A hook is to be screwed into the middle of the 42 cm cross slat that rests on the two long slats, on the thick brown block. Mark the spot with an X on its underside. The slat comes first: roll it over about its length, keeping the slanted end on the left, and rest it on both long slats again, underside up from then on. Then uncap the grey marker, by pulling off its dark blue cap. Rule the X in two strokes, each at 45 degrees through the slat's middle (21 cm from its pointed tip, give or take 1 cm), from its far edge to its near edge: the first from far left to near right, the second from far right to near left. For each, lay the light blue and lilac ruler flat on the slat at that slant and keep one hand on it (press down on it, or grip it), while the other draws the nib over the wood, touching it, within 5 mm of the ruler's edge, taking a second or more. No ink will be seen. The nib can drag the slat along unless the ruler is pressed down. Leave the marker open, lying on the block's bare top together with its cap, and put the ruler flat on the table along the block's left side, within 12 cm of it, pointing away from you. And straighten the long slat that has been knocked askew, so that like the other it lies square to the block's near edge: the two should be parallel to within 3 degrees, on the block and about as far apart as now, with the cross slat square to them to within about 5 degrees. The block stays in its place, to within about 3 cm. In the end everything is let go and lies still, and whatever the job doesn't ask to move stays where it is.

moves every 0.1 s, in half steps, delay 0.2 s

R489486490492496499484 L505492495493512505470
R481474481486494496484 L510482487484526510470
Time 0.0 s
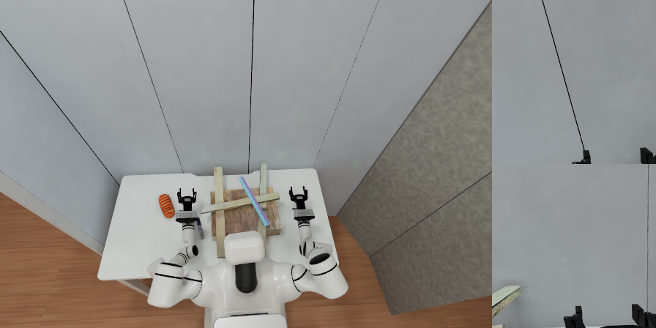C555 R575809427495500600600498505062e573759329 L426804419482503598596523516062e425762302

R478450487485492494490e504396612 L507478481482530512481
R477442491487492494500 L513480482480530511500
R477448489486492496500 L515482482480530511500
R478456487484492496500 L513478482482530512500
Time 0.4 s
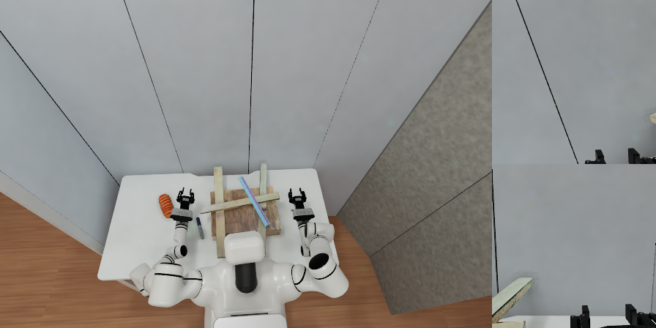C555 R571806423491510599600497509047e574746343 L427800417499513599595531497033e412757296

R476460484484492496500 L513480482482530512500
R476462484486492496500 L513480482480532511500
R472468482484492496500 L515478484480532513500
R472472482485492494500 L515476484482532515500
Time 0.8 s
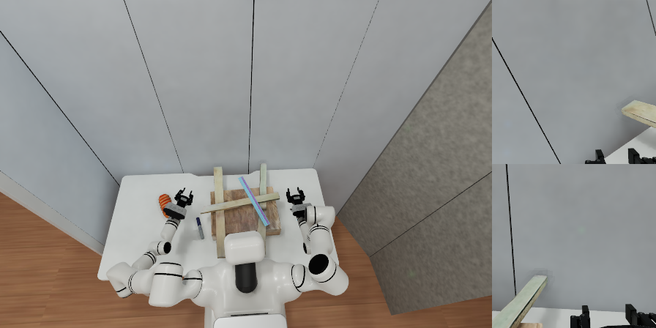C555 R566799419486522597599496515047e572731353 L429796414518527595589536472033e398743295

R468476481485492494500 L517480480480530515500
R468482481484492496500 L513480480479530517500
R465486479484490496500 L514480476477526517500
R465488479484492496500 L512480473475524519500
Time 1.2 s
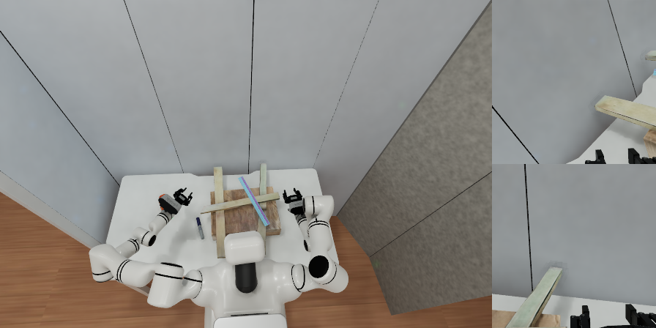C555 R560795414482534592598494521047e568719358 L432792410534543584578537449033e388720303

R463494476484492496500 L513484470471520516500
R463496478484492496500 L507484469471518518500
R461500476482492495500 L505488464469510520500
R457500475484492496500 L506490462469506520500
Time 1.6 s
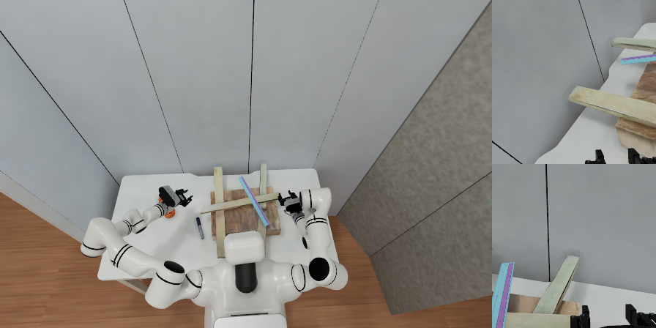C555 R553794409478545586596494527047e563709359 L434789404540562567566531432033e390696315

R457502475484492496500 L503492464473500520500
R457506475484492496500 L498496461468496522500
R457508475484492496500 L494496459466488523500e529454512
R457510473484492496500 L488496456464482527500e528460514
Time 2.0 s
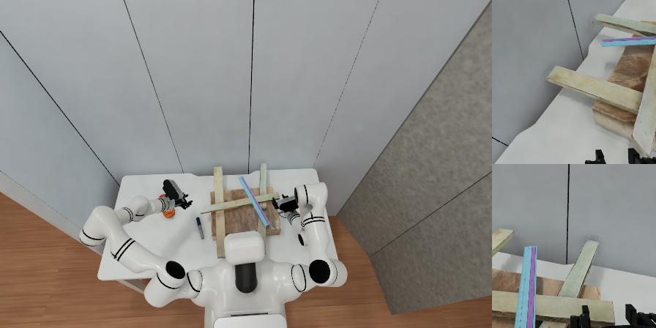C555 R544795403475556579594495533047e557701359 L435788396535578552563521426033e396683319

R457508475484492496500 L482498455463478531500e533462521
R457508475482492495500 L476496458465474533500e538468528
R461506478484492496500 L473494466469476534500e538476532
R468504481488494496500 L482496473476482527500e530490531
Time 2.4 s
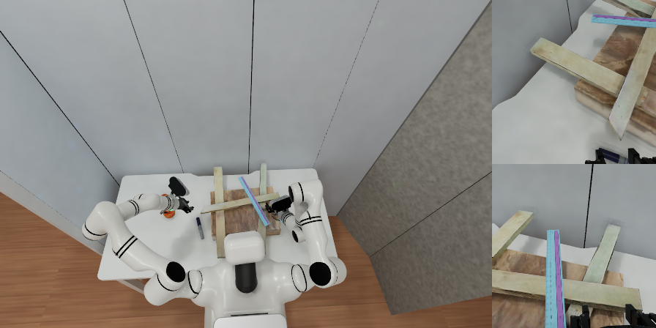C555 R536798397473566570592497539047e551694357 L436789387524590536569510428033e399678321

R474504484490496499500 L496496483484490514500
R485502492 L501498490491496505500
R489500494496498499500 L501498494493496503500
R485502494496498499500 L499500490491494505500e499516510
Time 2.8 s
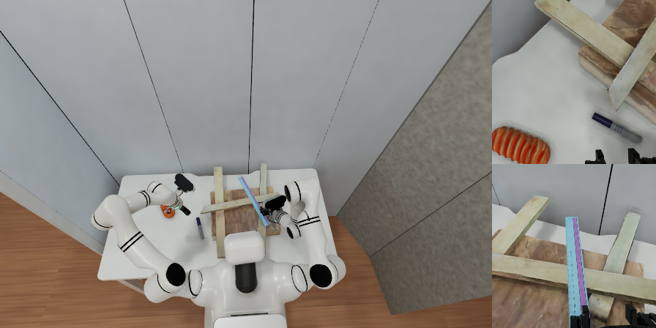C555 R530799393471572563590499543047e547688354 L433789382506597522576510435033e404676326

R485502494496498499500 L499500490491494505500e495522509
R487502494494498499500 L501502492491494505500
R487502492494498499500 L499502492493494505500
R486500496496498499500 L501500492493494503500
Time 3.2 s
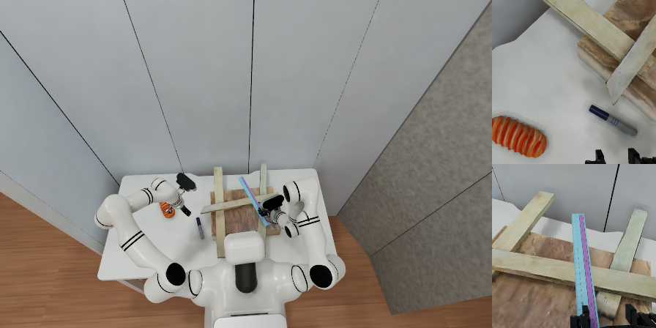C555 R527800392471575560590499544047e546686354 L433789380502599516578509438033e405678328

R488502496 L499500492493496503500e493522505
R494500499 Le490522502
hold
hold
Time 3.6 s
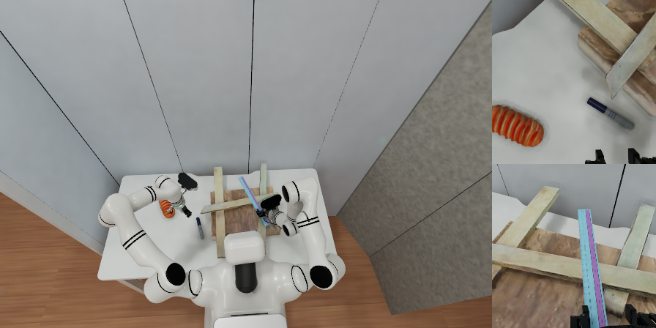C555 R525800391471576558589500545047e545685353 L433789378499599512580508440033e405680330

hold
R489516508
R480530515
R482534513
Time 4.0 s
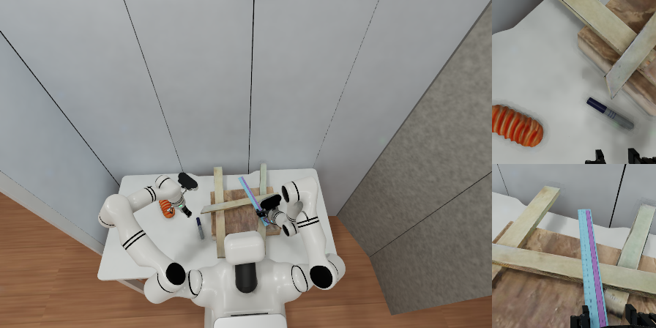C555 R524801391471576558589500545047e545685353 L433789378499599512580508440033e405681330

R491524505
R495518505
R495518507
R495518507
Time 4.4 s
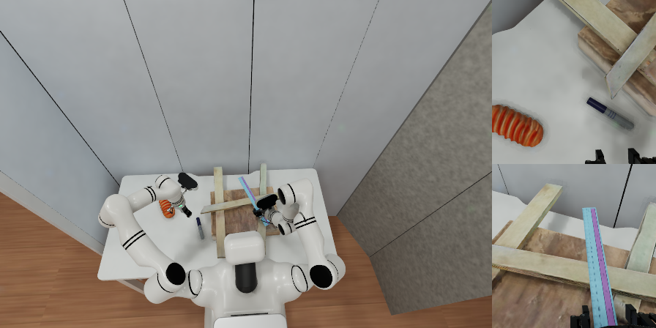C555 R521805394470576558589500546047e542690353 L433789378499599512580508440033e405681330

R495516505
R497514506
R497514506
R497514506
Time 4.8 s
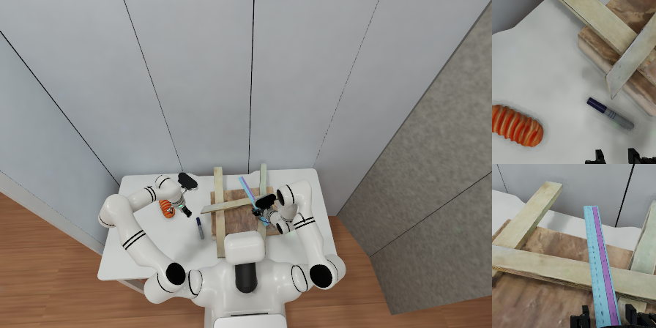C555 R520808396470576558589500546047e542692354 L433789378499599512580508440033e405682330

R497514504
R500508502498502500460
R502506498498502500460
R500502500500500500467
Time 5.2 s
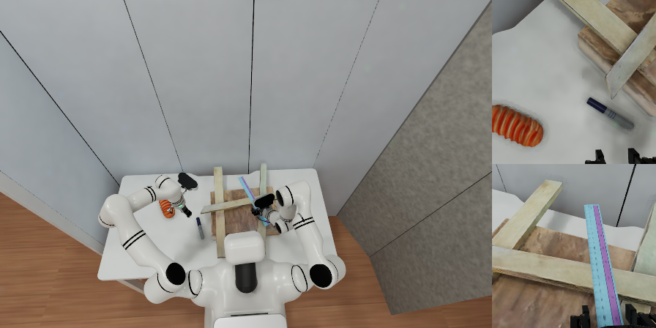C555 R519810397471576558589500545040e541694354 L433789378499599512580508440033e405682330

R500500500500500500473
R500500500500500500473
R500500500500500500473
hold
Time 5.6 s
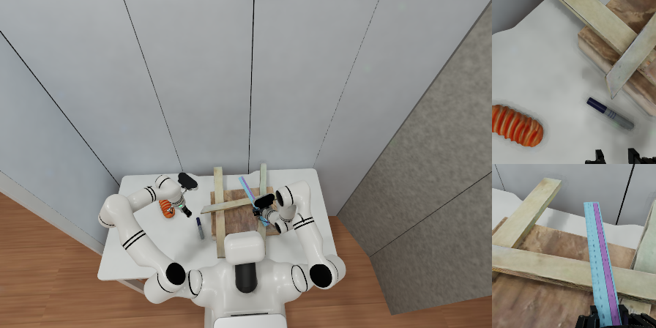C555 R519811397471577557589500545028e542693354 L433789378499599512580508440033e405682330

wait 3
R499474494500492500490
R496446489500484500490
R496456487502474498490
R494480485502468498490
R496500475498466500490
R498502475498464500490
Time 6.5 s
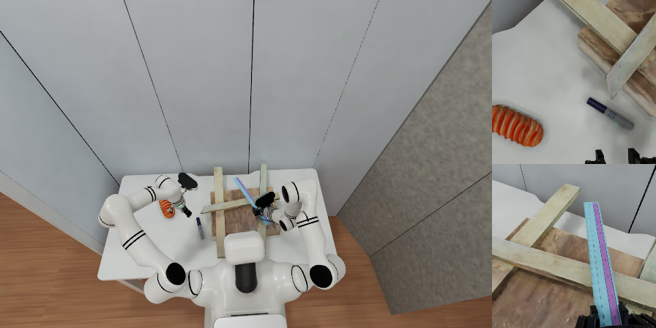C555 R517804394463577553582500558028e547687354 L433789378499599512580508440033e405682330

R499500478500464500490
R499500480502466498490
R499502478500466498490
R499502478500466498490
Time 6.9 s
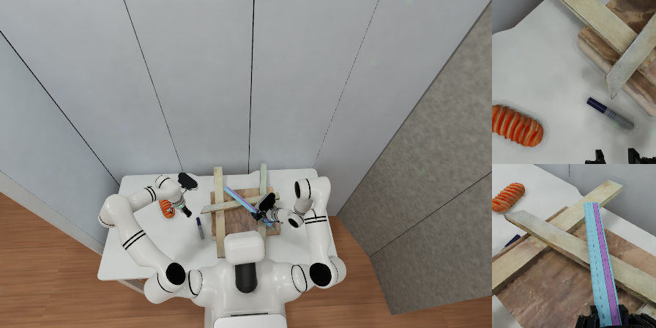C555 R515804388451577540563500577028e557687356 L433789378499599512580508440033e405682330

R499500480500466500490
R497500477500464500490
R499502478502462498490
R498502475502464498490
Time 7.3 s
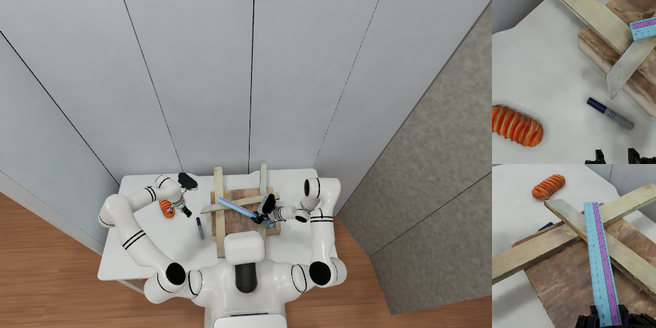C555 R514805382442577526542501591029e564687357 L433789378499599512580508440033e405682330

R496502475502464498490
R492504473500462498490
R490502470500460500490
R488502470500460500490
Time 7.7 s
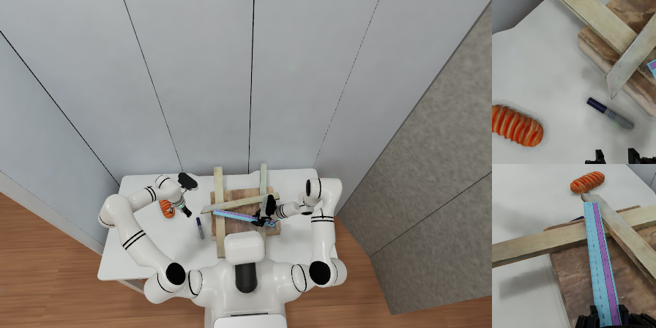C555 R513805377438578511517500598029e565688357 L433789378499599512580508440033e405682330

R490520474500468500490
R491538478500472500490
R500546484498486498490
R501544490
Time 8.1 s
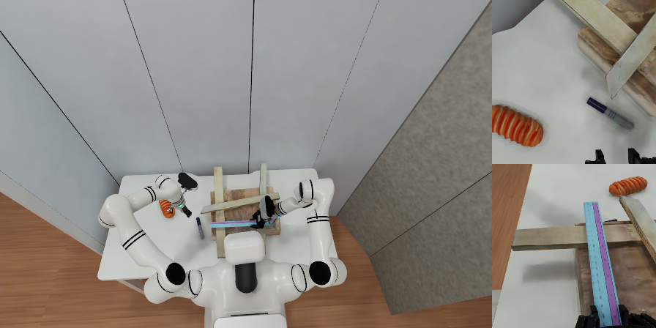C555 R511807372437578496493499600029e560692358 L433789378499599512580508440033e405682330

R501526496500500500519
R500510498500500500519
R500502500500500500516
hold
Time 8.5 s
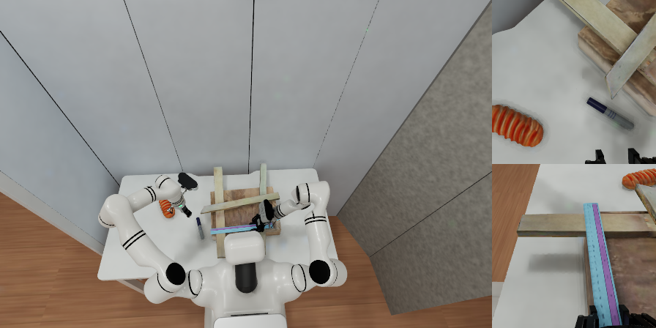C555 R511814371438578493489500599036e559699359 L433789378499599512580508440033e405682330

hold
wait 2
R504460503504500499500
R505420507508500499500
R494430525523502497517
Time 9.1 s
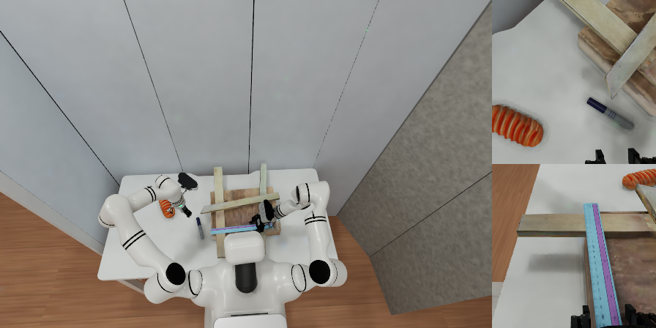C555 R512813370438578493488500599046e559697358 L433789378499599512580508440033e405682330

R489462535535504495517
R488484529535508493510
R494494529533510493500
R496498528529510494500
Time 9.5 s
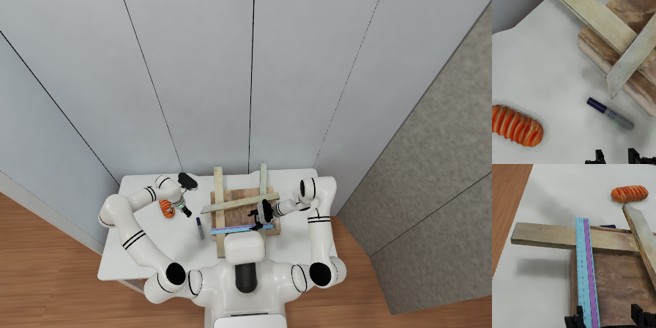C555 R509803374440580508488481597061e560685356 L433789378499599512580508440033e405682330

R494502525529510494500
R483498522531508496500
R479498517531506495500
R479500517533504495500
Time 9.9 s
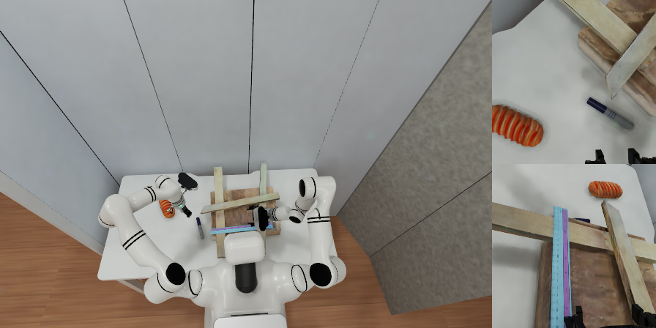C555 R508802381444577531491457590062e557685355 L433789378499599512580508440033e405682330

R479502517533502495500
R484504516533502493500
R482502515533502493500
R485504504519502497500
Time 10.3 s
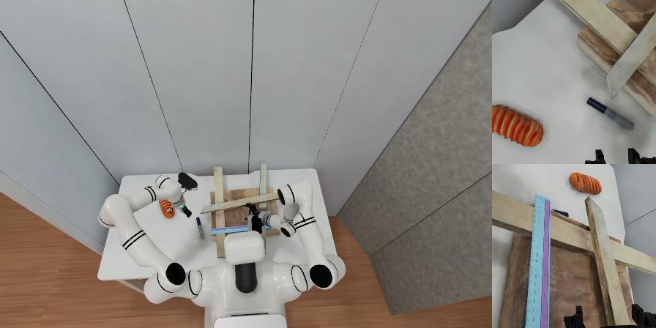C555 R504801387449569552492436577062e541692353 L433789378499599512580508440033e405682330

R489504504517500496500
R490498515523502495500
R486500510521502497500
R491502503510500498500
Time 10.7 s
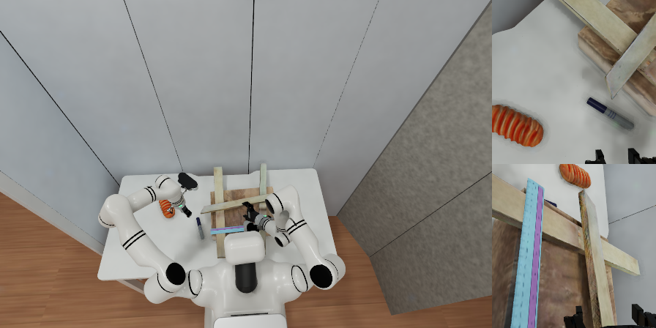C555 R502801390452560564491424565062e532700350 L433789378499599512580508440033e405682330

R493502505510500498500
R492498511516500498500
R491500509516500498500e502536500
R491502507517502496500e508534503
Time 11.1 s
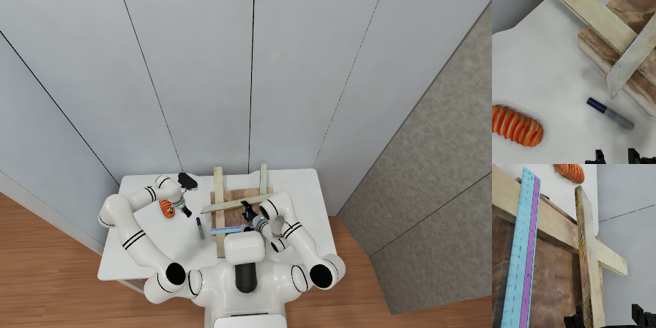C555 R501800392454554570490418556062e528706348 L433789378499599512580508440033e405682330

R499500508510504499500
hold
hold
hold
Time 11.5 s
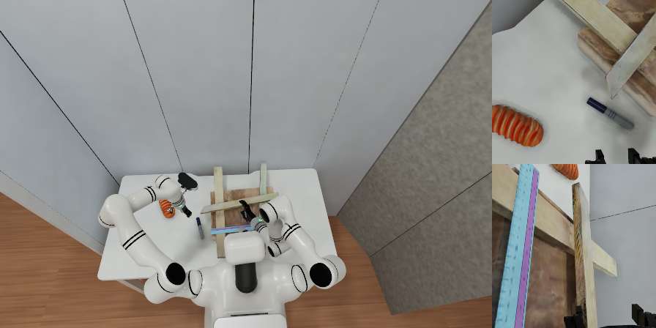C555 R499801393455548575490413549062e528712348 L433789378499599512580508440033e405682330

hold
R499504504
R499508508
R499510506
R497512506e520506513
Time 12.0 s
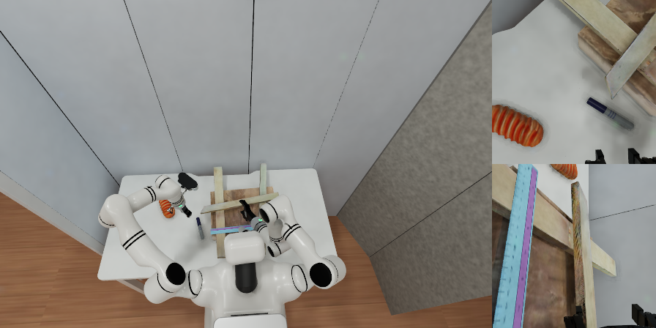C555 R499801394455547576490413548062e529712348 L433789378499599512580508440033e405682330

R497514506e526508516
R503510509
R501508510
R499510510
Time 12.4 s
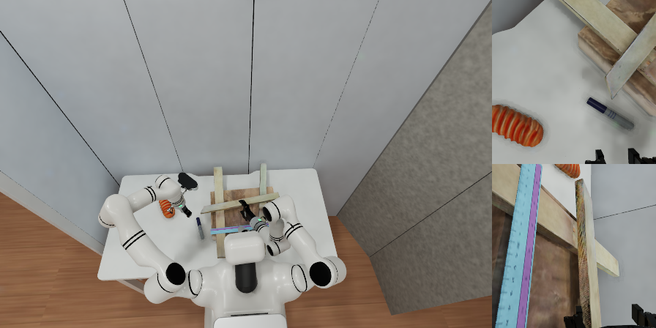C555 R499803395455548576490413548062e531714349 L433789378499599512580508440033e405682330

R499508508
R499510506e521506511
R497512506e525508512
R503510509
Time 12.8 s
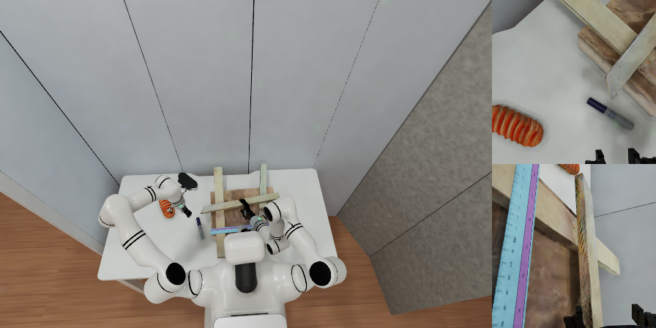C555 R498805397455547576490413548062e533715350 L433789378499599512580508440033e405682330

R501510508
R499510508
R497510506
R497512504e519508507
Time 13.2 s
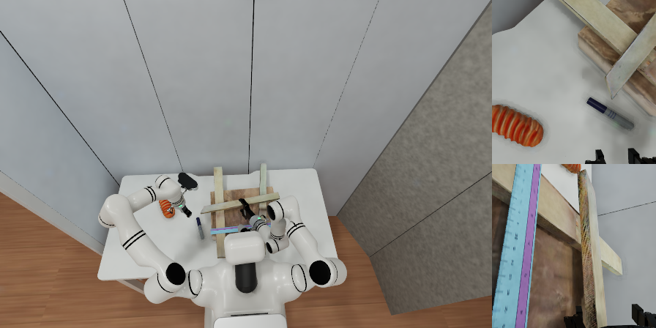C555 R498806399455547576490413548062e535717351 L433789378499599512580508440033e405682330

R497512504e523510509
R503510507
R501506504
R500506500
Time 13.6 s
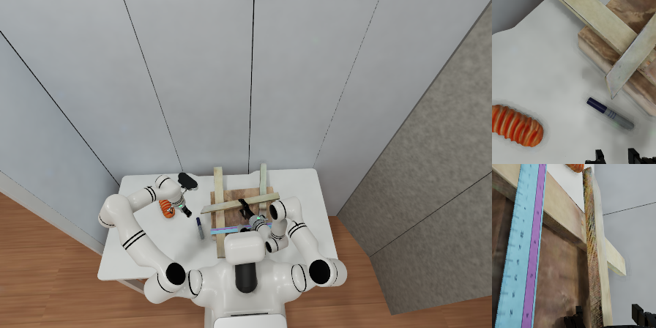C555 R498809400455548576490413549062e538719352 L433789378499599512580508440033e405682330

R500508498
R500508498
R500508498e517506507
R500500500
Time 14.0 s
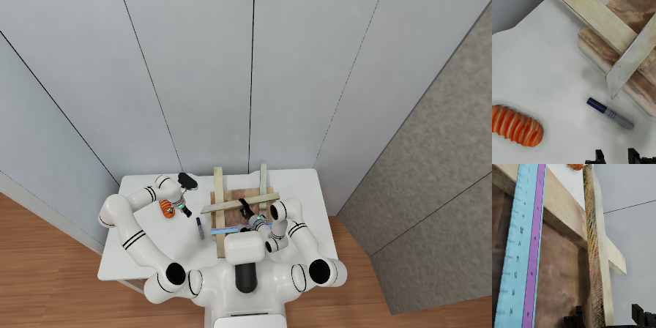C555 R498810400455547576490413548062e539720352 L433789378499599512580508440033e405682330

R500500500500500500500
hold
hold
R499498508
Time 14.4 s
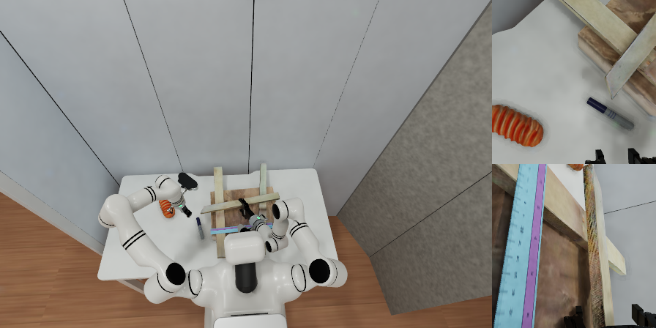C555 R498810400455547576490413548062e541720353 L433789378499599512580508440033e405682330

R498498514
R496496512
R496496512
R496496516
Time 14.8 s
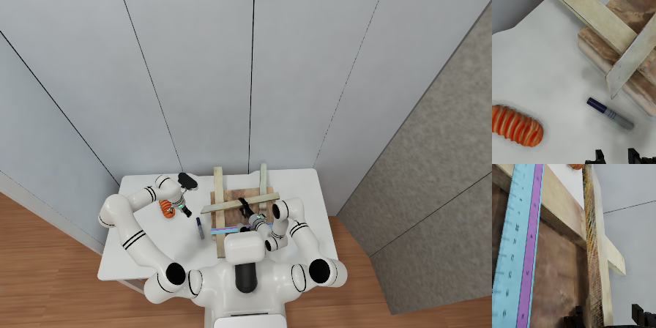C555 R498810402455547576490413548062e541720353 L433789378499599512580508440033e405682330

R495496518
R495496518
R497498510500500500460
R497496506500500500460e510500503
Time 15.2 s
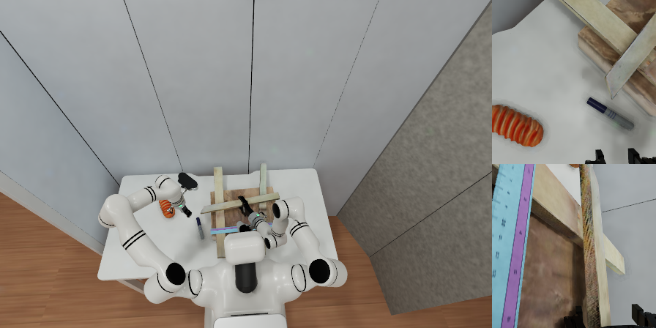C555 R497809404455547576490413548062e541719353 L433789378499599512580508440033e405682330

R498498502500500500460e510502503
R501498504502500500471
R502498502502500500483
R502500500500500500486
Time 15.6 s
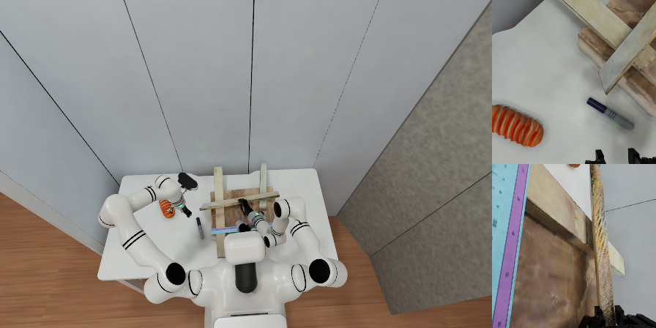C555 R496809405455547576490413548018e542719354 L433789378499599512580508440033e405682330

R500500500500500500486
R500500500500500500486
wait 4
R503488492484502498490
R506478485468502495490
R508468487462502494490
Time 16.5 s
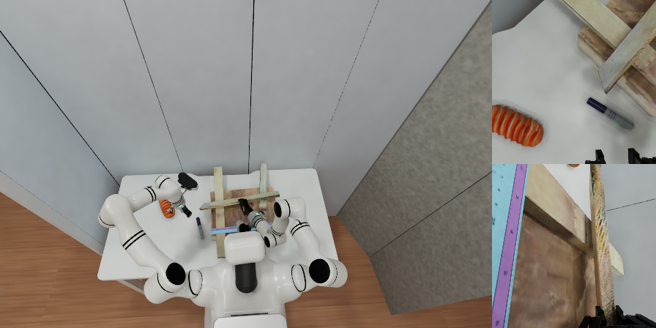C555 R497809405455549575490414550016e542717354 L433789378499599512580508440033e405682330

R509462493464504495490 Le490516499
R507458497466506495490 Le488520498
R505462495466504495490
R503468490466504495490
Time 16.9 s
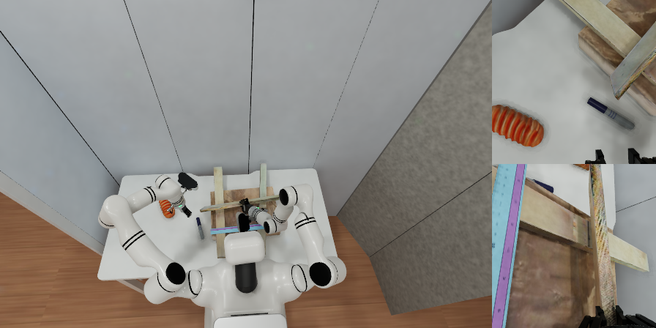C555 R499806400460570559487431572016e545697355 L433789378499599512580508440033e404683329

R503472490466504497490
R504480488464504497490
R508486485464506495490
R505488482464504495490
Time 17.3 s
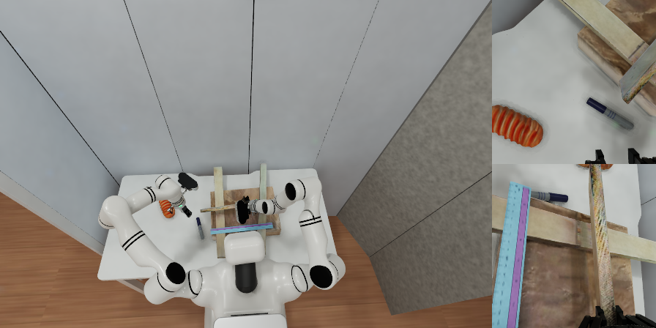C555 R500802395464585539487454588016e548683353 L433789378499599512580508440033e404684329

R503492478464502495490
R504502484464504495490
R501514482464502495490
R502528484466502495490
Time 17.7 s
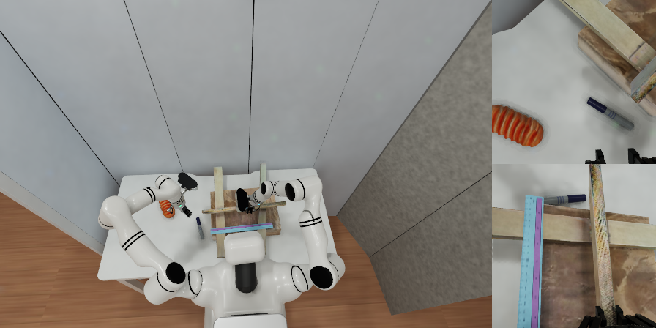C555 R502801392469594516489479597016e547681352 L433789378499599512580508440033e403684329

R503536482466502495490
R502526488480502497514 Le494510499
R499514494494500499511 Le494510499
R497502504502500502508
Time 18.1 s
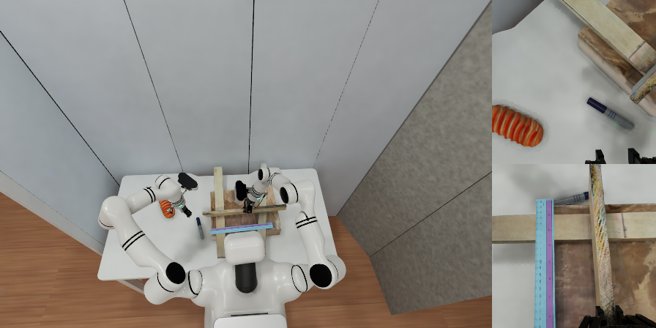C555 R503805389472596496491502600016e545692355 L433789378499599512580508440033e403684329

R498498514507500505500
R497496520509500505500
R496494524509500505500
R494494525509500507505
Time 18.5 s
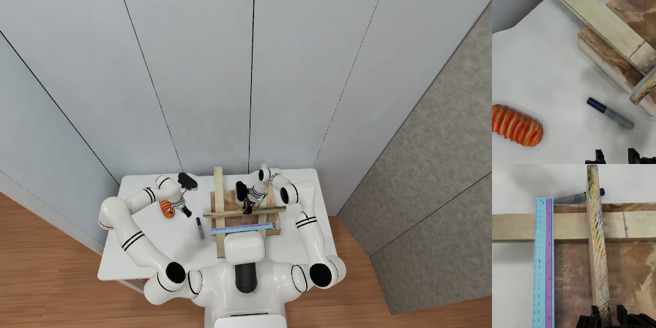C555 R503806390470595497490500600025e545693355 L433789378499599512580508440033e403685329

R499496522509502507505
R499496522509502505510 L504522499499484496500
R497494522509500505507 L509542497497468491500
R512470512507502505500 L507548495495468491500
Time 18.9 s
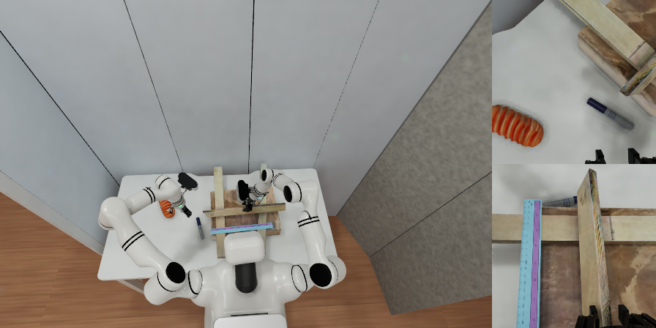C555 R502805395466594503490493599031e548692356 L433790378500599512581507442033e403686329

R535448499501504504500 L507542497497472491500
R534438503501504504500e550446493 L506534499499476494500
R544450506502510514500 L507540497497472491500
R564466503503518523500 L509546497498466490500
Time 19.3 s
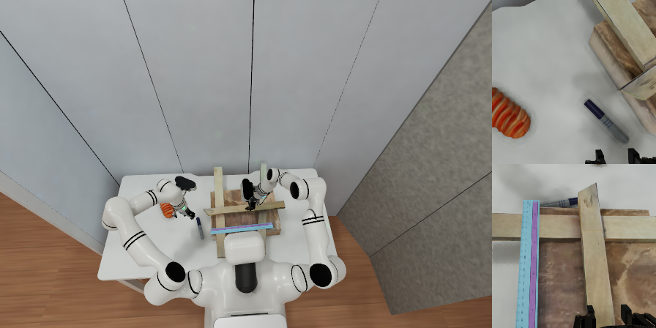C555 R506799395463593506492491599036e555686355 L435798378504599510592501461033e402691331

R558484507500518516500 L503532496499478494500
R549488507499518518500 L505532497499480494500
R550488503500520524500 L510544499499468492500e492540499
R578494504498526524500 L509554495499464490500e490548497
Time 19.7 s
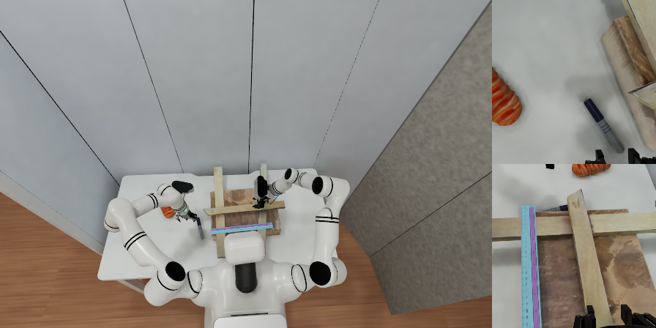C555 R515793395453587510501489599036e572682354 L437805377508599510598495480033e402696332

R576492505500526526500 L512550498502464488500
R578494504498526526500 L510550498502464488500
R581498502496528526500 L511552494501466490500
R571498500496524524500 L509548495501468490500
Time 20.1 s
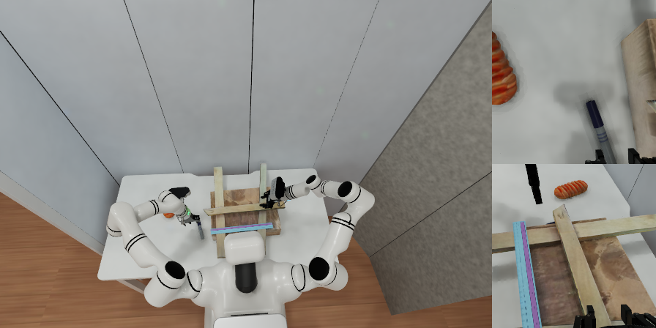C555 R526791395439577518516490598036e593687349 L439815377512598513599487507033e401703331

R563502495497520520500 L509542495501474492500e492544487
R551500499498516516500 L505534497501478494500e492542485
R531500498497510510500 L504518499501488496500
R522498501499508508500 L502504502
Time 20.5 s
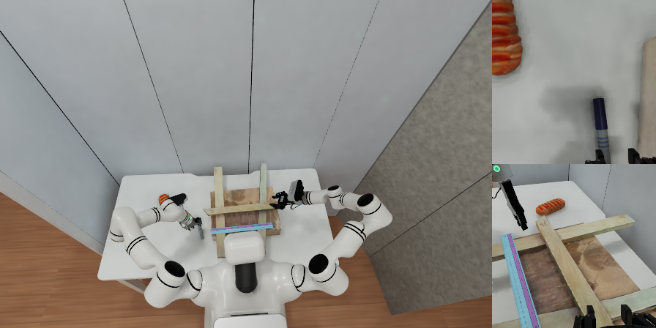C555 R538789395430566526531495595036e607693341 L441825376515597517594481528033e400710330

R518494503501508510500 L499500504
R524500502501508508500
R520498501501506506500
R516498500499506506500
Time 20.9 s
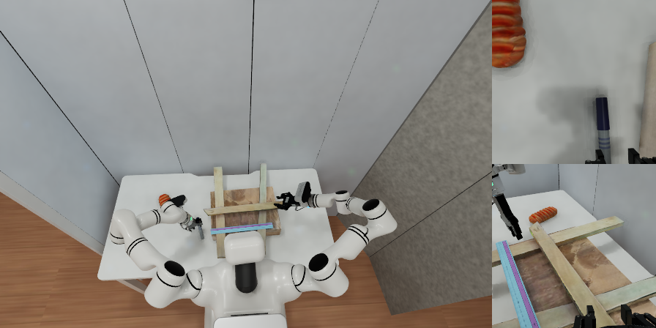C555 R542789395428562530537498593036e611696338 L441826376515597518593480532033e399713329

R516496500499506506500
R516496500501506506500 Le497510493
R514498502501504506500 Le497510493
R508500501
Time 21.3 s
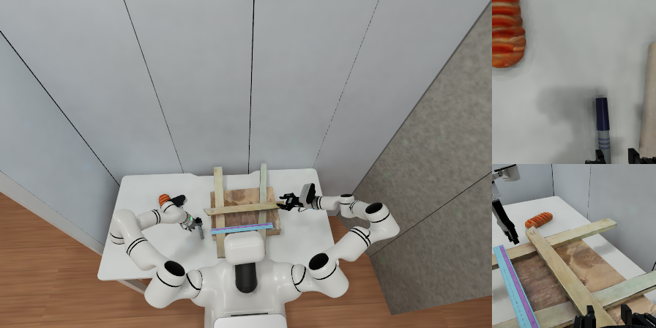C555 R545789395426559533540499592036e613698335 L442826376516597518593479531033e399713329

hold
R496498499
R496498499
R496498501
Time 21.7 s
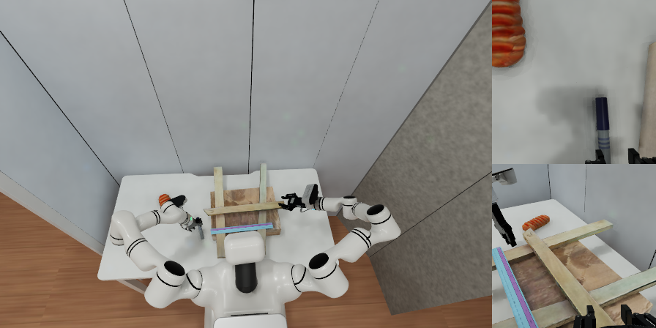C555 R547789395426557534542500591036e614699334 L442826376516597518593479532033e399714328

hold
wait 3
L499502504
L499506510
L499506510502500498500
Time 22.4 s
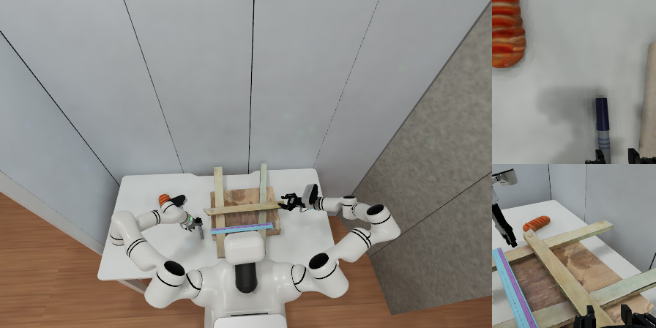C555 R547788395425557534542500591036e614699335 L441826377515597518593479531033e399714328

L501506510
L499506510
L499506510
L500506512502500498500
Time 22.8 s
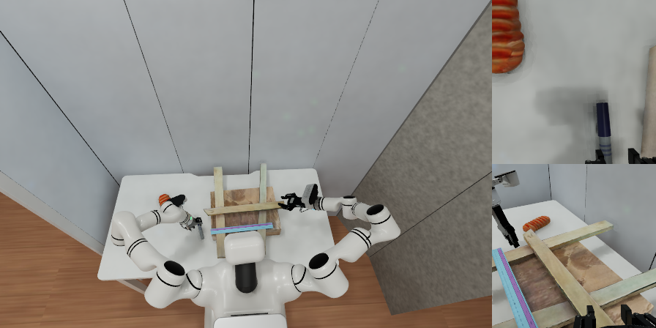C555 R547788395425557534541500591036e614699335 L441828378516597519593479531033e399716328

L500506514
L499506510
L499506510
L500506512502500498500
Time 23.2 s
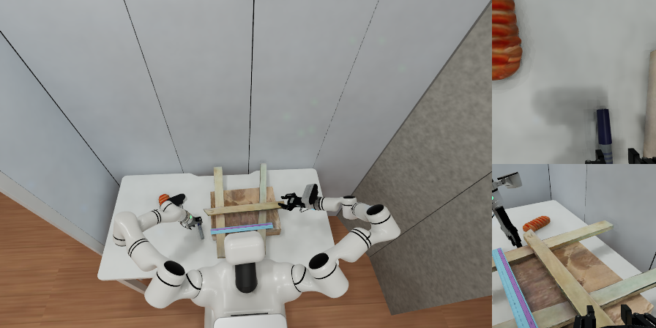C555 R547788395425557534542500591036e614699335 L441829381517597520593478530033e400717329

L500504512
L499506510
L498508512500500498500
L499506510
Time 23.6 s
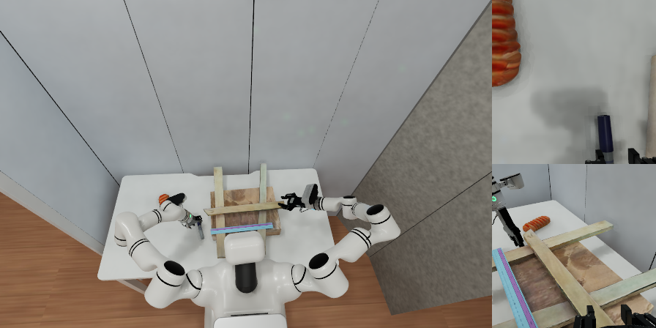C555 R547788395425557534542500591036e614699335 L440830383517596521593477530033e401719329

L499506510502498498500
L500508512
L499506510
L499506510500498498500
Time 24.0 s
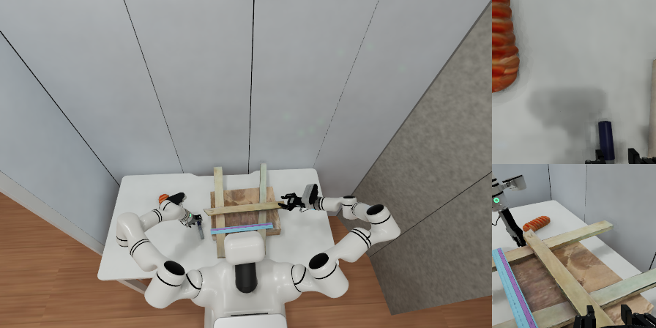C555 R547788395425557534542500591036e614699335 L440832385518596521593476530033e402720329

L500508512
L501508508500500498500
L501508508
L501510508
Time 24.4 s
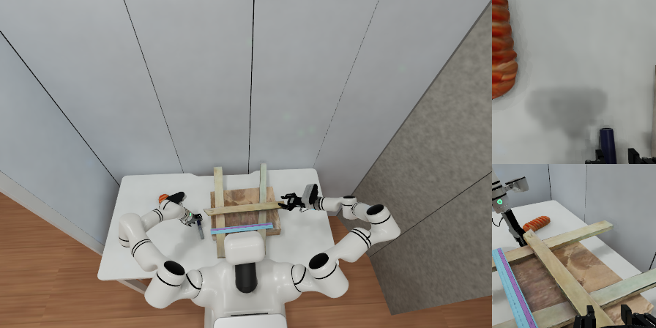C555 R547788395425557534542500591036e614699335 L440833387518596522592475530033e402722330

L501510506
L503510507
L503510507502500498500
L503508507
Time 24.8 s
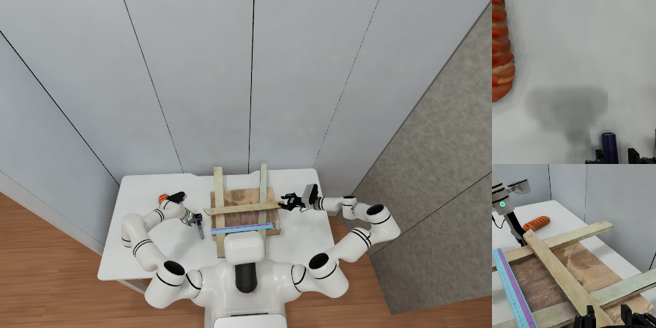C555 R547788395425557534542500591036e614699335 L440836388519596522592475529033e404725330

L503510505
L506512503
L504508503
L500504502
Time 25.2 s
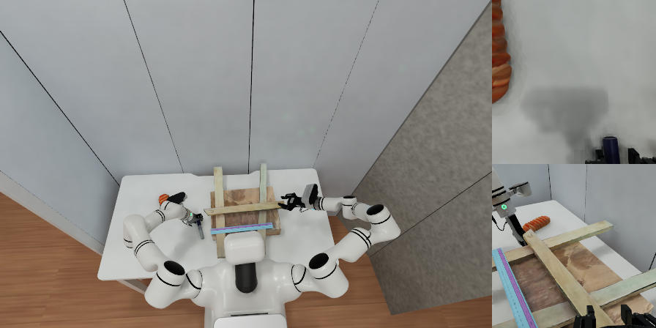C555 R547788395425557534542500591036e614699335 L440838389520595523592474529033e405727330

L500502502
L502504500
L502504500
L500504500
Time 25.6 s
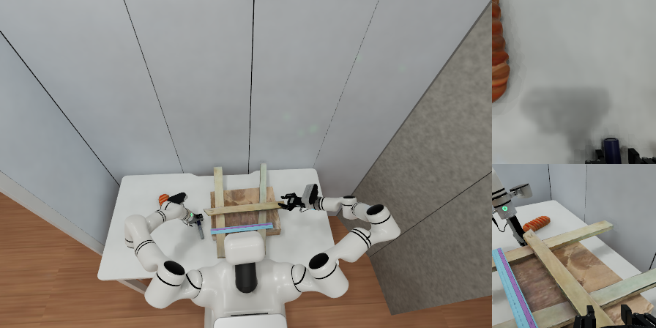C555 R547788395425557534542500591036e614699335 L440839389519595523592474529033e406728330

L500504500
L500500500
hold
hold
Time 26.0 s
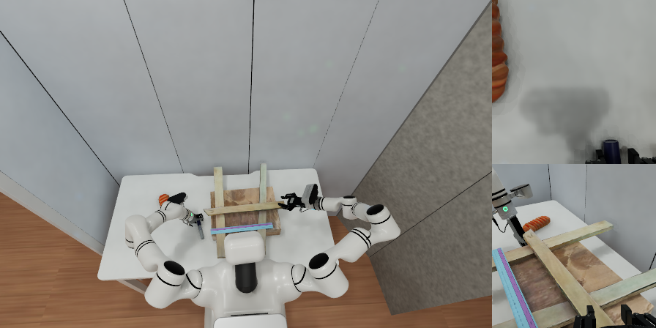C555 R547788395425557534542500591036e614699335 L440839390520595523592474529032e406728330

hold
L500498500
hold
L500498500500500500468
L500498502500500500468
L500498502500500500480
L500498502502500500483
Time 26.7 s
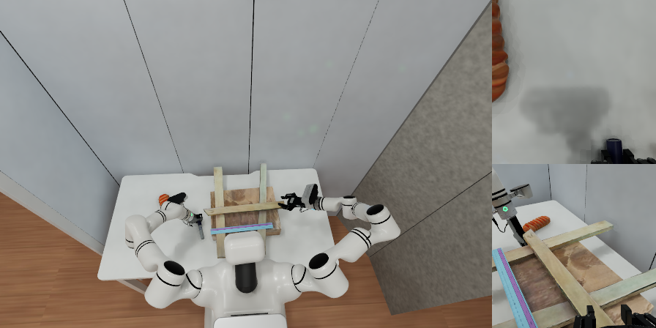C555 R547788395425557534542500591036e614699335 L440839389520595523592474529019e406728330

L500498502502500500483
L500500500500500500483
hold
hold
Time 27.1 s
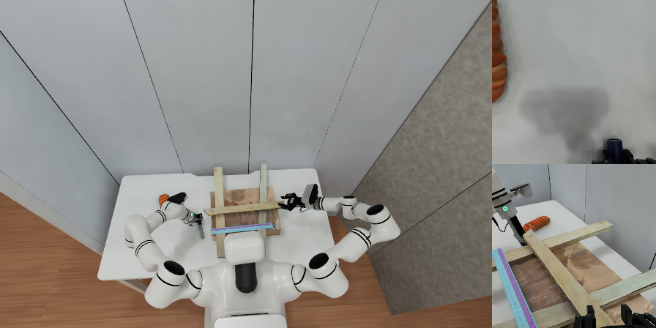C555 R547788395425557534542500591036e614699335 L440839390520595523592474529018e406728330

hold
hold
L502500500500500500514
L502500498500500500506
hold
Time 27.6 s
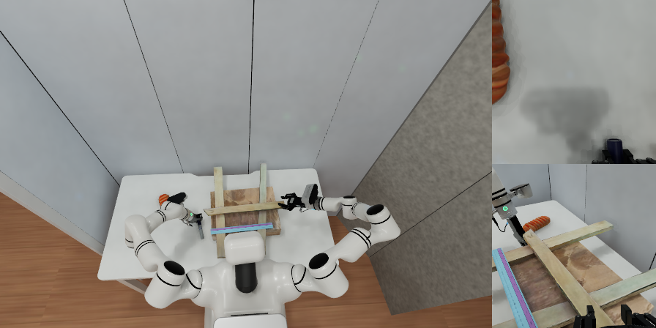C555 R547788395425557534542500591036e614699335 L440839390519595523592474529019e406728330

hold
hold
hold
hold
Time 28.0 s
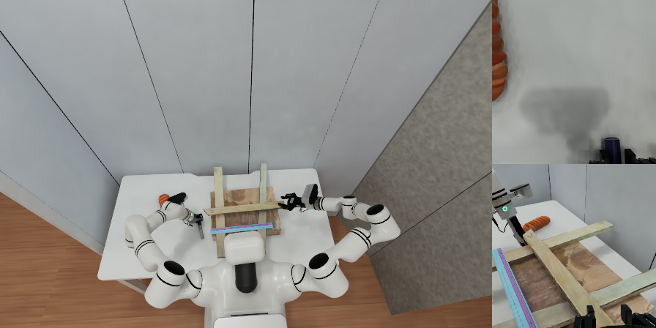C555 R547788395425557534542500591036e614699335 L441839389520595523592474529024e406728330

L500502500501500504500
L500504500501500508500
L504504501501502508500
L504506501503500507500
L505504497501500504476
L505502497500502502476
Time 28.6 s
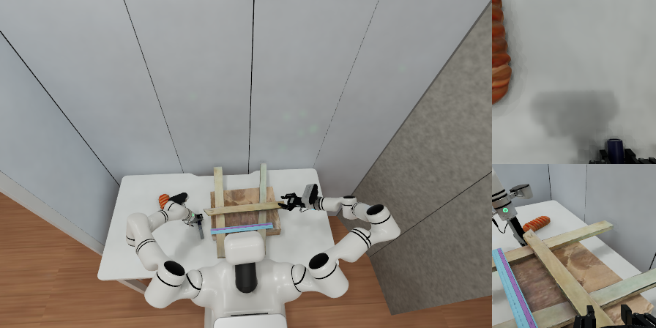C555 R547788395425557534542500591036e614699335 L440839390515596524593478530024e407727332

L504500501500500500483
L502500500500500500483
L502500500500498500483
hold
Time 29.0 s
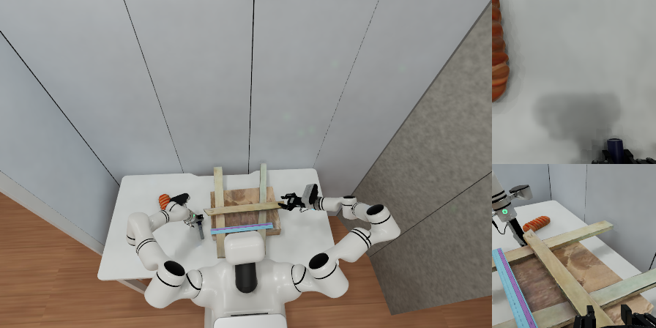C555 R547788395425557534542500591036e614699335 L441840389514596524593479529018e407726332

hold
hold
hold
hold
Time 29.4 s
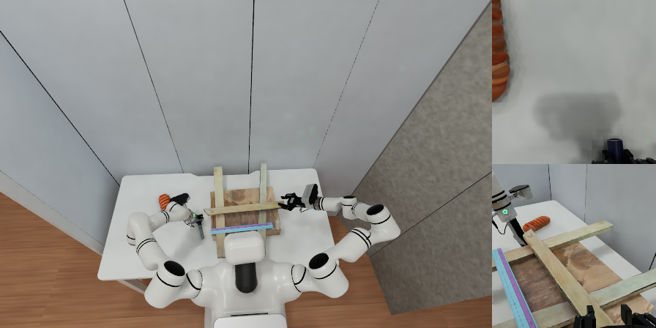C555 R547788395425557534542500591036e614699335 L440840389514596524593479530018e407726332

L495472493
L488444486
L482430485
L492452489
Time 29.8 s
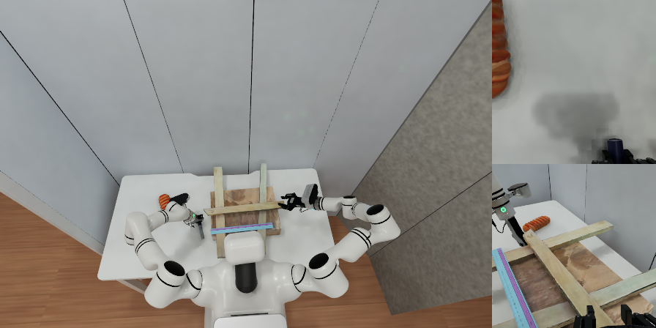C555 R547788395425557534542500591036e614699335 L440836388514596524593479530018e405724332

L495452493500498500490
L493438491500492502490
L493424495502490502490
L499450496
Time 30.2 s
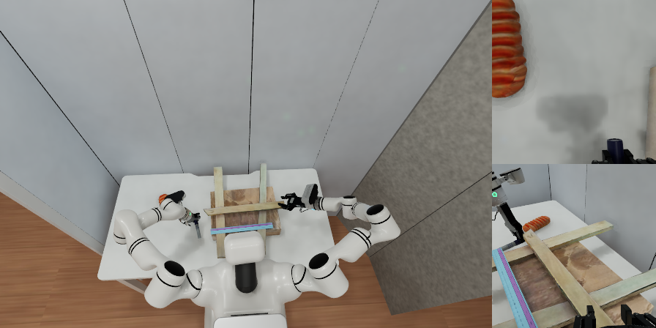C555 R547788395425557534542500591036e614699335 L438825385513596524592480532018e400715330

L502450500500492502490
L504438499498482502490
L509424505500480502490
L506452501500490502490
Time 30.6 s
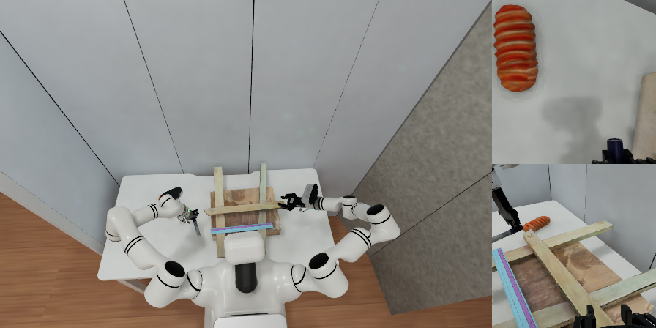C555 R547788395425557534542500591036e614699335 L438813384510597524590481540018e399706329

L523460505499484504490
L540456504497468504490
L537466508500482502490
R471500494500496500500 L533484507497486504490
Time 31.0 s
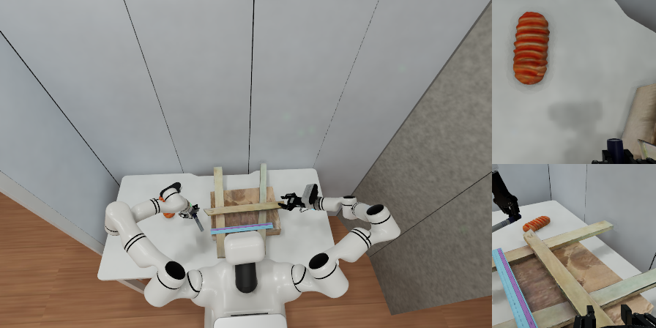C555 R547788395425557534542500591036e614699335 L441803385504597524582483554018e401699332

R441498487500492500500 L539490508495476503490
R427496485500490500500 L551488512498476502490
R429498487500490500500 L547490511497476504490
R427496487500488500500 L549492511497474504490
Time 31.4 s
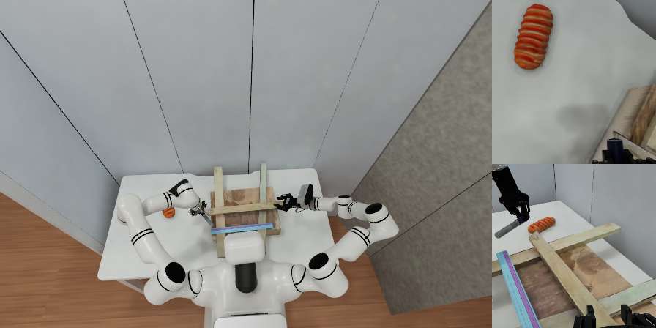C555 R540788394424557532539500592036e613699336 L449799386499597522573485567018e410698339

R427496485500488500500 L549494511497476504490
R429498485500490500500 L547494511497476504490
R428500483500490500500 L549494511497474504490
R427498485500490500500 L547494511498476502490
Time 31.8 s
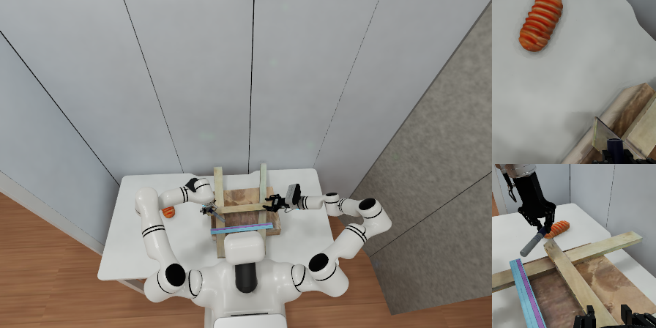C555 R526788392422557526532500595036e609699341 L460798388493598520560488579018e422699346

R427496485500490502500 L549492511498476502490
R431496486500490502500 L547492511497474504490
R442498485500490500500 L543492510498478502490
R455498489500492500500 L529494508498484500490
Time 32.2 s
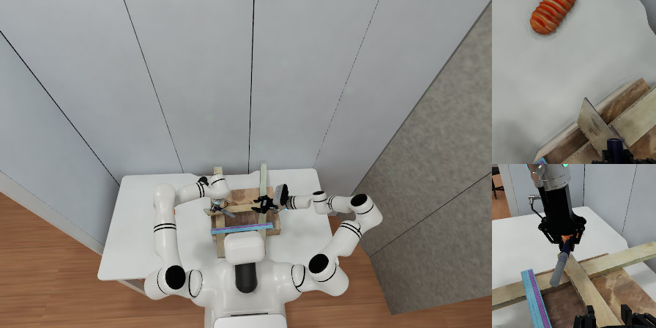C555 R512787389421557521526500597036e603700346 L469797389488598516544491589018e436700351

R479502495 L525496508498484502490
R494504499 L527496506498486502490
L526496504498488500490
L518496505500488500490
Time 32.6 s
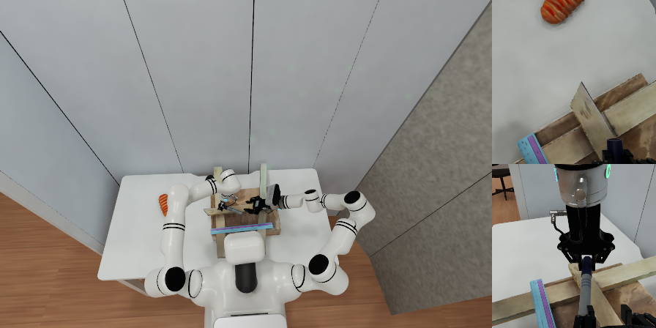C555 R505787387419557517522501598036e599701349 L476796391485598512534493594018e446702352

L516496504500490500490
L516498502498492500490
L516498502498492500490
L516498502500492500490
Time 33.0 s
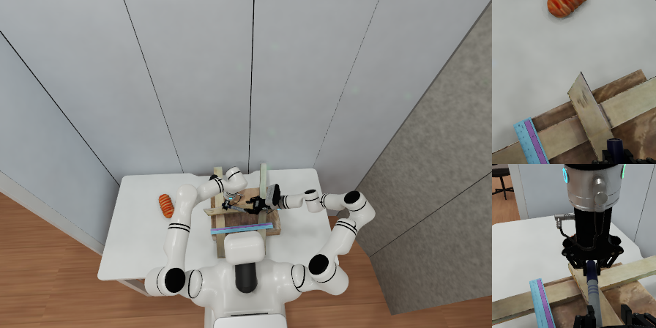C555 R505787387420557518522500598036e599701349 L480796392484598511527494596018e453702352

L512496502
L504498501
hold
hold
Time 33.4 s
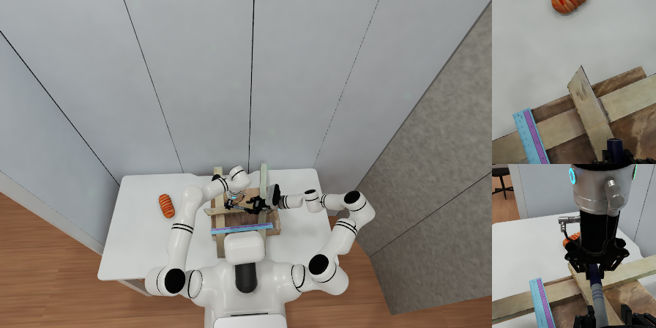C555 R505787387420557518522500598036e599701349 L482795392483598510523494597018e457703351

hold
R477516505
R452534511
R448532508
R453526505
R458524508
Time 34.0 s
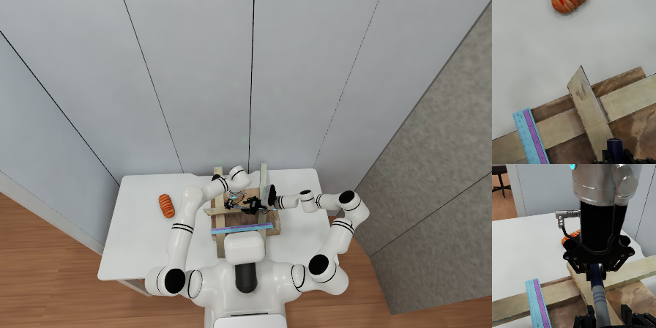C555 R500792389420557518522500598036e595705351 L482795392483598510523494597018e457703351

R471516506
R488504502500500500465
R497498504500502500465
R499498504500502500478
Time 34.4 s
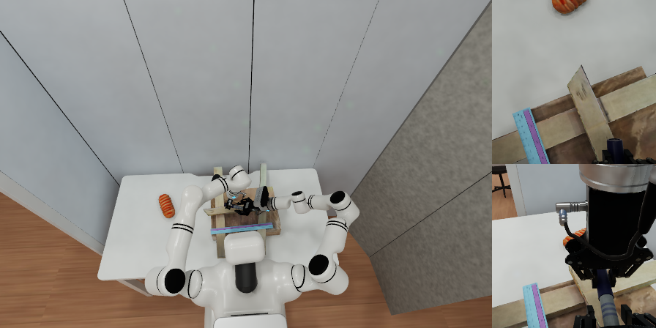C555 R493796389420557517521500598030e590710353 L482795392483598510523494597018e457703351

R500498502502500500485
R502498502502500500485
R500498502500500500485
R512498498
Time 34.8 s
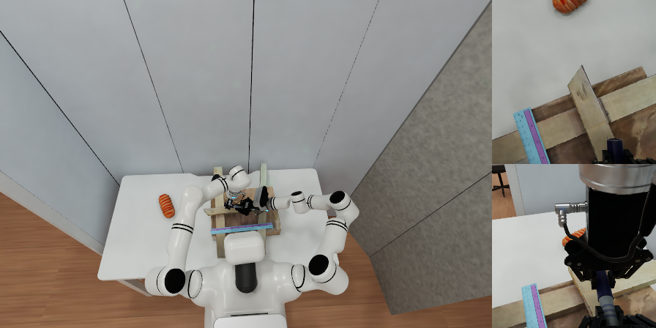C555 R493796390420558518522500598016e590710353 L482795392483598510523494597018e457703351

R523498495
R529498494
R527500496 L490500502
R523500497 L483500504501498506490
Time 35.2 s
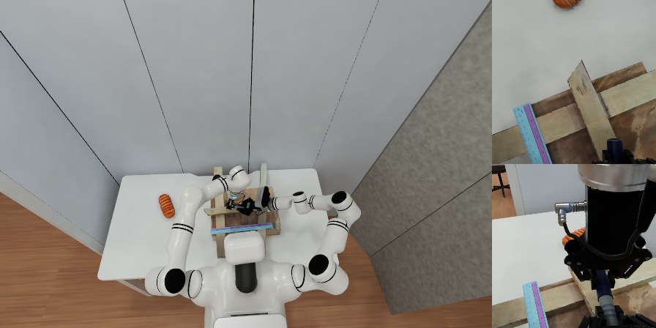C555 R495796389420557518522500598016e592710353 L484795391485598509523494597018e457703351

R519502497 L492500501
R519502497
R519502497
R517502496
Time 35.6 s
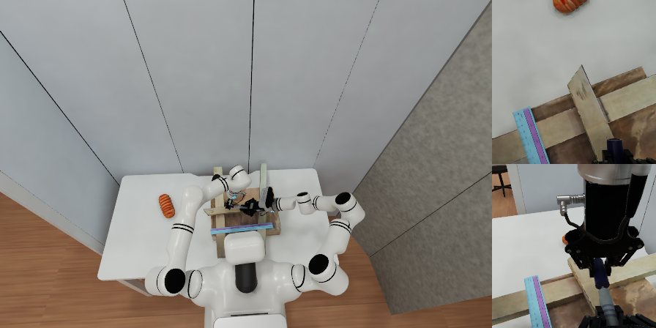C555 R499795388420557518522500598016e595709351 L482795392483598510522494597018e457703351

R512502498
R506502499
hold
hold
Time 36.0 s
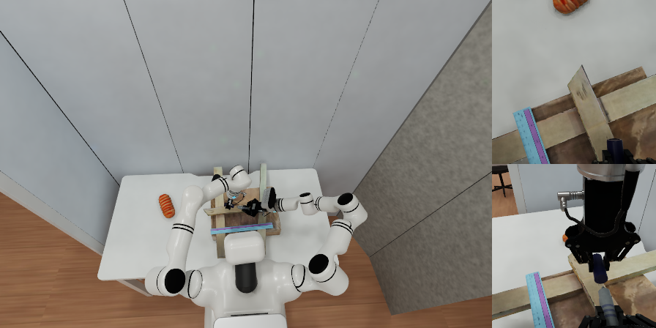C555 R501795388420557518522500598016e596708350 L482795392483598510522494597018e457703351

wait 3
R532496505499500494490 L500500500498512500490
R562492507498498486490 L502502498498524502490
R567486514500496484490 L502502498500526502490
R558476515500494486490 L503502496500526502490
R564478516498496486490 L500502498498528502490
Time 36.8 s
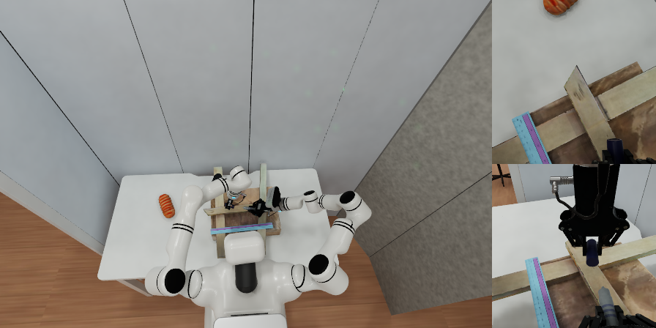C555 R510796388424563516521501598016e597703350 L483795391483598510532496594018e457703351

R560478517500496486490 L500502498498526502490
R559480513500496486490 L500502498500524502490
R563480511500496486490 L500502498500526502490
R561480513500496486490 L500502498500526502490
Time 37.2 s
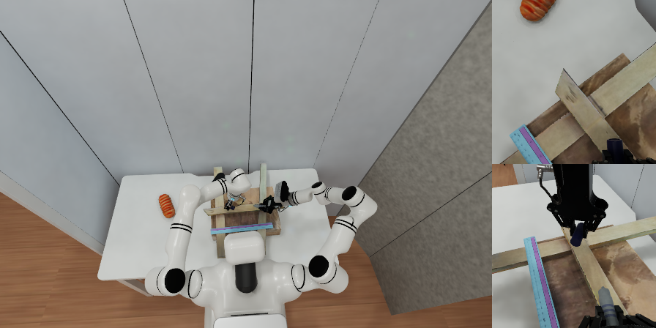C555 R523793390431571513519501598016e596693349 L484796391484598512550497587018e455702352

R560482515498496486490 L500502498500526502490
R563482513498494484490 L500502498498528502490
R561482513500496484490 L500502498498524502490
R529486508474534496490 L500502498500528502490
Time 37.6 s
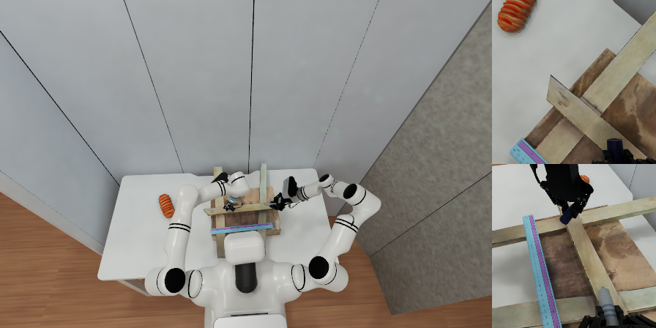C555 R537791391439579509517501599016e595687348 L484796390485598514566499575018e453702352

R506492503448572507490 L503502496499536504490
R490494501444580510490e487496506 L503502496497538504490
R488496500444580512490e487496506 L505504495497540504490
R494498499444582510490 L503504496498538502490
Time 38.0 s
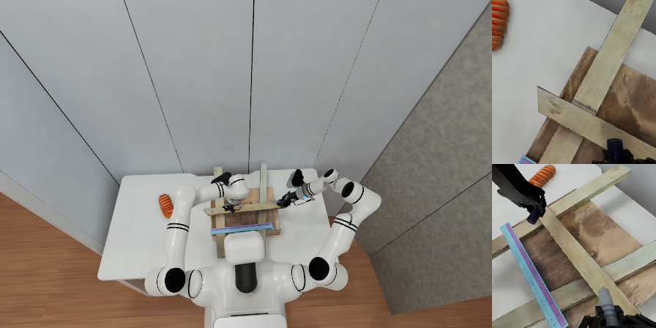C555 R544789393444582509549525584016e592683348 L485796389486598516582502558018e451701352

R492498499442582510490 L503504494498538502490
R486494500444580512490 L501502496500538502490
R488498500442582510490 L503504494499538504490
R488496500442580510490 L503504496499538504490e490490499
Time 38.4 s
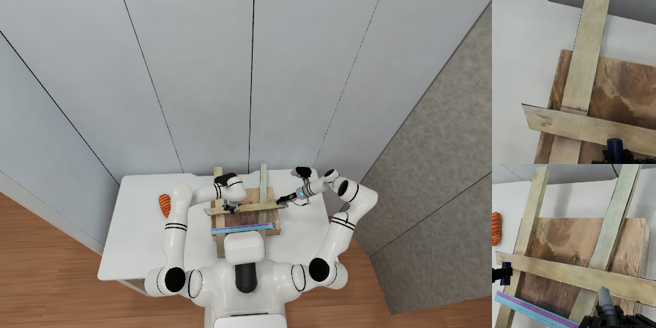C555 R544789393444582509580551531016e590682349 L486797388489598518593504535018e448701352

R486496498444578512490 L505504497500538502490
R490498501444582510490 L503504496500538502490
R490498499442582510490 L503506494499538504490
R486496498442582512490e485500506 L501508494501538504490
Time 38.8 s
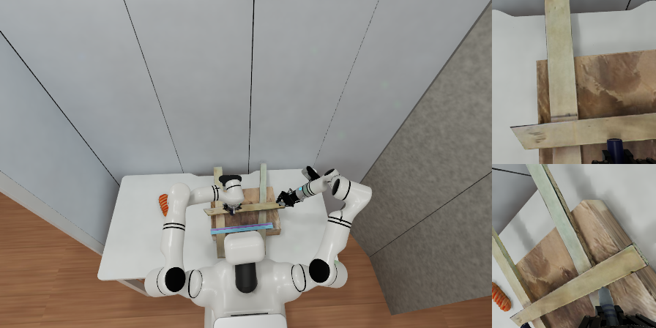C555 R544789393444582509567552446016e584681351 L487798387493598520600507504018e446700352

R488496498442580512490e487500504 L503508494502540502490
R494498499442580510490 L503508494502540502490
R492498499442582510490 L503508496502538502490
R488498498469544505490 L503508494502538502490
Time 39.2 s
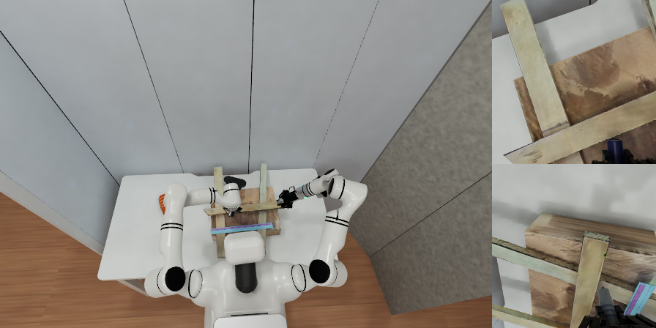C555 R544789393443582509513519403016e581681352 L488799386496597522596509475018e443700352

R488498498493506503490 L503508494502538502490
R494498499 L503510494502538502490
L503510494502536502490
R496500497 L503510494504538503490
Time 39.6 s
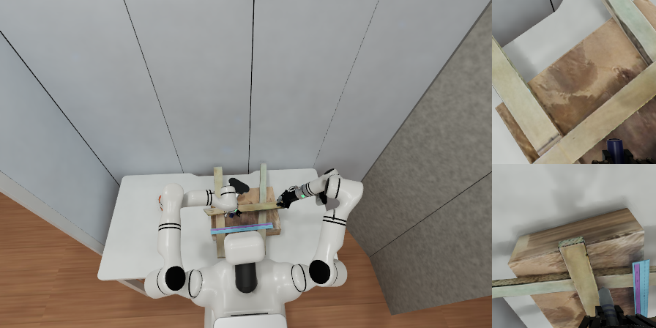C555 R543789393443582509485500401016e579681353 L489801385501597524585512448018e440701351

R496500497 L503510494504538503490
L501510494504538503490
L503510494502538502490
L503510494502538502490
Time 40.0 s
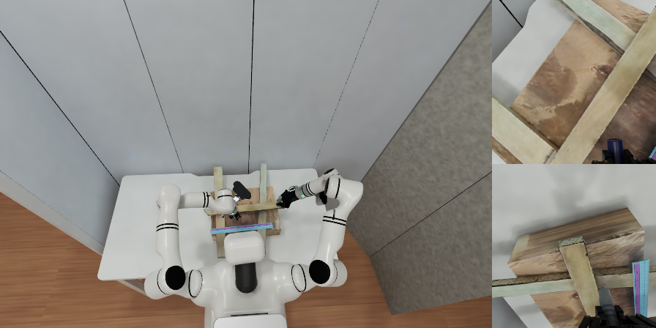C555 R543789393443582508485500401016e579681353 L490803384506597525567515427018e437701351

L503510494502536502490
L503510494504538503490
L503510494504538501490e479518495
L503512494502538502490e479520495
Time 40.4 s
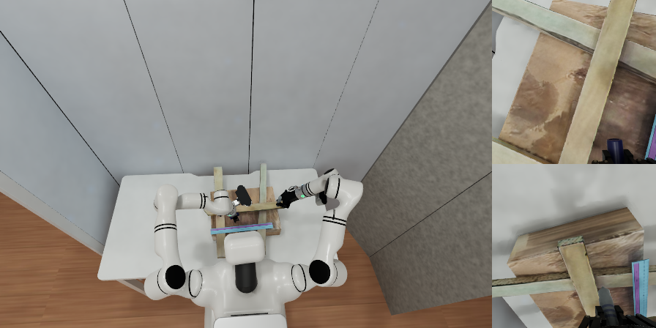C555 R543789393443582508485500401016e579681353 L491805382511596524543518411018e434702350

L503510494502536502490
L505520495502532500490
L505532495502530500490
L501542496502516500490
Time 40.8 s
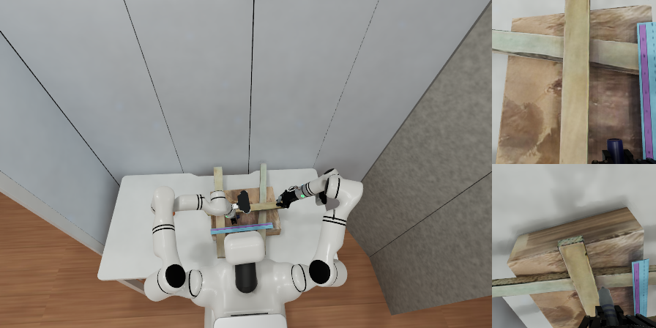C555 R543789393443582508485500401016e579681353 L492807381516596522516520403018e431706350

L500544500
L498526500500500500514
L498508500500500500513e496516497
L500500502500500500511e494512497
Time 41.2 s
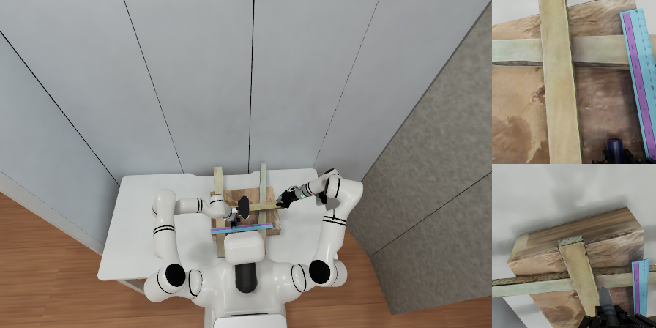C555 R543789393443582508485500401016e579681353 L492815381518596522506521402019e431710349

hold
hold
hold
hold
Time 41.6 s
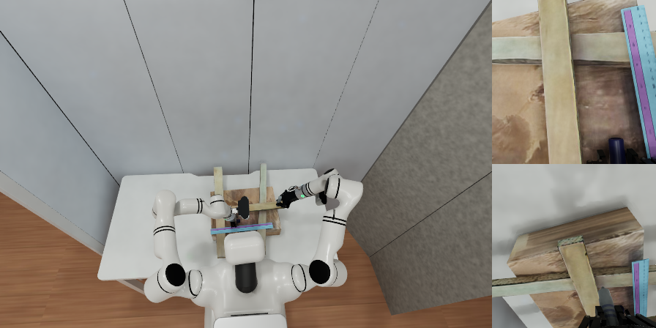C555 R543789393443582508485500401016e579681353 L492815381518596522506521402030e431712349

L501470496
L501440492499500504500
L507452497
L513472480499496508510
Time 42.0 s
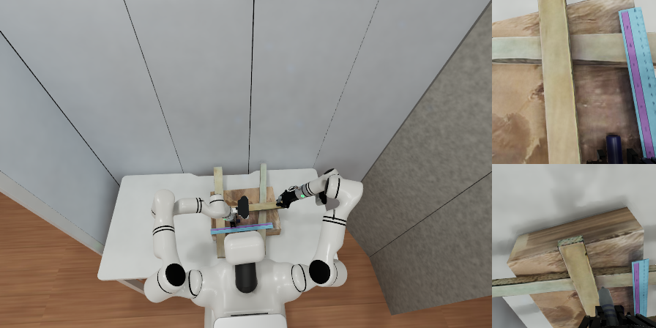C555 R543789393443582508485500401016e579681353 L492812380517596521506520402030e431710349

L512484463498492514510
L518484458498498514506
L509490477499500508500
L507494483499498508500
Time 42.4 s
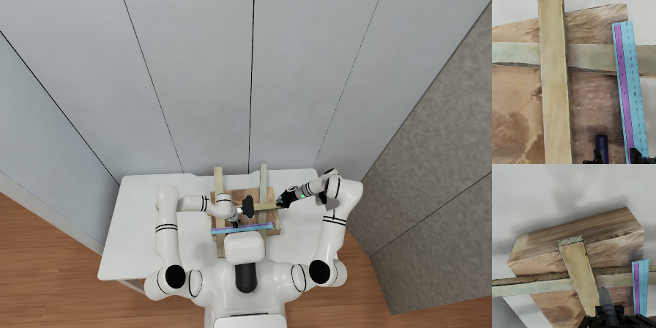C555 R543789393443582508485500401016e579681353 L494806375510597521509520402038e436705351

L507494481499496508500
L511494479499498506500
L508494485499498506500
L509496483499500506500
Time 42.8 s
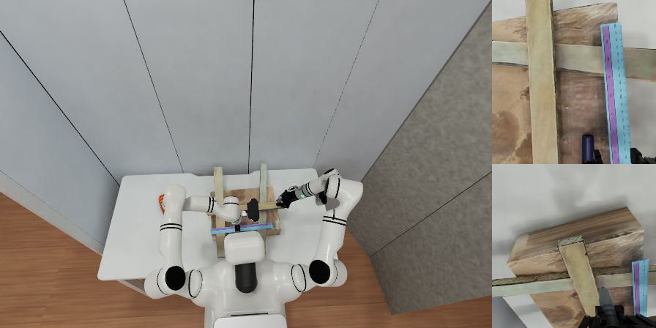C555 R543789393443582508485500401016e579681353 L495805371504598520510519402039e442703352

L508496487499498504500
L506496487499498504500
L506496489499498506500
L505496495
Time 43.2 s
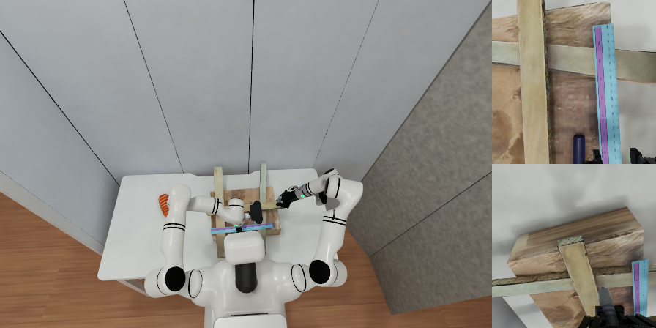C555 R543789393443582508485500401016e579681353 L496804368500598519510519402039e446702352

L504496499
hold
hold
hold
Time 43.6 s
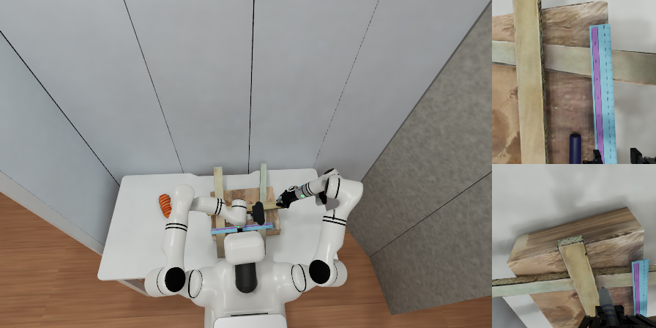C555 R543789393443582508485500401016e579681353 L497804367498598519511519402039e449702352

L499518504
L499532506
L495534507
L497528506
L497522506
L497518504
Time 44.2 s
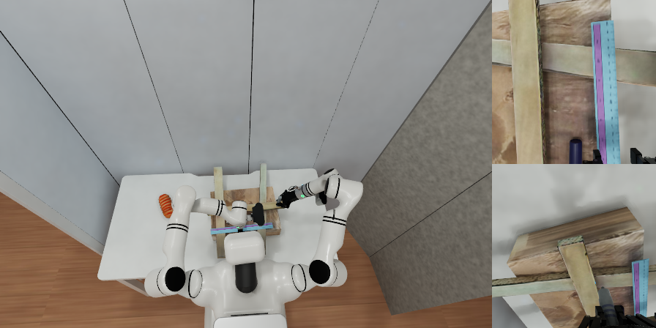C555 R543789393443582508485500401016e579681353 L497809368498598519511519402039e449705352

L497516504
L497516504e494522499
L497516504e492524499
L498516502
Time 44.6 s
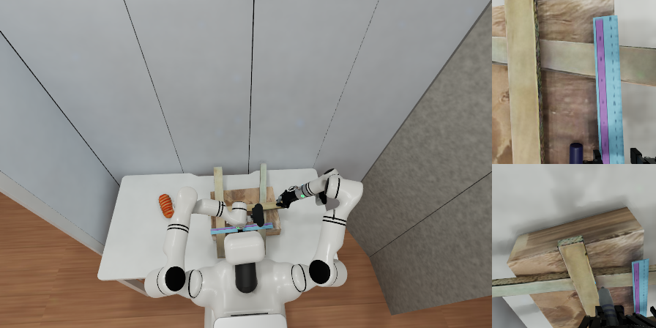C555 R543789393443582508485500401016e579681353 L497812368498598519510519402039e450708352

L498510502500500500461
L498504502500500500461
L498502502500500500473
L498502502500500500473
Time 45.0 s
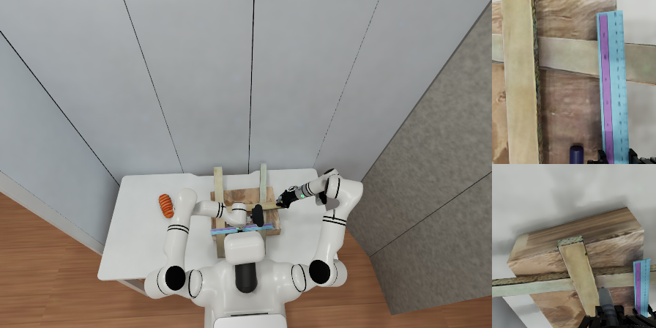C555 R543789393443582508485500401016e579681353 L497814369498598519511519402028e449711352

L498502502500500500473
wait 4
R479502505500506500490 L495472509500506500490
R456502508502510502490 L493444517500510500490
R454500507502508502490 L495444518502508500490
R454502507502508500490 L491470531500518500490
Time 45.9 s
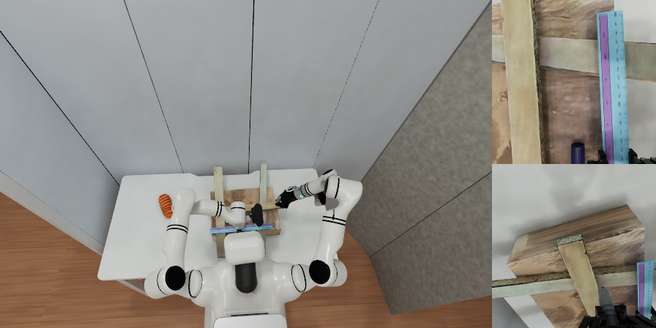C555 R540789393443581510482499402016e578681353 L496811370498598518508518402028e447709352

R444504512502512502490 L480488550500530500490
R434504510501514504490 L474496565500528498490
R438506509502514502490 L475500561500530500490
R436504509502512502490 L474500563500530500490
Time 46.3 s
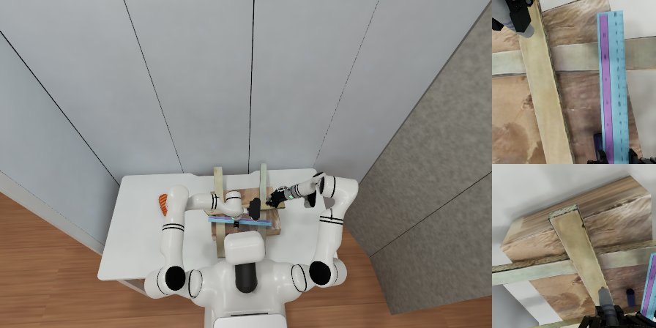C555 R529790395442580515475500403016e574679353 L493805377501598519490519402028e443705352

R438504511502512502490 L474500563500530500490
R438506511502512502490 L474500563500528500490
R438508509502514502490 L477500561498530500490
R442508508502514502490 L477502559498528498490
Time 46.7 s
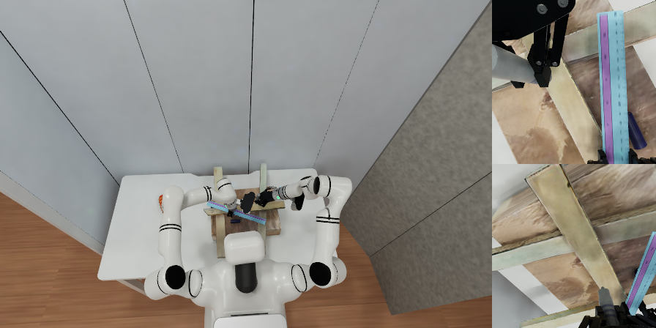C555 R515790397441578522465500406016e569679353 L489805390505598518465518408028e440707351

R450510507500512500490 L476502555498524498490
R469508505500508500490 L483502536500514500490
R477514503e503518507 L488508527500510500490
R485522504 L495512523500514500490
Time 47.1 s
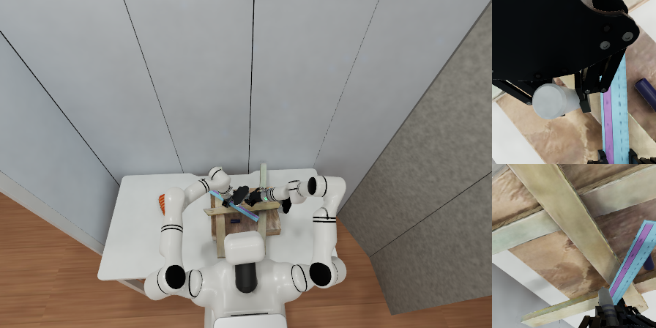C555 R503791399442576527457499410016e566681354 L484806401509598515446518418028e442710351

R493526503500504498490 L490512525500508500490
R493518503 L496508516500506500490
R500516500 L497508508
R500516502 L500510502
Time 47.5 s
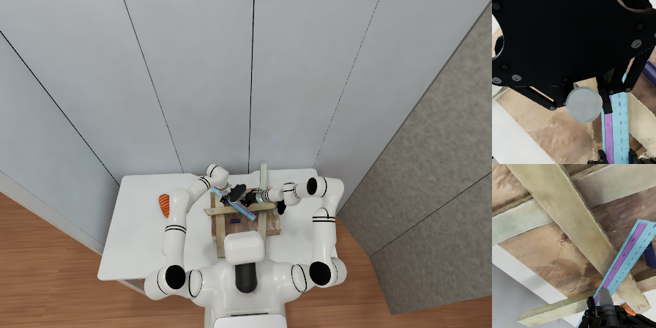C555 R499794399442576529456500410016e566685356 L482808406510598514439518423028e445713351

R498516502 L500510500
R498518502 L500512500
R498516502 L498512500
R500514502 L498510500
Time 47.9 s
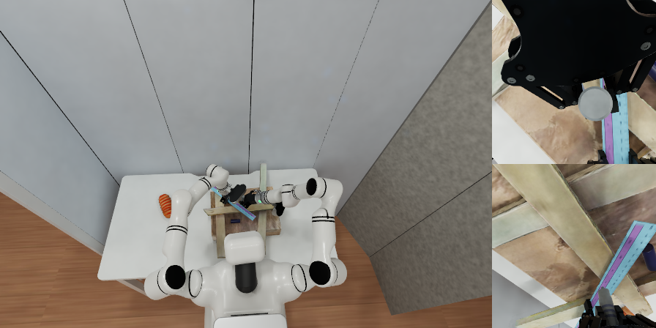C555 R498797399442576529455500411016e566687357 L483809406511598514439518423028e447714351

R502508502 L496506501
R504504503 L496504501
L496502501
L496502499
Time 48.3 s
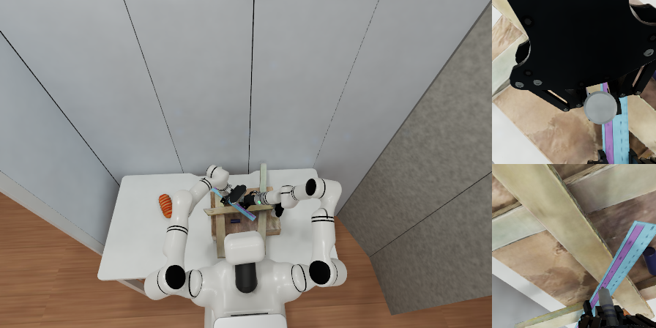C555 R498799399442576529455499411016e566689357 L483811406511598514439518423028e447715351

hold
hold
hold
hold
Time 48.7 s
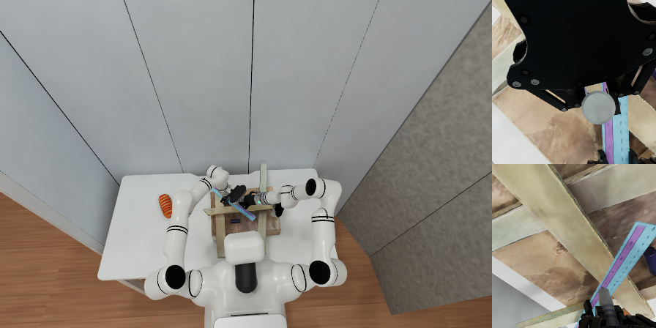C555 R498799399442576529455500411016e566689357 L483811406511598514439518423028e447715351

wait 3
R500506498
R503510496
R505510497
R502506498
R500504500
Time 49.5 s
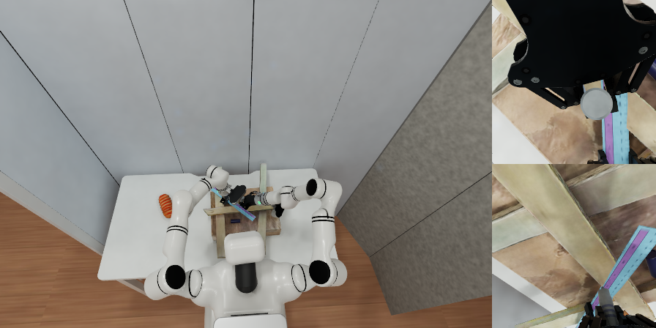C555 R498800399442576529455500410016e567690357 L482811406511598514439518423028e447715351

R500506500
R500506500
R500500500
R500500500
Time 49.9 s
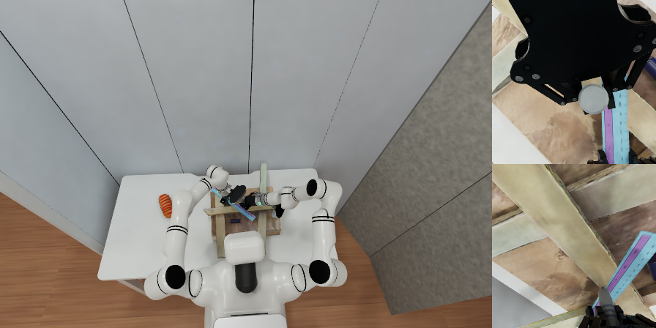C555 R499801399442576529455500411016e567691358 L482811406510598514439518423028e447715351

hold
hold
hold
L500502500
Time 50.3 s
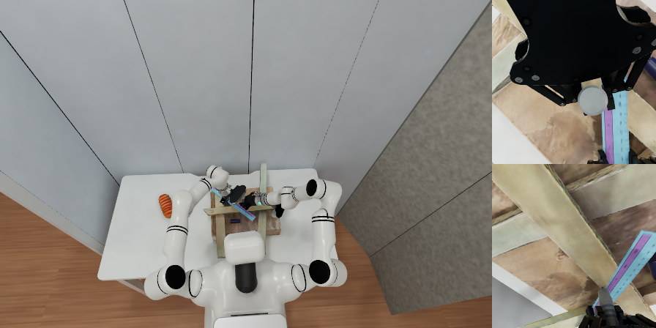C555 R499801399442576529455500411016e567692358 L482811406510598514439518423028e447715351

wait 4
R503500496
R507502495
R511502494
R513502492
R513502492
R515502492
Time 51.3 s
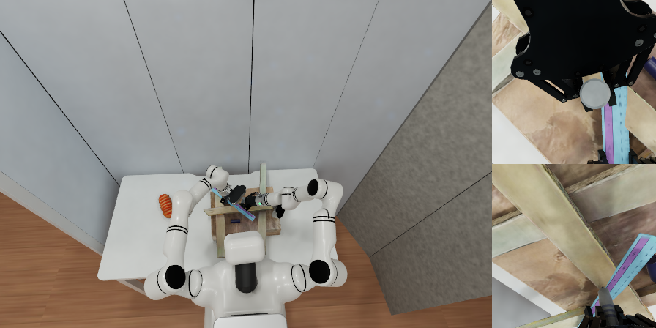C555 R499801398442576529456500410016e569692358 L482811406510598514439518423028e447715351

R516502490
R516502490
R515502492
R515502492
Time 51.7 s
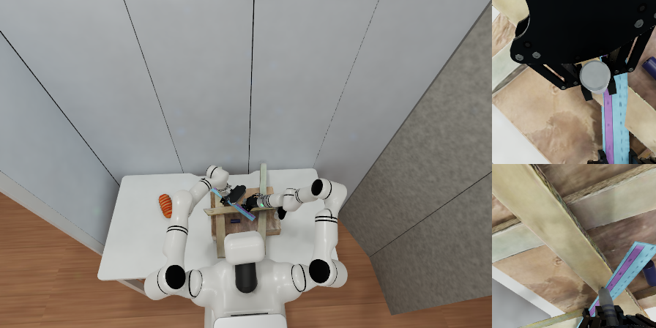C555 R501801397442576529456500410016e572692357 L482811406510598514439518423028e447715351

R515502492
R515502492
R515502492
R516502490
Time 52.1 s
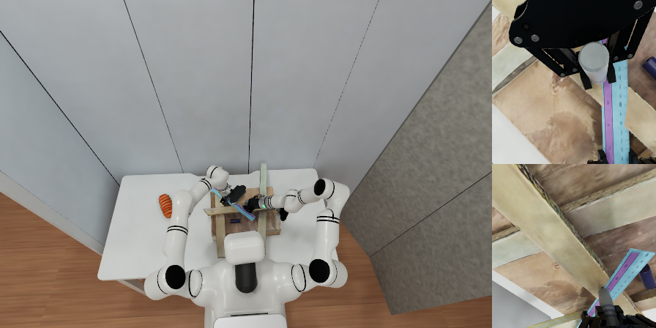C555 R503801395442576529456500410016e574691357 L482811406510598514439518423028e447715351

R516502490
R515502492
R515502492
R516502490
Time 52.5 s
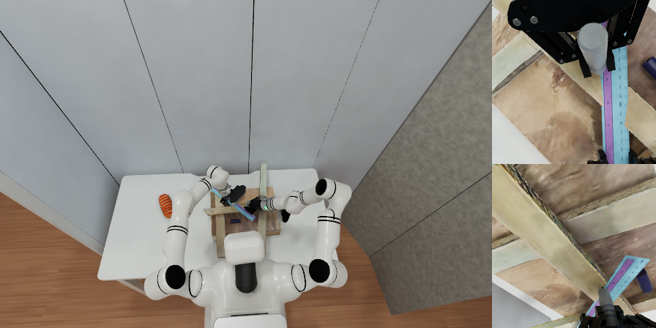C555 R505801393442576529456500410016e575690356 L482811406510598514439518423028e447715351

R516502490
R514502490
R515502492
R516502490
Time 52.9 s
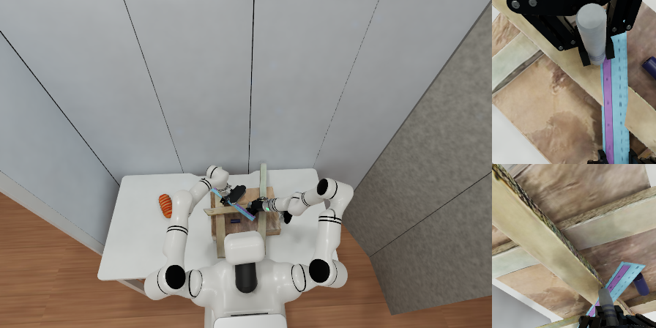C555 R507801392442576529455500410016e576689356 L482811406510598514439518423028e447715351

R511502494
hold
R499496504
R499496504
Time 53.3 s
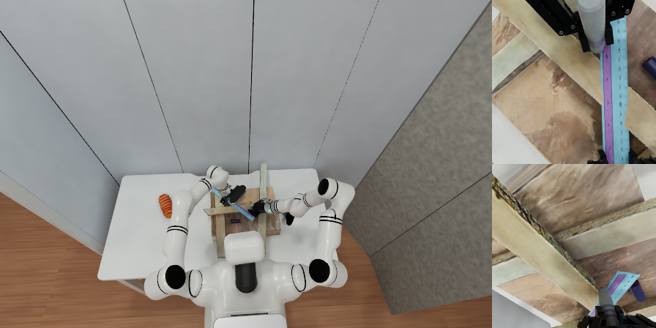C555 R509802390443577528455500411016e576689356 L482811406510598514439518423028e447715351

R499496504
hold
hold
hold
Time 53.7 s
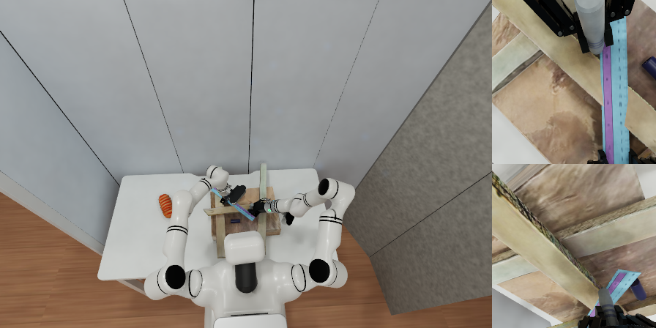C555 R509801390442576529455500411016e577688356 L482811406510598514439518423028e447715351

R514474504
R529448506
R529456510
R538466516 L500482498500496500490
R552466516 L499462494500492500490
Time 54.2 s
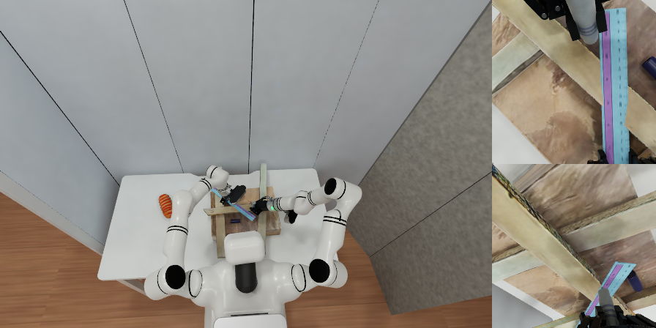C555 R512796390442576528454498411016e580685354 L482811406510598514439518423028e447715351

R540470518504496499490 L501466496
R502480514506490503490 L502484488502484502490
R487494506503488505490 L501494478500468502490
R487502504502486502490 L500496472500468502490
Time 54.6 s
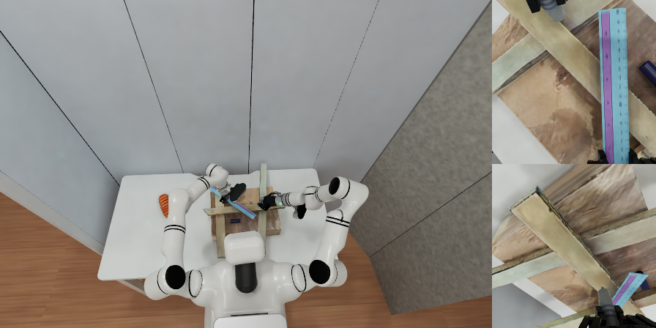C555 R521790394442576529455500411016e581679351 L482806405509598515445518419028e444712351

R484502502501486504490 L496498473502466502490
R483502504501486504490 L498500473502466502490
R486504502499486504490 L498500471500468502490
R488506502502486502490 L500498472500466502490
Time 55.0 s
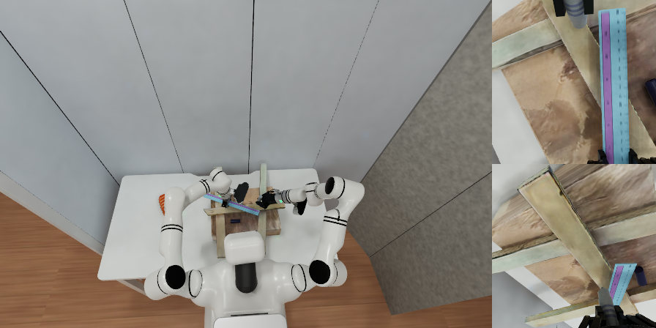C555 R518790396438574525463500407016e579680352 L482806400504598517469517407028e441709351

R486504502501486504490 L500496474502466502490
R490506501499488504490 L500496474502468502490
R490506502499486504490 L498496473502466502490
R488506500499486504490 L498496473502466502490e512480502
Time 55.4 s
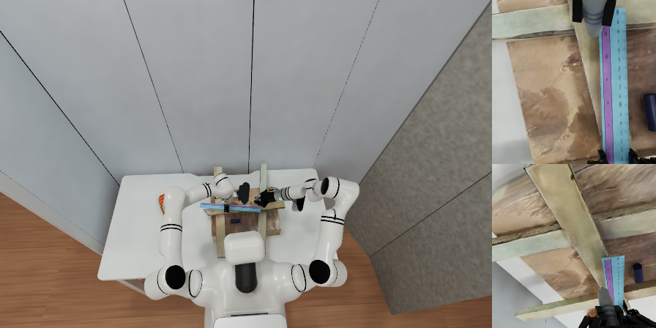C555 R516790397434572520471500404016e577684354 L481806394498599517496517402028e441707352

R488506500502486502490 L500496474500466502490e514482502
R488506500500488502490 L500496476500466502490
R488506502499488504490 L500498474500466502490
R488506502501486504490 L500498470500466502490
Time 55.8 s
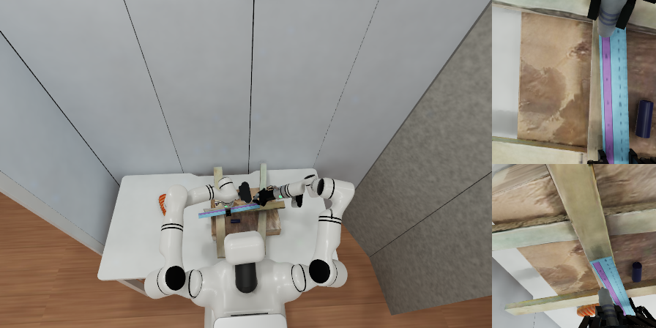C555 R514790398430570514480500402016e575688356 L480806389492598516523517404028e443704352

R488508500499486504490 L500498470502466502490
R488510500500486502490 L500498472500466502490
R486514500500486502490 L500498472500466502490
R484520498500490502490 L500498472500464502490
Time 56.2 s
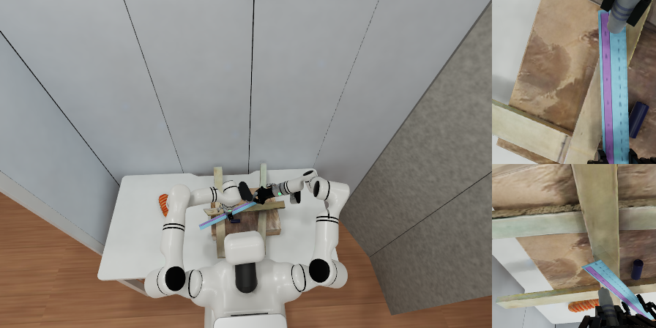C555 R512791400427568509489501401016e573694358 L480806383487598513548518414028e445703352

R484526496500492502490 L500498470500466502490
R487526492 L500504474500468502490
R489524494 L501508478500474502490
R491516495 L500506484500482502490
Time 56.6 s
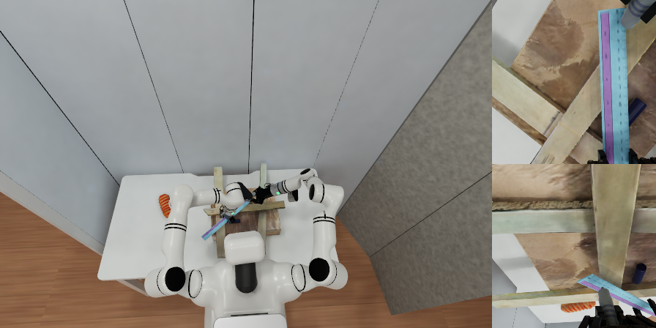C555 R509794400426567505495501400016e571701359 L480806377483598509570519431028e447703352

R493512495 L501508494500492500490
R494510497 L500512500
R494510499 L500516500
R492510499 L500516500
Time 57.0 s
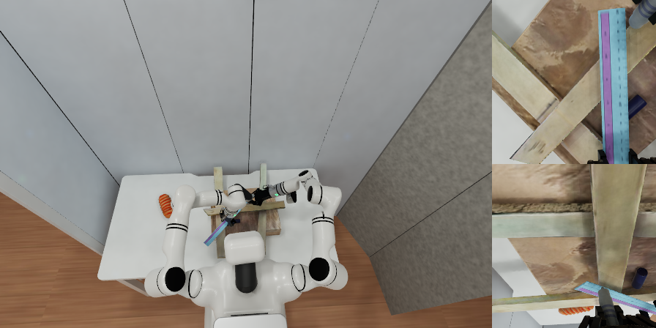C555 R508797400426567504495500400016e570704359 L480807374481598507577519439028e449704352

R492510497 L500514500e500522500
R496506497 L500508500e498518500
R496502499 L502504498
hold
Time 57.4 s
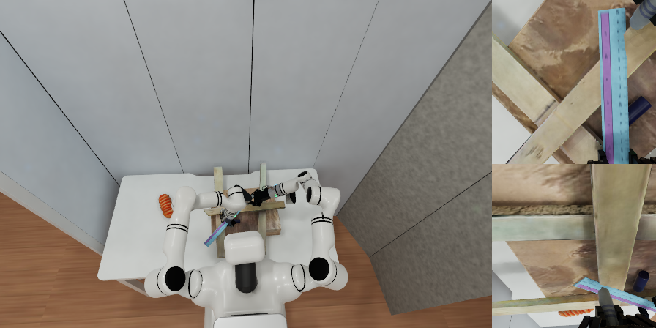C555 R507799400426567504495500400016e570705359 L479810375481598507577519439028e449707352

hold
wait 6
R504506501
R506512501
R506510499
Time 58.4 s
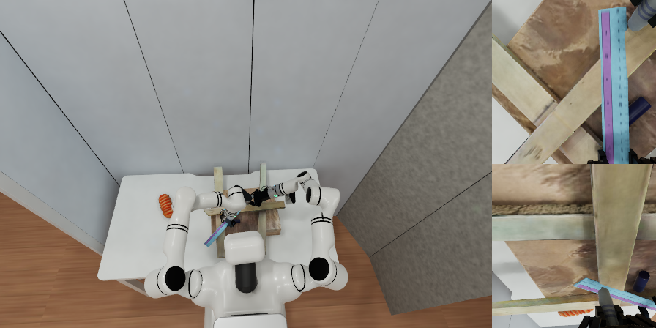C555 R507799400426567504495501400016e570706359 L480811375481598507577519439028e449708352

R503508496
R503506496
R503508496
R502508498
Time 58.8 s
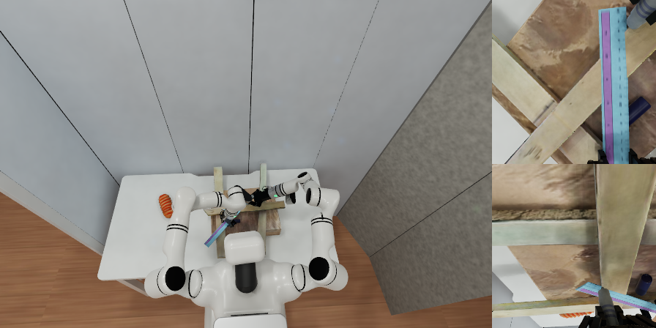C555 R508800400426567504495501400016e570708359 L480811375481598507577519439028e449708352

R500508498
R501508496
R500500500
hold
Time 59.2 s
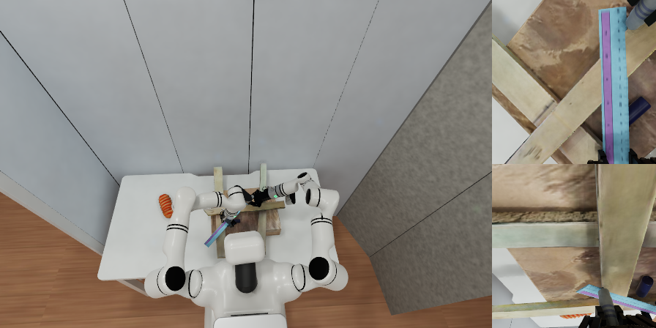C555 R507801400426567504495501400016e570709359 L480811375481598507577519439028e449708352

hold
hold
hold
L500502500
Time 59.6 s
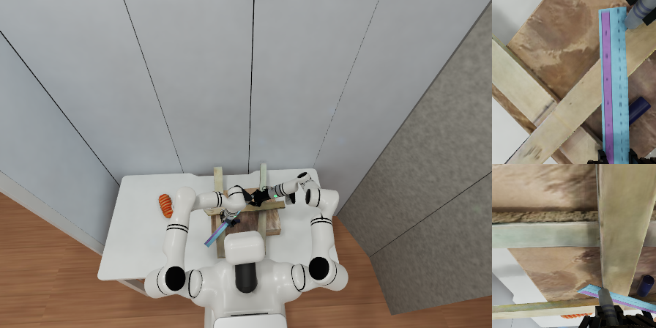C555 R507801401426567504495500400016e570709359 L480811375481598507577519439028e449708352

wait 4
R496502497
R495502493
R493502491
R492502489
R492502487
R490502484
R488502482
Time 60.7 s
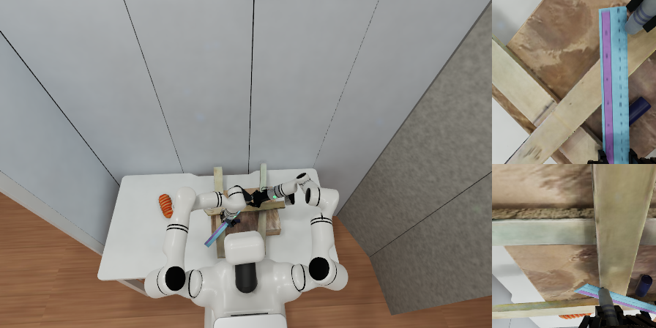C555 R507801400426567504495501400016e569707359 L480811375481598507577519439028e449708352

R492502487
R490502484
R488502482
R490502484
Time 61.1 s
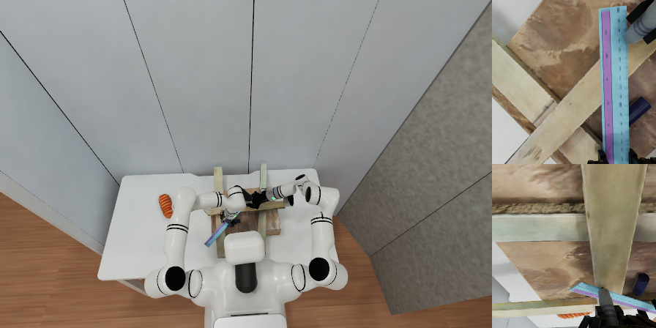C555 R505801397426567504495501400017e569705359 L480811375481598507577519439028e449708352

R492502487
R490502484
R488502482
R492502485
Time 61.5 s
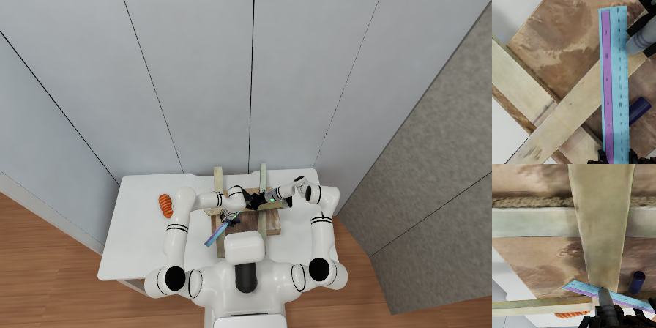C555 R503801395426567504495501400017e569704359 L480811375481598507577519439028e449708352

R494502487
R492502485
R492502487
R492502487
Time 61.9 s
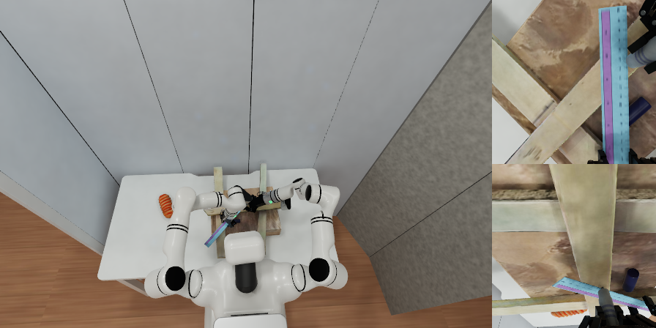C555 R501801393426567504495501400016e568702359 L480811375481598507577519439028e449708352

R492502487
R492502487
R492502485
R496502489
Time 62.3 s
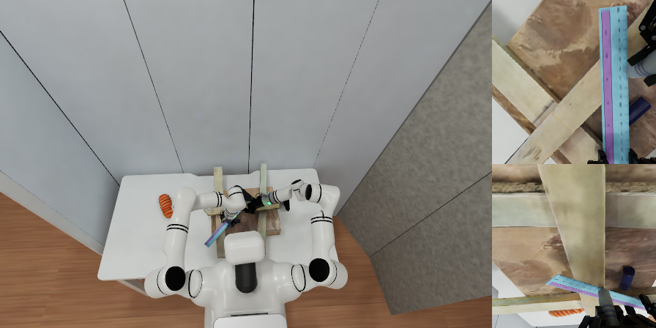C555 R499801391426567504495501400016e568701359 L480811375481598507577519439028e449708352

R497502491
hold
hold
hold
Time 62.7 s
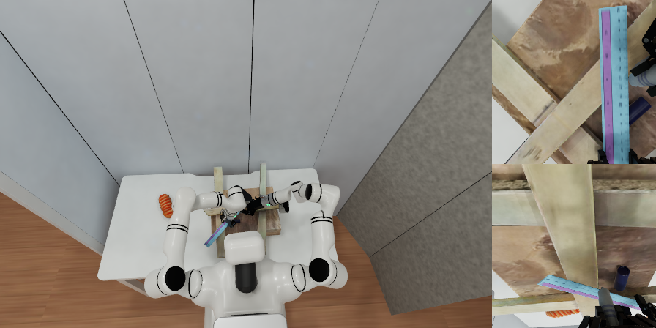C555 R499801389426567503496500400016e569700359 L480811375481598507577519439028e449708352

R516480488501498508490
R534460475500494514490
R544460478498496512490
R545474470500494514490 L492484501500496498490
R549486457499490520490 L486468502500492498490
R554494451497492520490 L481460503500488498490
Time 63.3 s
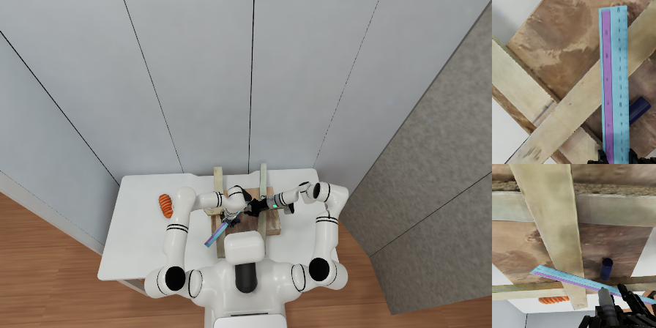C555 R504795384421561500501501400016e576699358 L480810374482598507577519439028e448708352

R534496475536472513490 L469476502501482496490
R513498494575454509490 L457490504501474494490
R503498505586450507490 L447500502499472494490
R508504503585450502490 L451500503499472492490
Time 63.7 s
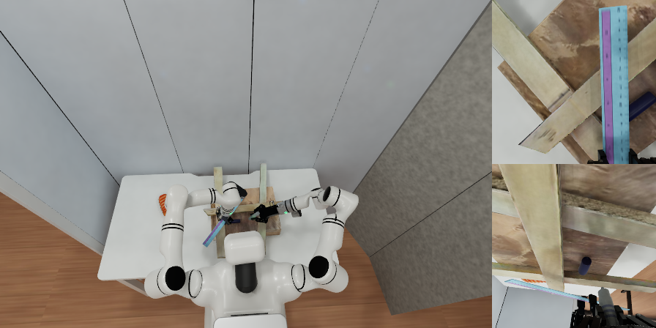C555 R511793376415552495519521404016e584703356 L475805375484598506583517447028e442704352

R506502503587448503490 L451500501499470492490
R508502503586448505490e530510488 L451502501501470492490
R508504501586450505490e532514487 L451502503501472492490
R514510502587450503490 L449500503499472492490
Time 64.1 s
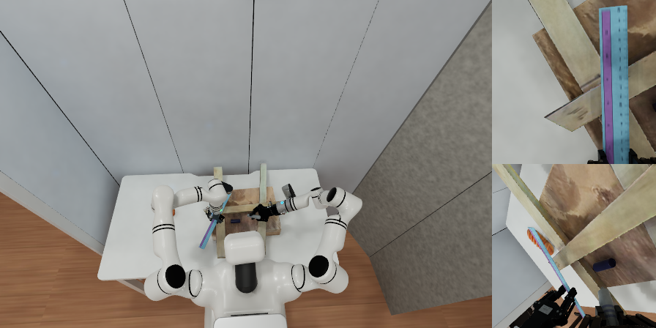C555 R510792376414551494547574452016e588704355 L465805375488599502593512466028e430703349

R510506501585450502490 L449500503499470492490
R506504503586450505490 L451500503501470492490
R508504501586450505490 L451500501501472494490
R508504499584450504490 L451500501499472494490
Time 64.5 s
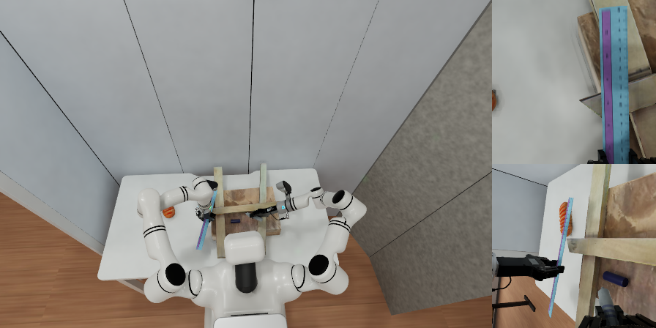C555 R510793377414552495548583528016e593707352 L455805376494600501599506485028e420703345

R508504501587450503490 L451514503499472492490
R508506501587448503490 L451526505501470492490
R508506499580452504490 L467548501501482496490
R506506501576454503490e523522483 L486566502500492500490
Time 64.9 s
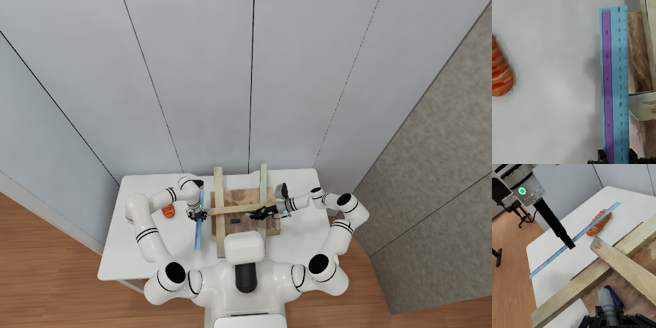C555 R511793377414552495521543588016e597709350 L446807376499600500600501504028e412704341

R506506499550470501490 L496554497
R487530490516490498490 L494550499
R461546488 L496558501
R454542485 L496556497
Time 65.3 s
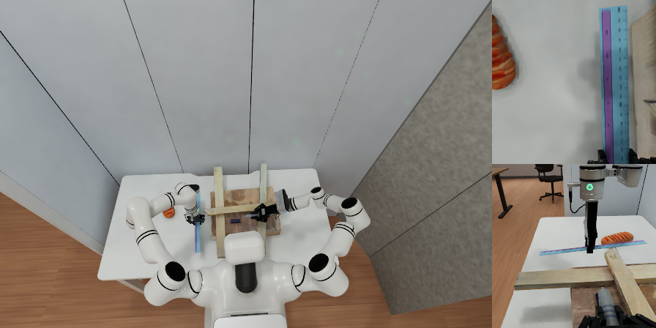C555 R511794377415552495494500600016e599713348 L443817376500600500600500510028e411710340

R454542485 L494554499
R453544487 L494554501
R454544485 L494552497
R463538488 L494536499
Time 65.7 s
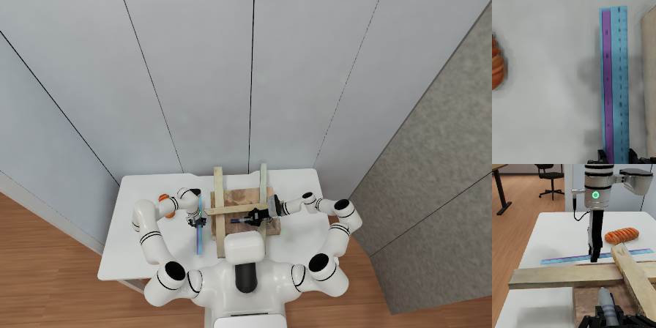C555 R502802375415553495494499600016e595720349 L443828377500600500600500510028e414717341

R473532492 L494524499
R481526493 L494518501
R485522494 L496514499
R486518496 L494512499
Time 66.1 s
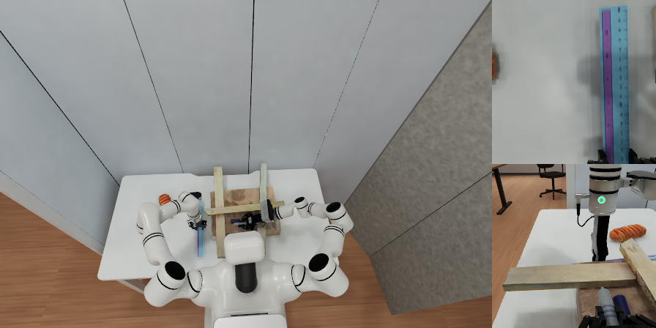C555 R496809373415552495494500600016e590726350 L443835376500600500600500510028e416722340

R492512499 L494508499
R496512499 L494510499
R500514502 L496512501
R500514498 L496514499
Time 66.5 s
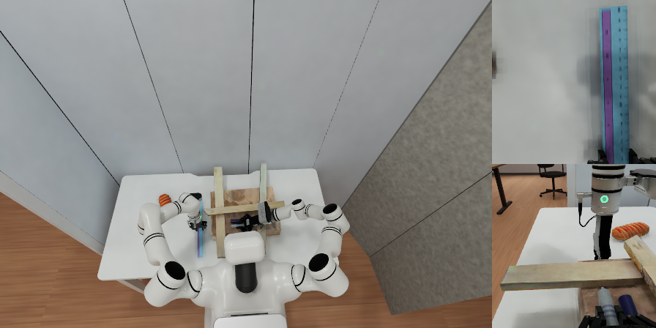C555 R493813372415552495494500600016e588729350 L443837376500600500599500510028e416724340

R500516498 L494514499
R500512498 L494512499
R500506498500500502515 L494508499500500500515
R500502498500500502515 L494504499500500500515
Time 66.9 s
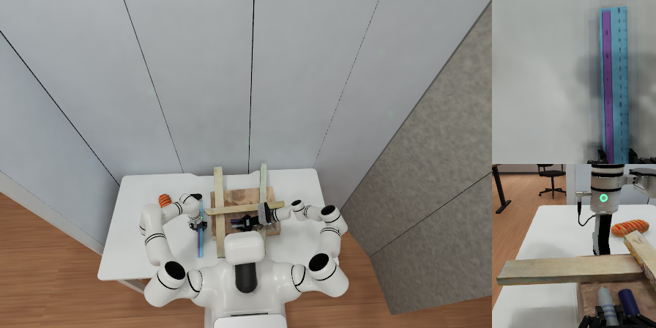C555 R493815372415552495494500600016e587732349 L444839377500600500599500510028e417725340

R500502498500500500512 L494502499500498500512
L494500501
L494500501
L496500501
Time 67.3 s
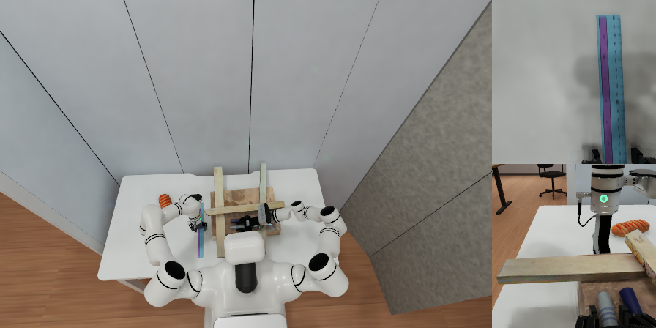C555 R493816372415552495494500600030e586732349 L443840376501600500600499510041e417726340

hold
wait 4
R520458501496504497500 L498460500
R540418500495508495500 L496420499
R542432506493514491533 L497410504
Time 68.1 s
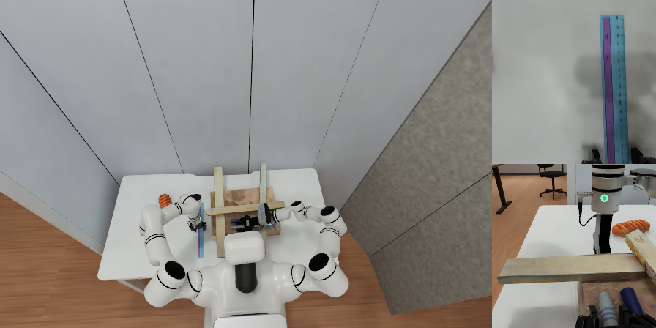C555 R493816372415552495494499600030e586732349 L443840376500600500599500510041e417726340

R533468507490520486533 L502422500
R520484499488518486521 L502438500
R516488498488518486505 L502436500
R514492498488520486500 L500430500
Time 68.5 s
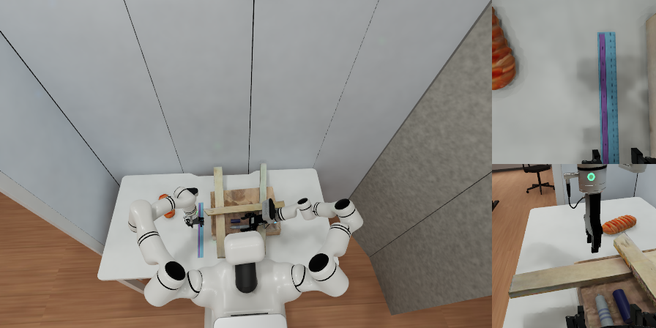C555 R500805371418558500505508600060e596717349 L441823376500600500599500511041e411713339

R510494498490518488500 L500436502
R510496498488518488500 L502436500
R513496496486520486500 L500430498
R509494497490516488500 L500436502
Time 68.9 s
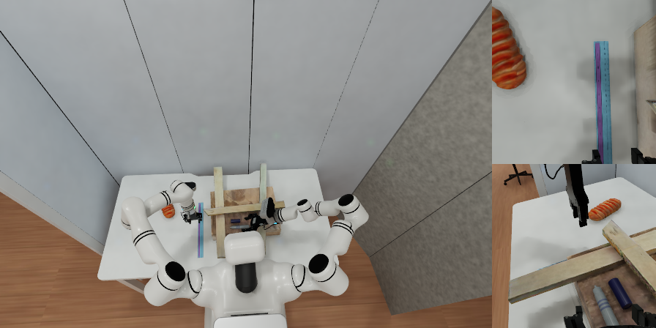C555 R503804370425565505520516597062e597709350 L440810376500600500599500511041e408705338

R509494495488518486500 L502468500
R515496494483526481500 L504492501
R513490494483526481500
R513490494483526481500
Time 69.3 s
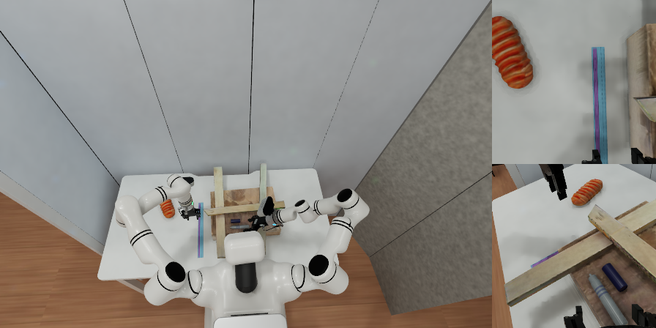C555 R506804369433574508537523590062e593701352 L440800376500600500599500511041e407699337

R511490494483526481500
R509490493483524481500
R509490493483524481500
R503488490483524481500
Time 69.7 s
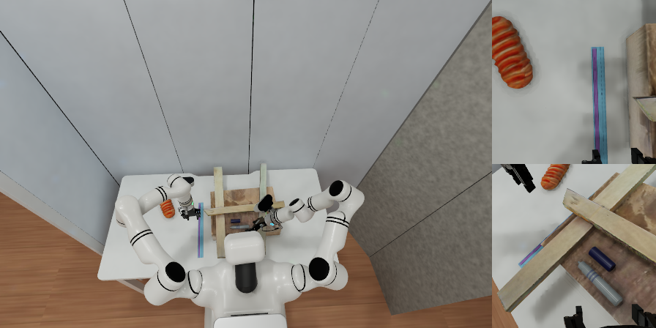C555 R511804367447584510559528576062e583689354 L440800376500600500599500511041e407699337

R502490486482524483500
R500490486482522483500
R504492486481522481500
R500490488483522481500
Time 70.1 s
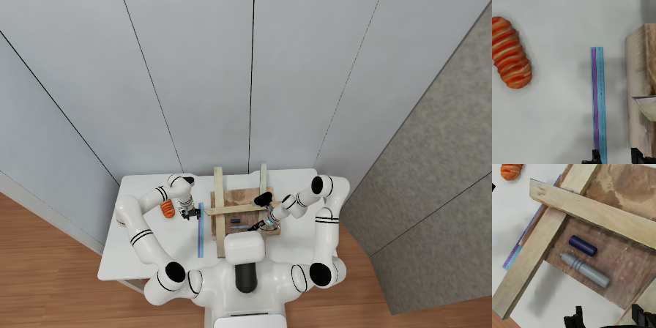C555 R515803366461592507577528557062e565677352 L440800376500600500599500510041e407699337

R498492486482520483500e397486460
R504496484481520481500e411500462
R510498485481520481500
R511498483481520481500
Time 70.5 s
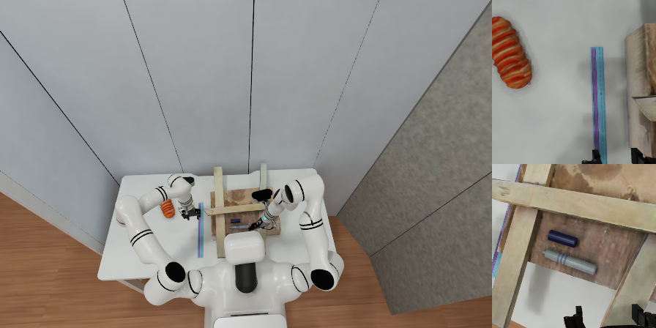C555 R518801364474597500591524535062e543672345 L440800376500600500599500510041e407699337

R513498484481522481500
R511498483481522481500
R515500484481522479500
R515500484479522479500
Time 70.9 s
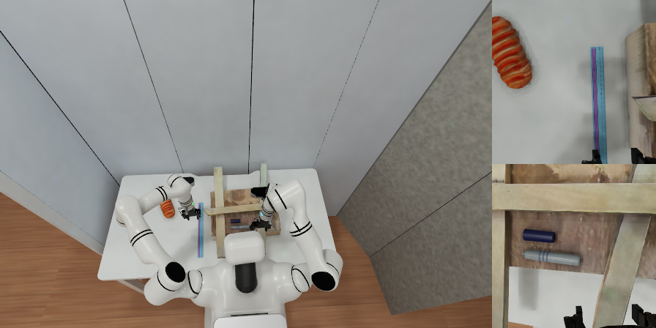C555 R521801362486599490598515514062e531675341 L440800376500600500599500510041e407699337

R510512487486514486500
R507524491493506493500
R505524491495506495500
R503520496496504497500
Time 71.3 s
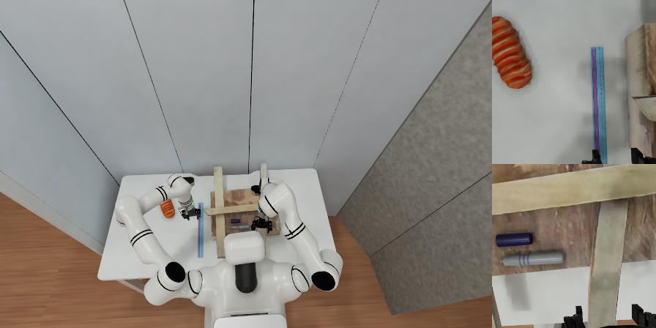C555 R523801360496598480600504499062e525681340 L440800376500600500599500510041e407699337

R503516496496504497500
R505516497496506497500
R503516494496504497500
R503516494496504497500
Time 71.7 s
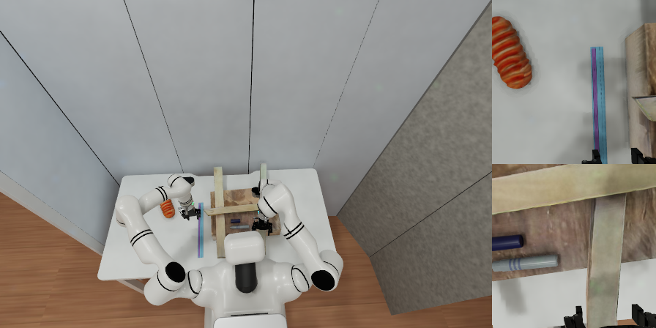C555 R524805360497598478600502496062e525685342 L440800376500600500599500510041e407699337

R503510496
R502504498
hold
hold
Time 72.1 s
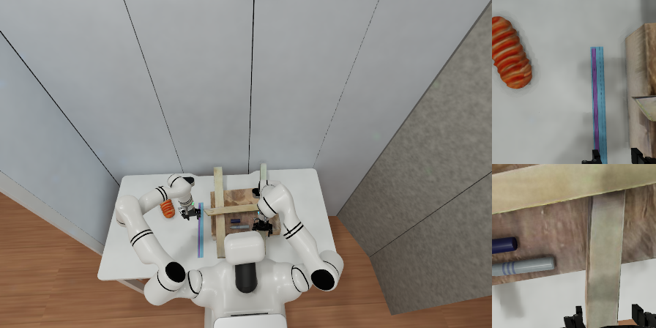C555 R524807359497597477600501494062e525688343 L440800376500600500599500510041e407699337

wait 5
R500524500
R500548500
R501552496
R499546496
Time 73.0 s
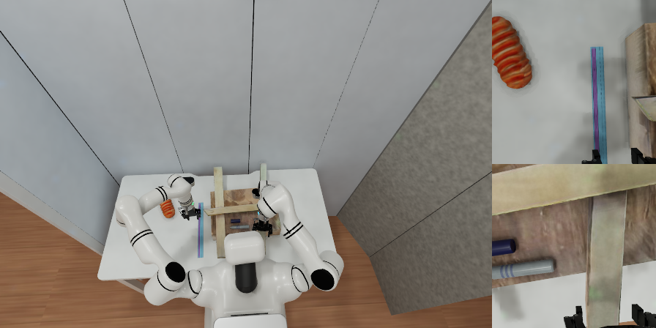C555 R524810360498597477600501494062e525690343 L440800376500600500599500510041e407699337

R500526498500500500460
R500508498500500500460
R498500500500500500460
R498500500500498500460
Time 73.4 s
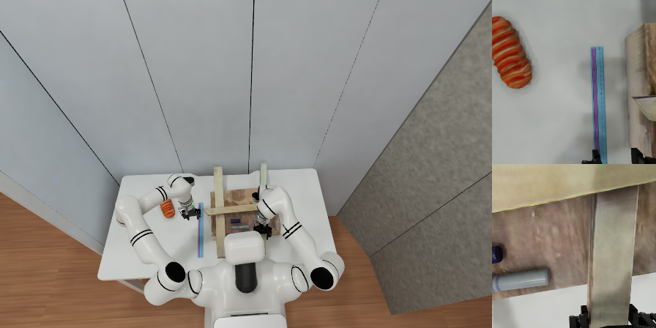C555 R525817359498597476600501494047e525696345 L440800376500600500599500510041e407699337

R498500500500498500460
R498500500500500500460
R500498500
R500494500
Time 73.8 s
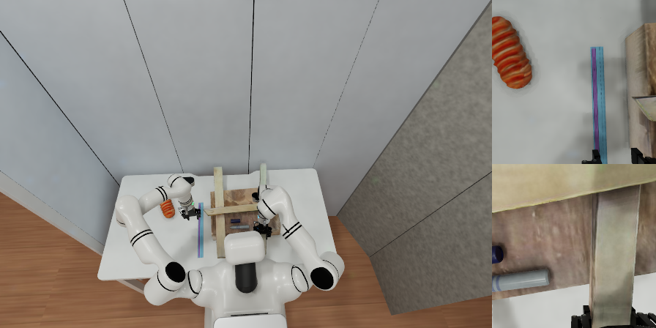C555 R525817359498597476600501494045e525696345 L440800376500600500599500510041e407699337

R506494501500494500490
R512496502500490500490
R516498502500490500490
R518498501500490500490
R520498503500490500490
R520498503500490500490
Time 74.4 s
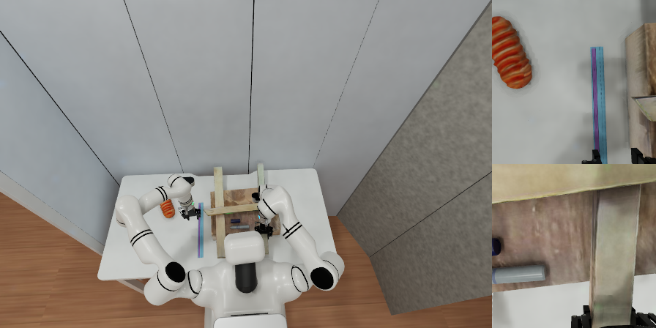C555 R527817359500597476600501501045e525695345 L440800376500600500599500510041e407699337

R520498503500490500490
R520498503502490500490
R514500504
R505502505
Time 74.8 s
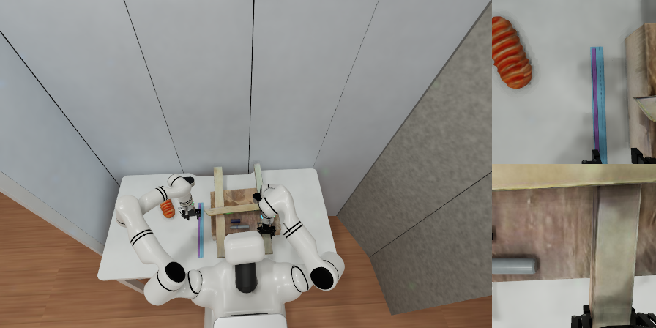C555 R530817359501597476600501509044e527695346 L440800376500600500599500510041e407699337

R501502504500500500519
R502500502500500500519
R502500502500500500517
hold
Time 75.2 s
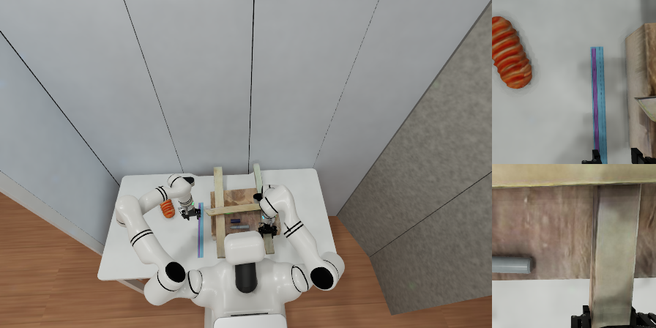C555 R531817359502597476599501510052e527695346 L440800376500600500599500510041e407699337

hold
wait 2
R508458503
R513414506
R537406526
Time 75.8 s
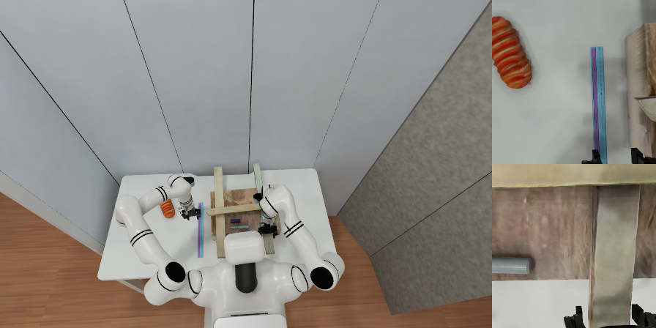C555 R532816359502597476599501510062e528693346 L440800376500600500599500510041e407699337

R557420539
R571430541
R569432539
R541460524e543474510
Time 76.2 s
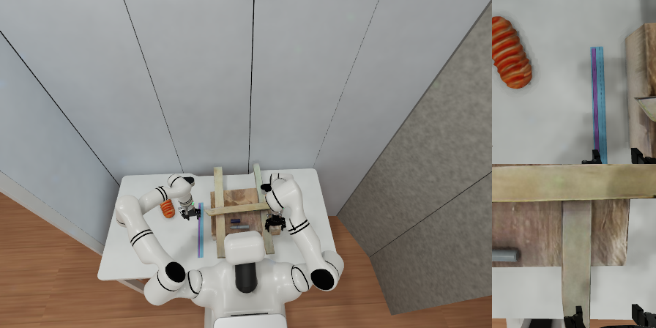C555 R542799364503597476599500511062e532683346 L440800376500600500599500510041e407699337

R511488508e523486505
hold
hold
hold
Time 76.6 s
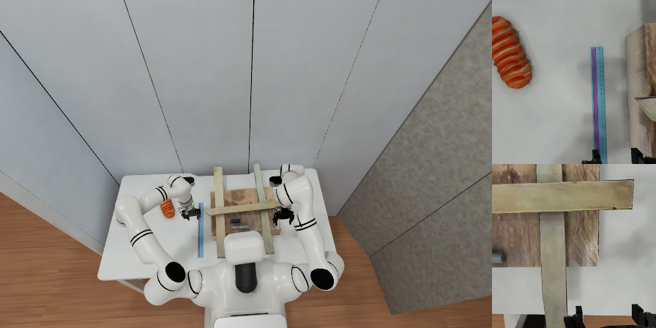C555 R549793368502597476599501511062e539678347 L440800376500600500599500510041e407699337

hold
hold
hold
hold
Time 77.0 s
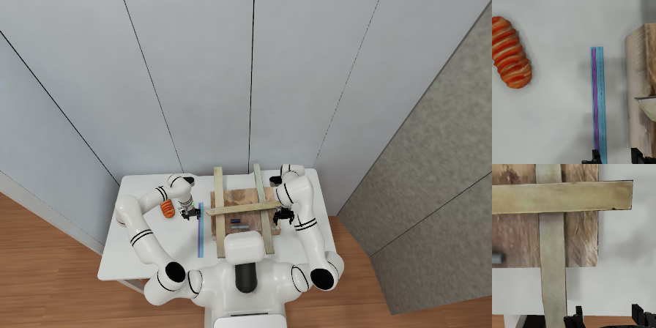C555 R549793368502597476599501510062e539678348 L440800376500600500599500510041e407699337

hold
hold
hold
hold
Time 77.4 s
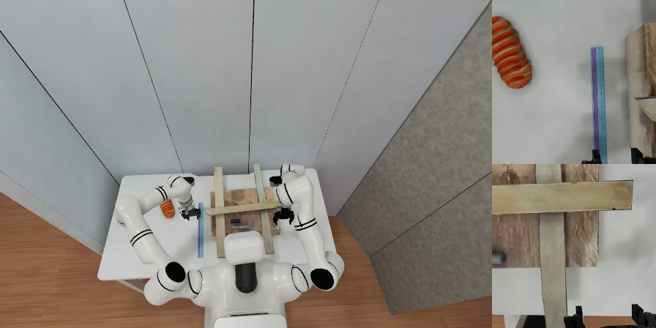C555 R549793368502597476599501510062e539678348 L440800376500600500599500510041e407699337

hold
hold
hold
hold
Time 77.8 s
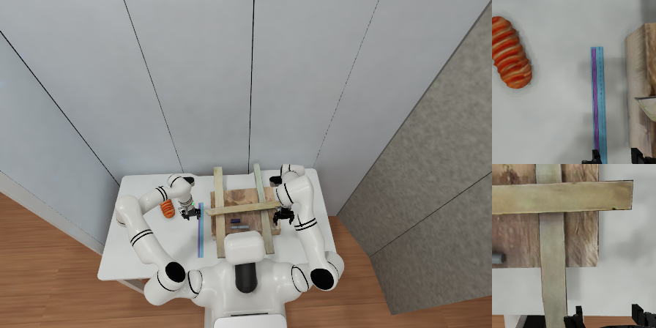C555 R549793368502597476599501510062e539678348 L440800376500600500599500510041e407699337

done
